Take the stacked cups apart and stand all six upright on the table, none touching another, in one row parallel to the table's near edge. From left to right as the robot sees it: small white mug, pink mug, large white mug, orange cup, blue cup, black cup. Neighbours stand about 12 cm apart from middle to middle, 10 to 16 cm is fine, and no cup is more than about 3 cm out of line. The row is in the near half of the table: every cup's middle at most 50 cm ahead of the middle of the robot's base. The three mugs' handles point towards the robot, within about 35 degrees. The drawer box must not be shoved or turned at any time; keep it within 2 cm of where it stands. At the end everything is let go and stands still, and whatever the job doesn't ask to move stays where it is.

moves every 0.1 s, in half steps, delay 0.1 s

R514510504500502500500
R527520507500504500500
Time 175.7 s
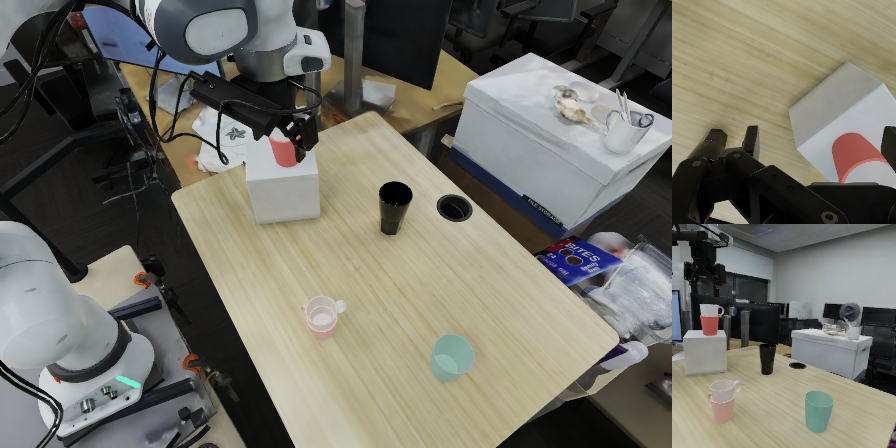C553 R473620383497600506417494556088e375546312

R562548514498512499500
R592572518498520499500
R627596522496528499500
R650610524496532499500
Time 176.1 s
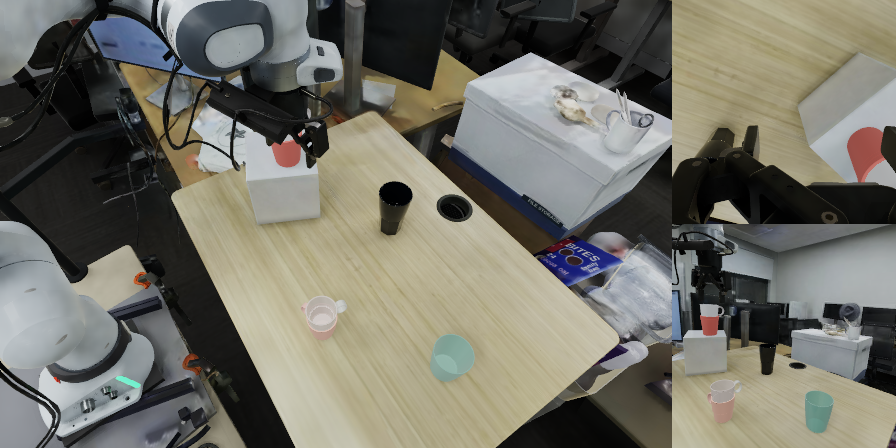C553 R479627385499600506420495560088e380546316

R666614528494538500500
R671614533494542502500
R670610537494544502500
R672606541494544502500
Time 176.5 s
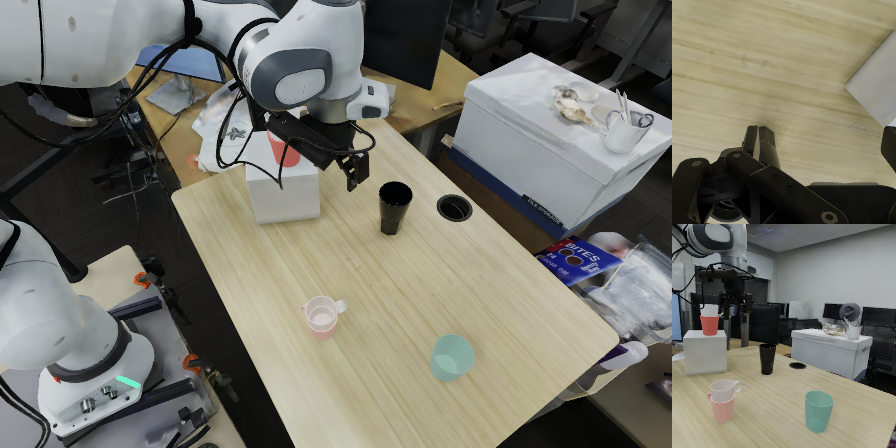C553 R500644387500600503432498573088e397548329

R655592540496538501500
R639578536498534501500
R606554528500526500500
R576534520500520500500
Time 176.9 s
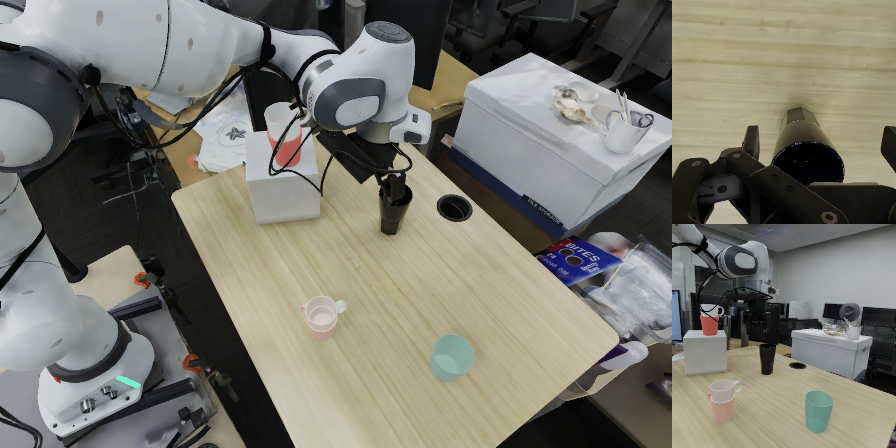C553 R520659391500600499446500584088e415556342

R548512516502512499500
R528498511502508499500
R517492508504506501500
R512490505502506501500
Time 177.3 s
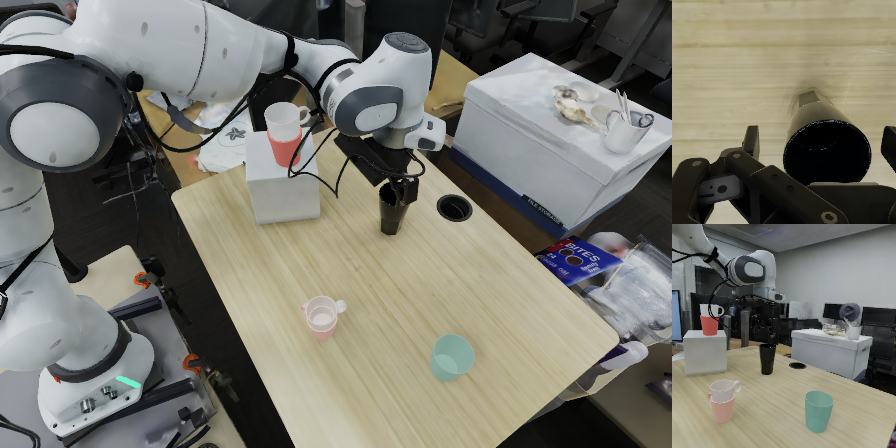C553 R526663393500600499450501587088e421560346

R509492504
R507494502
R504496501
hold
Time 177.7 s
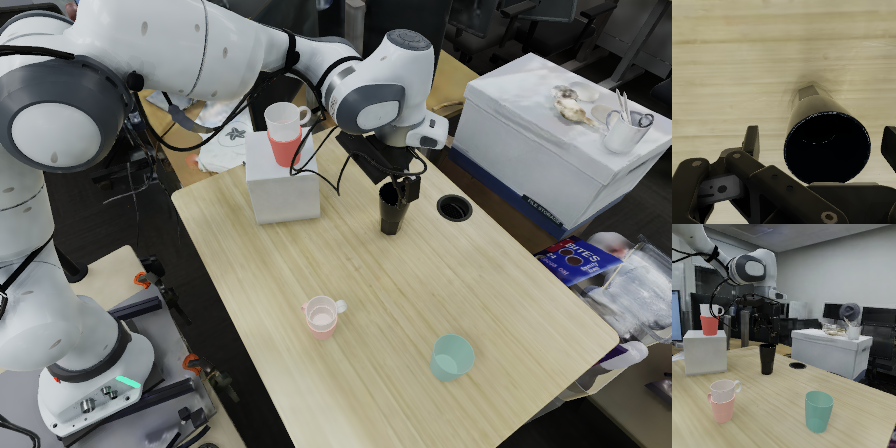C553 R527662393501600499452501588088e422560346

hold
hold
hold
hold
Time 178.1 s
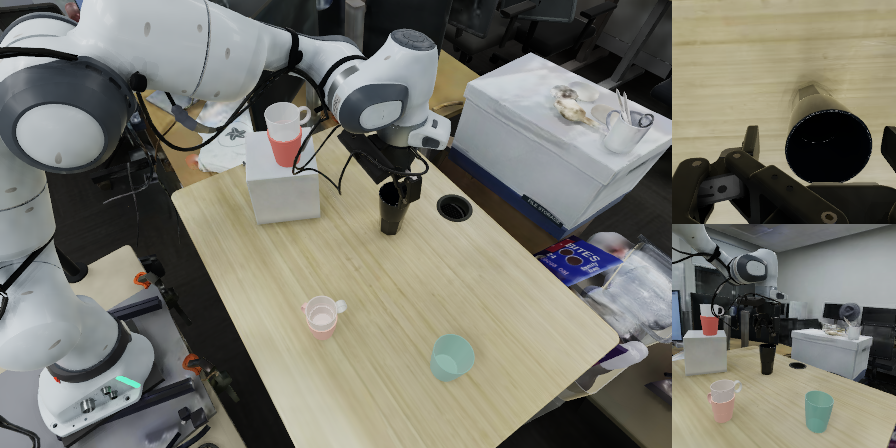C553 R527662393500600500453500588088e422561347

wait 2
R496510509
R495520520
R494544523
R494562524
R505568524
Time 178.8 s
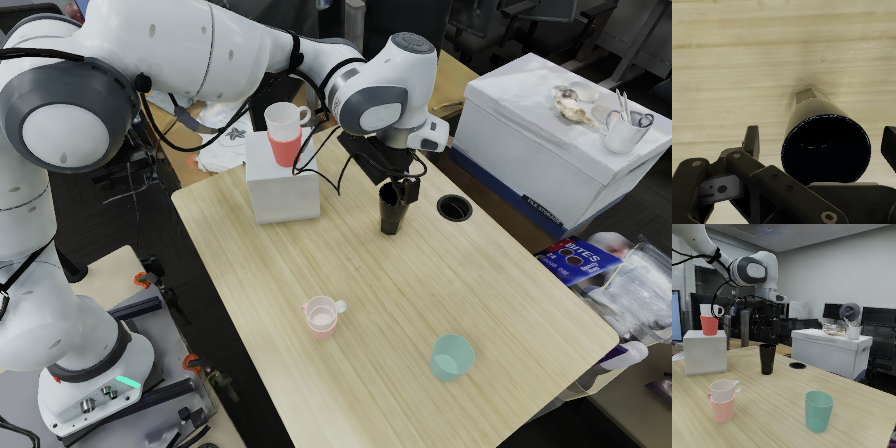C553 R527665394498600499453500588088e423562347

R512566521
R523550523
R532532526503498495500
R537514529503498495500
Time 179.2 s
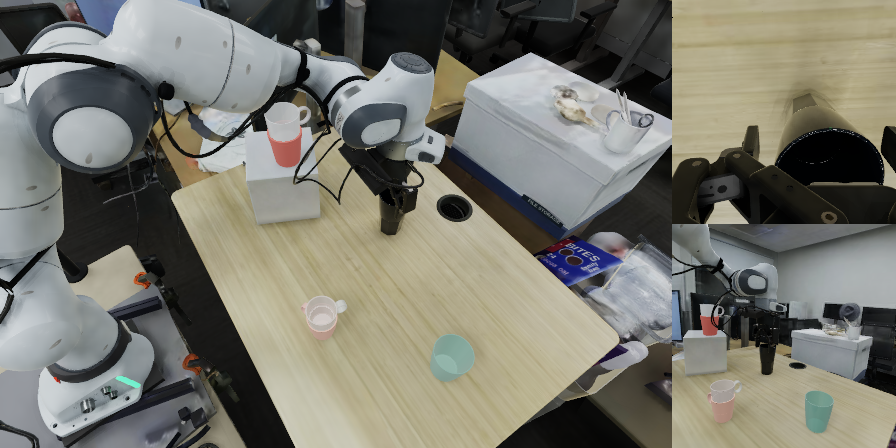C553 R527674396497600498453500588088e426565350

R537506527503498495500
R527502522
R516502514
R509502510
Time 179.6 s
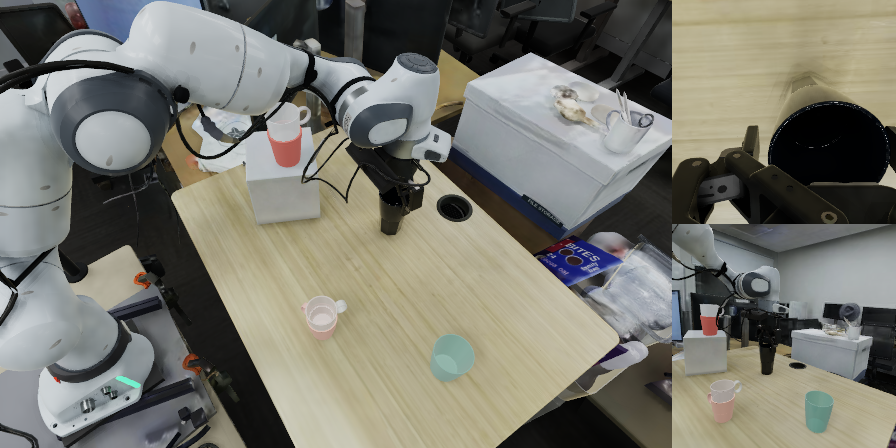C553 R532675399499600499453501588088e429568352

R504500507
R504500505502498499460
R501500504502498499460
R501500502502498499460
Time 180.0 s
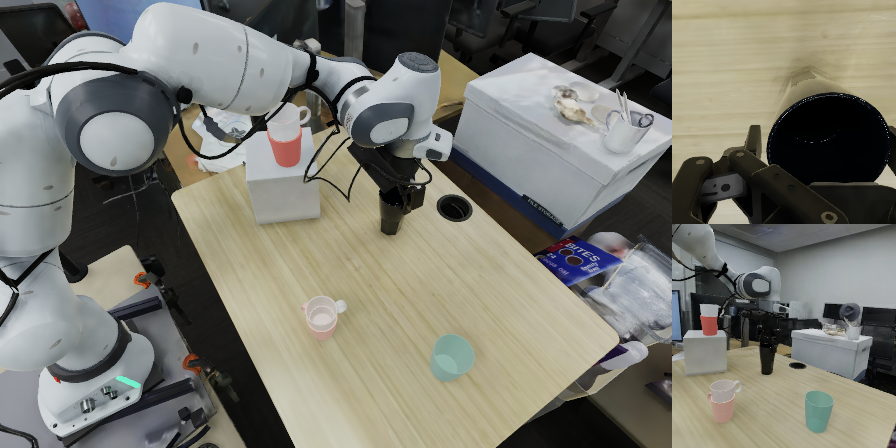C553 R532675399500600499453501588082e429569352

R501502502502500499460
R500502500502498499460
R500502500502498499460
hold
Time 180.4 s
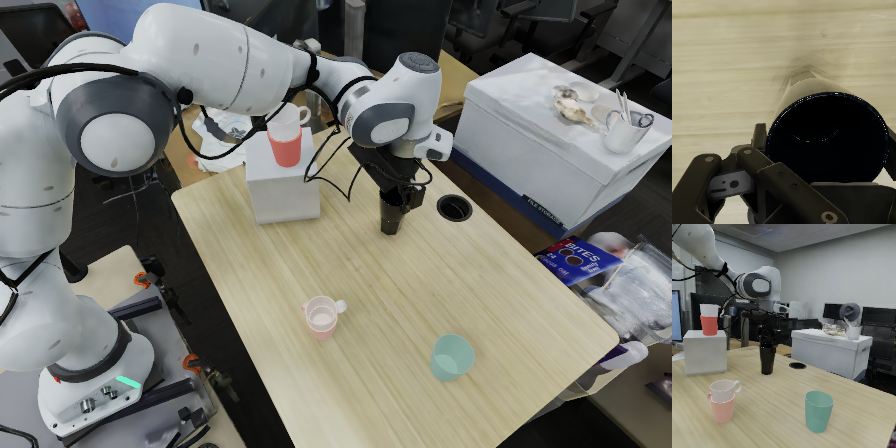C553 R533675400499600500453500588078e430569352

hold
hold
hold
R496490499
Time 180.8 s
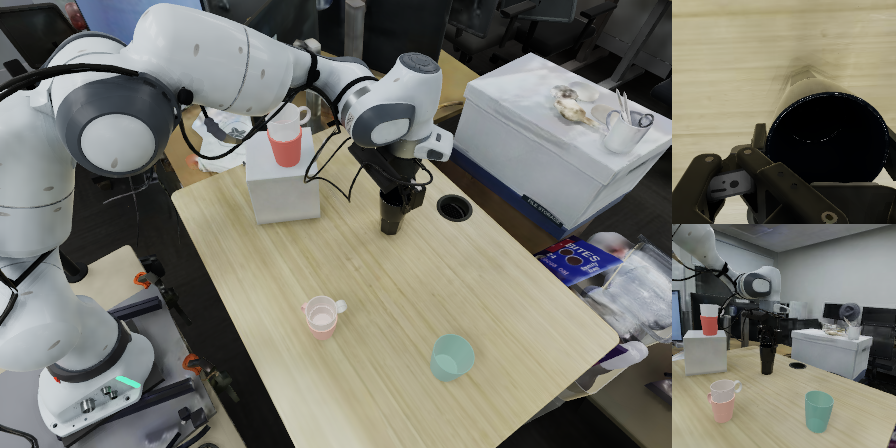C553 R533675400499600500452500588078e430569352

R491480496
R488450479499502498490
R485418461
R474404424498506501490
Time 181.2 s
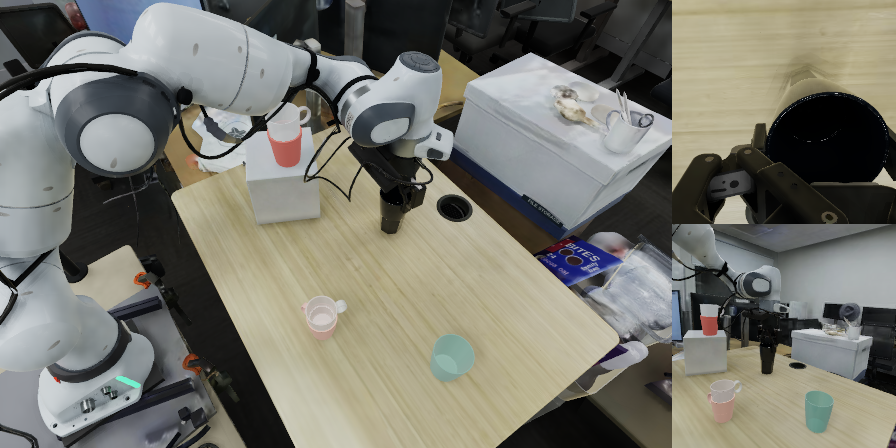C553 R533674400500600501452499588078e429568351

R462400388496508501490
R451426348496512501490
R444450323494514502490
R436474310495516504490
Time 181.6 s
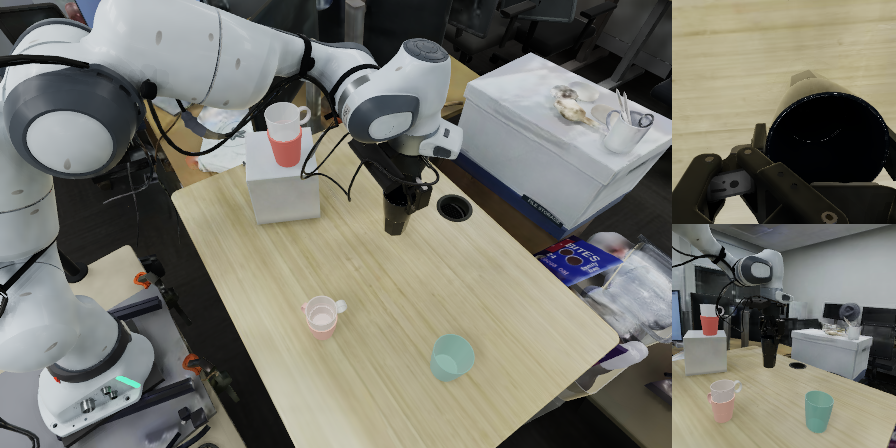C553 R532662387501600502456498590078e424561345

R436484308494518502490
R437490312496522499490
R435490315495524497490
R435488319495526497490
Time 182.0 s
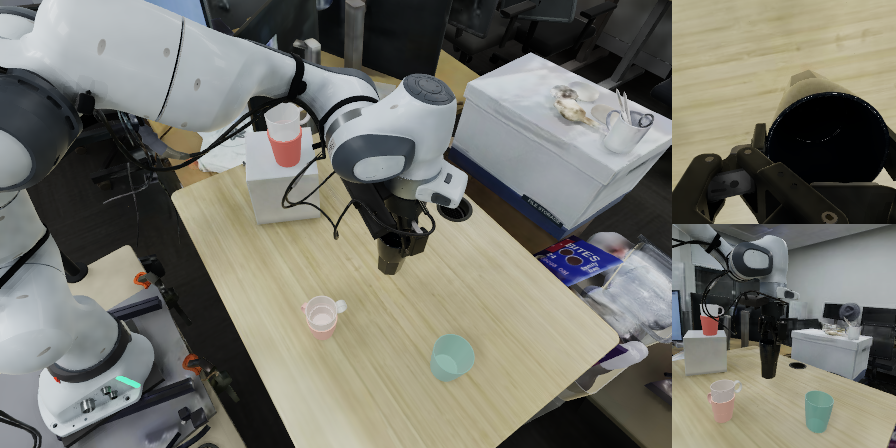C553 R527661360499600501467498594078e417555335

R435486319497528497490
R436486323497528497490
R438486322498528499490
R438486324498526499490
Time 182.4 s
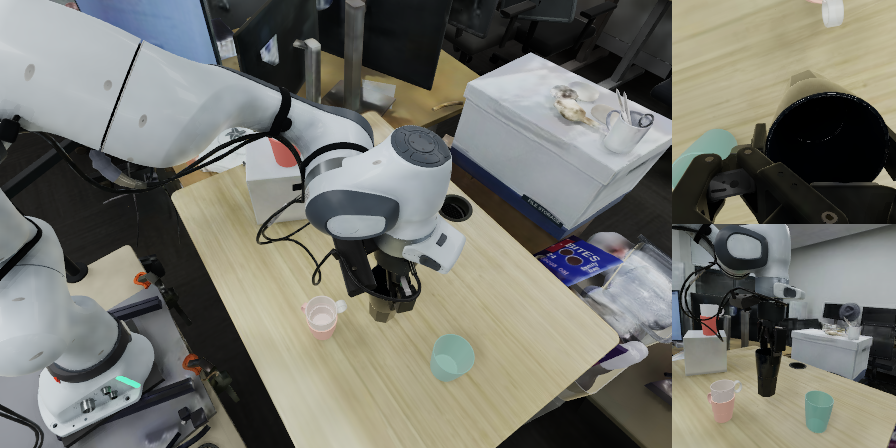C553 R520661333499600501481499598078e410550327

R441486326498524499490
R445488328497520497490
R450490331497518497490
R453502349498514499490
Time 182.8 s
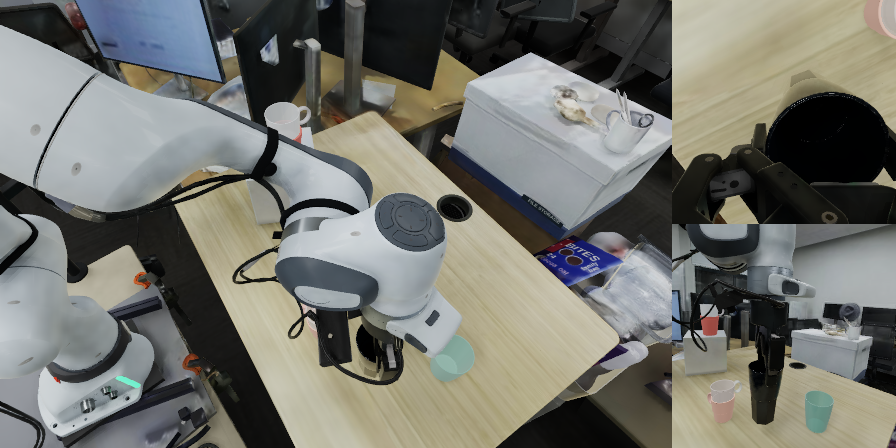C553 R514661306499600501495499600078e405548320

R458514364496512499490
R464536396496508499490
R471556421496506499490
R482562451
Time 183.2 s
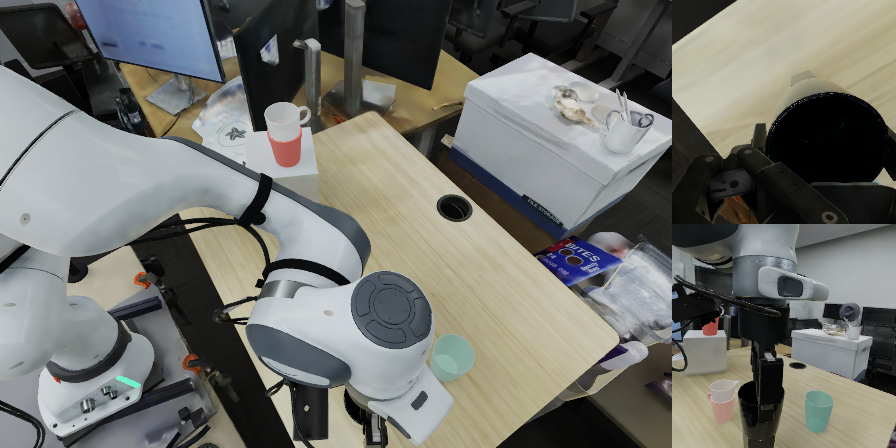C553 R509663286500600501501499600078e404548317

R490562472
R492546488
R492530494
R495514495
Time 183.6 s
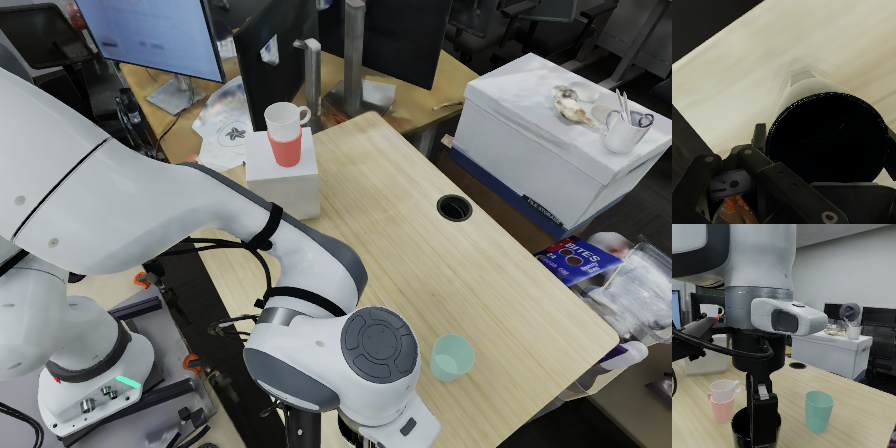C553 R507673282500600500502500600078e408549317

R495502497
R497496497
R497496497
R497496497
R497496497
R495496497
R496496499
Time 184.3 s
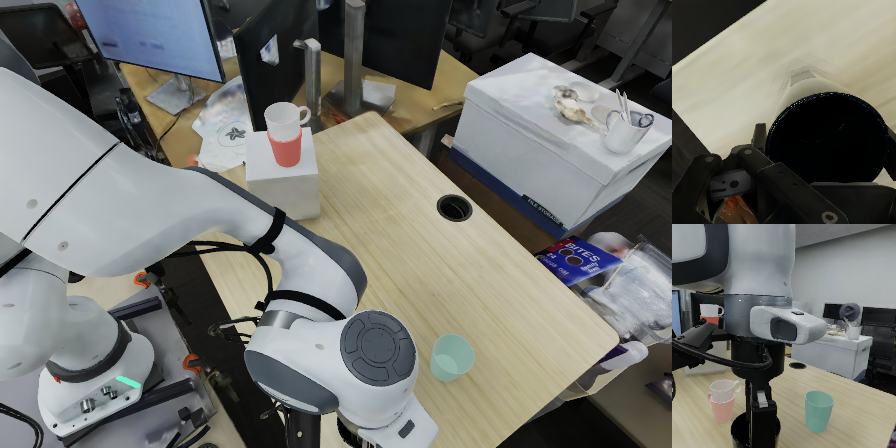C553 R507674281500600499502501600078e408550317

R497496503
R497496505
R498496507
R498496507
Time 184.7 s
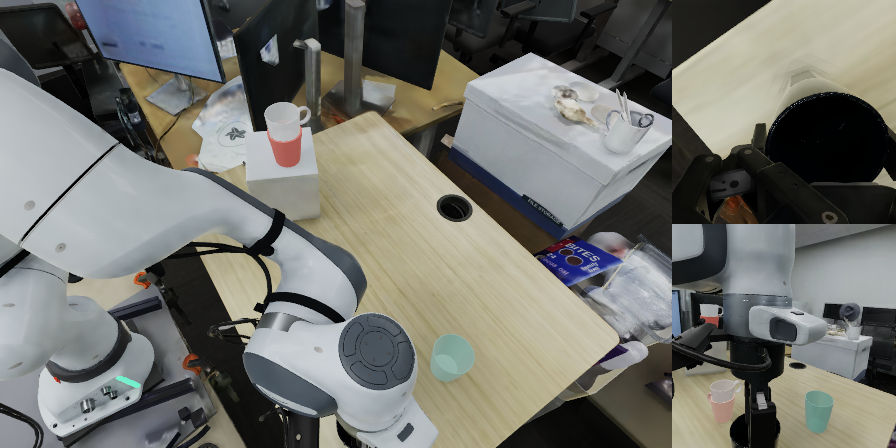C553 R506674281500600499502501600078e408550317

R499496504
R498498501
hold
hold
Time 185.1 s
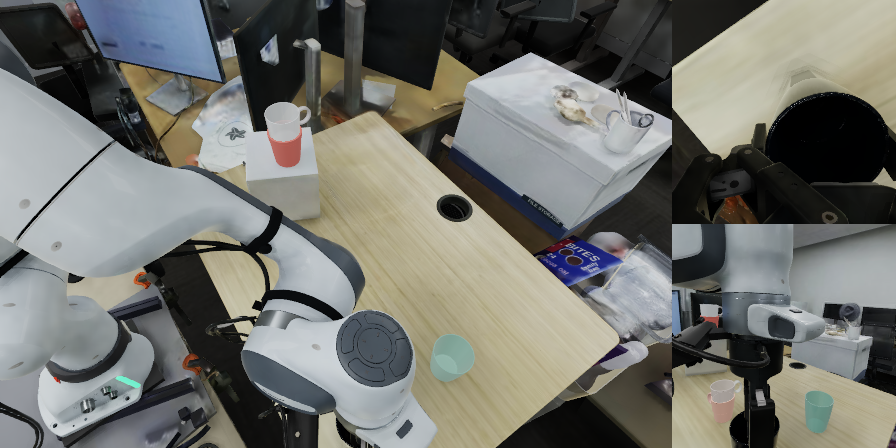C553 R506673282500600500502500600078e408549317

hold
hold
hold
R502500499500500500514
R502500499500500500510
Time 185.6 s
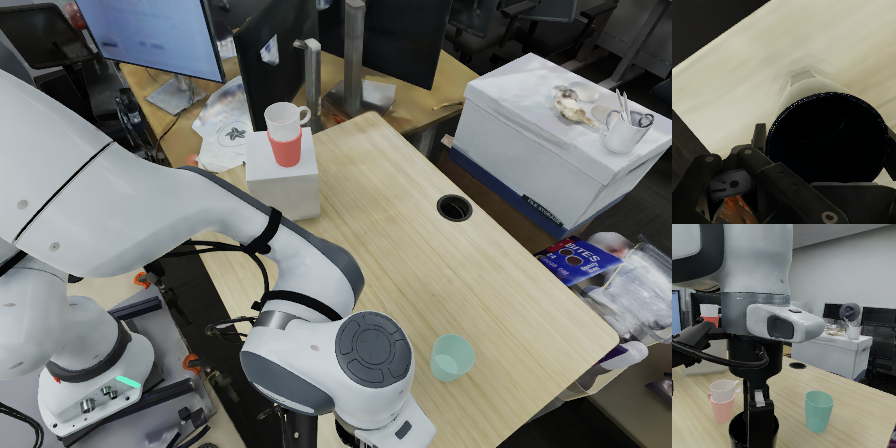C553 R506673282500600500502500600078e407549317

R502500499500500500510
R502500499500500500505
hold
hold
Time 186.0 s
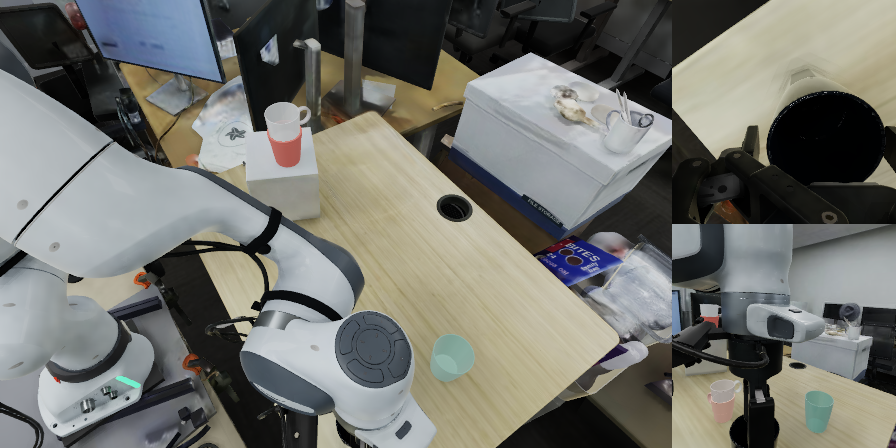C553 R506673282500600500502500600088e407549317

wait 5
R496490501
R492478502
R493450504
R490424507
R480420526
R473426545
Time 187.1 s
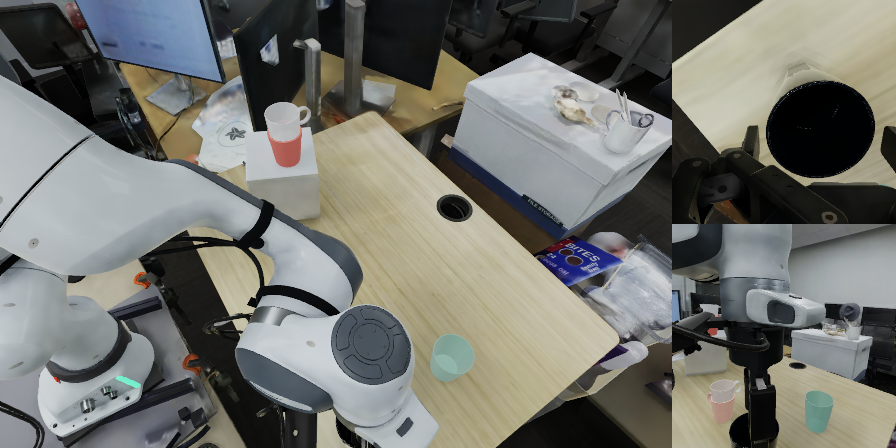C553 R507668282502600501502499600088e404548316

R464452585497502505500
R456476616497502505500
R446494646495502505500
R437502659495502505500
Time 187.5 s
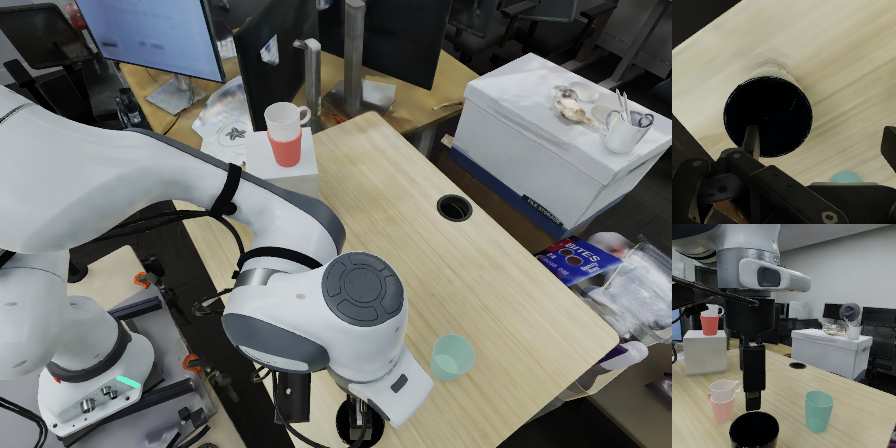C553 R505660295502600502502498600088e395547315

R432508658495502505500
R432512650
R439534623
R447554600494502502500
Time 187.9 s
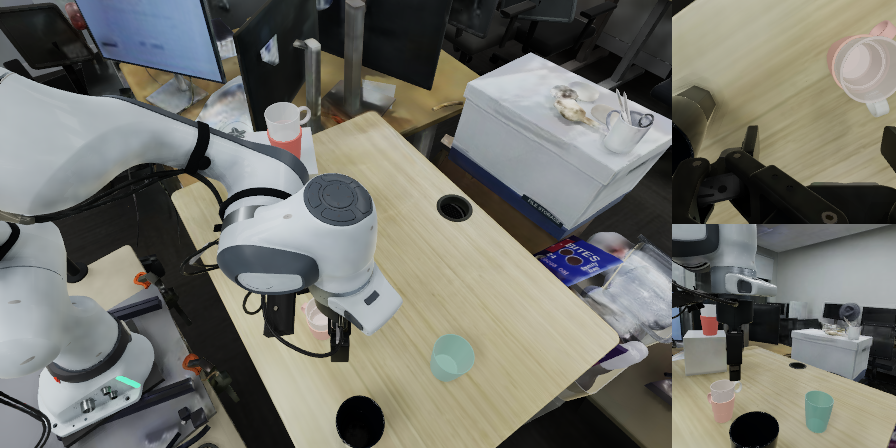C553 R497662321500600502502498600088e389546316

R458556564494502500500
R465550539494502500500
R480532516496502499500
R490518503495502497500
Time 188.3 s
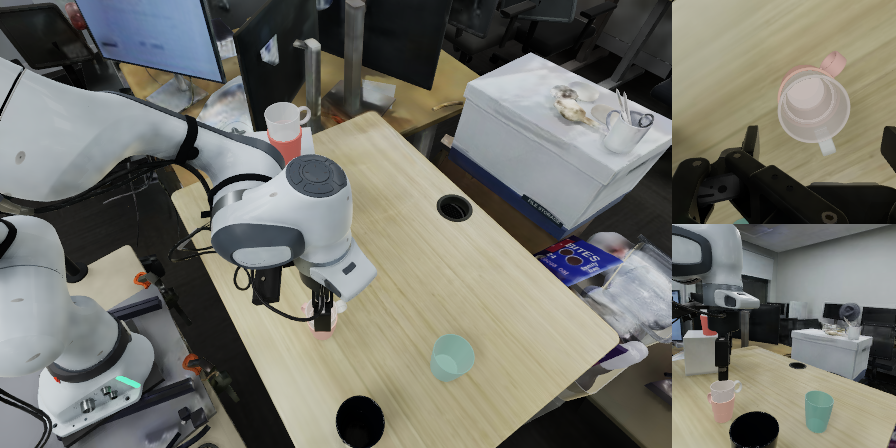C553 R491668333499600502501498600088e388546317

R497508497495502497500
R496506495496502499500
R496504495494502500500
R496504495494502500500
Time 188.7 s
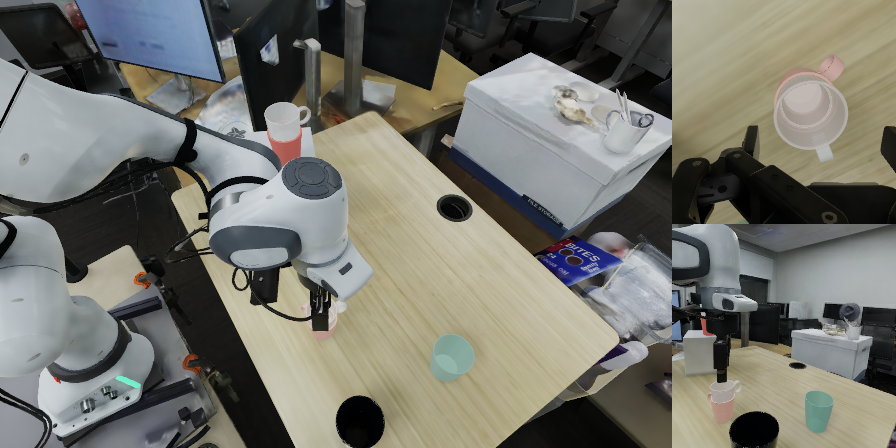C553 R491670333500600502502498600088e388546317

R496504495
R498504499
hold
hold
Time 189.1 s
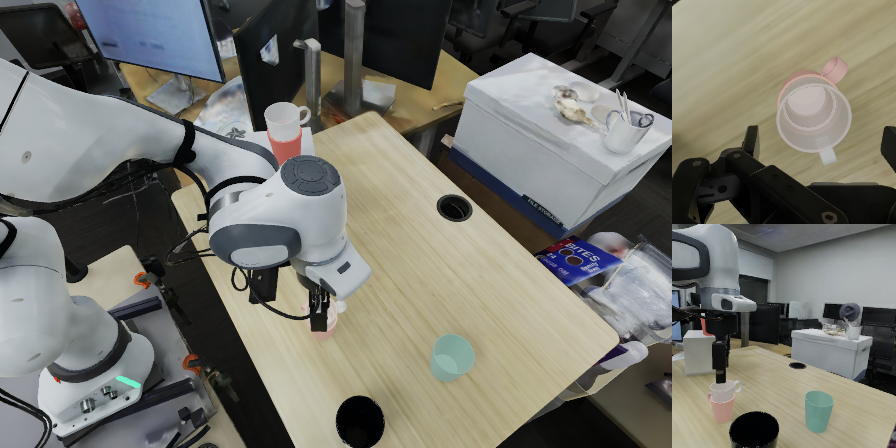C553 R490670333500600500502500600088e388546317

hold
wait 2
R504508499
R506518498
R504538499
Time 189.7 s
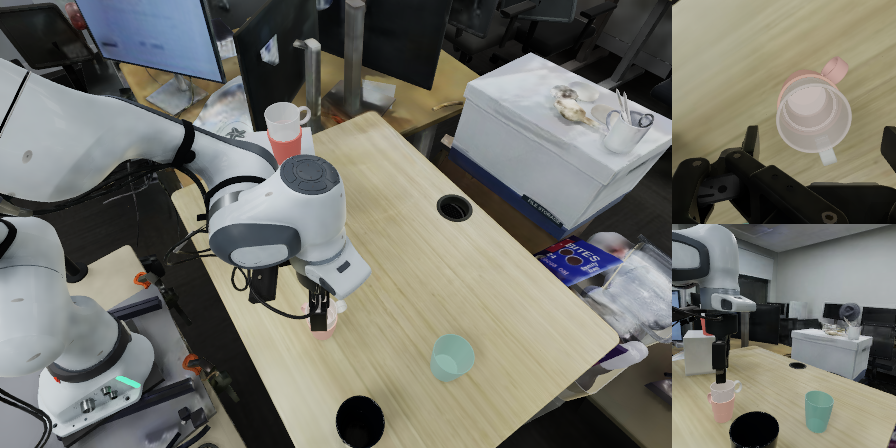C553 R490670333501600500502500600088e388546317

R503554497
R501560498
R501556498
R502542499
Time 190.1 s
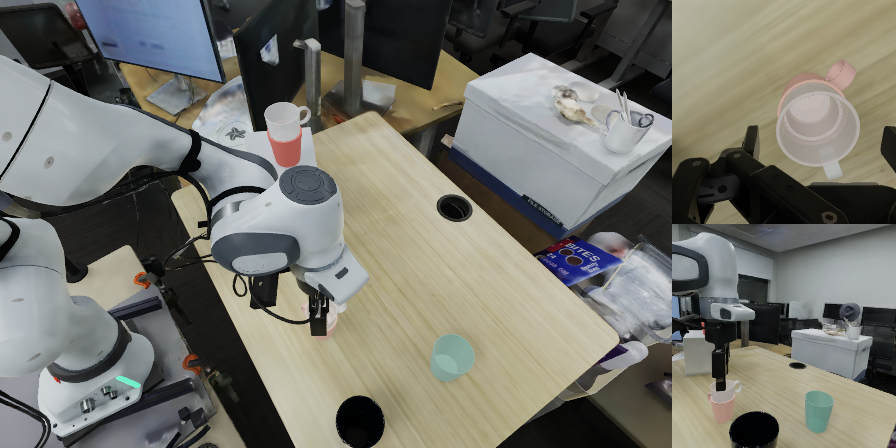C553 R490676333501600499502501600088e391546318

R502530499
R502518501
R503510503
R503506503
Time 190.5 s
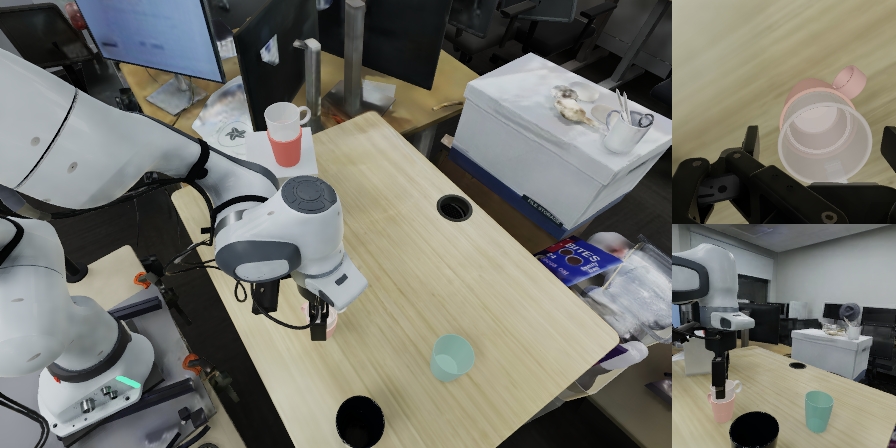C553 R490680332501600498502502600088e394546320

R503506503
R503506503504500501460
R502504501502500501460
R502502499502498501460
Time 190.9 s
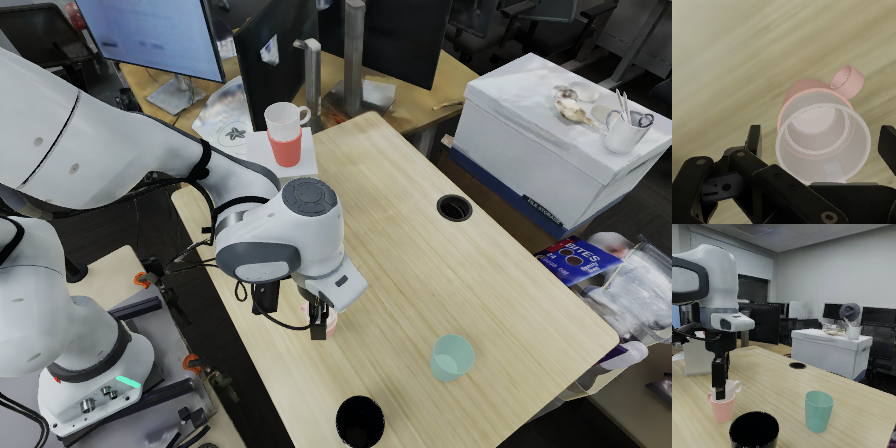C553 R490681333500600499503501600080e394546320

R504500499502498501460
R504498501500498500460
R504498501500500500460
R502498501500500500460
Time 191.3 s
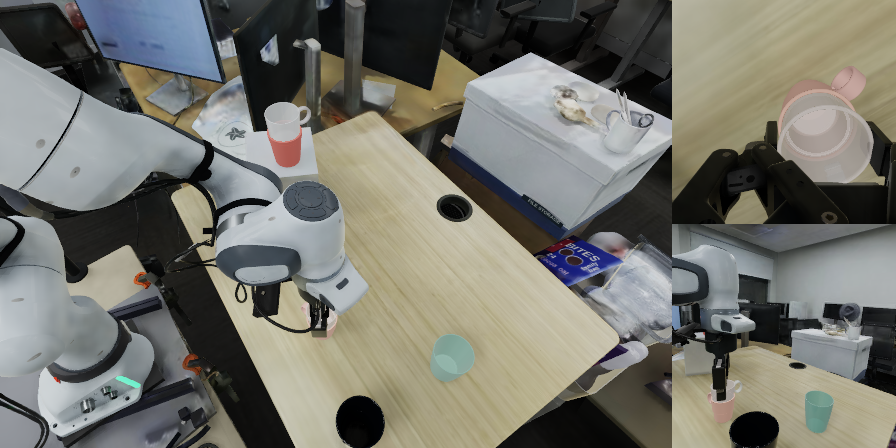C553 R490681332500600500502500600063e395546320

R502498499500500500460
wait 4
R496488499
R491478498
R489446499
R487416499499498502490
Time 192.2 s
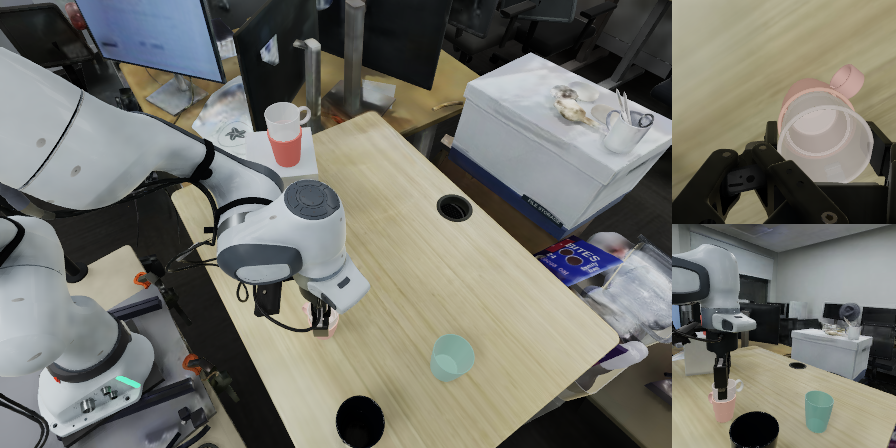C553 R491680333500600500502500600063e394546320

R476398503498486501490
R466394503498472499490
R444418507498450499490
R429444512498432499490
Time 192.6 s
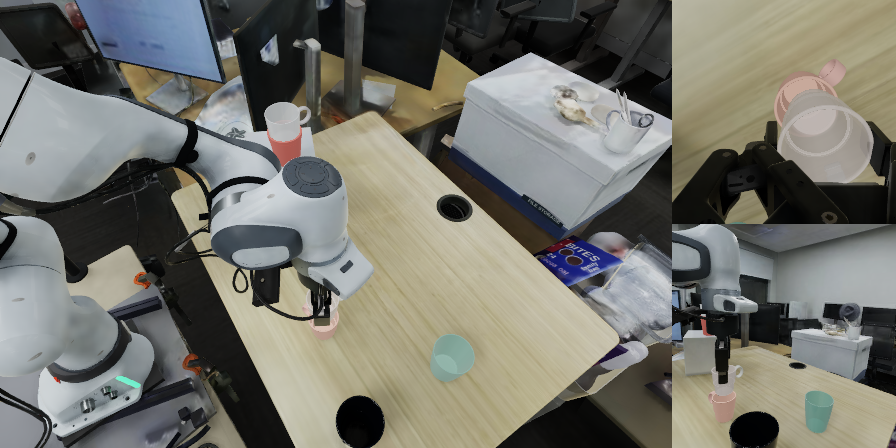C553 R490669334500600501494499600063e387546316

R410470519496416499490
R397488525496406499490
R383494533498400499490
R375494537498396499490
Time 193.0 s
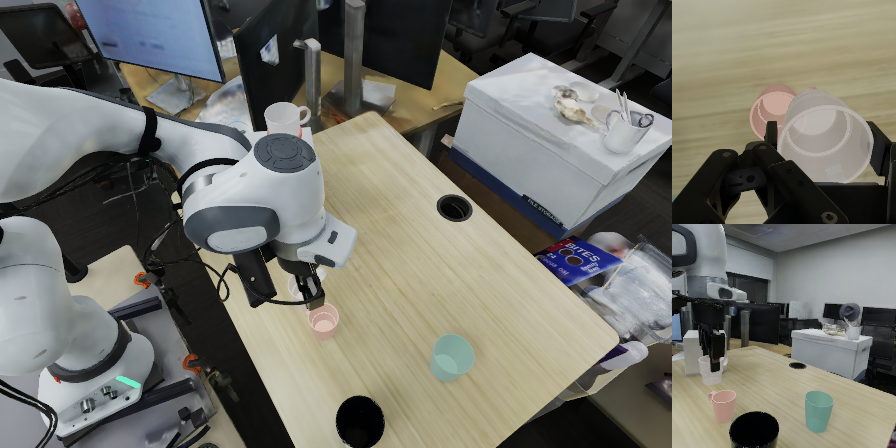C553 R481664338499600501454499589063e377546311

R373492542499394496490
R376490545499394496490
R381490548500394494490
R387492550500396494490
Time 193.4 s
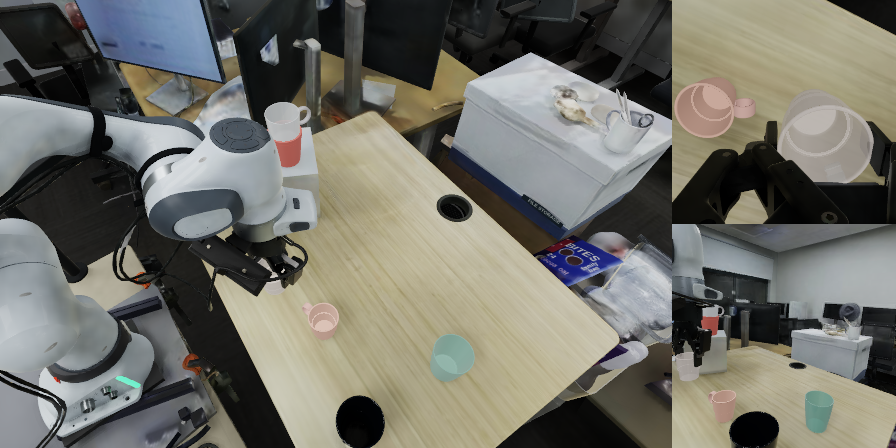C553 R463664348498600501412497547063e366550300

R397492554500396494490
R404494556498396494490
R412494562498394494490
R418496565498394492490
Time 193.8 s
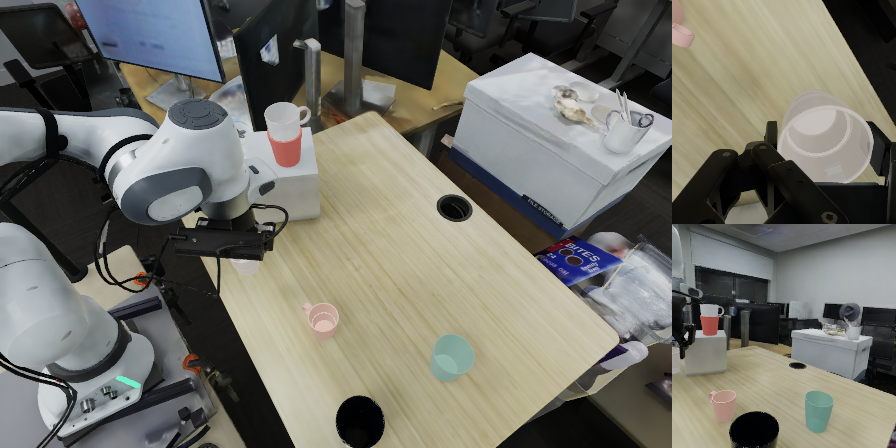C553 R451664358497600502400497502063e362553291

R428496568498396492490
R435498570498396492490
R442498574496396493490
R449498579496396495490
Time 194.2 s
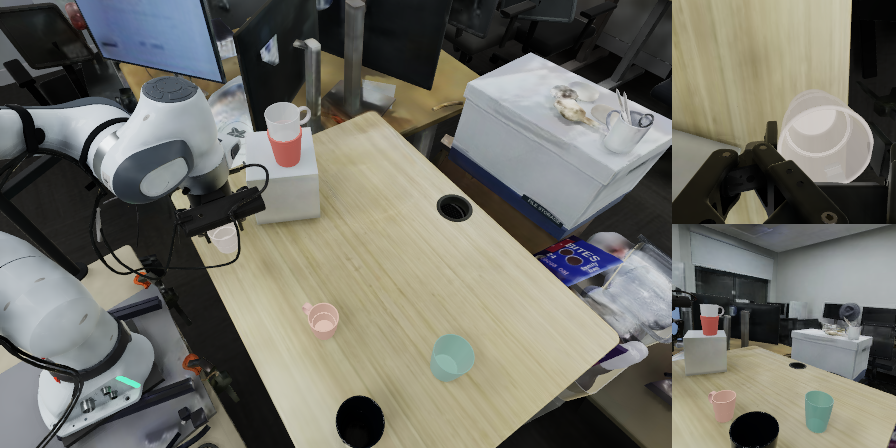C553 R439664371498600502414499450063e368555285

R460498588498396494490
R473498597498396494490
R486500604498396494490
R494504610498396492490
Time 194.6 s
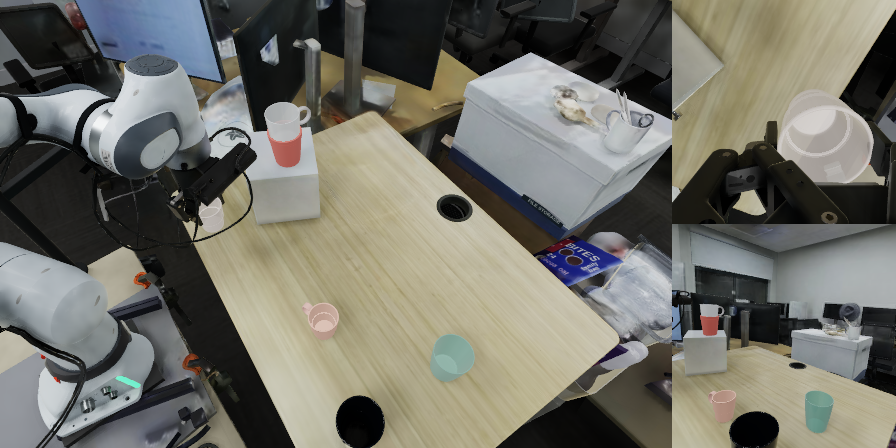C553 R429663387497600502458501409063e379553287

R500524604496398493490
R505544598496398493490
R509576583496402495490
R512598571496408495490
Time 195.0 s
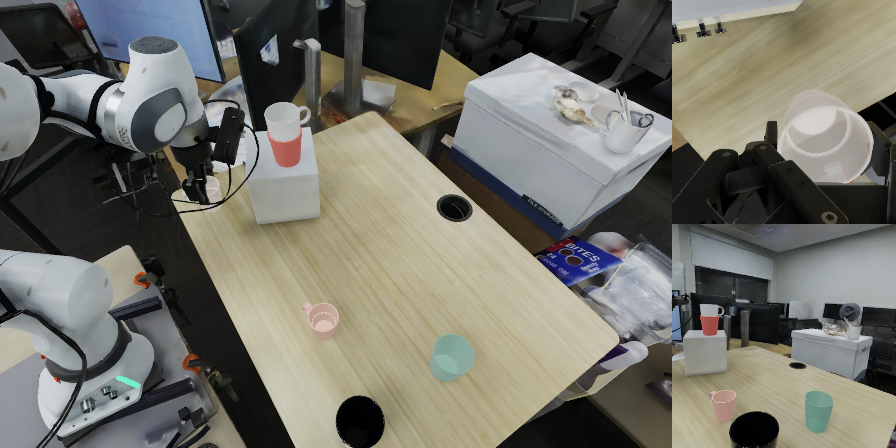C553 R427667402498600502510502401063e389548301

R513602554496424495490
R512598544497440497490
R511580532499462496490
R510566522499478498490
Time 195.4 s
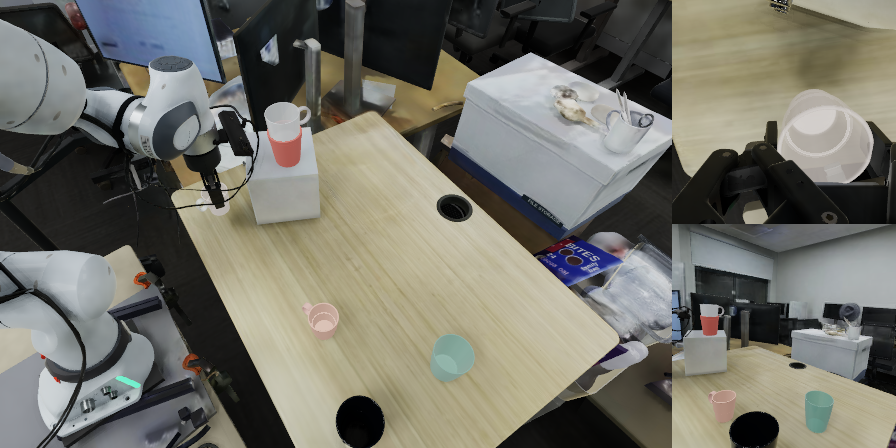C553 R427680408499600500541501409063e393546317

R507544510499488498490
R503530503499494498490
R501514502
R499504502
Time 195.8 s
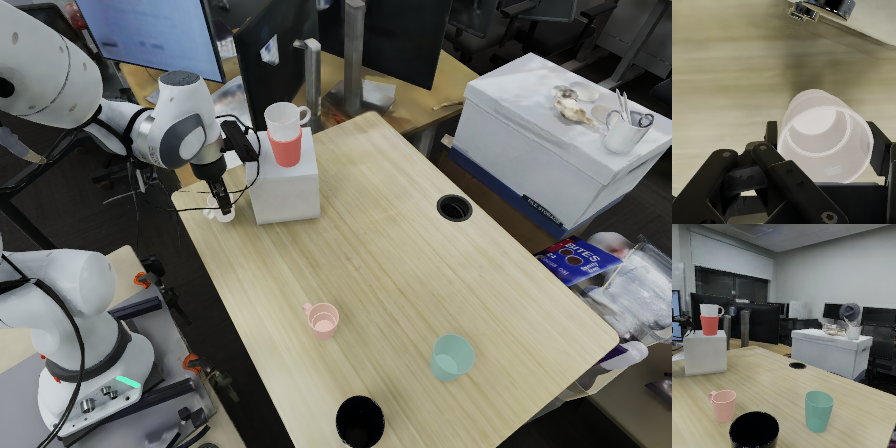C553 R428688409500600498547499412063e393546327

R497498503
R497498503
R497498503
R497498503
R496498501
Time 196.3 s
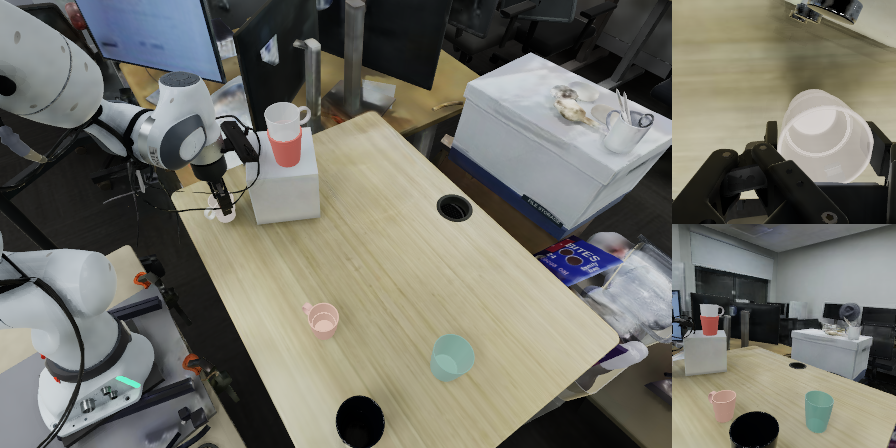C553 R428688409501600499548499412063e393546328

R496498499
R498498499
R498498499
R498498499
R497498497
R497498497
R497498497
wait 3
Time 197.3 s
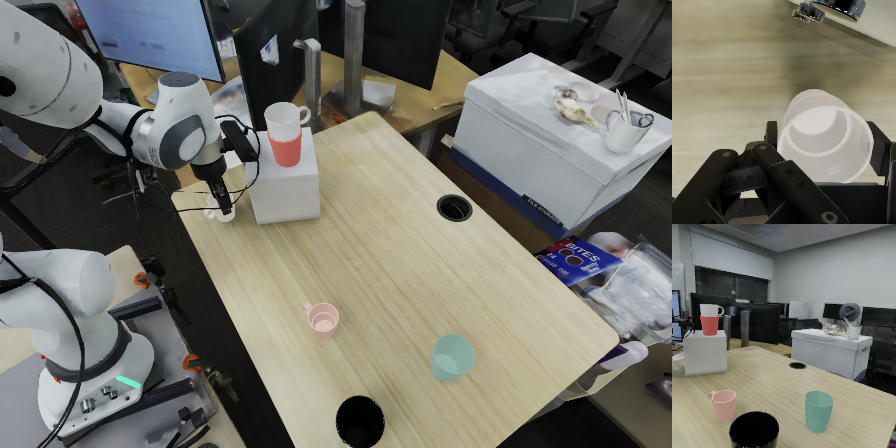C553 R428688409500600499548499412063e393546327

hold
hold
hold
hold
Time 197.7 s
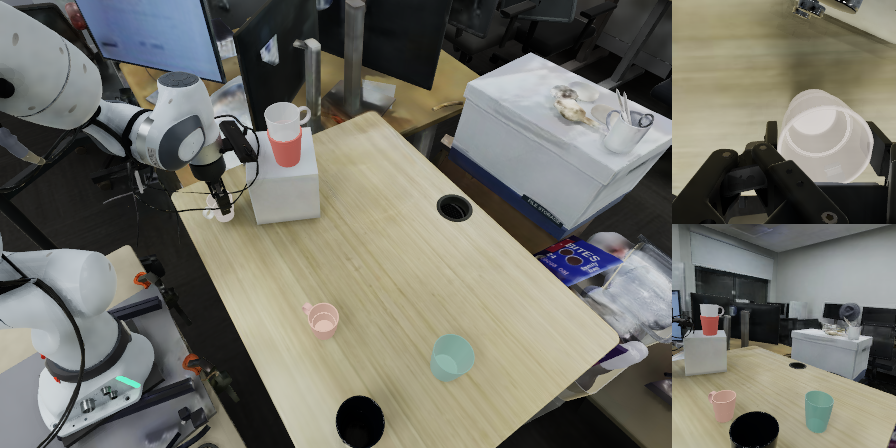C553 R428688409500600500548500412063e393546327

hold
R502502499500500500525
R502502501500500500525
R502502501500500500525
R502502501500500500518
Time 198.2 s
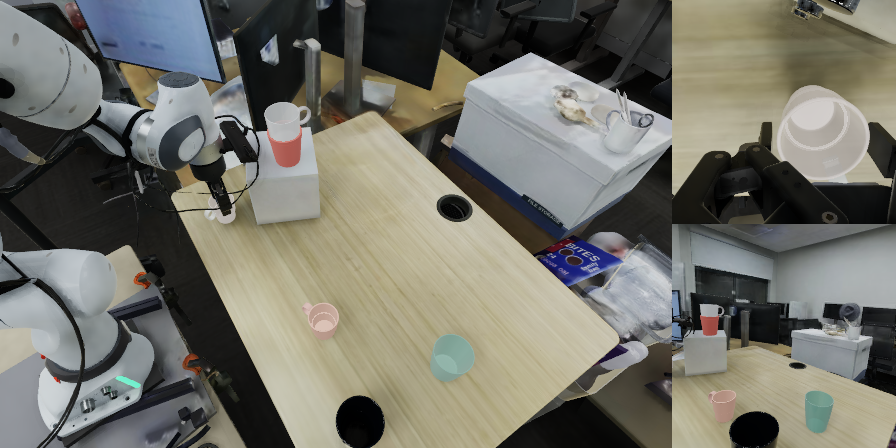C553 R428688409500600500548500412074e393546327

R501502502500500500509
R501502502
R500502500
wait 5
R499490496
R498478494
R498444494
R498410492
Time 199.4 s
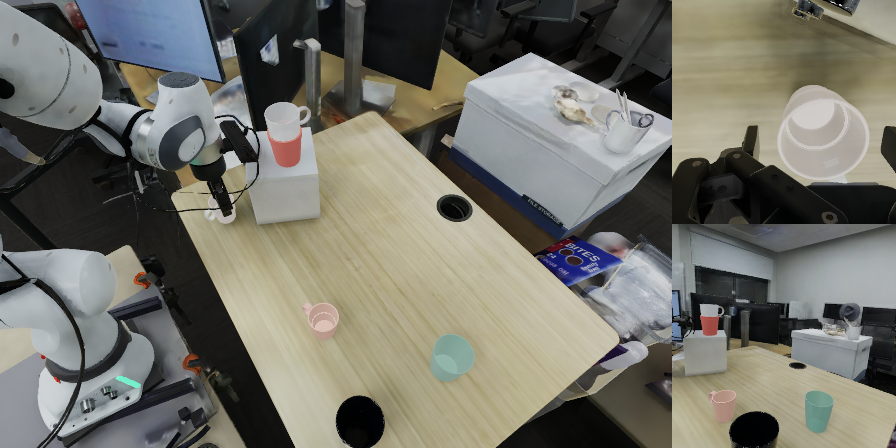C553 R428688409500600500548500412088e393546325

R504368493
R511338495
R529322498499508496500
R546318502498514494500
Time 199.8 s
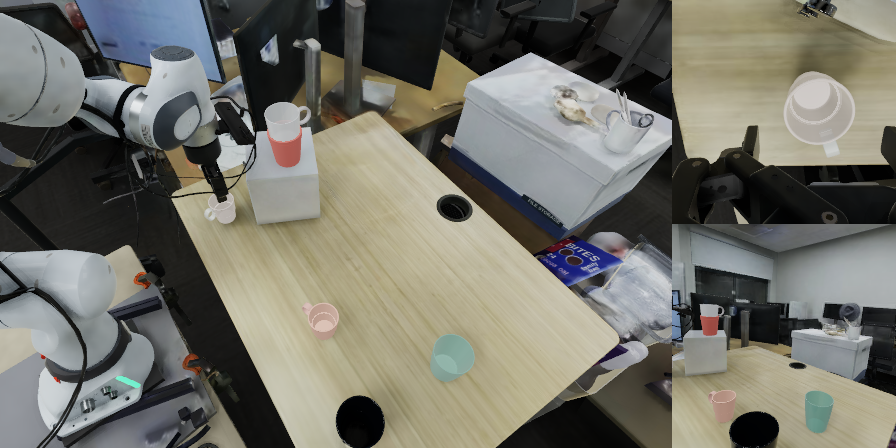C553 R427670411497600501549502413088e393547313

R574322506498522494500
R595328513496526493500
R614336520492532494500
R624342527490536494500
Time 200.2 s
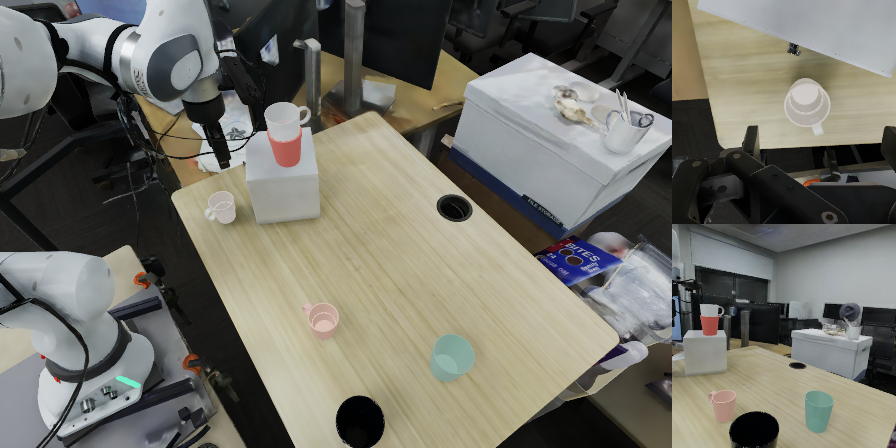C553 R436647413497600504542505409088e393548305

R621356532491538496500
R616370536489538497500
R602408536487534499500
R589438537487530499500
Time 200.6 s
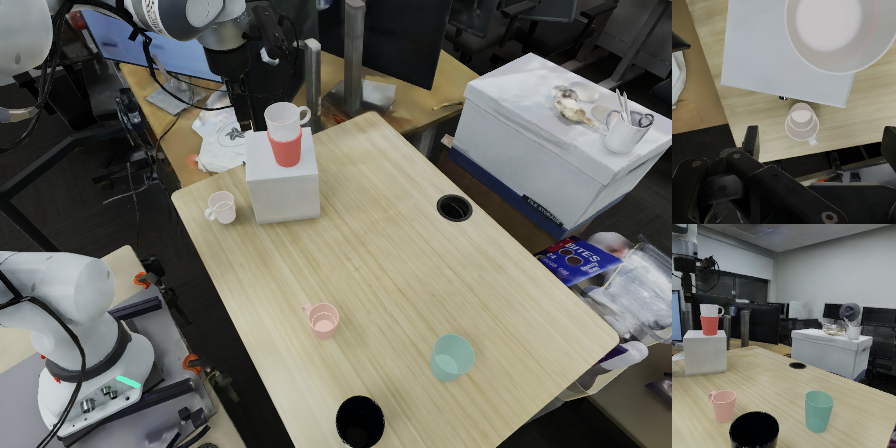C553 R453625416499600505528506404088e393547310

R567478531487524499500
R550504521487520499500
R530510510487516499500
R518506503489512499500
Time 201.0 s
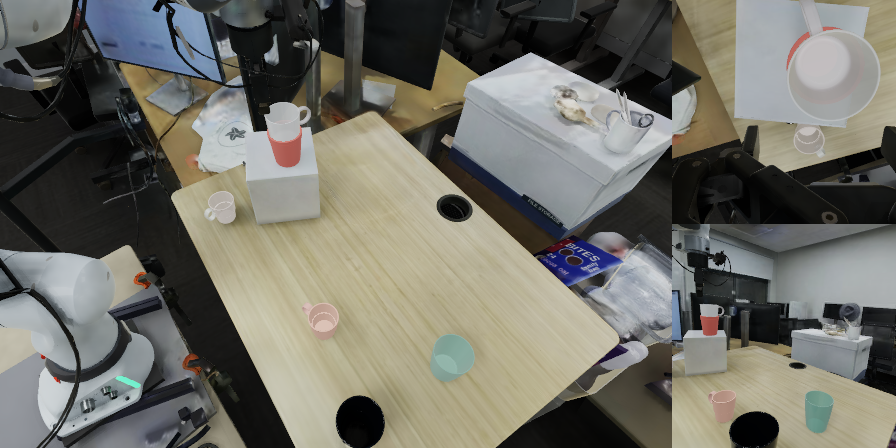C553 R463622421499600503519503402088e394546320

R511496501494510500500
R506490500494508500500
R506488498496508499500
R505490496496508499500
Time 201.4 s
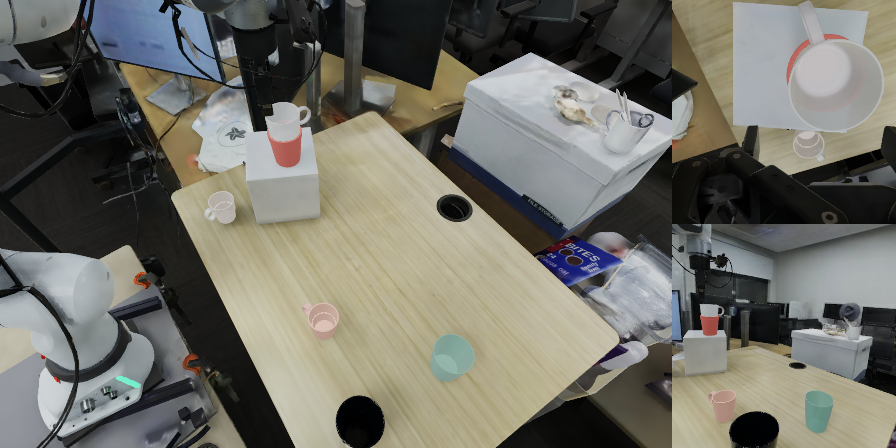C553 R463622421500600502518502402088e394546322

R503492497496508499500
R503496497496504499500
hold
hold
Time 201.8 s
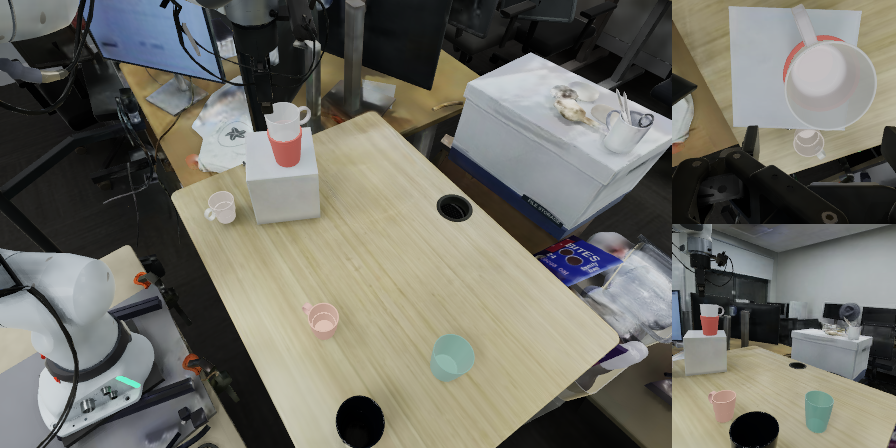C553 R464621421500600501515501401088e394546323

hold
hold
hold
hold
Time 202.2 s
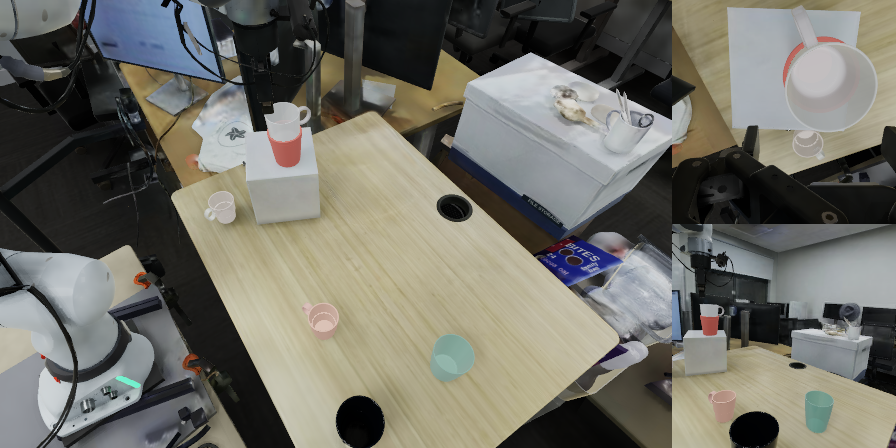C553 R464622421500600500515500401088e394546324

hold
R505508495
R511518489
R511540487
R509560487
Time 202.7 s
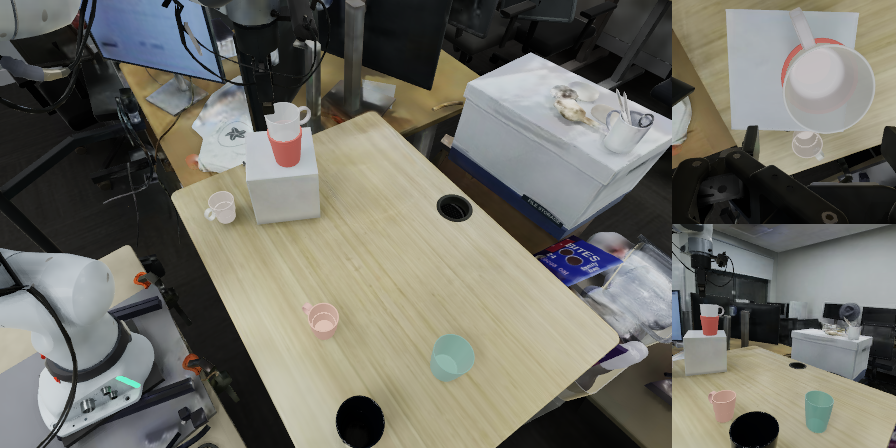C553 R465622420500600500514500401088e394546324

R513568494
R516568500
R526554503
R535540505
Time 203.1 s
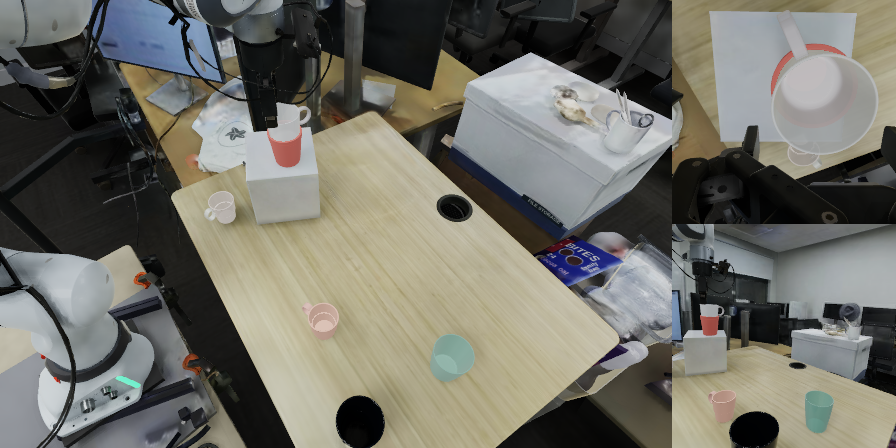C553 R466630419500600498513498401088e394546325

R535526507504496499500
R534516509506496500500
R524508512506496500500
R518504514506496500500
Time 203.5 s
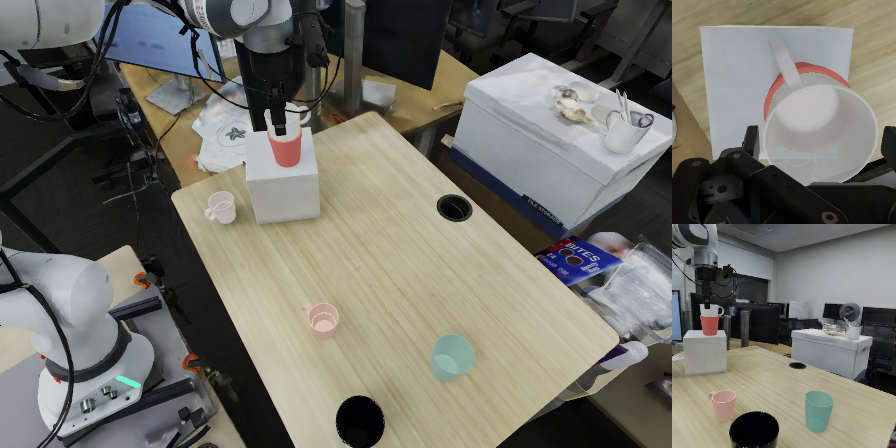C553 R470633418500600497513497401088e395547328

R512502513506496500500
R508504512507496502500
R508504512507496502460
R507504510507496502460
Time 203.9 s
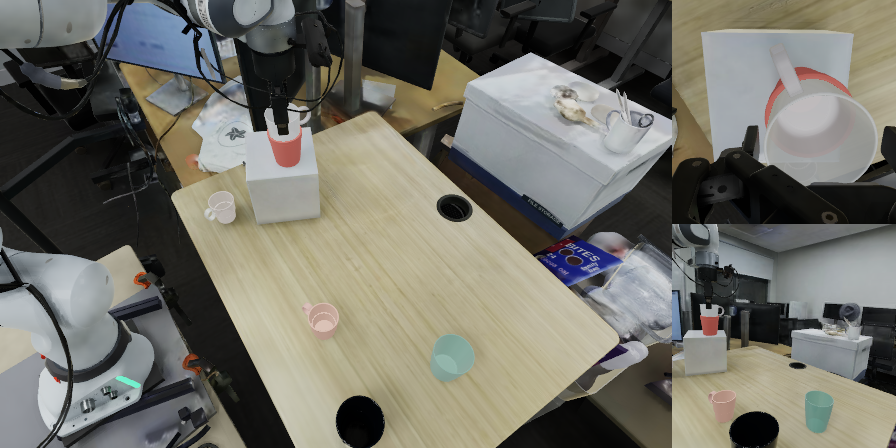C553 R471633419500600497513497401086e395547329

R508504508504496501460
R504504507504498499460
R502504506502498499460
R497504505500500500460
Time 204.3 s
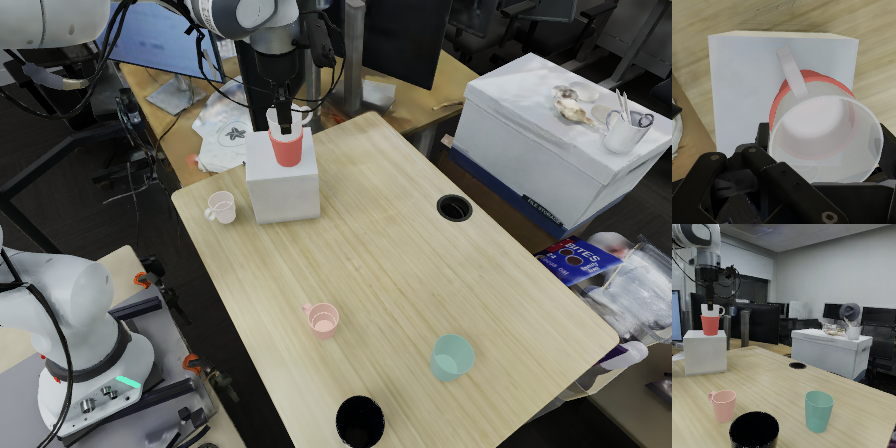C553 R472633419500600500515500401073e395547329

R497504503500500500460
R497504503
R497504503
R498504501
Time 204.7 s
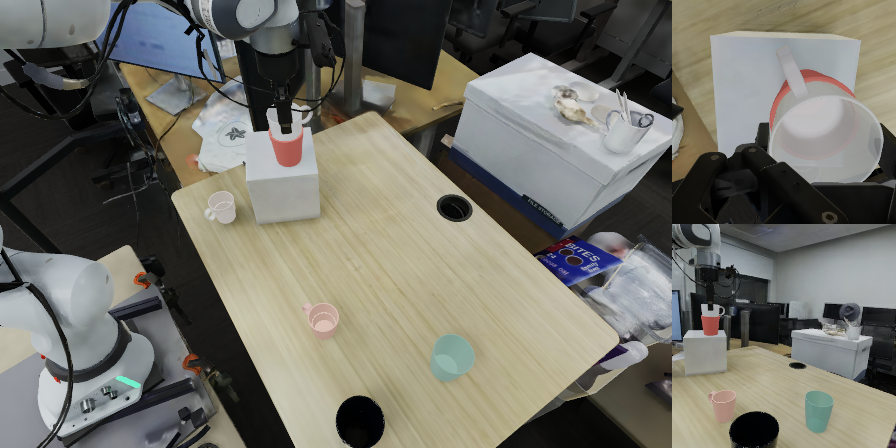C553 R472633420500600500515500401073e395547329

R498504501
R495492497
R492480494
R492450494
R493422491500504500490
R491412484498518501490
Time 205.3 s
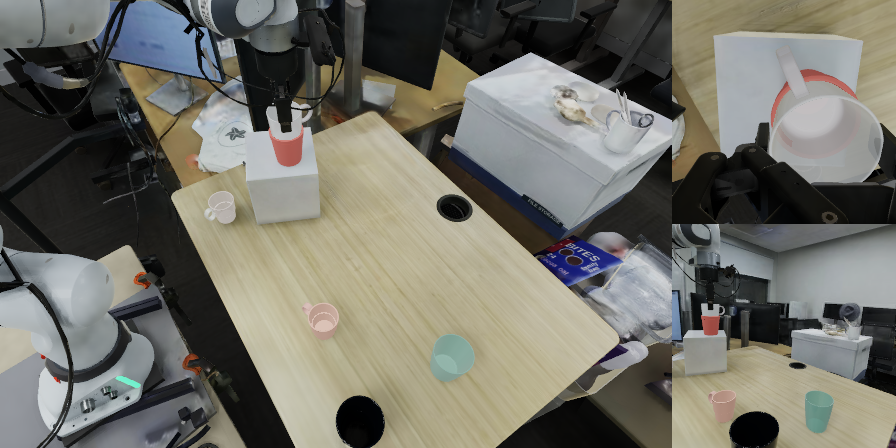C553 R472631421500600501515500401073e395547329

R489412474498532501490
R487434462498554501490
R487454454498572501490
R484470436496588501490
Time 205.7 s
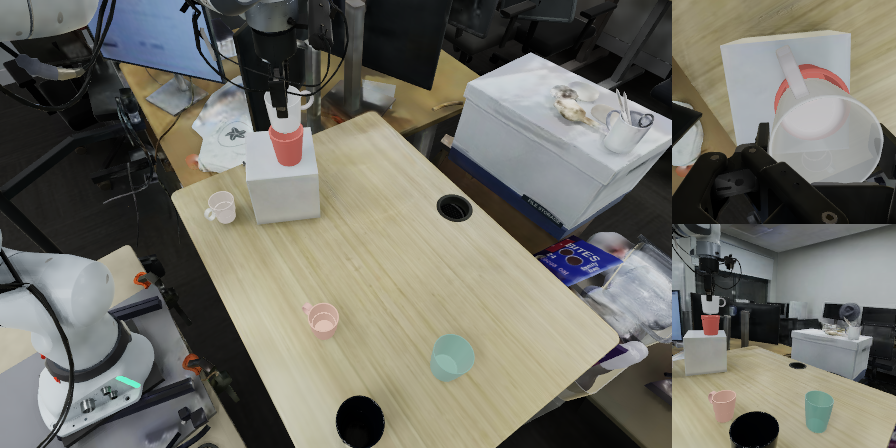C553 R472623420500600502498502400073e395547327

R484478421496598499490
R479482404496604499490
R474482391496606499490
R469480384496606499490
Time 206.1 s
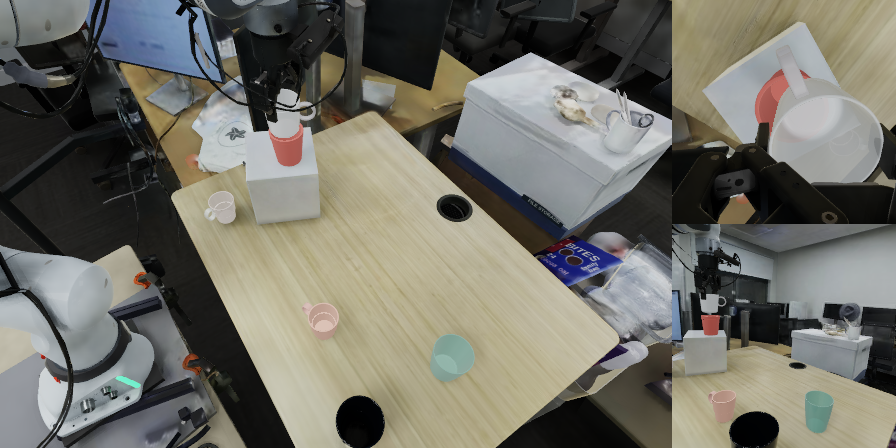C553 R472622414499600501451500413073e394546322

R470480380497606497490
R468492378497608497490
R467504376496608495490
R465542375495608495490
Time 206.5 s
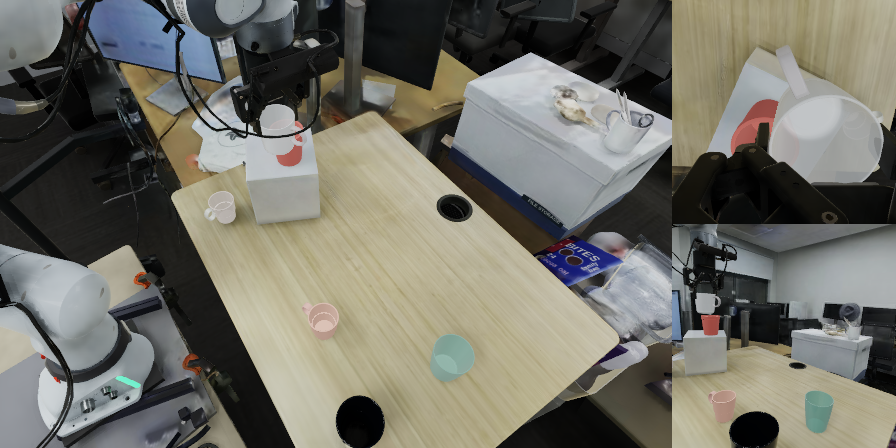C553 R469622401497600501413498451073e390546311

R467574376496606493490
R470608380496606493490
R471630381495606491490
R470642386495608491490
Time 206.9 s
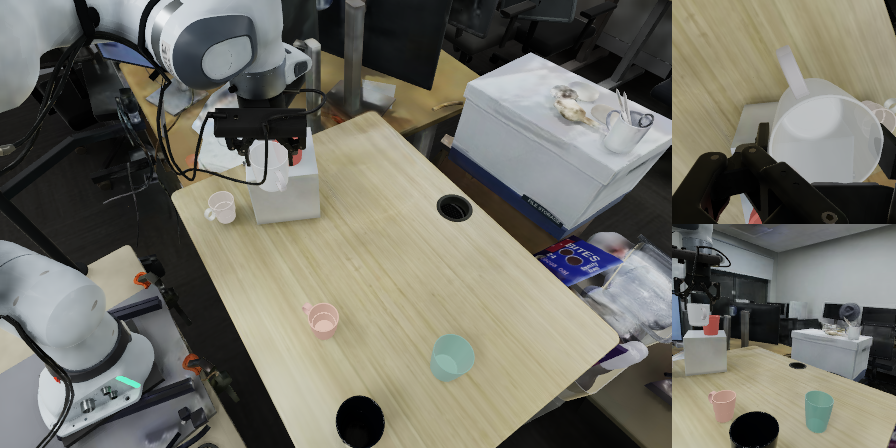C553 R466635386496600501400496503073e383547303

R472644392495608491490
R472640402495606491490
R475636410493606491490
R480624421493606491490
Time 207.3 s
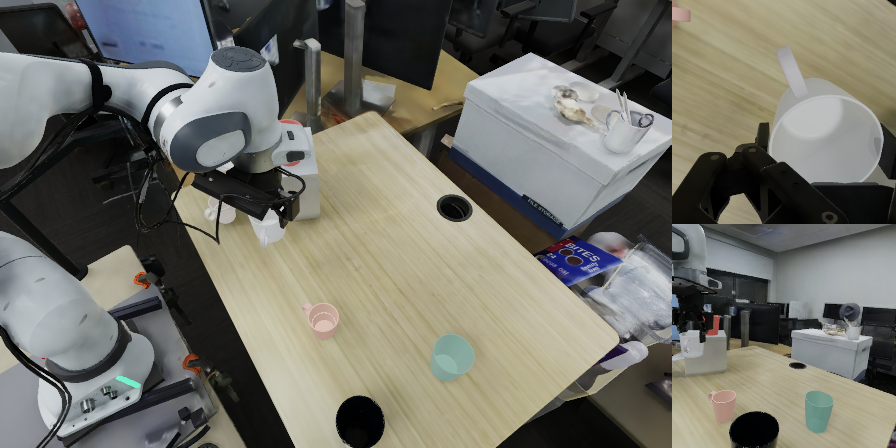C553 R463659372496600502417495556073e378548302

R486618427492606492490
R491602438492598494490
R494592448490590494490
R497572459493570496490
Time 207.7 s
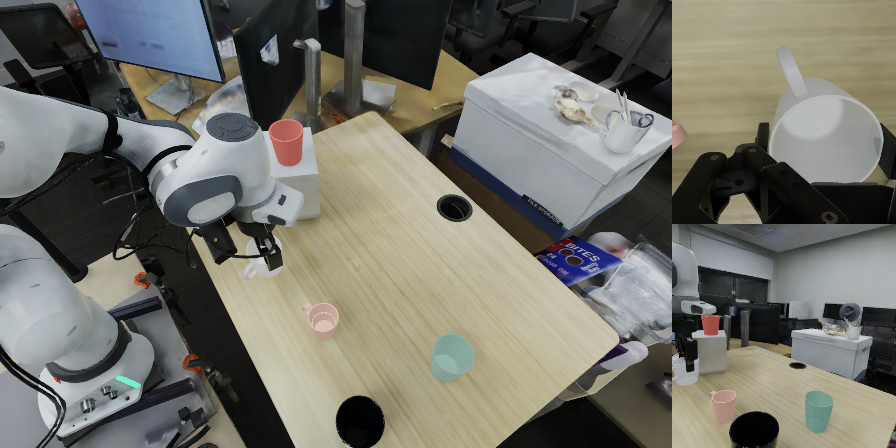C553 R460679362498600503462497593073e379546307

R498560469493554496490
R496540478495534497490
R493526483495520497490
R493512490498510499490
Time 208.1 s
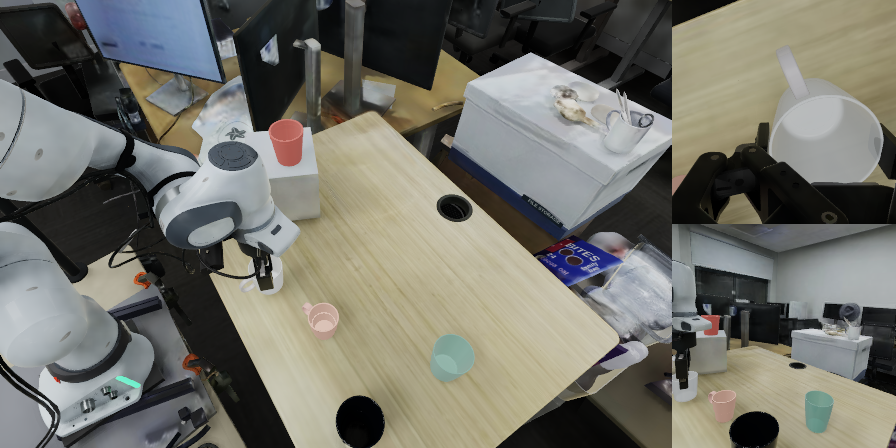C553 R460687359499600501482499598073e382546312

R496502493498506499490
R496496493
R496494493
R496494493
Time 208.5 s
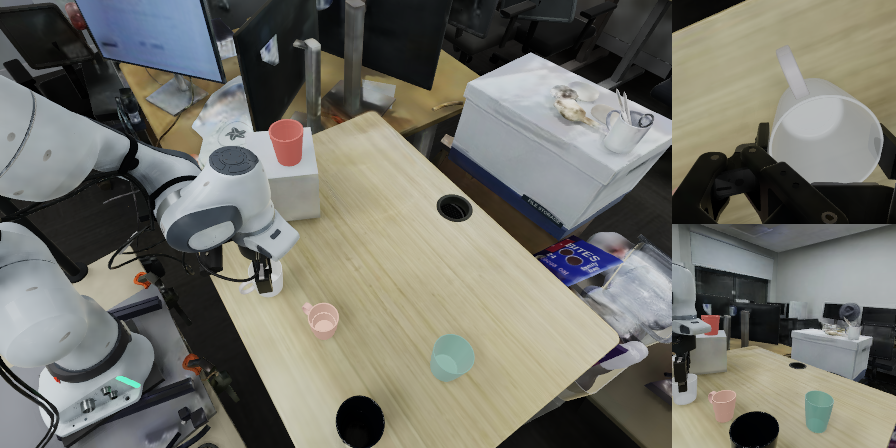C553 R460688359499600501484499599073e384546314

R496494493
R496496493
R495496495
R495496497
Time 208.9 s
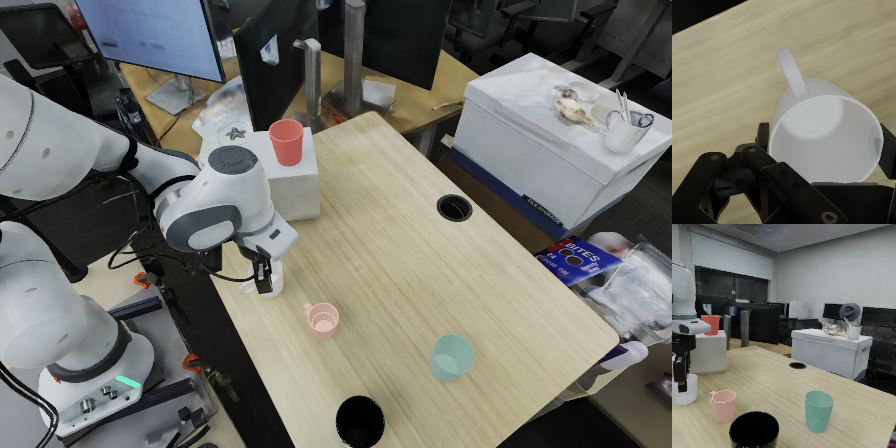C553 R460688359500600500486500599073e383546314

R495496497
R495496497
R497496497
R498496499
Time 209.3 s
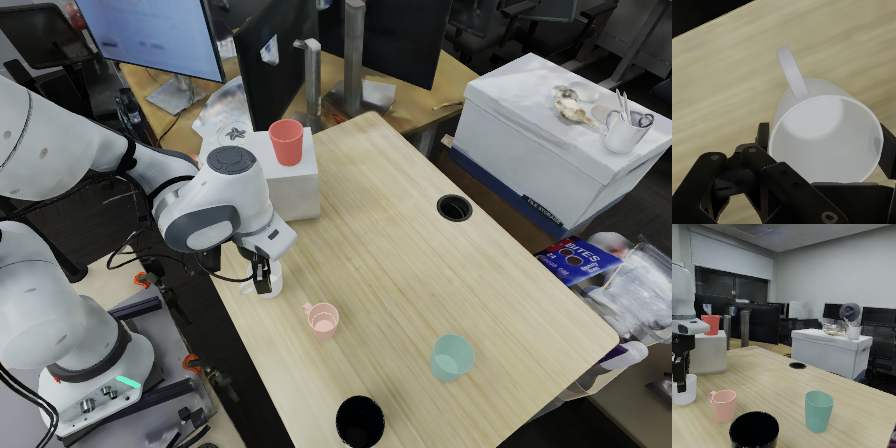C553 R459688358500600500486500599073e382546314

R500496500
hold
hold
hold
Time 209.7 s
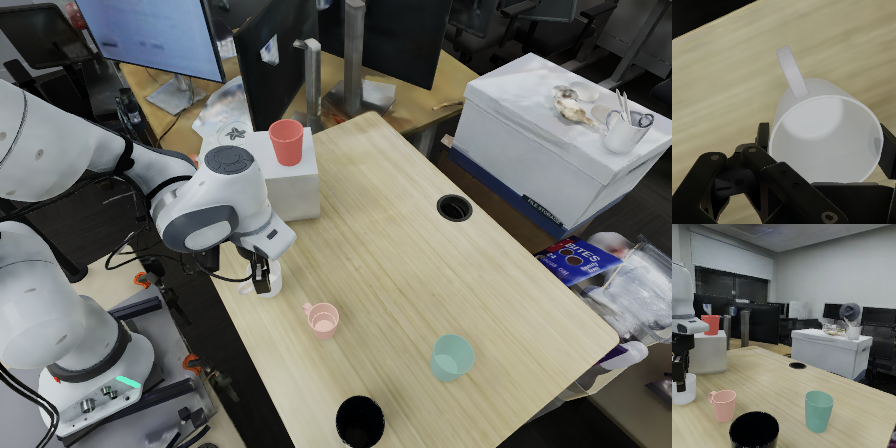C553 R459688358500600501486499599073e382546313

hold
hold
hold
hold
R502498501500500500515
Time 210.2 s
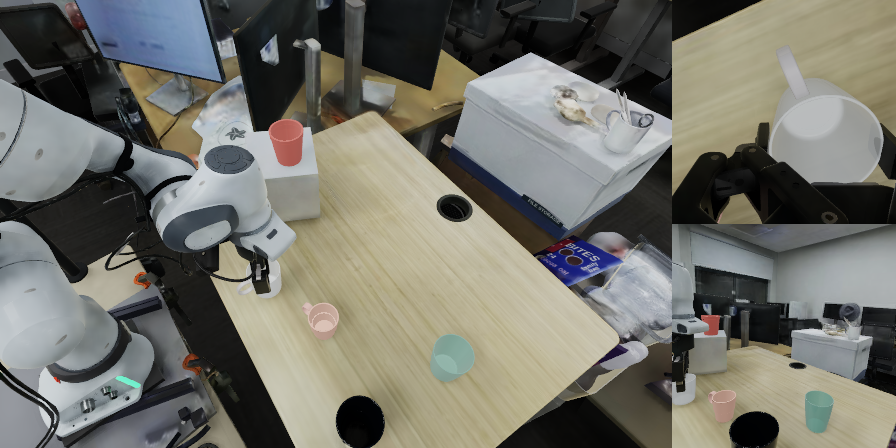C553 R459688358500600500485500599073e382546313

R502498501500500500515
R502498501500500500515
R502500501500500500508
hold
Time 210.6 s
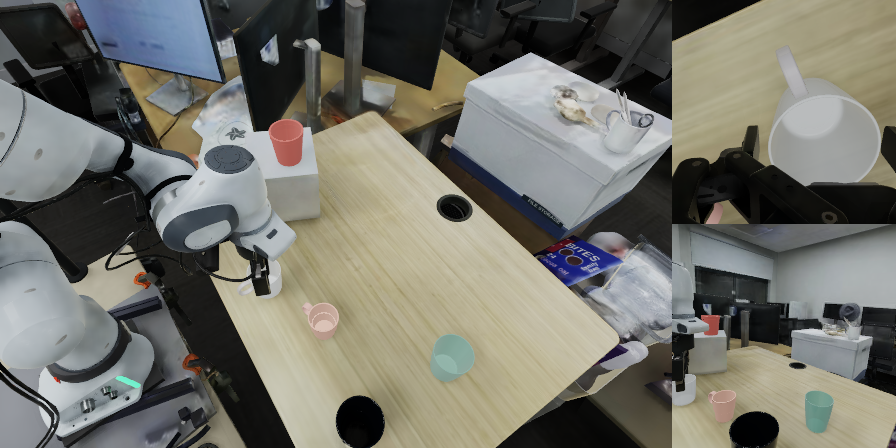C553 R459687358500600500485500599088e382546313

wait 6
R497490497
R493478496
R496452495
R501428496
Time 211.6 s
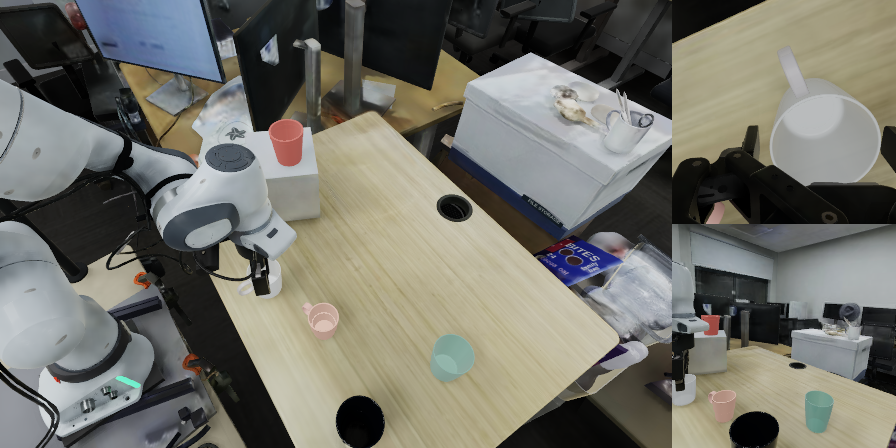C553 R459686358499600499485501599088e381546312

R520428482501508498500
R537438469501516496500
R571462441501530498500
R598484419501542498500
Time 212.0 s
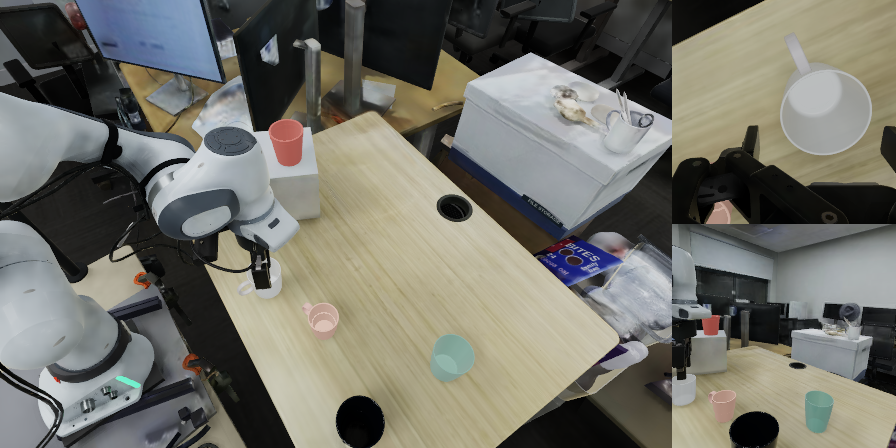C553 R463676355500600500492500600088e376546308

R618498402500552500500
R628508395499558502500
R622516410499554502500
R610524425499550504500
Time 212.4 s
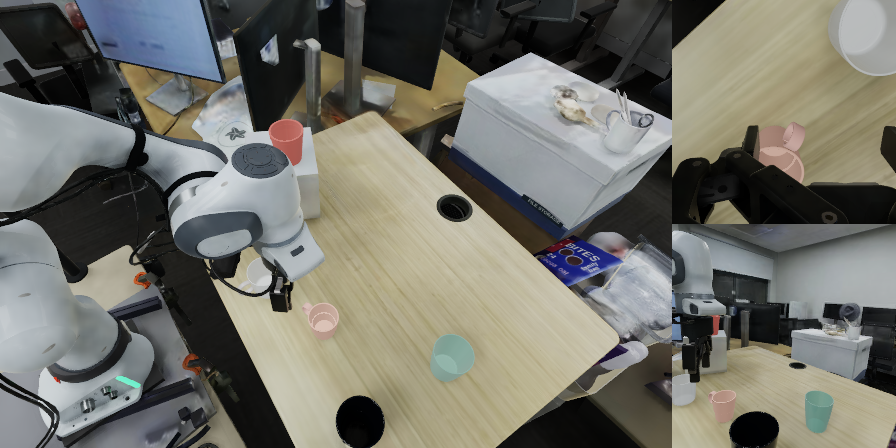C553 R477674341502600500516499599088e379546311

R580532453499538504500
R556540470501528502500
R534534486501516502500
R520526497502510499500
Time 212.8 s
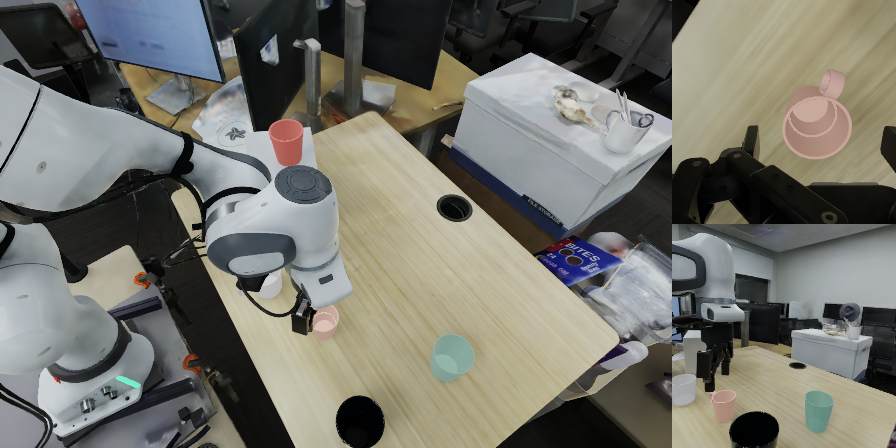C553 R488676333499600498533502594088e389546316

R515516502504506499500
R513510503505504496500
R512508505505504496500
R511508503505504496500
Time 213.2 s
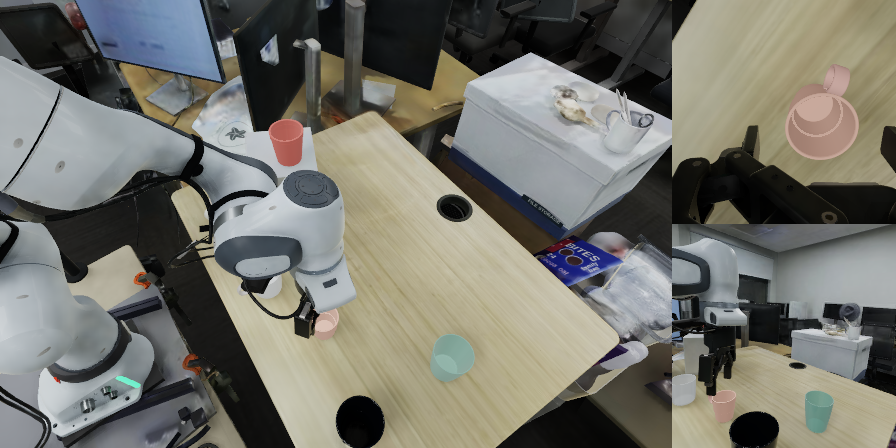C553 R489678332499600498536502593088e392546318

R509508502
R506508498
R502506499
hold
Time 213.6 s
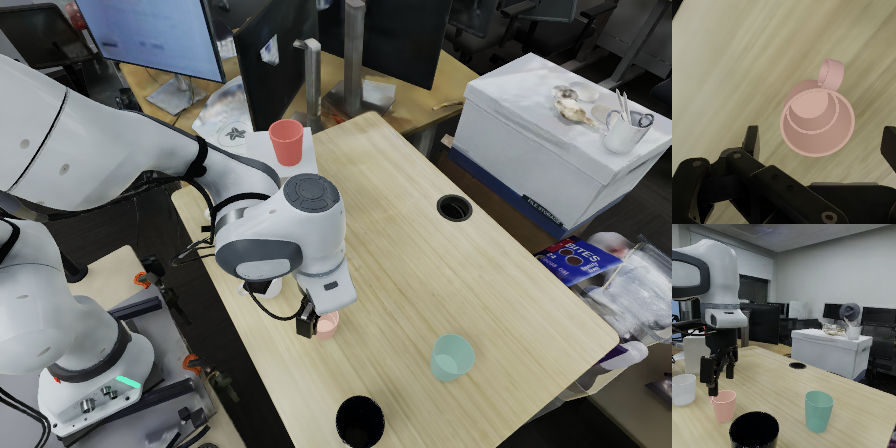C553 R490679332500600500538500593088e393546318

hold
hold
hold
R502508501
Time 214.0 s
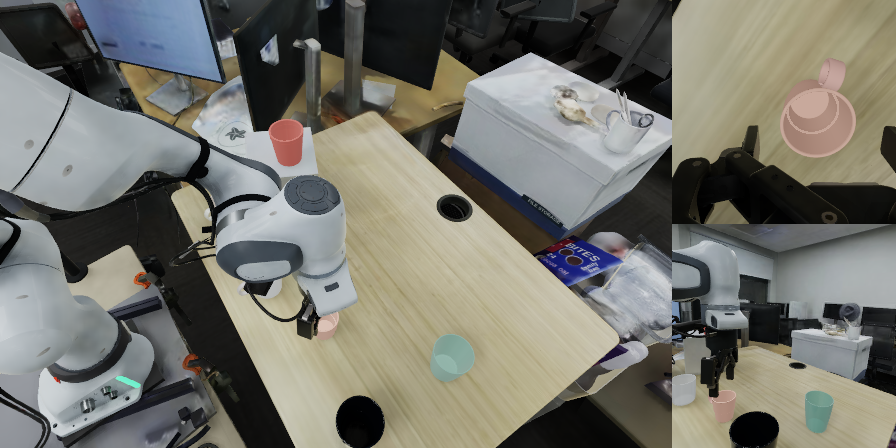C553 R490679332500600500537500593088e394546319

R507518502
R507538502
R506554500
R502558501
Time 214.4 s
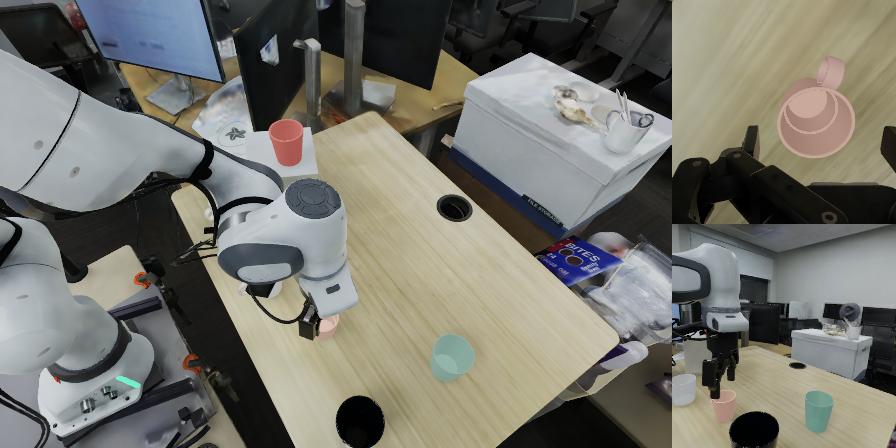C553 R491682333501600501537499593088e396547320

R501558502
R499544502
R495530505
R496516507
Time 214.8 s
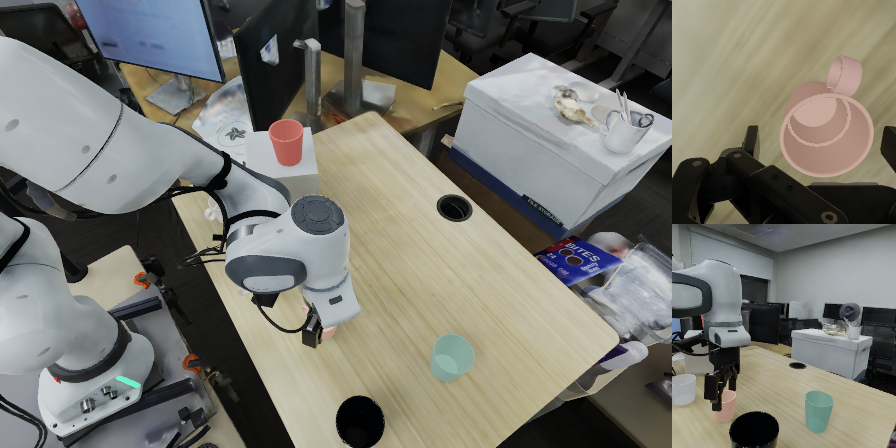C553 R492689332500600500537500593088e402548323

R494506510
R495502512
R495500512
R495500512500498500460
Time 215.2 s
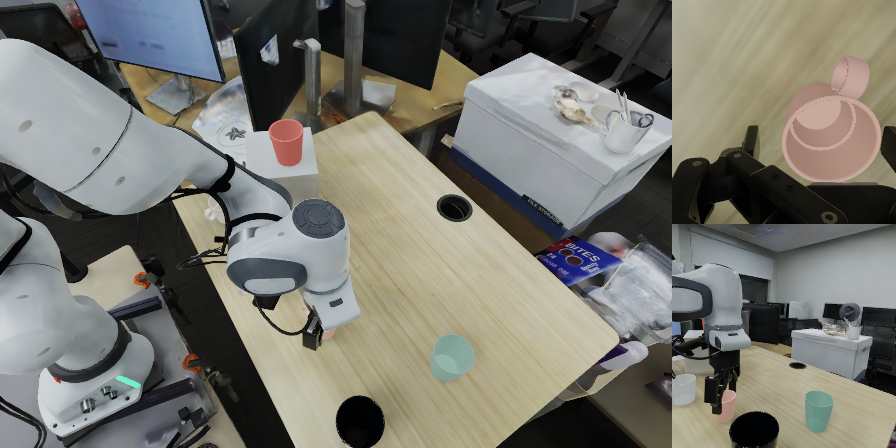C553 R492690331500600500537500593088e403548324

R495500512500498500460
R494500510500498500460
R496500507500500500460
R497500503500500500460
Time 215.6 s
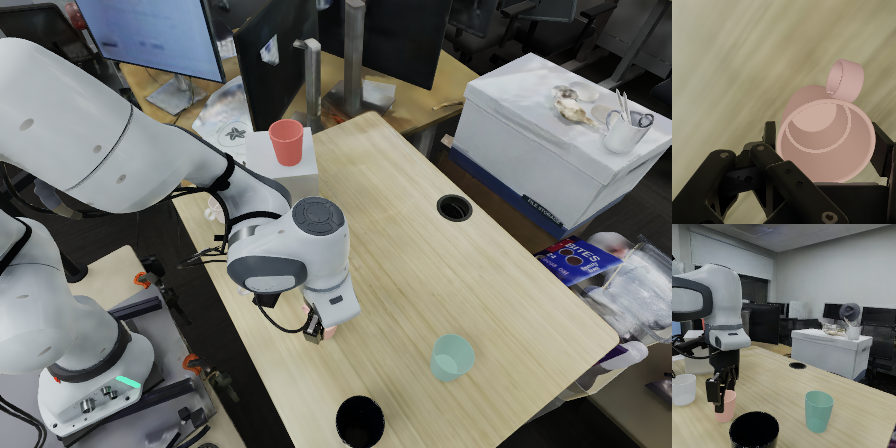C553 R492690333500600500536500593064e403548324

R496500501500500500460
R496500501500500500460
R496500501500500500460
R496500499
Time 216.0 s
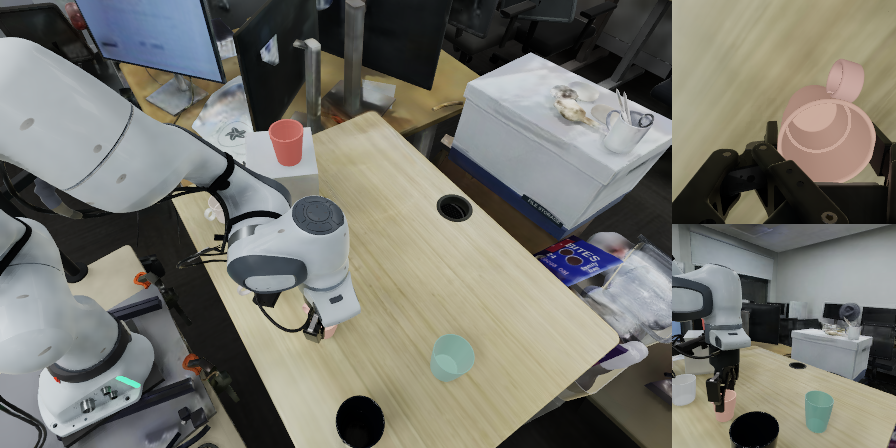C553 R492690333500600500536500593063e403548324

R496500499
R496500499
R496500499
R491490498
R487478497
R478446510500492500490
R472412520500484500490
R450376545500466500490
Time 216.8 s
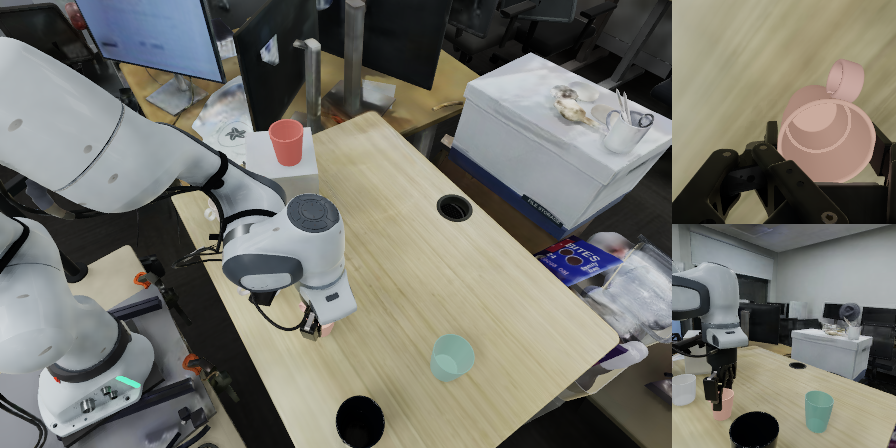C553 R490688334500600500534500594063e399547322

R433350565500450500490
R407356589499432498490
R389372600499418498490
R381410608499408498490
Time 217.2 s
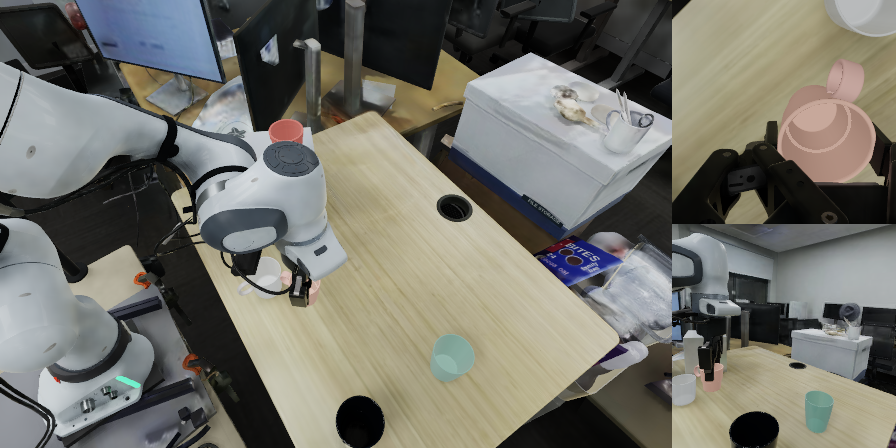C553 R479669348499600501504499600062e382546312

R381440610497402497490
R385470609497400497490
R392488609495398497490
R402522600495402497490
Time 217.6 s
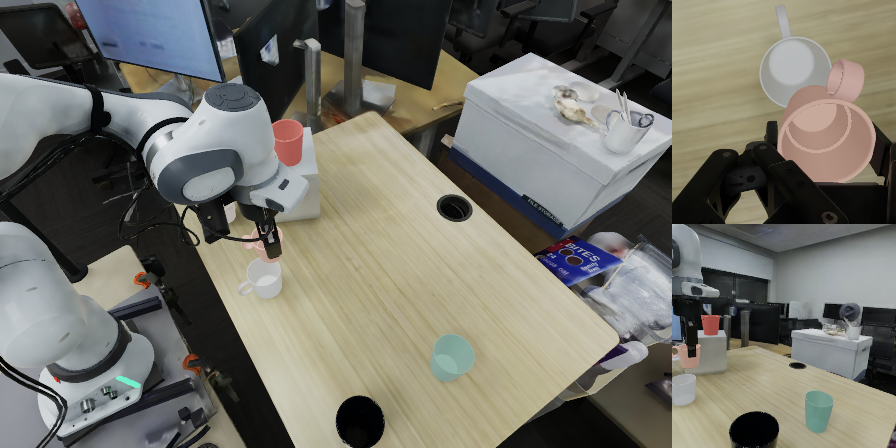C553 R462663366499600502461498592062e372548304

R410548592495406497490
R432574575497422497490
R451594562499434496490
R476596542498456499490
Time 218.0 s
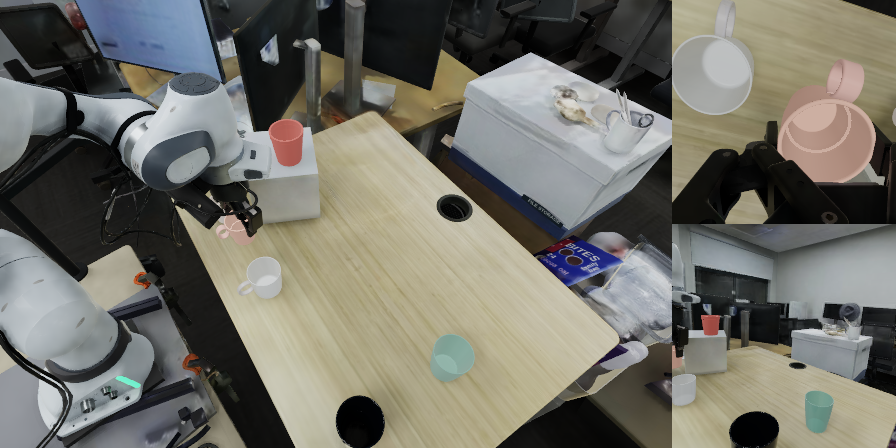C553 R446671380500600501424499565062e375548303

R495592526498472499490
R511576516498484499490
R518562512498492501490
R517542508
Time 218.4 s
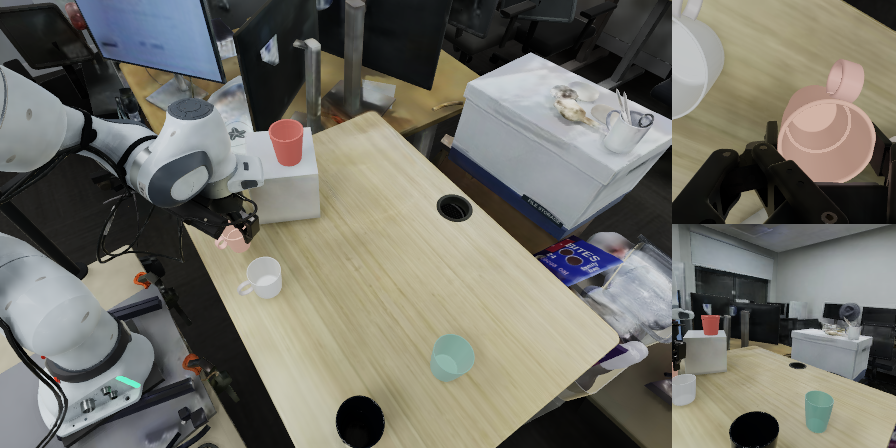C553 R442685383500600500415500553062e382546312

R514528506
R515514508
R515504508
R515500508
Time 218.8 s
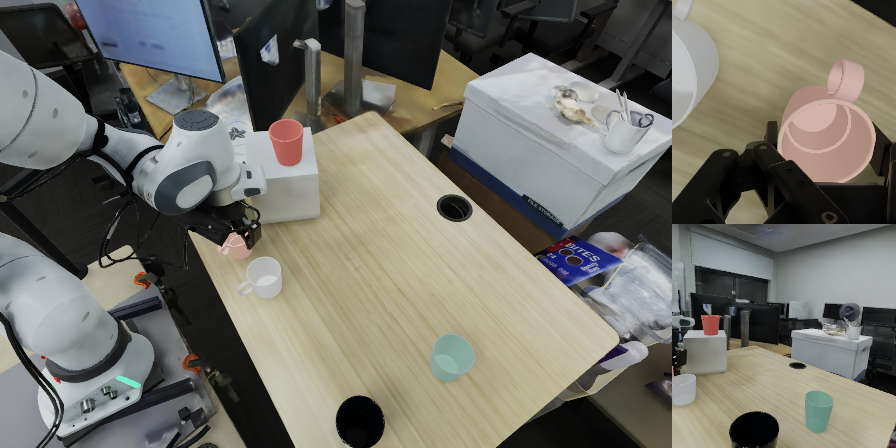C553 R442689382500600499415500553062e385545316

R515498510
R515498508
R515498508
R515498508
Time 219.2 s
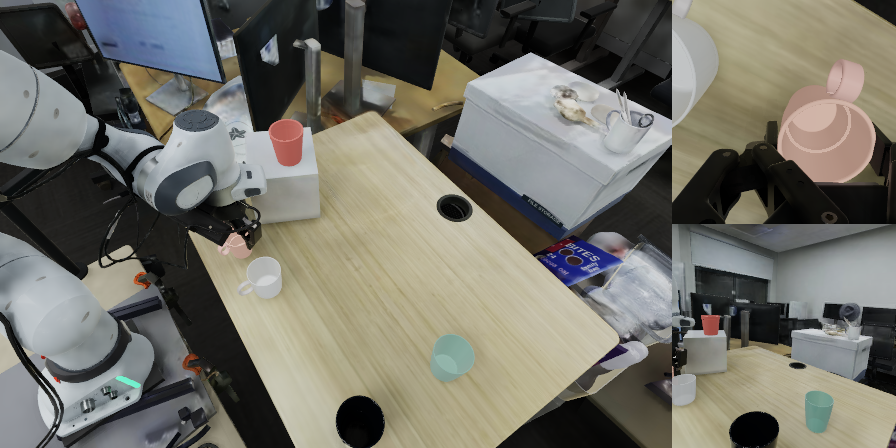C553 R442689383500600500415500553062e385545317

R514498506
R512498505
R509500502
R504500499
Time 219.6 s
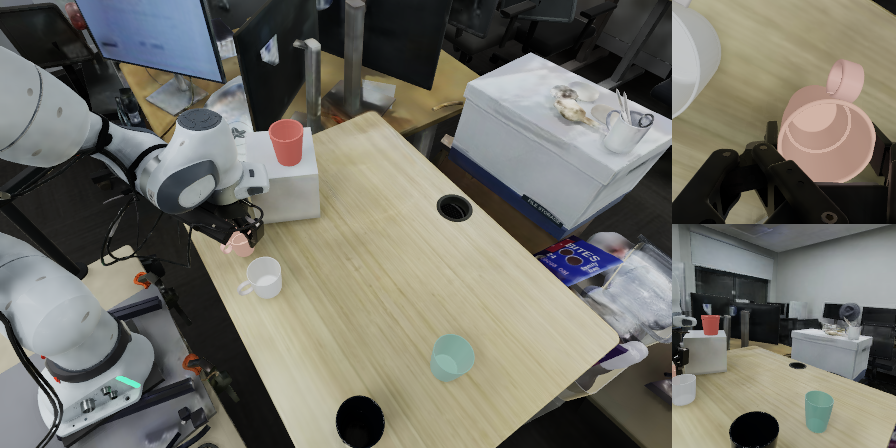C553 R443689384500600501415500552062e385545318

hold
hold
hold
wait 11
R498498499500498500525
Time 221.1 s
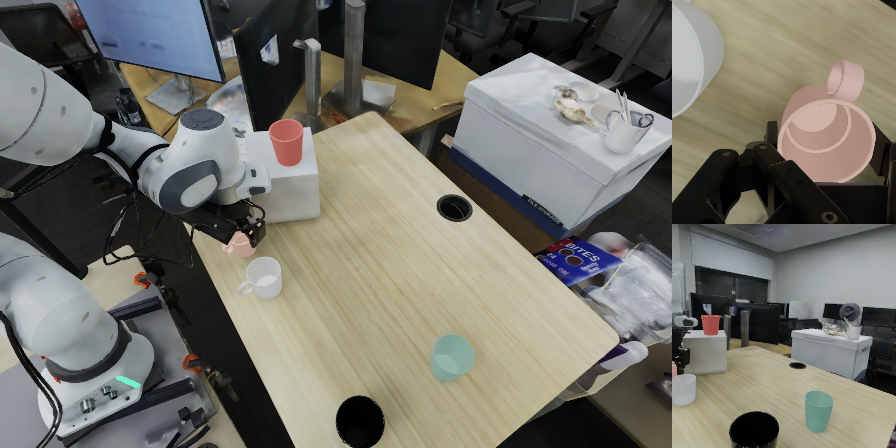C553 R444689384500600500415500553062e386545318

R498498499500498500525
R498498501500500500525
R498498501500500500518
R498500501499500498509
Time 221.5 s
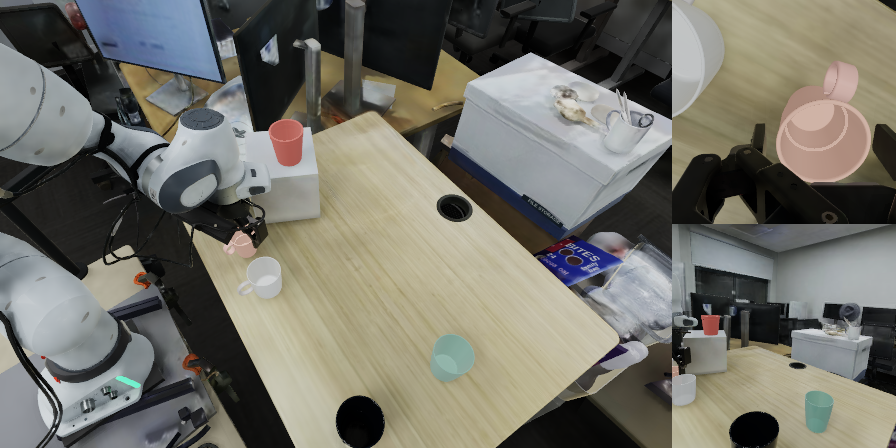C553 R444689384500600500415500552083e386545318

hold
hold
hold
hold
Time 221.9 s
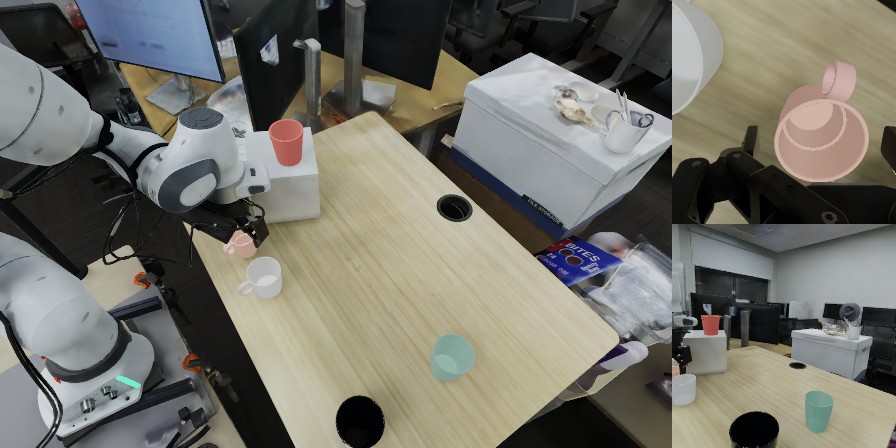C553 R443689384500600500414500552088e385545318

hold
hold
hold
R499488496
R496478495
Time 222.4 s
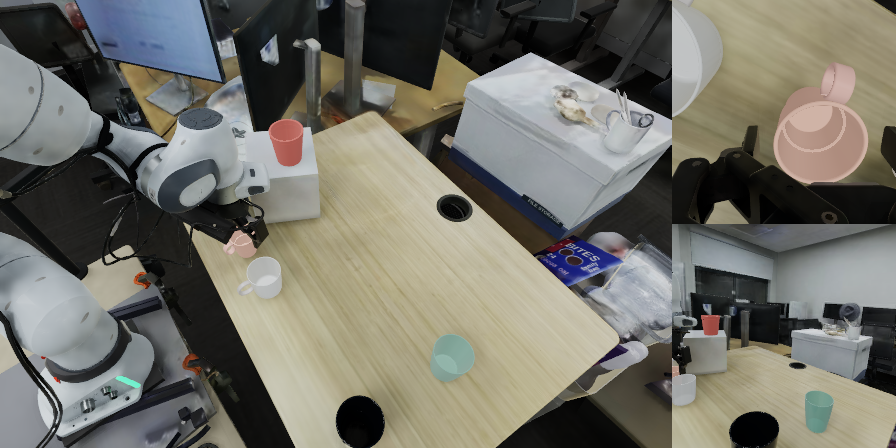C553 R443689384500600500415500552088e385545317

R496444493
R496416493
R500380500
R507352509
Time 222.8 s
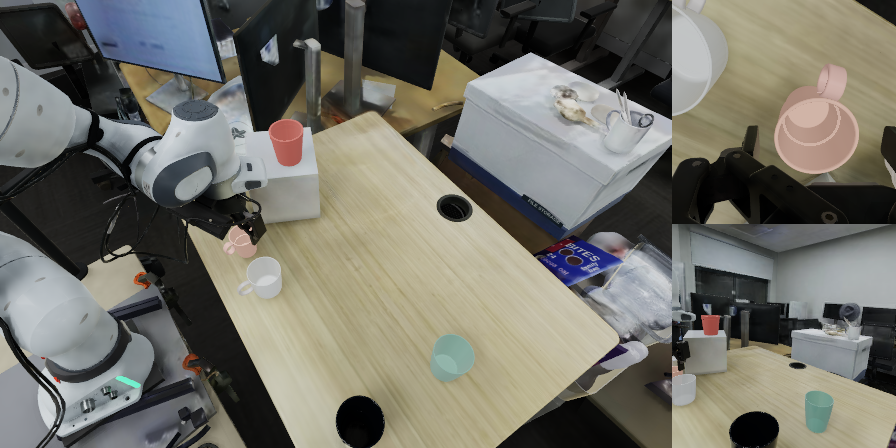C553 R443683383500600499415500552088e381546312

R523338531502504499500
R537334550502508499500
R557344576501512502500
R569358599499514504500
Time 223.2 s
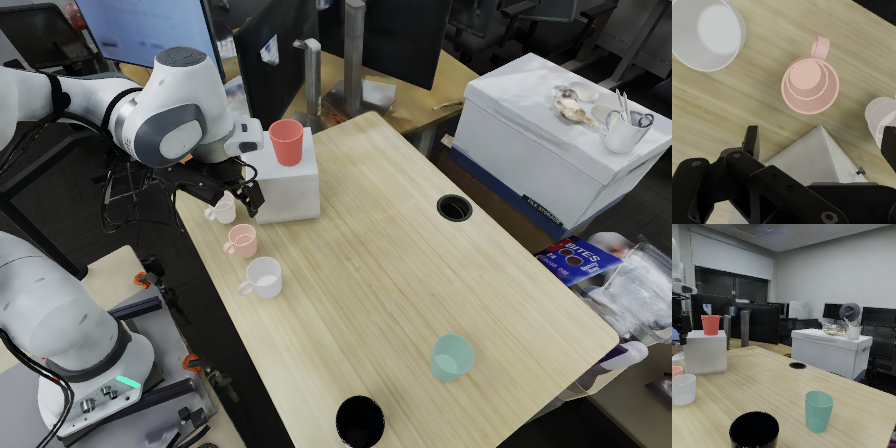C553 R446659386502600501416502554088e373548301

R579378619498516507500
R586394636496518509500
R581428633494516510500
R573456627495516512500
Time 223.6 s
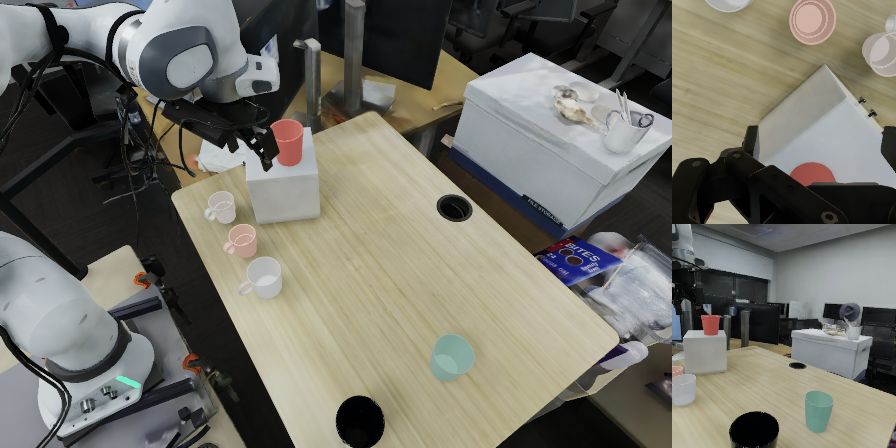C553 R457637398505600502421502561088e376547307

R557486607495512512500
R543504588495508512500
R526510563496504509500
R511510547498502509500
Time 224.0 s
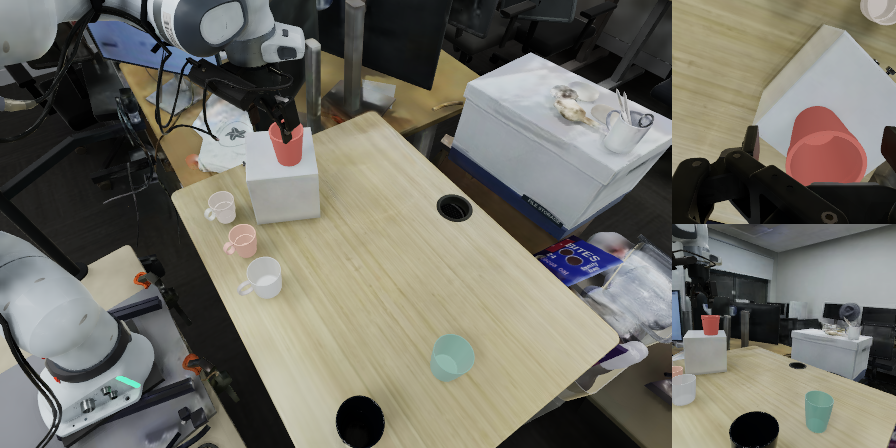C553 R467633410504600500425503566088e385545320

R500508535500500508500
R494506529500500508500
R493506527500500508500
R493506527500500508500
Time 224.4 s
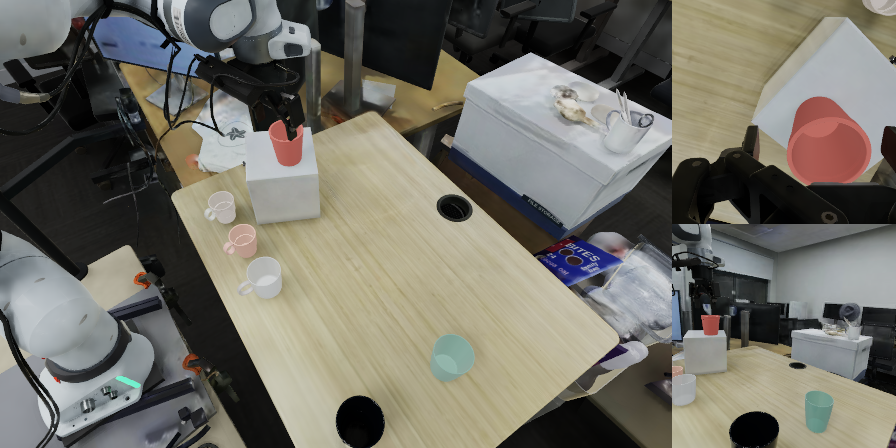C553 R468633411503600500425503566088e387545323

R494508524500500506500
R499508519
R501506510
R503502503
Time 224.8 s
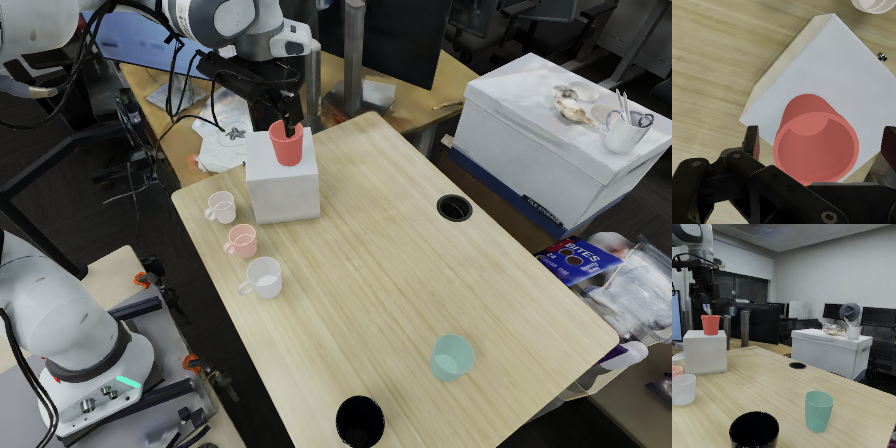C553 R467633415501600500425501566088e388546325

hold
R501496496
R498496494
R498498494
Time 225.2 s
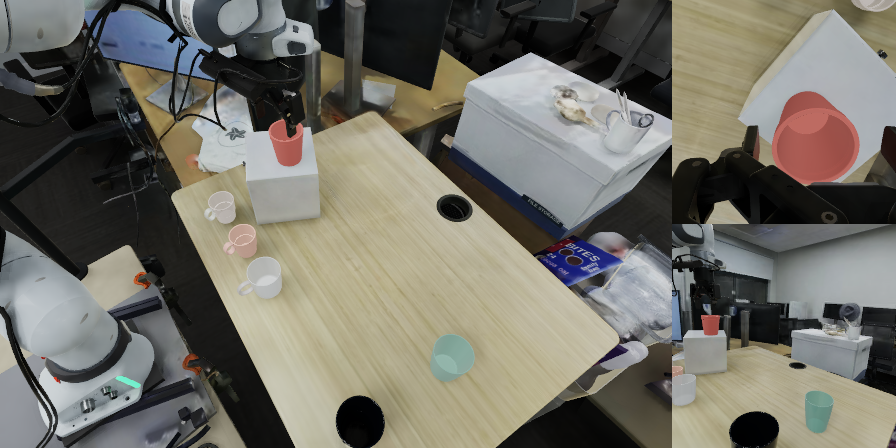C553 R467634415500600499425501567088e389546326

R497498497
R497498497
R497498497
R497498497
R497500497
R497500497
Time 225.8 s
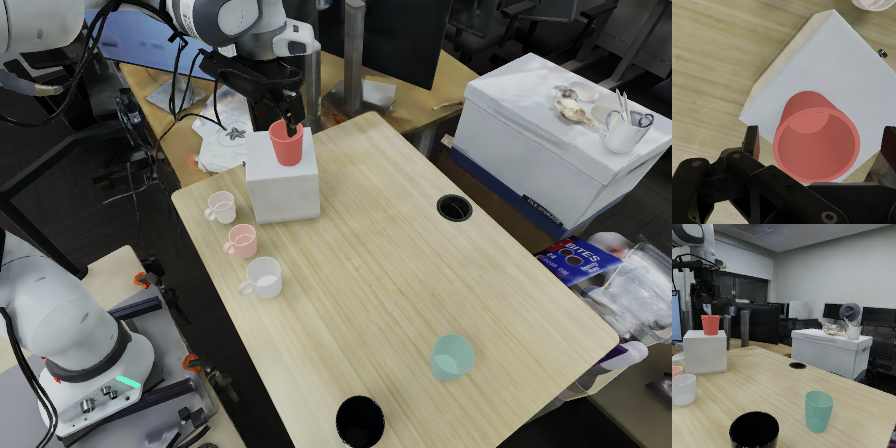C553 R467633415500600500425500567088e389546326

R497502497
R497504497
R497504497
R498504499
R499502498
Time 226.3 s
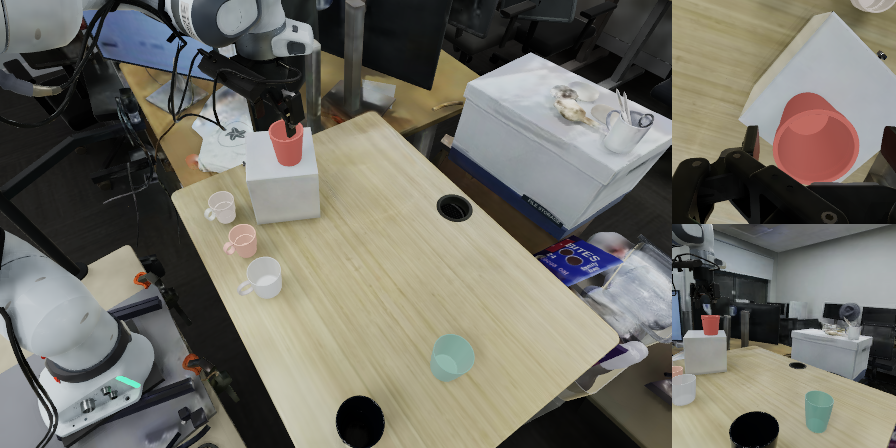C553 R467633415500600499425500567088e389546326

hold
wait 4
R505512505
R506522507
R507542509
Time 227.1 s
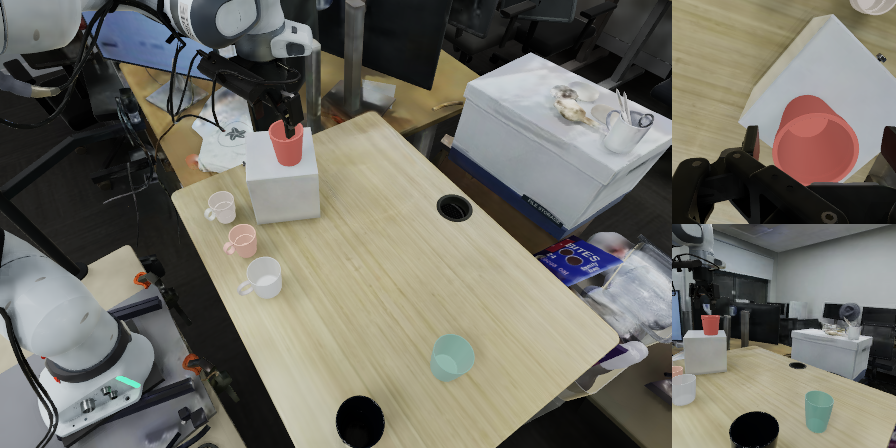C553 R467634414500600499425500567088e388546325

R507558510
R513562515
R516560520
R523546529
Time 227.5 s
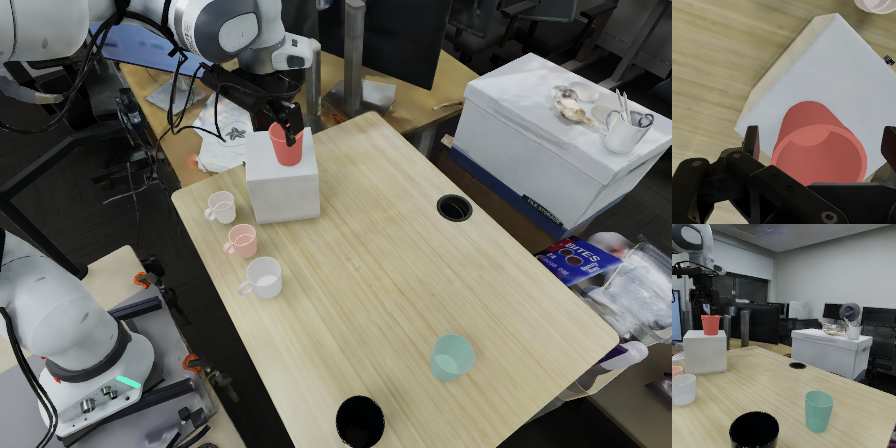C553 R467640415500600500425500566088e389546326

R528534534
R529522536
R531512537
R528504532
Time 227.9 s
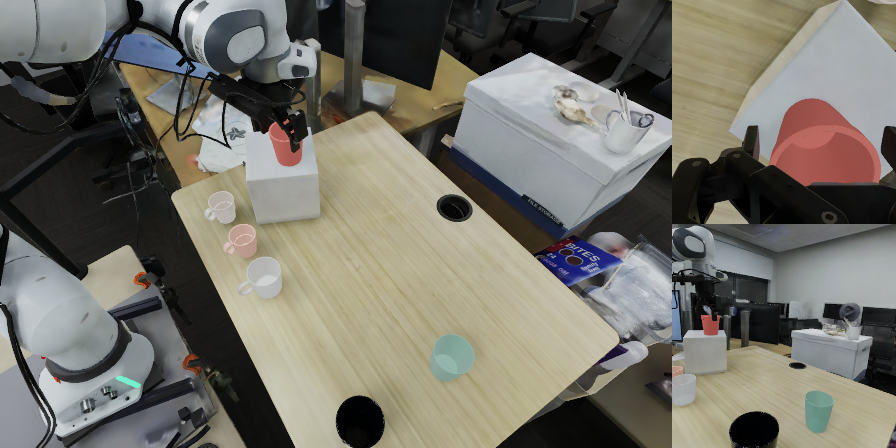C553 R468645417501600499425501567088e391546330

R522502527
R518502520
R515504517
R513504517501498502460
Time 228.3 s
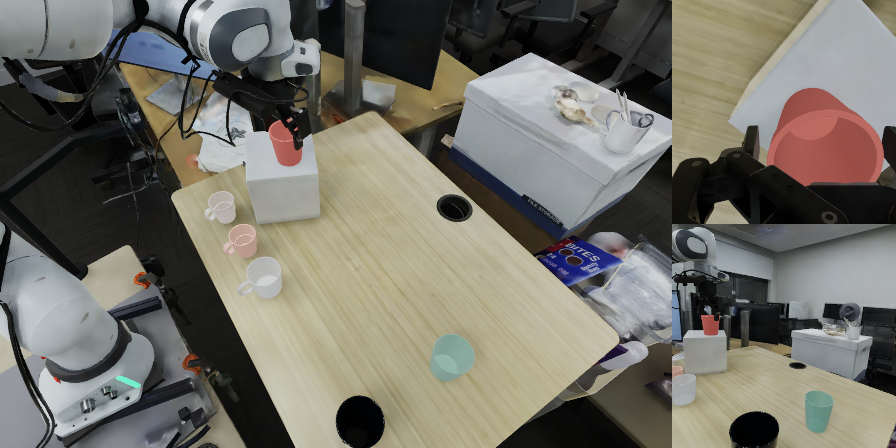C553 R470645418501600500426501567088e392547332

R513504515501498502460
R512504513501498502460
R509504510500500500460
R505504505498500501460
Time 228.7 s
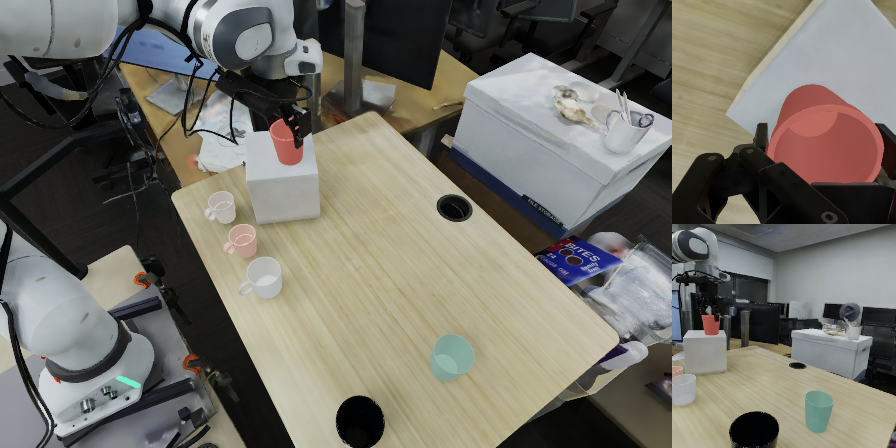C553 R471645420500600500425500566076e393547333

R502504499498500501460
R499504498
R496504495
R496504495
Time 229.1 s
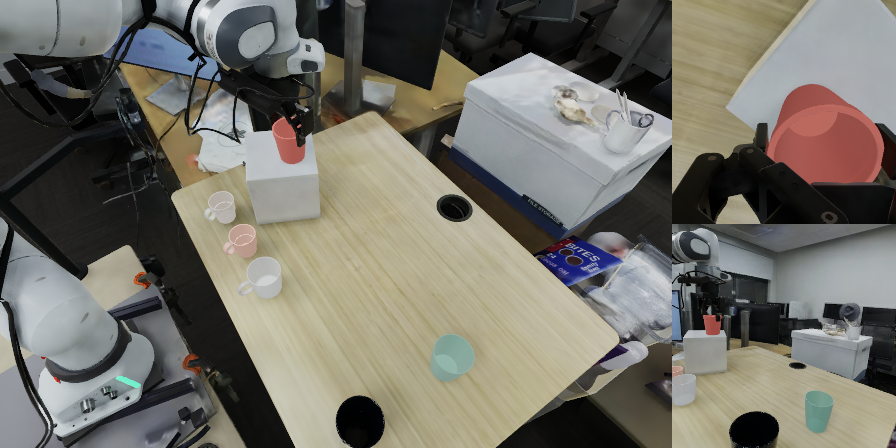C553 R472645421501600500425500566076e394547334

R496504495
R493492491
R490482488
R498458471498504501490
R506434457500506500490
R524430425502512499490
R535434395503516497490
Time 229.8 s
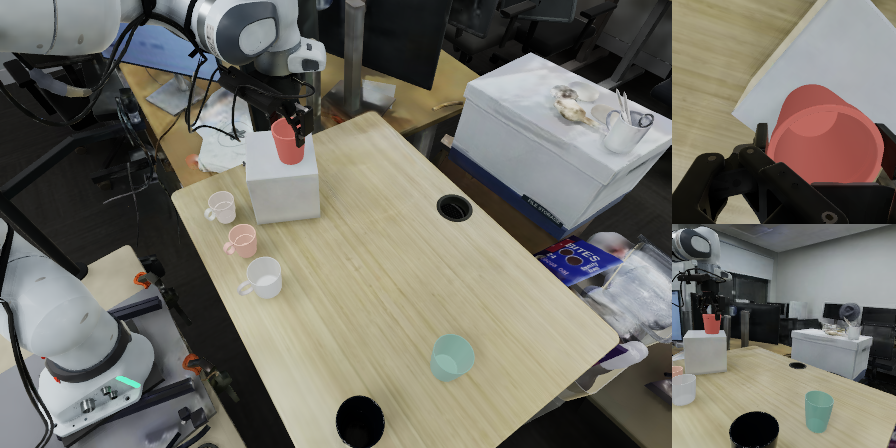C553 R472643418499600499426500567076e394547333

R545452363503524497490
R547468341501528496490
R533492322501534496490
R521510315498538494490
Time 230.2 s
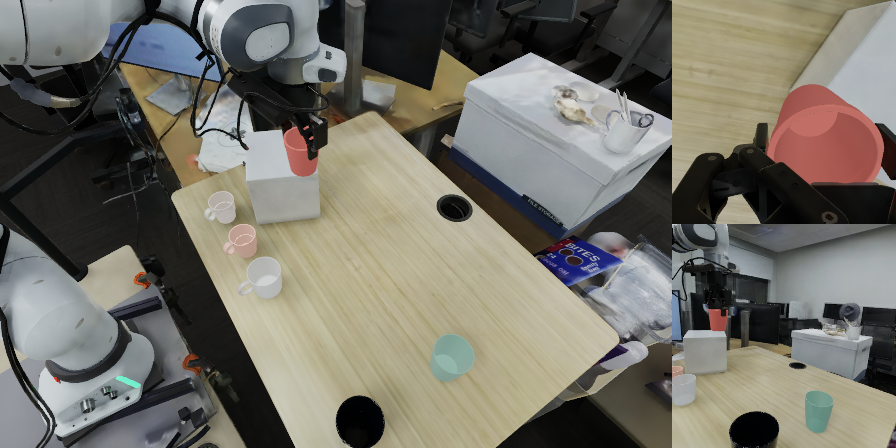C553 R481637401498600500436499576076e391546326

R503540318500544494490
R492566326500548492490
R484590338502546491490
R478606346501544489490
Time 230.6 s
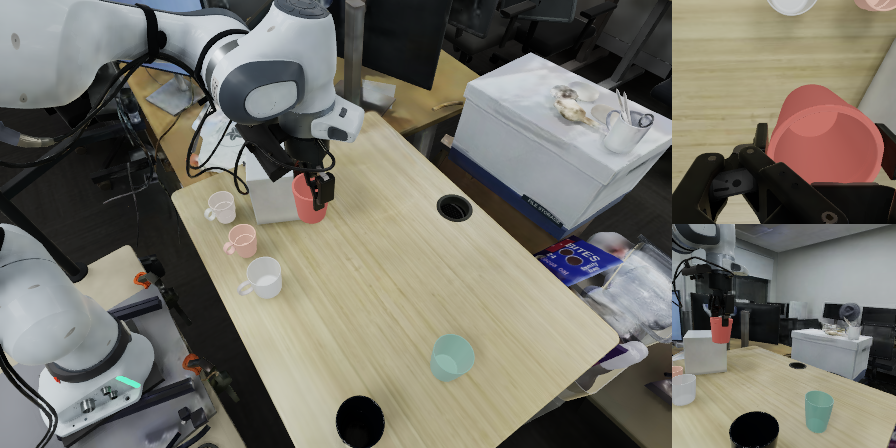C553 R485645374496600499453499588076e387545317

R469612353501538489490
R464612356501536489490
R460608366501532489490
R458602375501528489490
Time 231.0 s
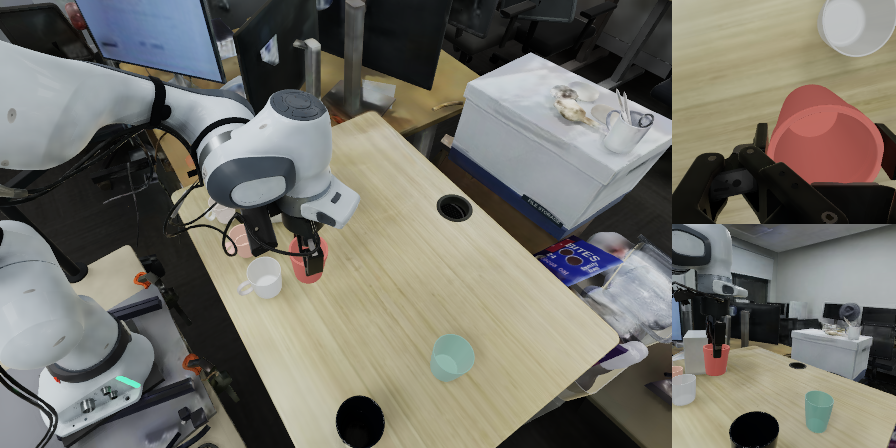C553 R482664351495600499472500596076e384546313

R462590401503522489490
R466578424503518489490
R479562456501512489490
R489552476500506492490
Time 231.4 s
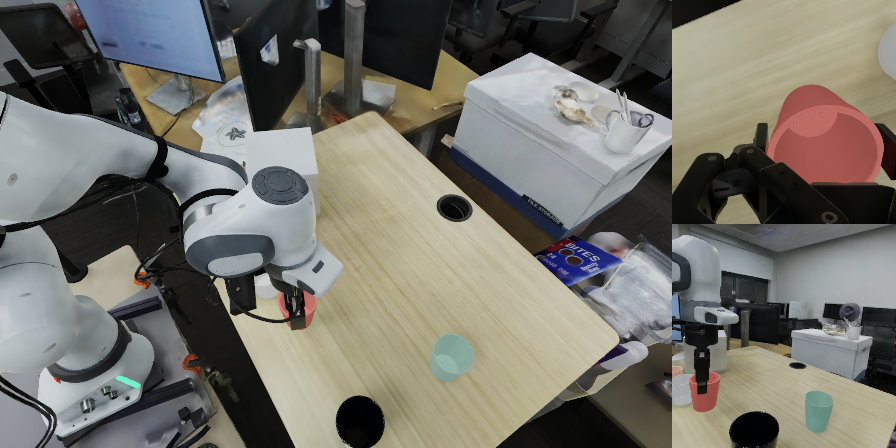C553 R476680334496600500484499599076e384546312

R495538491500502492490
R497526497498500492490
R499514498500500492490
R501504502500500492490
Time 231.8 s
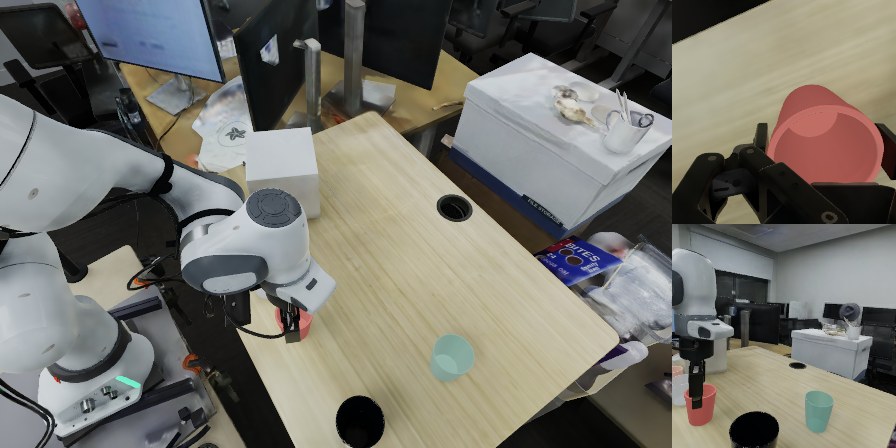C553 R475685332497600500485500599076e386546313

R502498501500500492490
R501498502500500492490
R501498502500500494490
R501498502500500494514
R498498501500500494513
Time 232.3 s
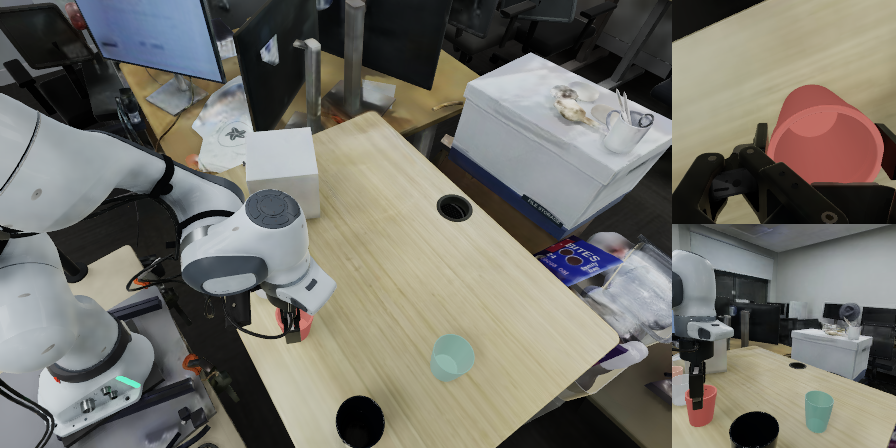C553 R475686332498600500485500599076e387546313

R498498501501500496513
R496496501501502498506
R498492501
R500490500
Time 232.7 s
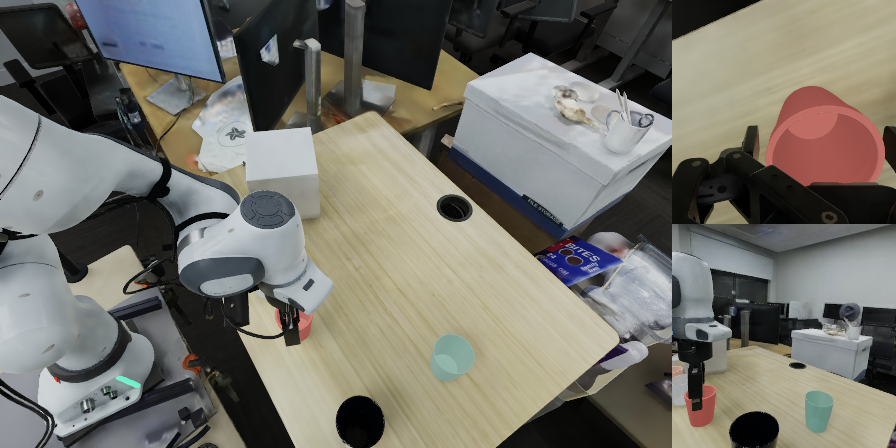C553 R475686333499600499485501599088e387546313

R500492500
R499496498
hold
hold
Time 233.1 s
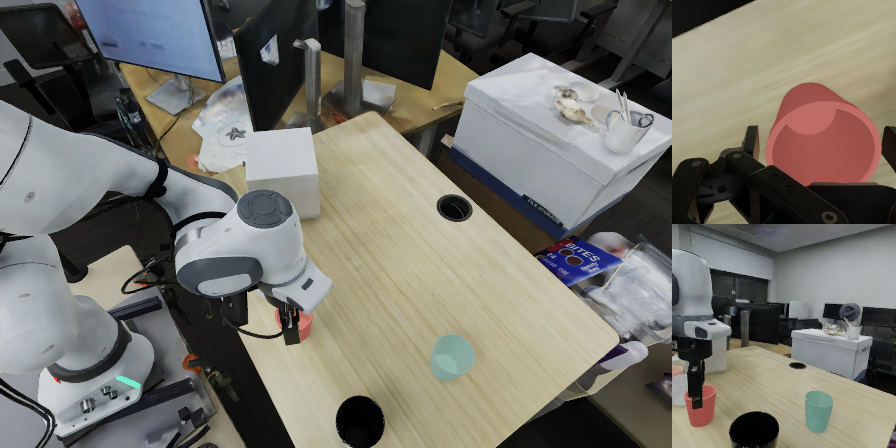C553 R475685333501600500486500599088e385546312

hold
R493490498
R491480498
R493456498
R496434499
R518432497
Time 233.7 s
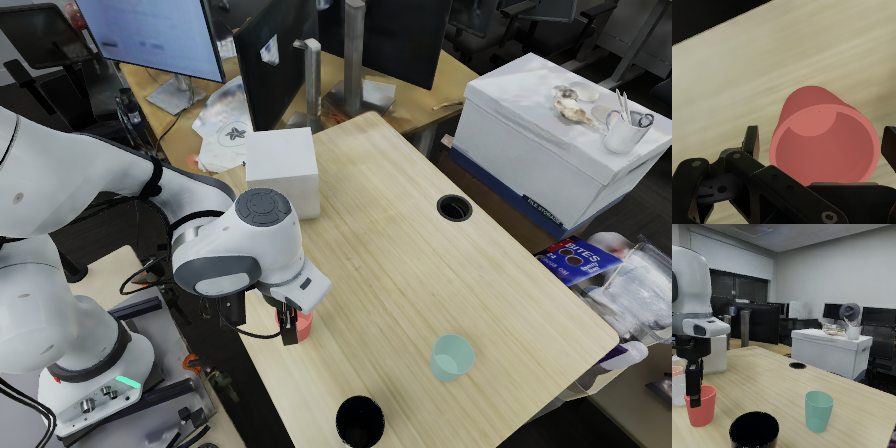C553 R474683332500600500485500599088e383546311

R540438493
R580460482498504501500
R611480473
R644498464497506503500
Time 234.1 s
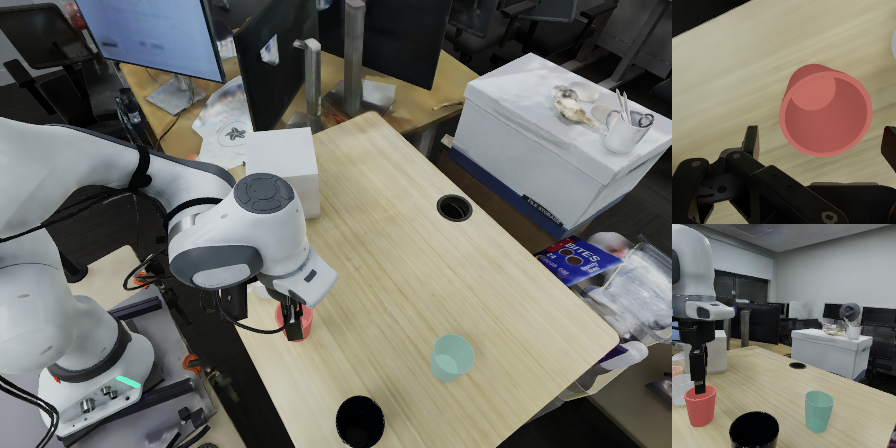C553 R479674330502600501487499599088e380546309

R666510462498506507500
R680518462496508507500
R690522465496508507500
R694524466494508508500
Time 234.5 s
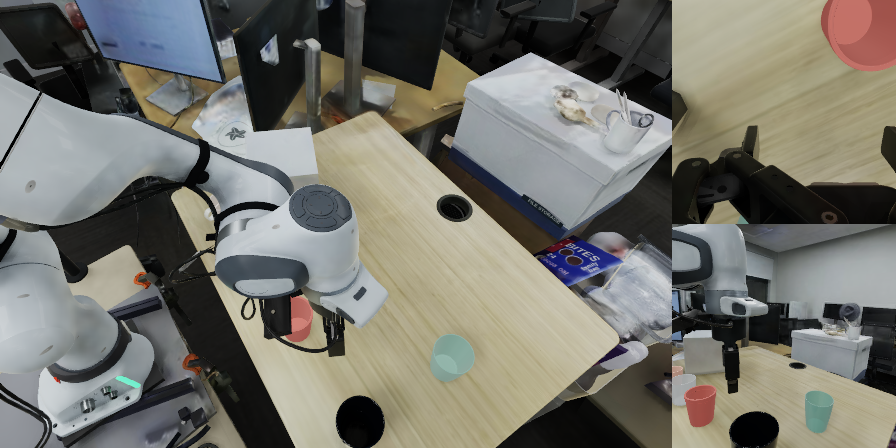C553 R499671322503600502494498600088e394547316

R695526468496508507500
R687526470496506507500
R681526470496504507500
R656528477497502505500
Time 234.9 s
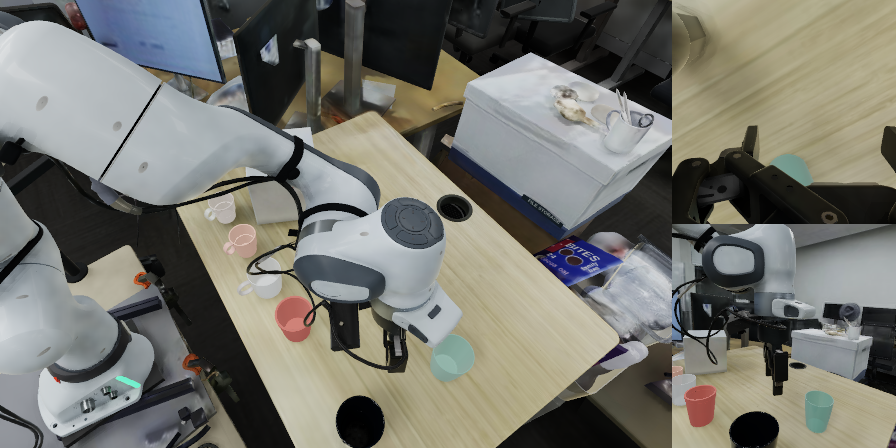C553 R523671315502600500501500600088e415553327

R638528488499500504500
R605528504
R580528513504498505500
R554526522505496505500
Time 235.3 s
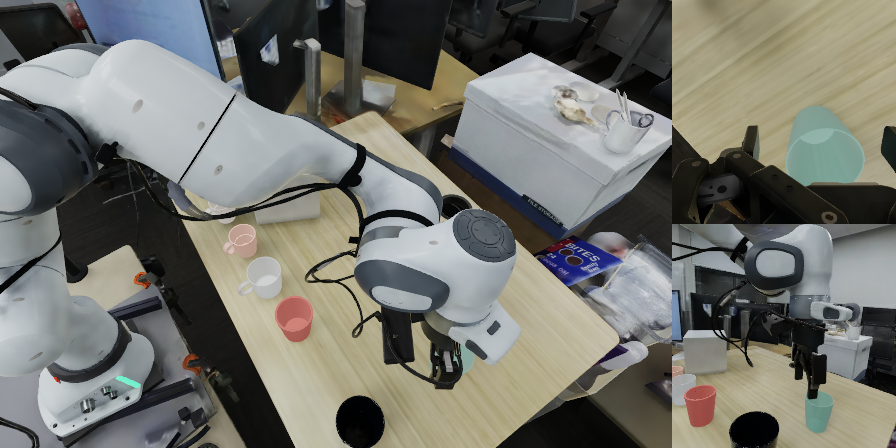C553 R541672309501600497505503600088e429561332

R537524527505496503500
R525522530507494502500
R519522532507494502500
R517520531507494502500
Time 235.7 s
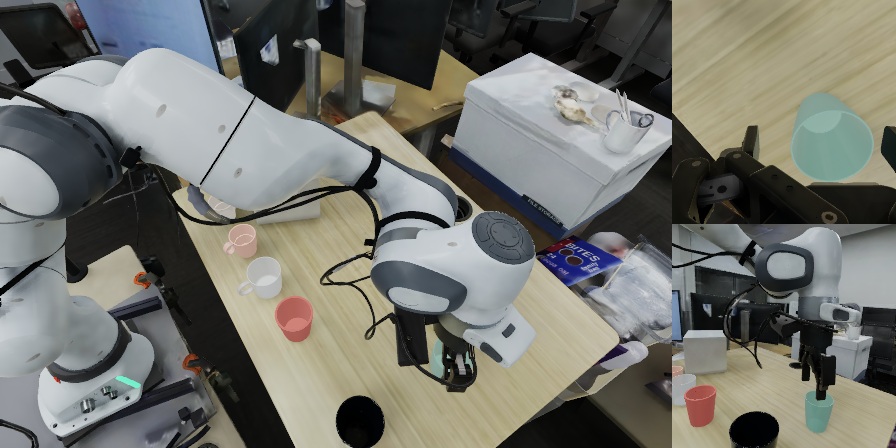C553 R543672308501600497505503600088e432564333

R517522531507494502500
R515520525505496503500
R513516515
R508510506
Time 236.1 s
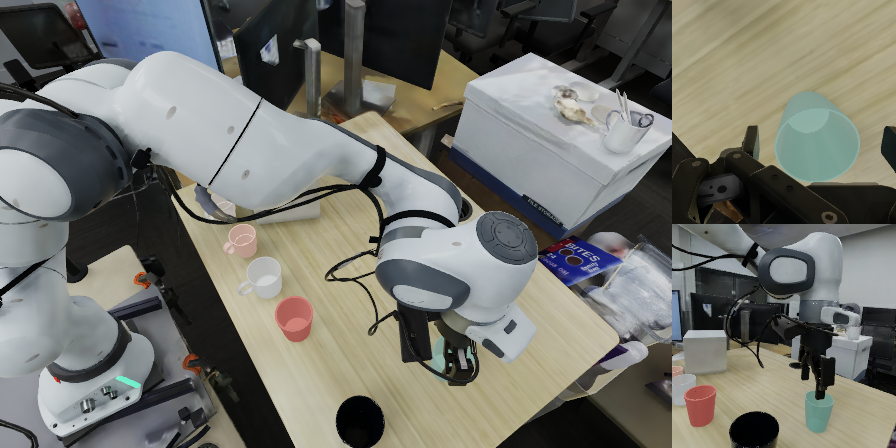C553 R545674312500600500503500600088e434565333

R504502499
R499496498
R498494499
R496494501
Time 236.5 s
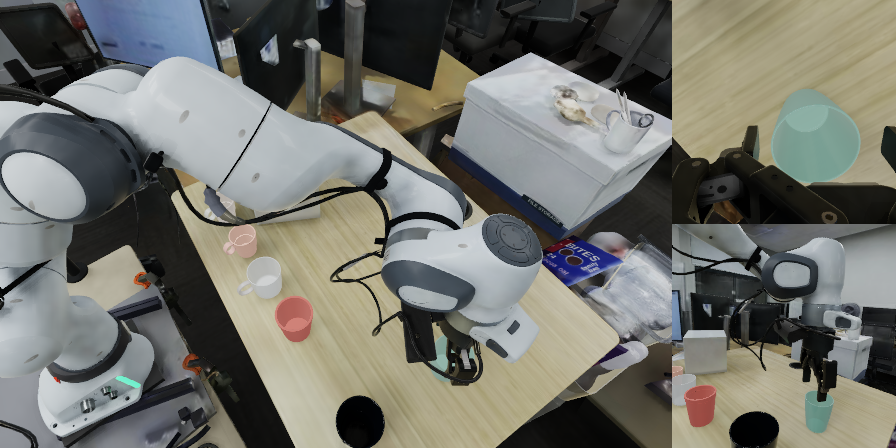C553 R546675312500600500503500600088e436567334

R496496501
R494496502
R494496502
R494496502
R494496502
R494496502
R494498502
R494498502
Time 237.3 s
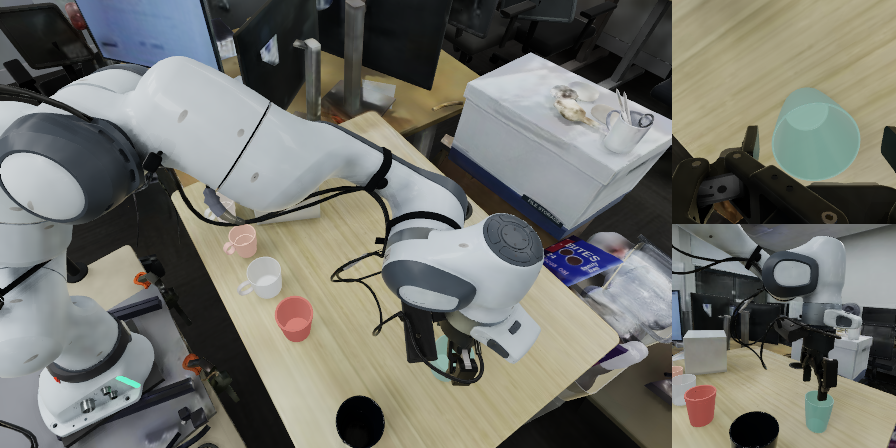C553 R546675312500600500503500600088e435567334

R494500502
R496502501
R496502501
hold
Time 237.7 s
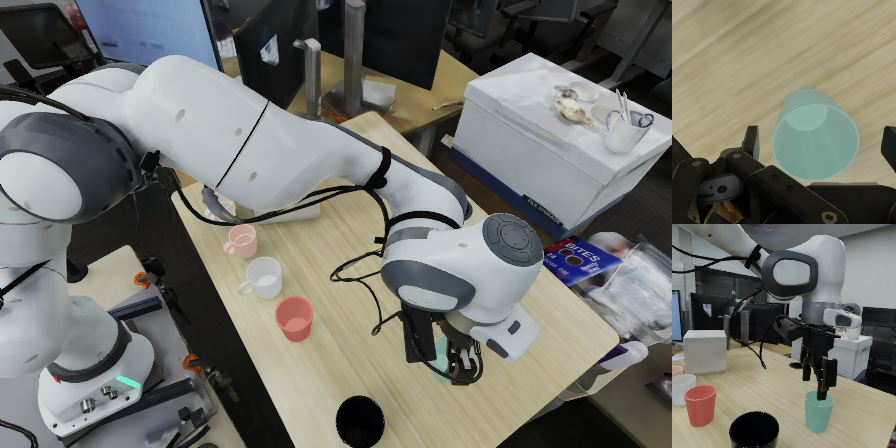C553 R546674312499600500503500600088e435566333

hold
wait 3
R504512499
R506522498
R504542499
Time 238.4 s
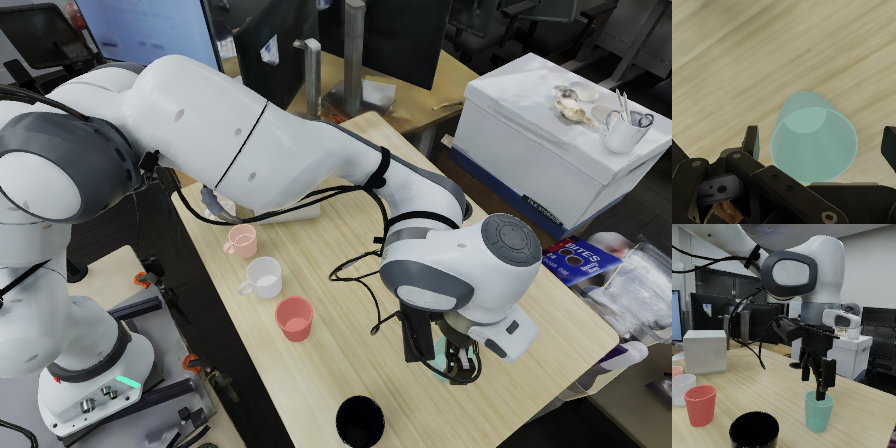C553 R545675312499600500503500600088e435566333

R506558498
R513564496
R521564494
R535552492
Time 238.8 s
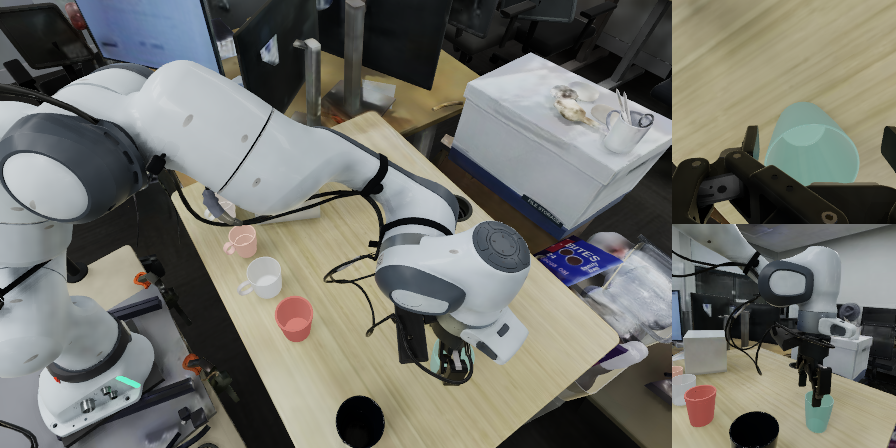C553 R544681313498600500503500600088e436568334

R547540489
R553528489
R557518488
R549514488
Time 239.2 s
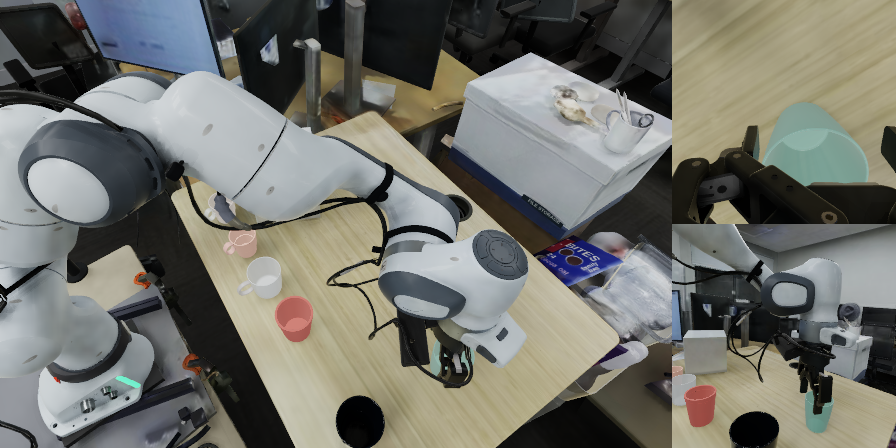C553 R546685313499600500503500600088e439570335

R539514489
R529514492
R525514493
R519512495500498500460
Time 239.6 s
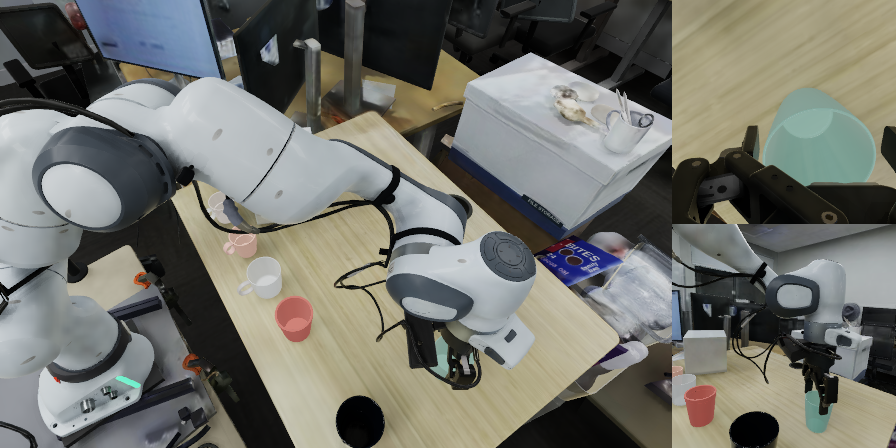C553 R549685313500600500503500600088e441572335

R513506496500498500460
R508502500500498500460
R502496501500500500460
R499500502500500500460
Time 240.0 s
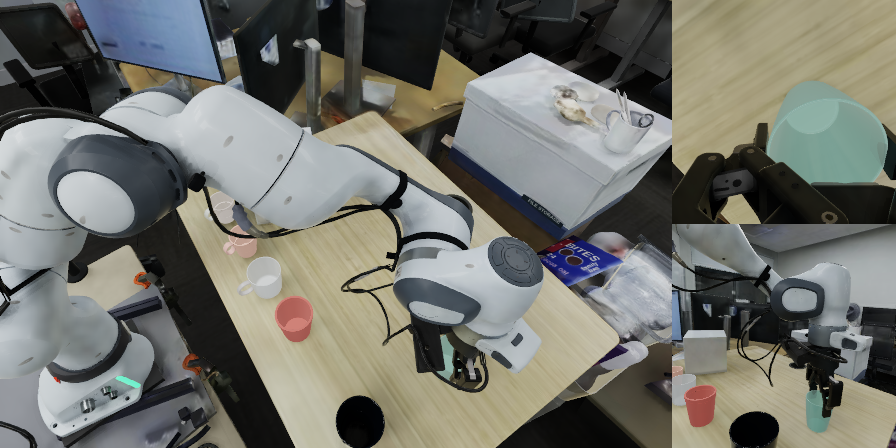C553 R552687312500600500502500600075e443574334

R496498501500500500460
R496498501
R496498501
R496498501
R496498501
R492488500
R488476501
R473448508
R458420514500502500490
R422408524500504500490
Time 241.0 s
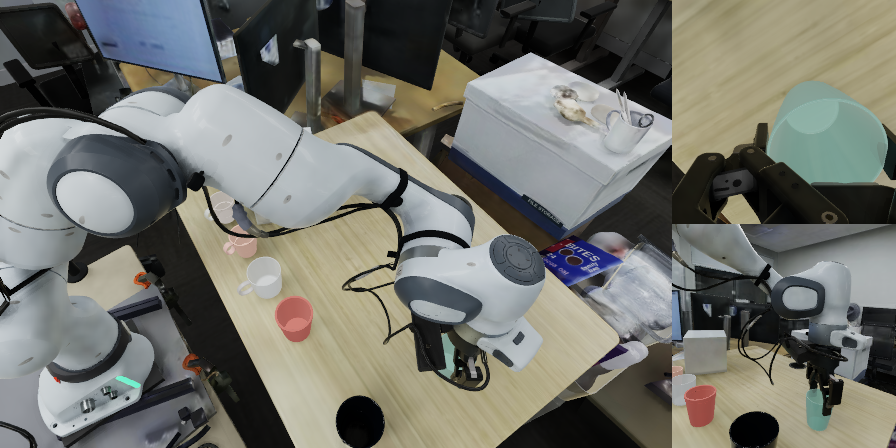C553 R552685313500600500502500600075e441573334

R388408529498508501490
R349434530497512503490
R323458529497514503490
R309480514498516501490
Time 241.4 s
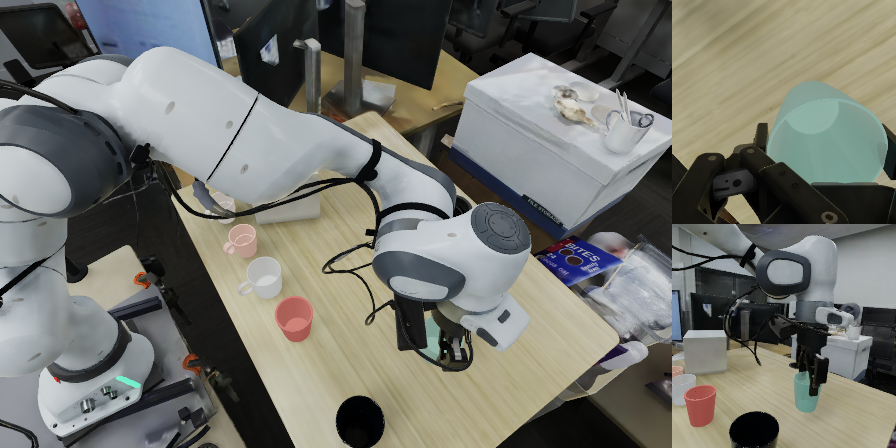C553 R541673316499600501505499600075e431563333

R305492503499516496490
R308496483501516496490
R313496472501516496490
R334508464502514493490
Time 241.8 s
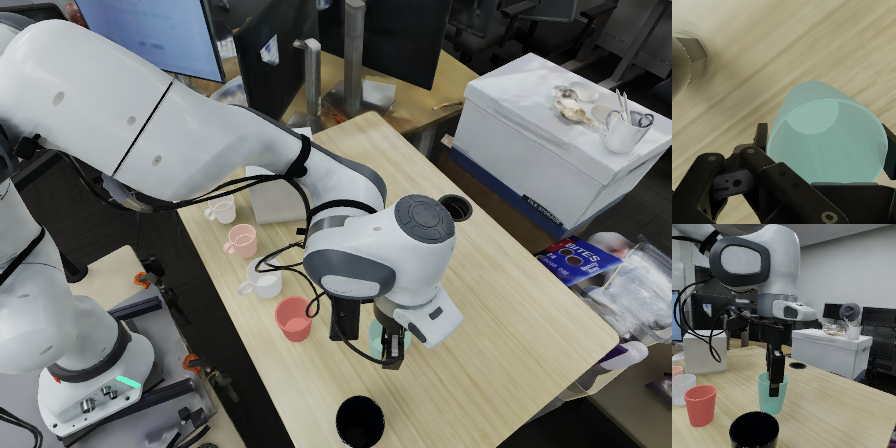C553 R514672314497600498513502599075e411551326

R353520465504512493490
R384542470504510493490
R410560475504508493490
R442562485502504493490
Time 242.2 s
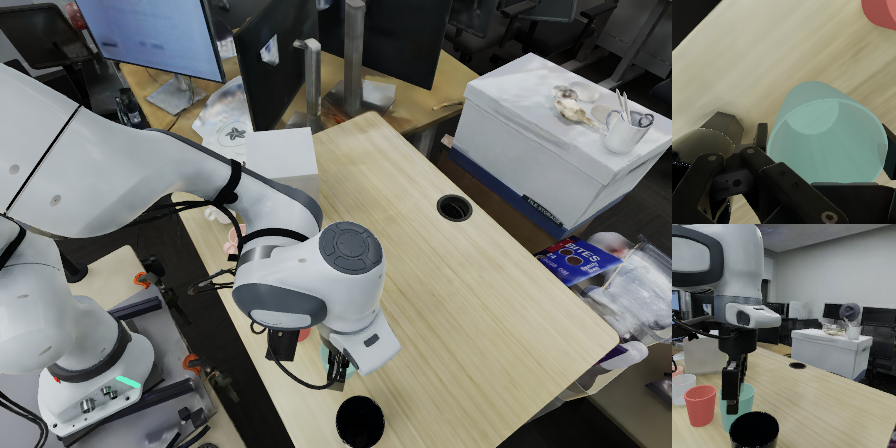C553 R497675308497600500518501598075e398547317

R466558491498502494490
R481542497
R489532497
R493522498
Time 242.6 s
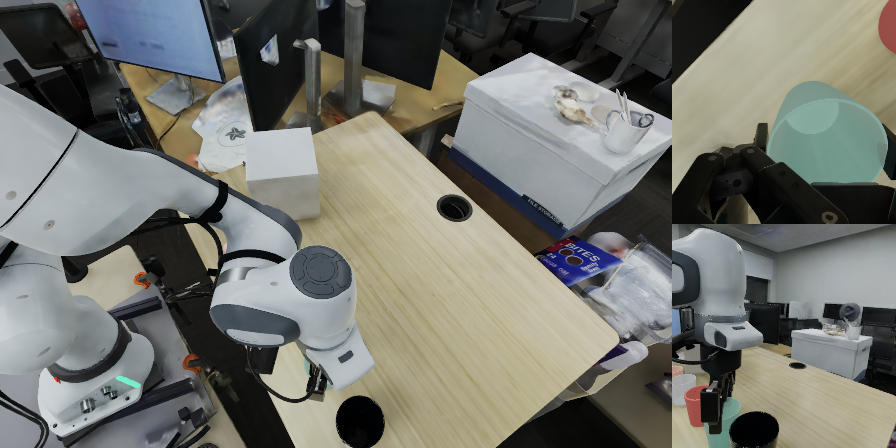C553 R491683307498600500520500598075e397547316

R498514499
R498510499
R500508500
R500508500
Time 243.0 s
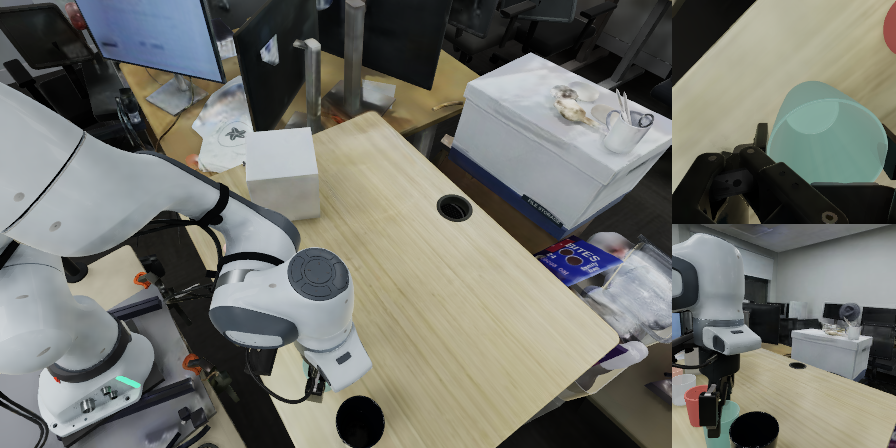C553 R491684307498600500520500598075e398547316

R498508501
R498506499
R498504499
hold
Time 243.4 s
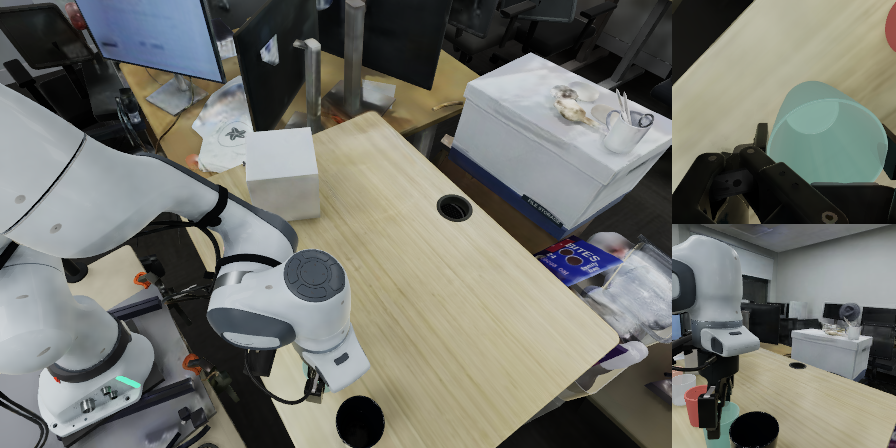C553 R491685307499600500520500598075e398547316

hold
hold
hold
hold
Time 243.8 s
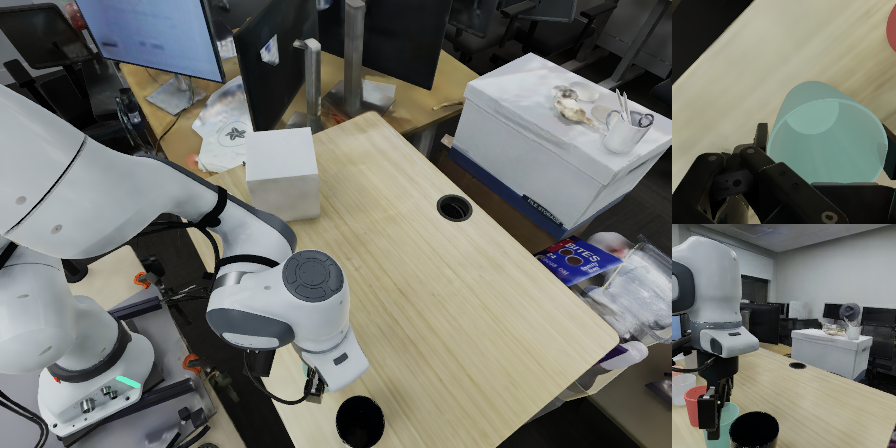C553 R491685307500600500520500598075e398547316

hold
R501498502500502500514
R501498502500502500513
R501498502500502500513
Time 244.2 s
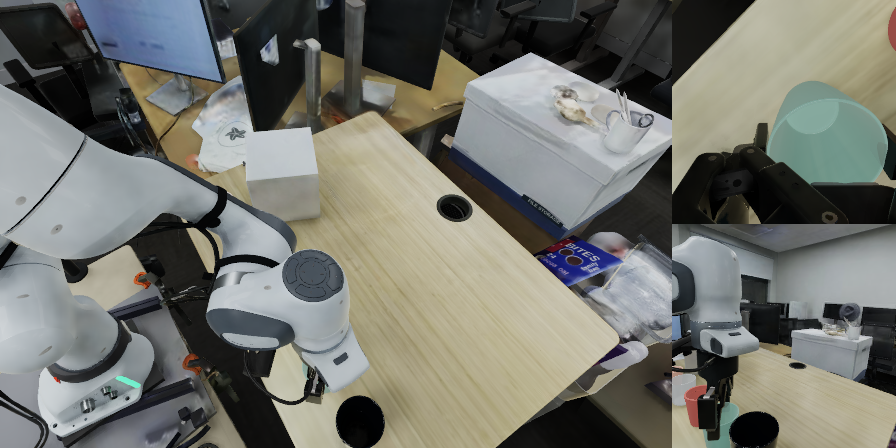C553 R491685307500600499519501598081e398547316

R501498502500502500507
hold
hold
hold
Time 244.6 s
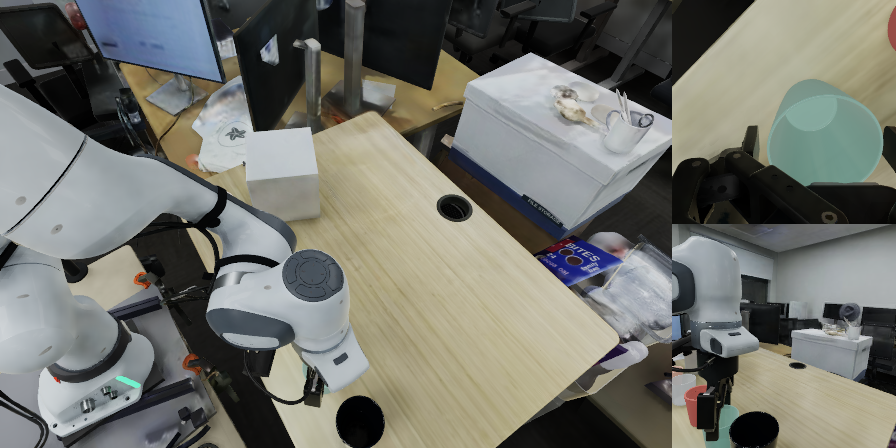C553 R491685307500600499520501598088e398547316

hold
hold
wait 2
R496490501
R492482502
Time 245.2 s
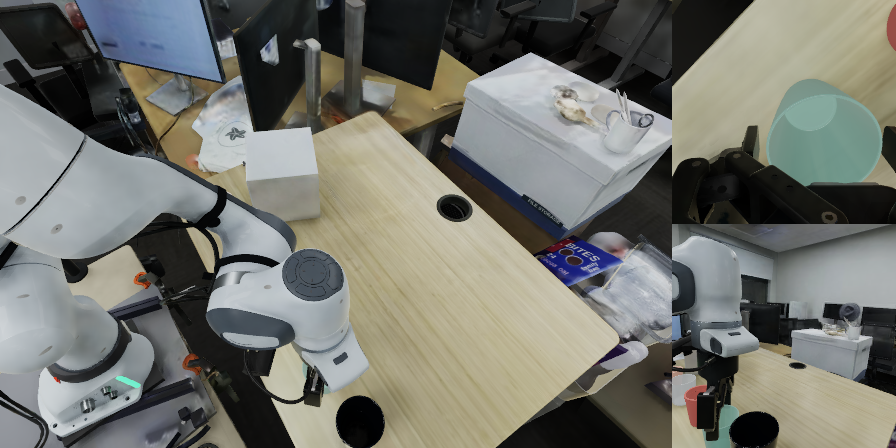C553 R491685307500600499520501598088e397547316

R490456503
R488434503
R488402501
R490378501
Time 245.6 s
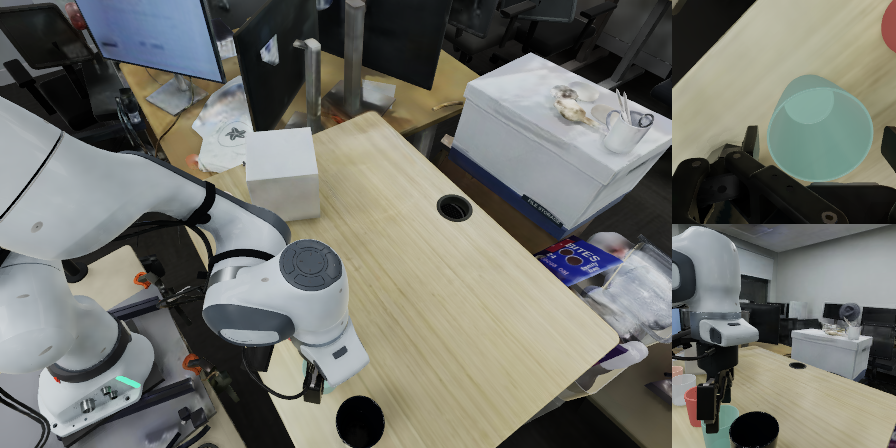C553 R491680307500600498520502598088e393546313

R491376498
R491386496
R493416496
R496442495
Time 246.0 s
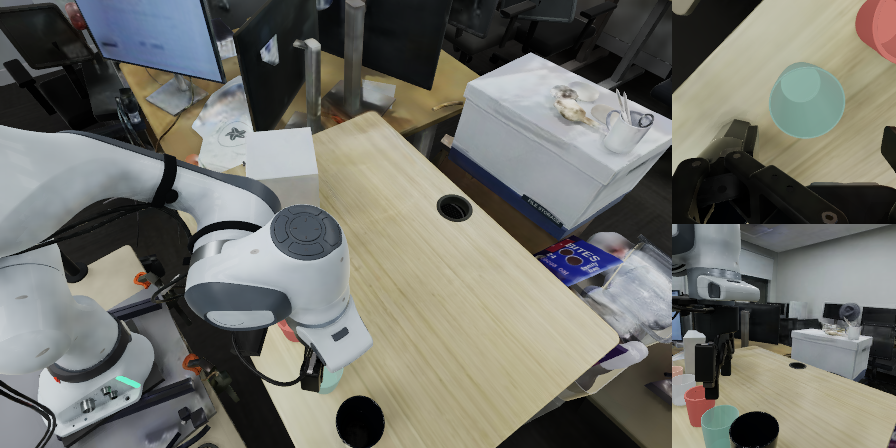C553 R491661308502600500520499598088e381546307

R496472495
R496490495
R495500495
R495502495
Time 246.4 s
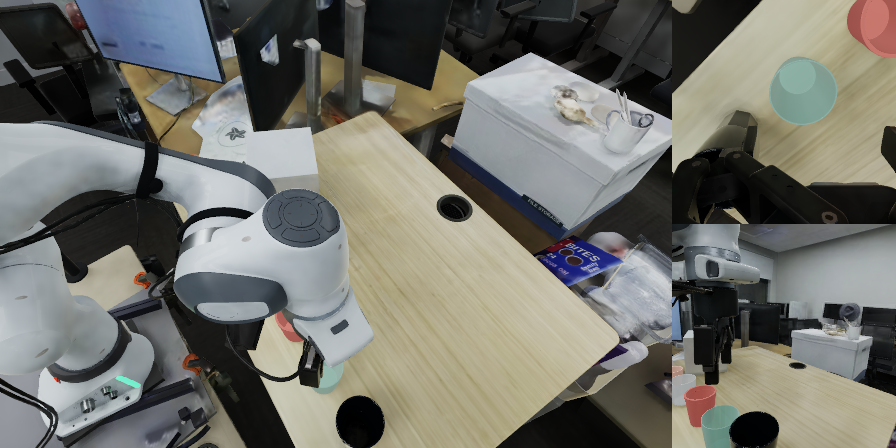C553 R491657308502600501520499598088e378547306

R495502495
R496500495
R500502494
R503502495
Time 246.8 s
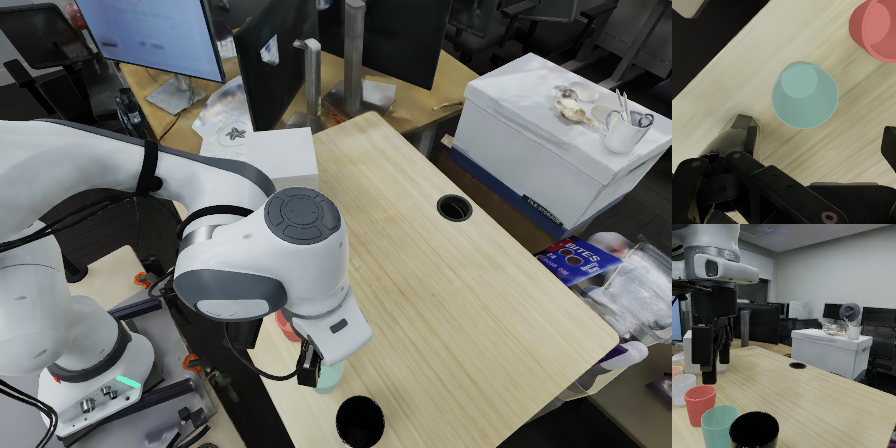C553 R490657307500600500520500598088e378547306

R503502497
hold
hold
hold
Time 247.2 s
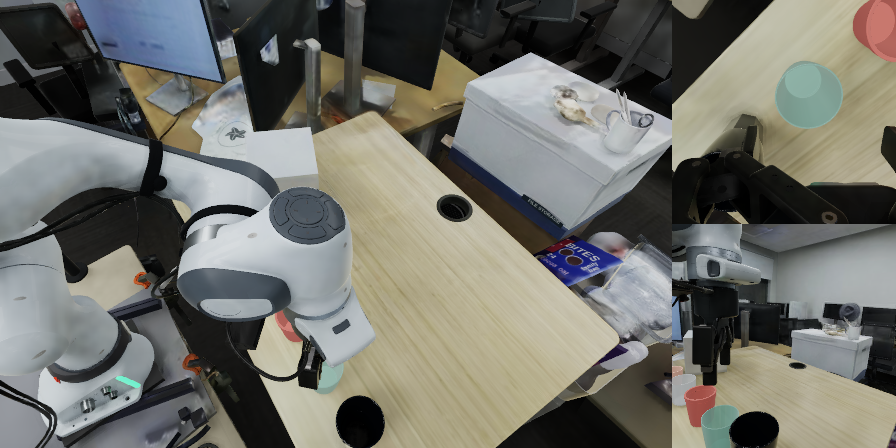C553 R491657307500600499520501598088e379546307

hold
hold
hold
hold
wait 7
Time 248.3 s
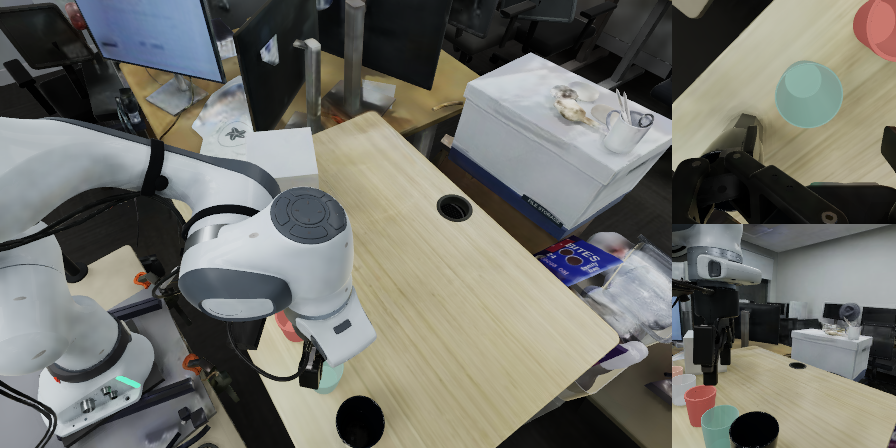C553 R491657307500600499520501598088e379546307

hold
hold
hold
hold
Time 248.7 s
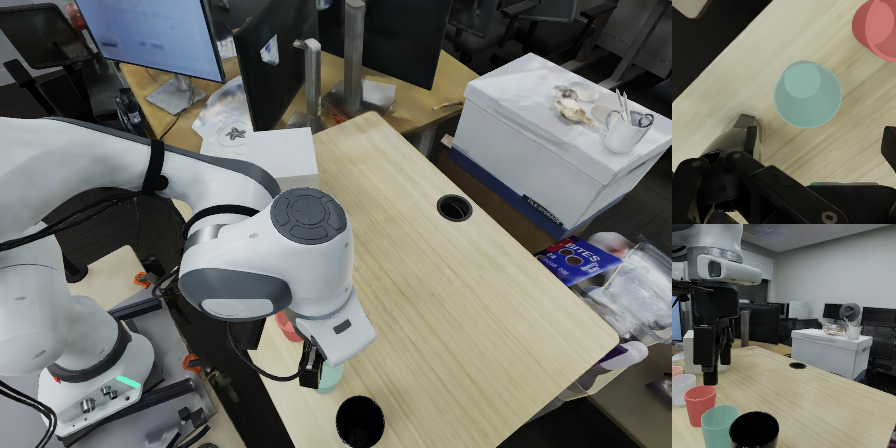C553 R491657307500600499520501598088e379546307

done
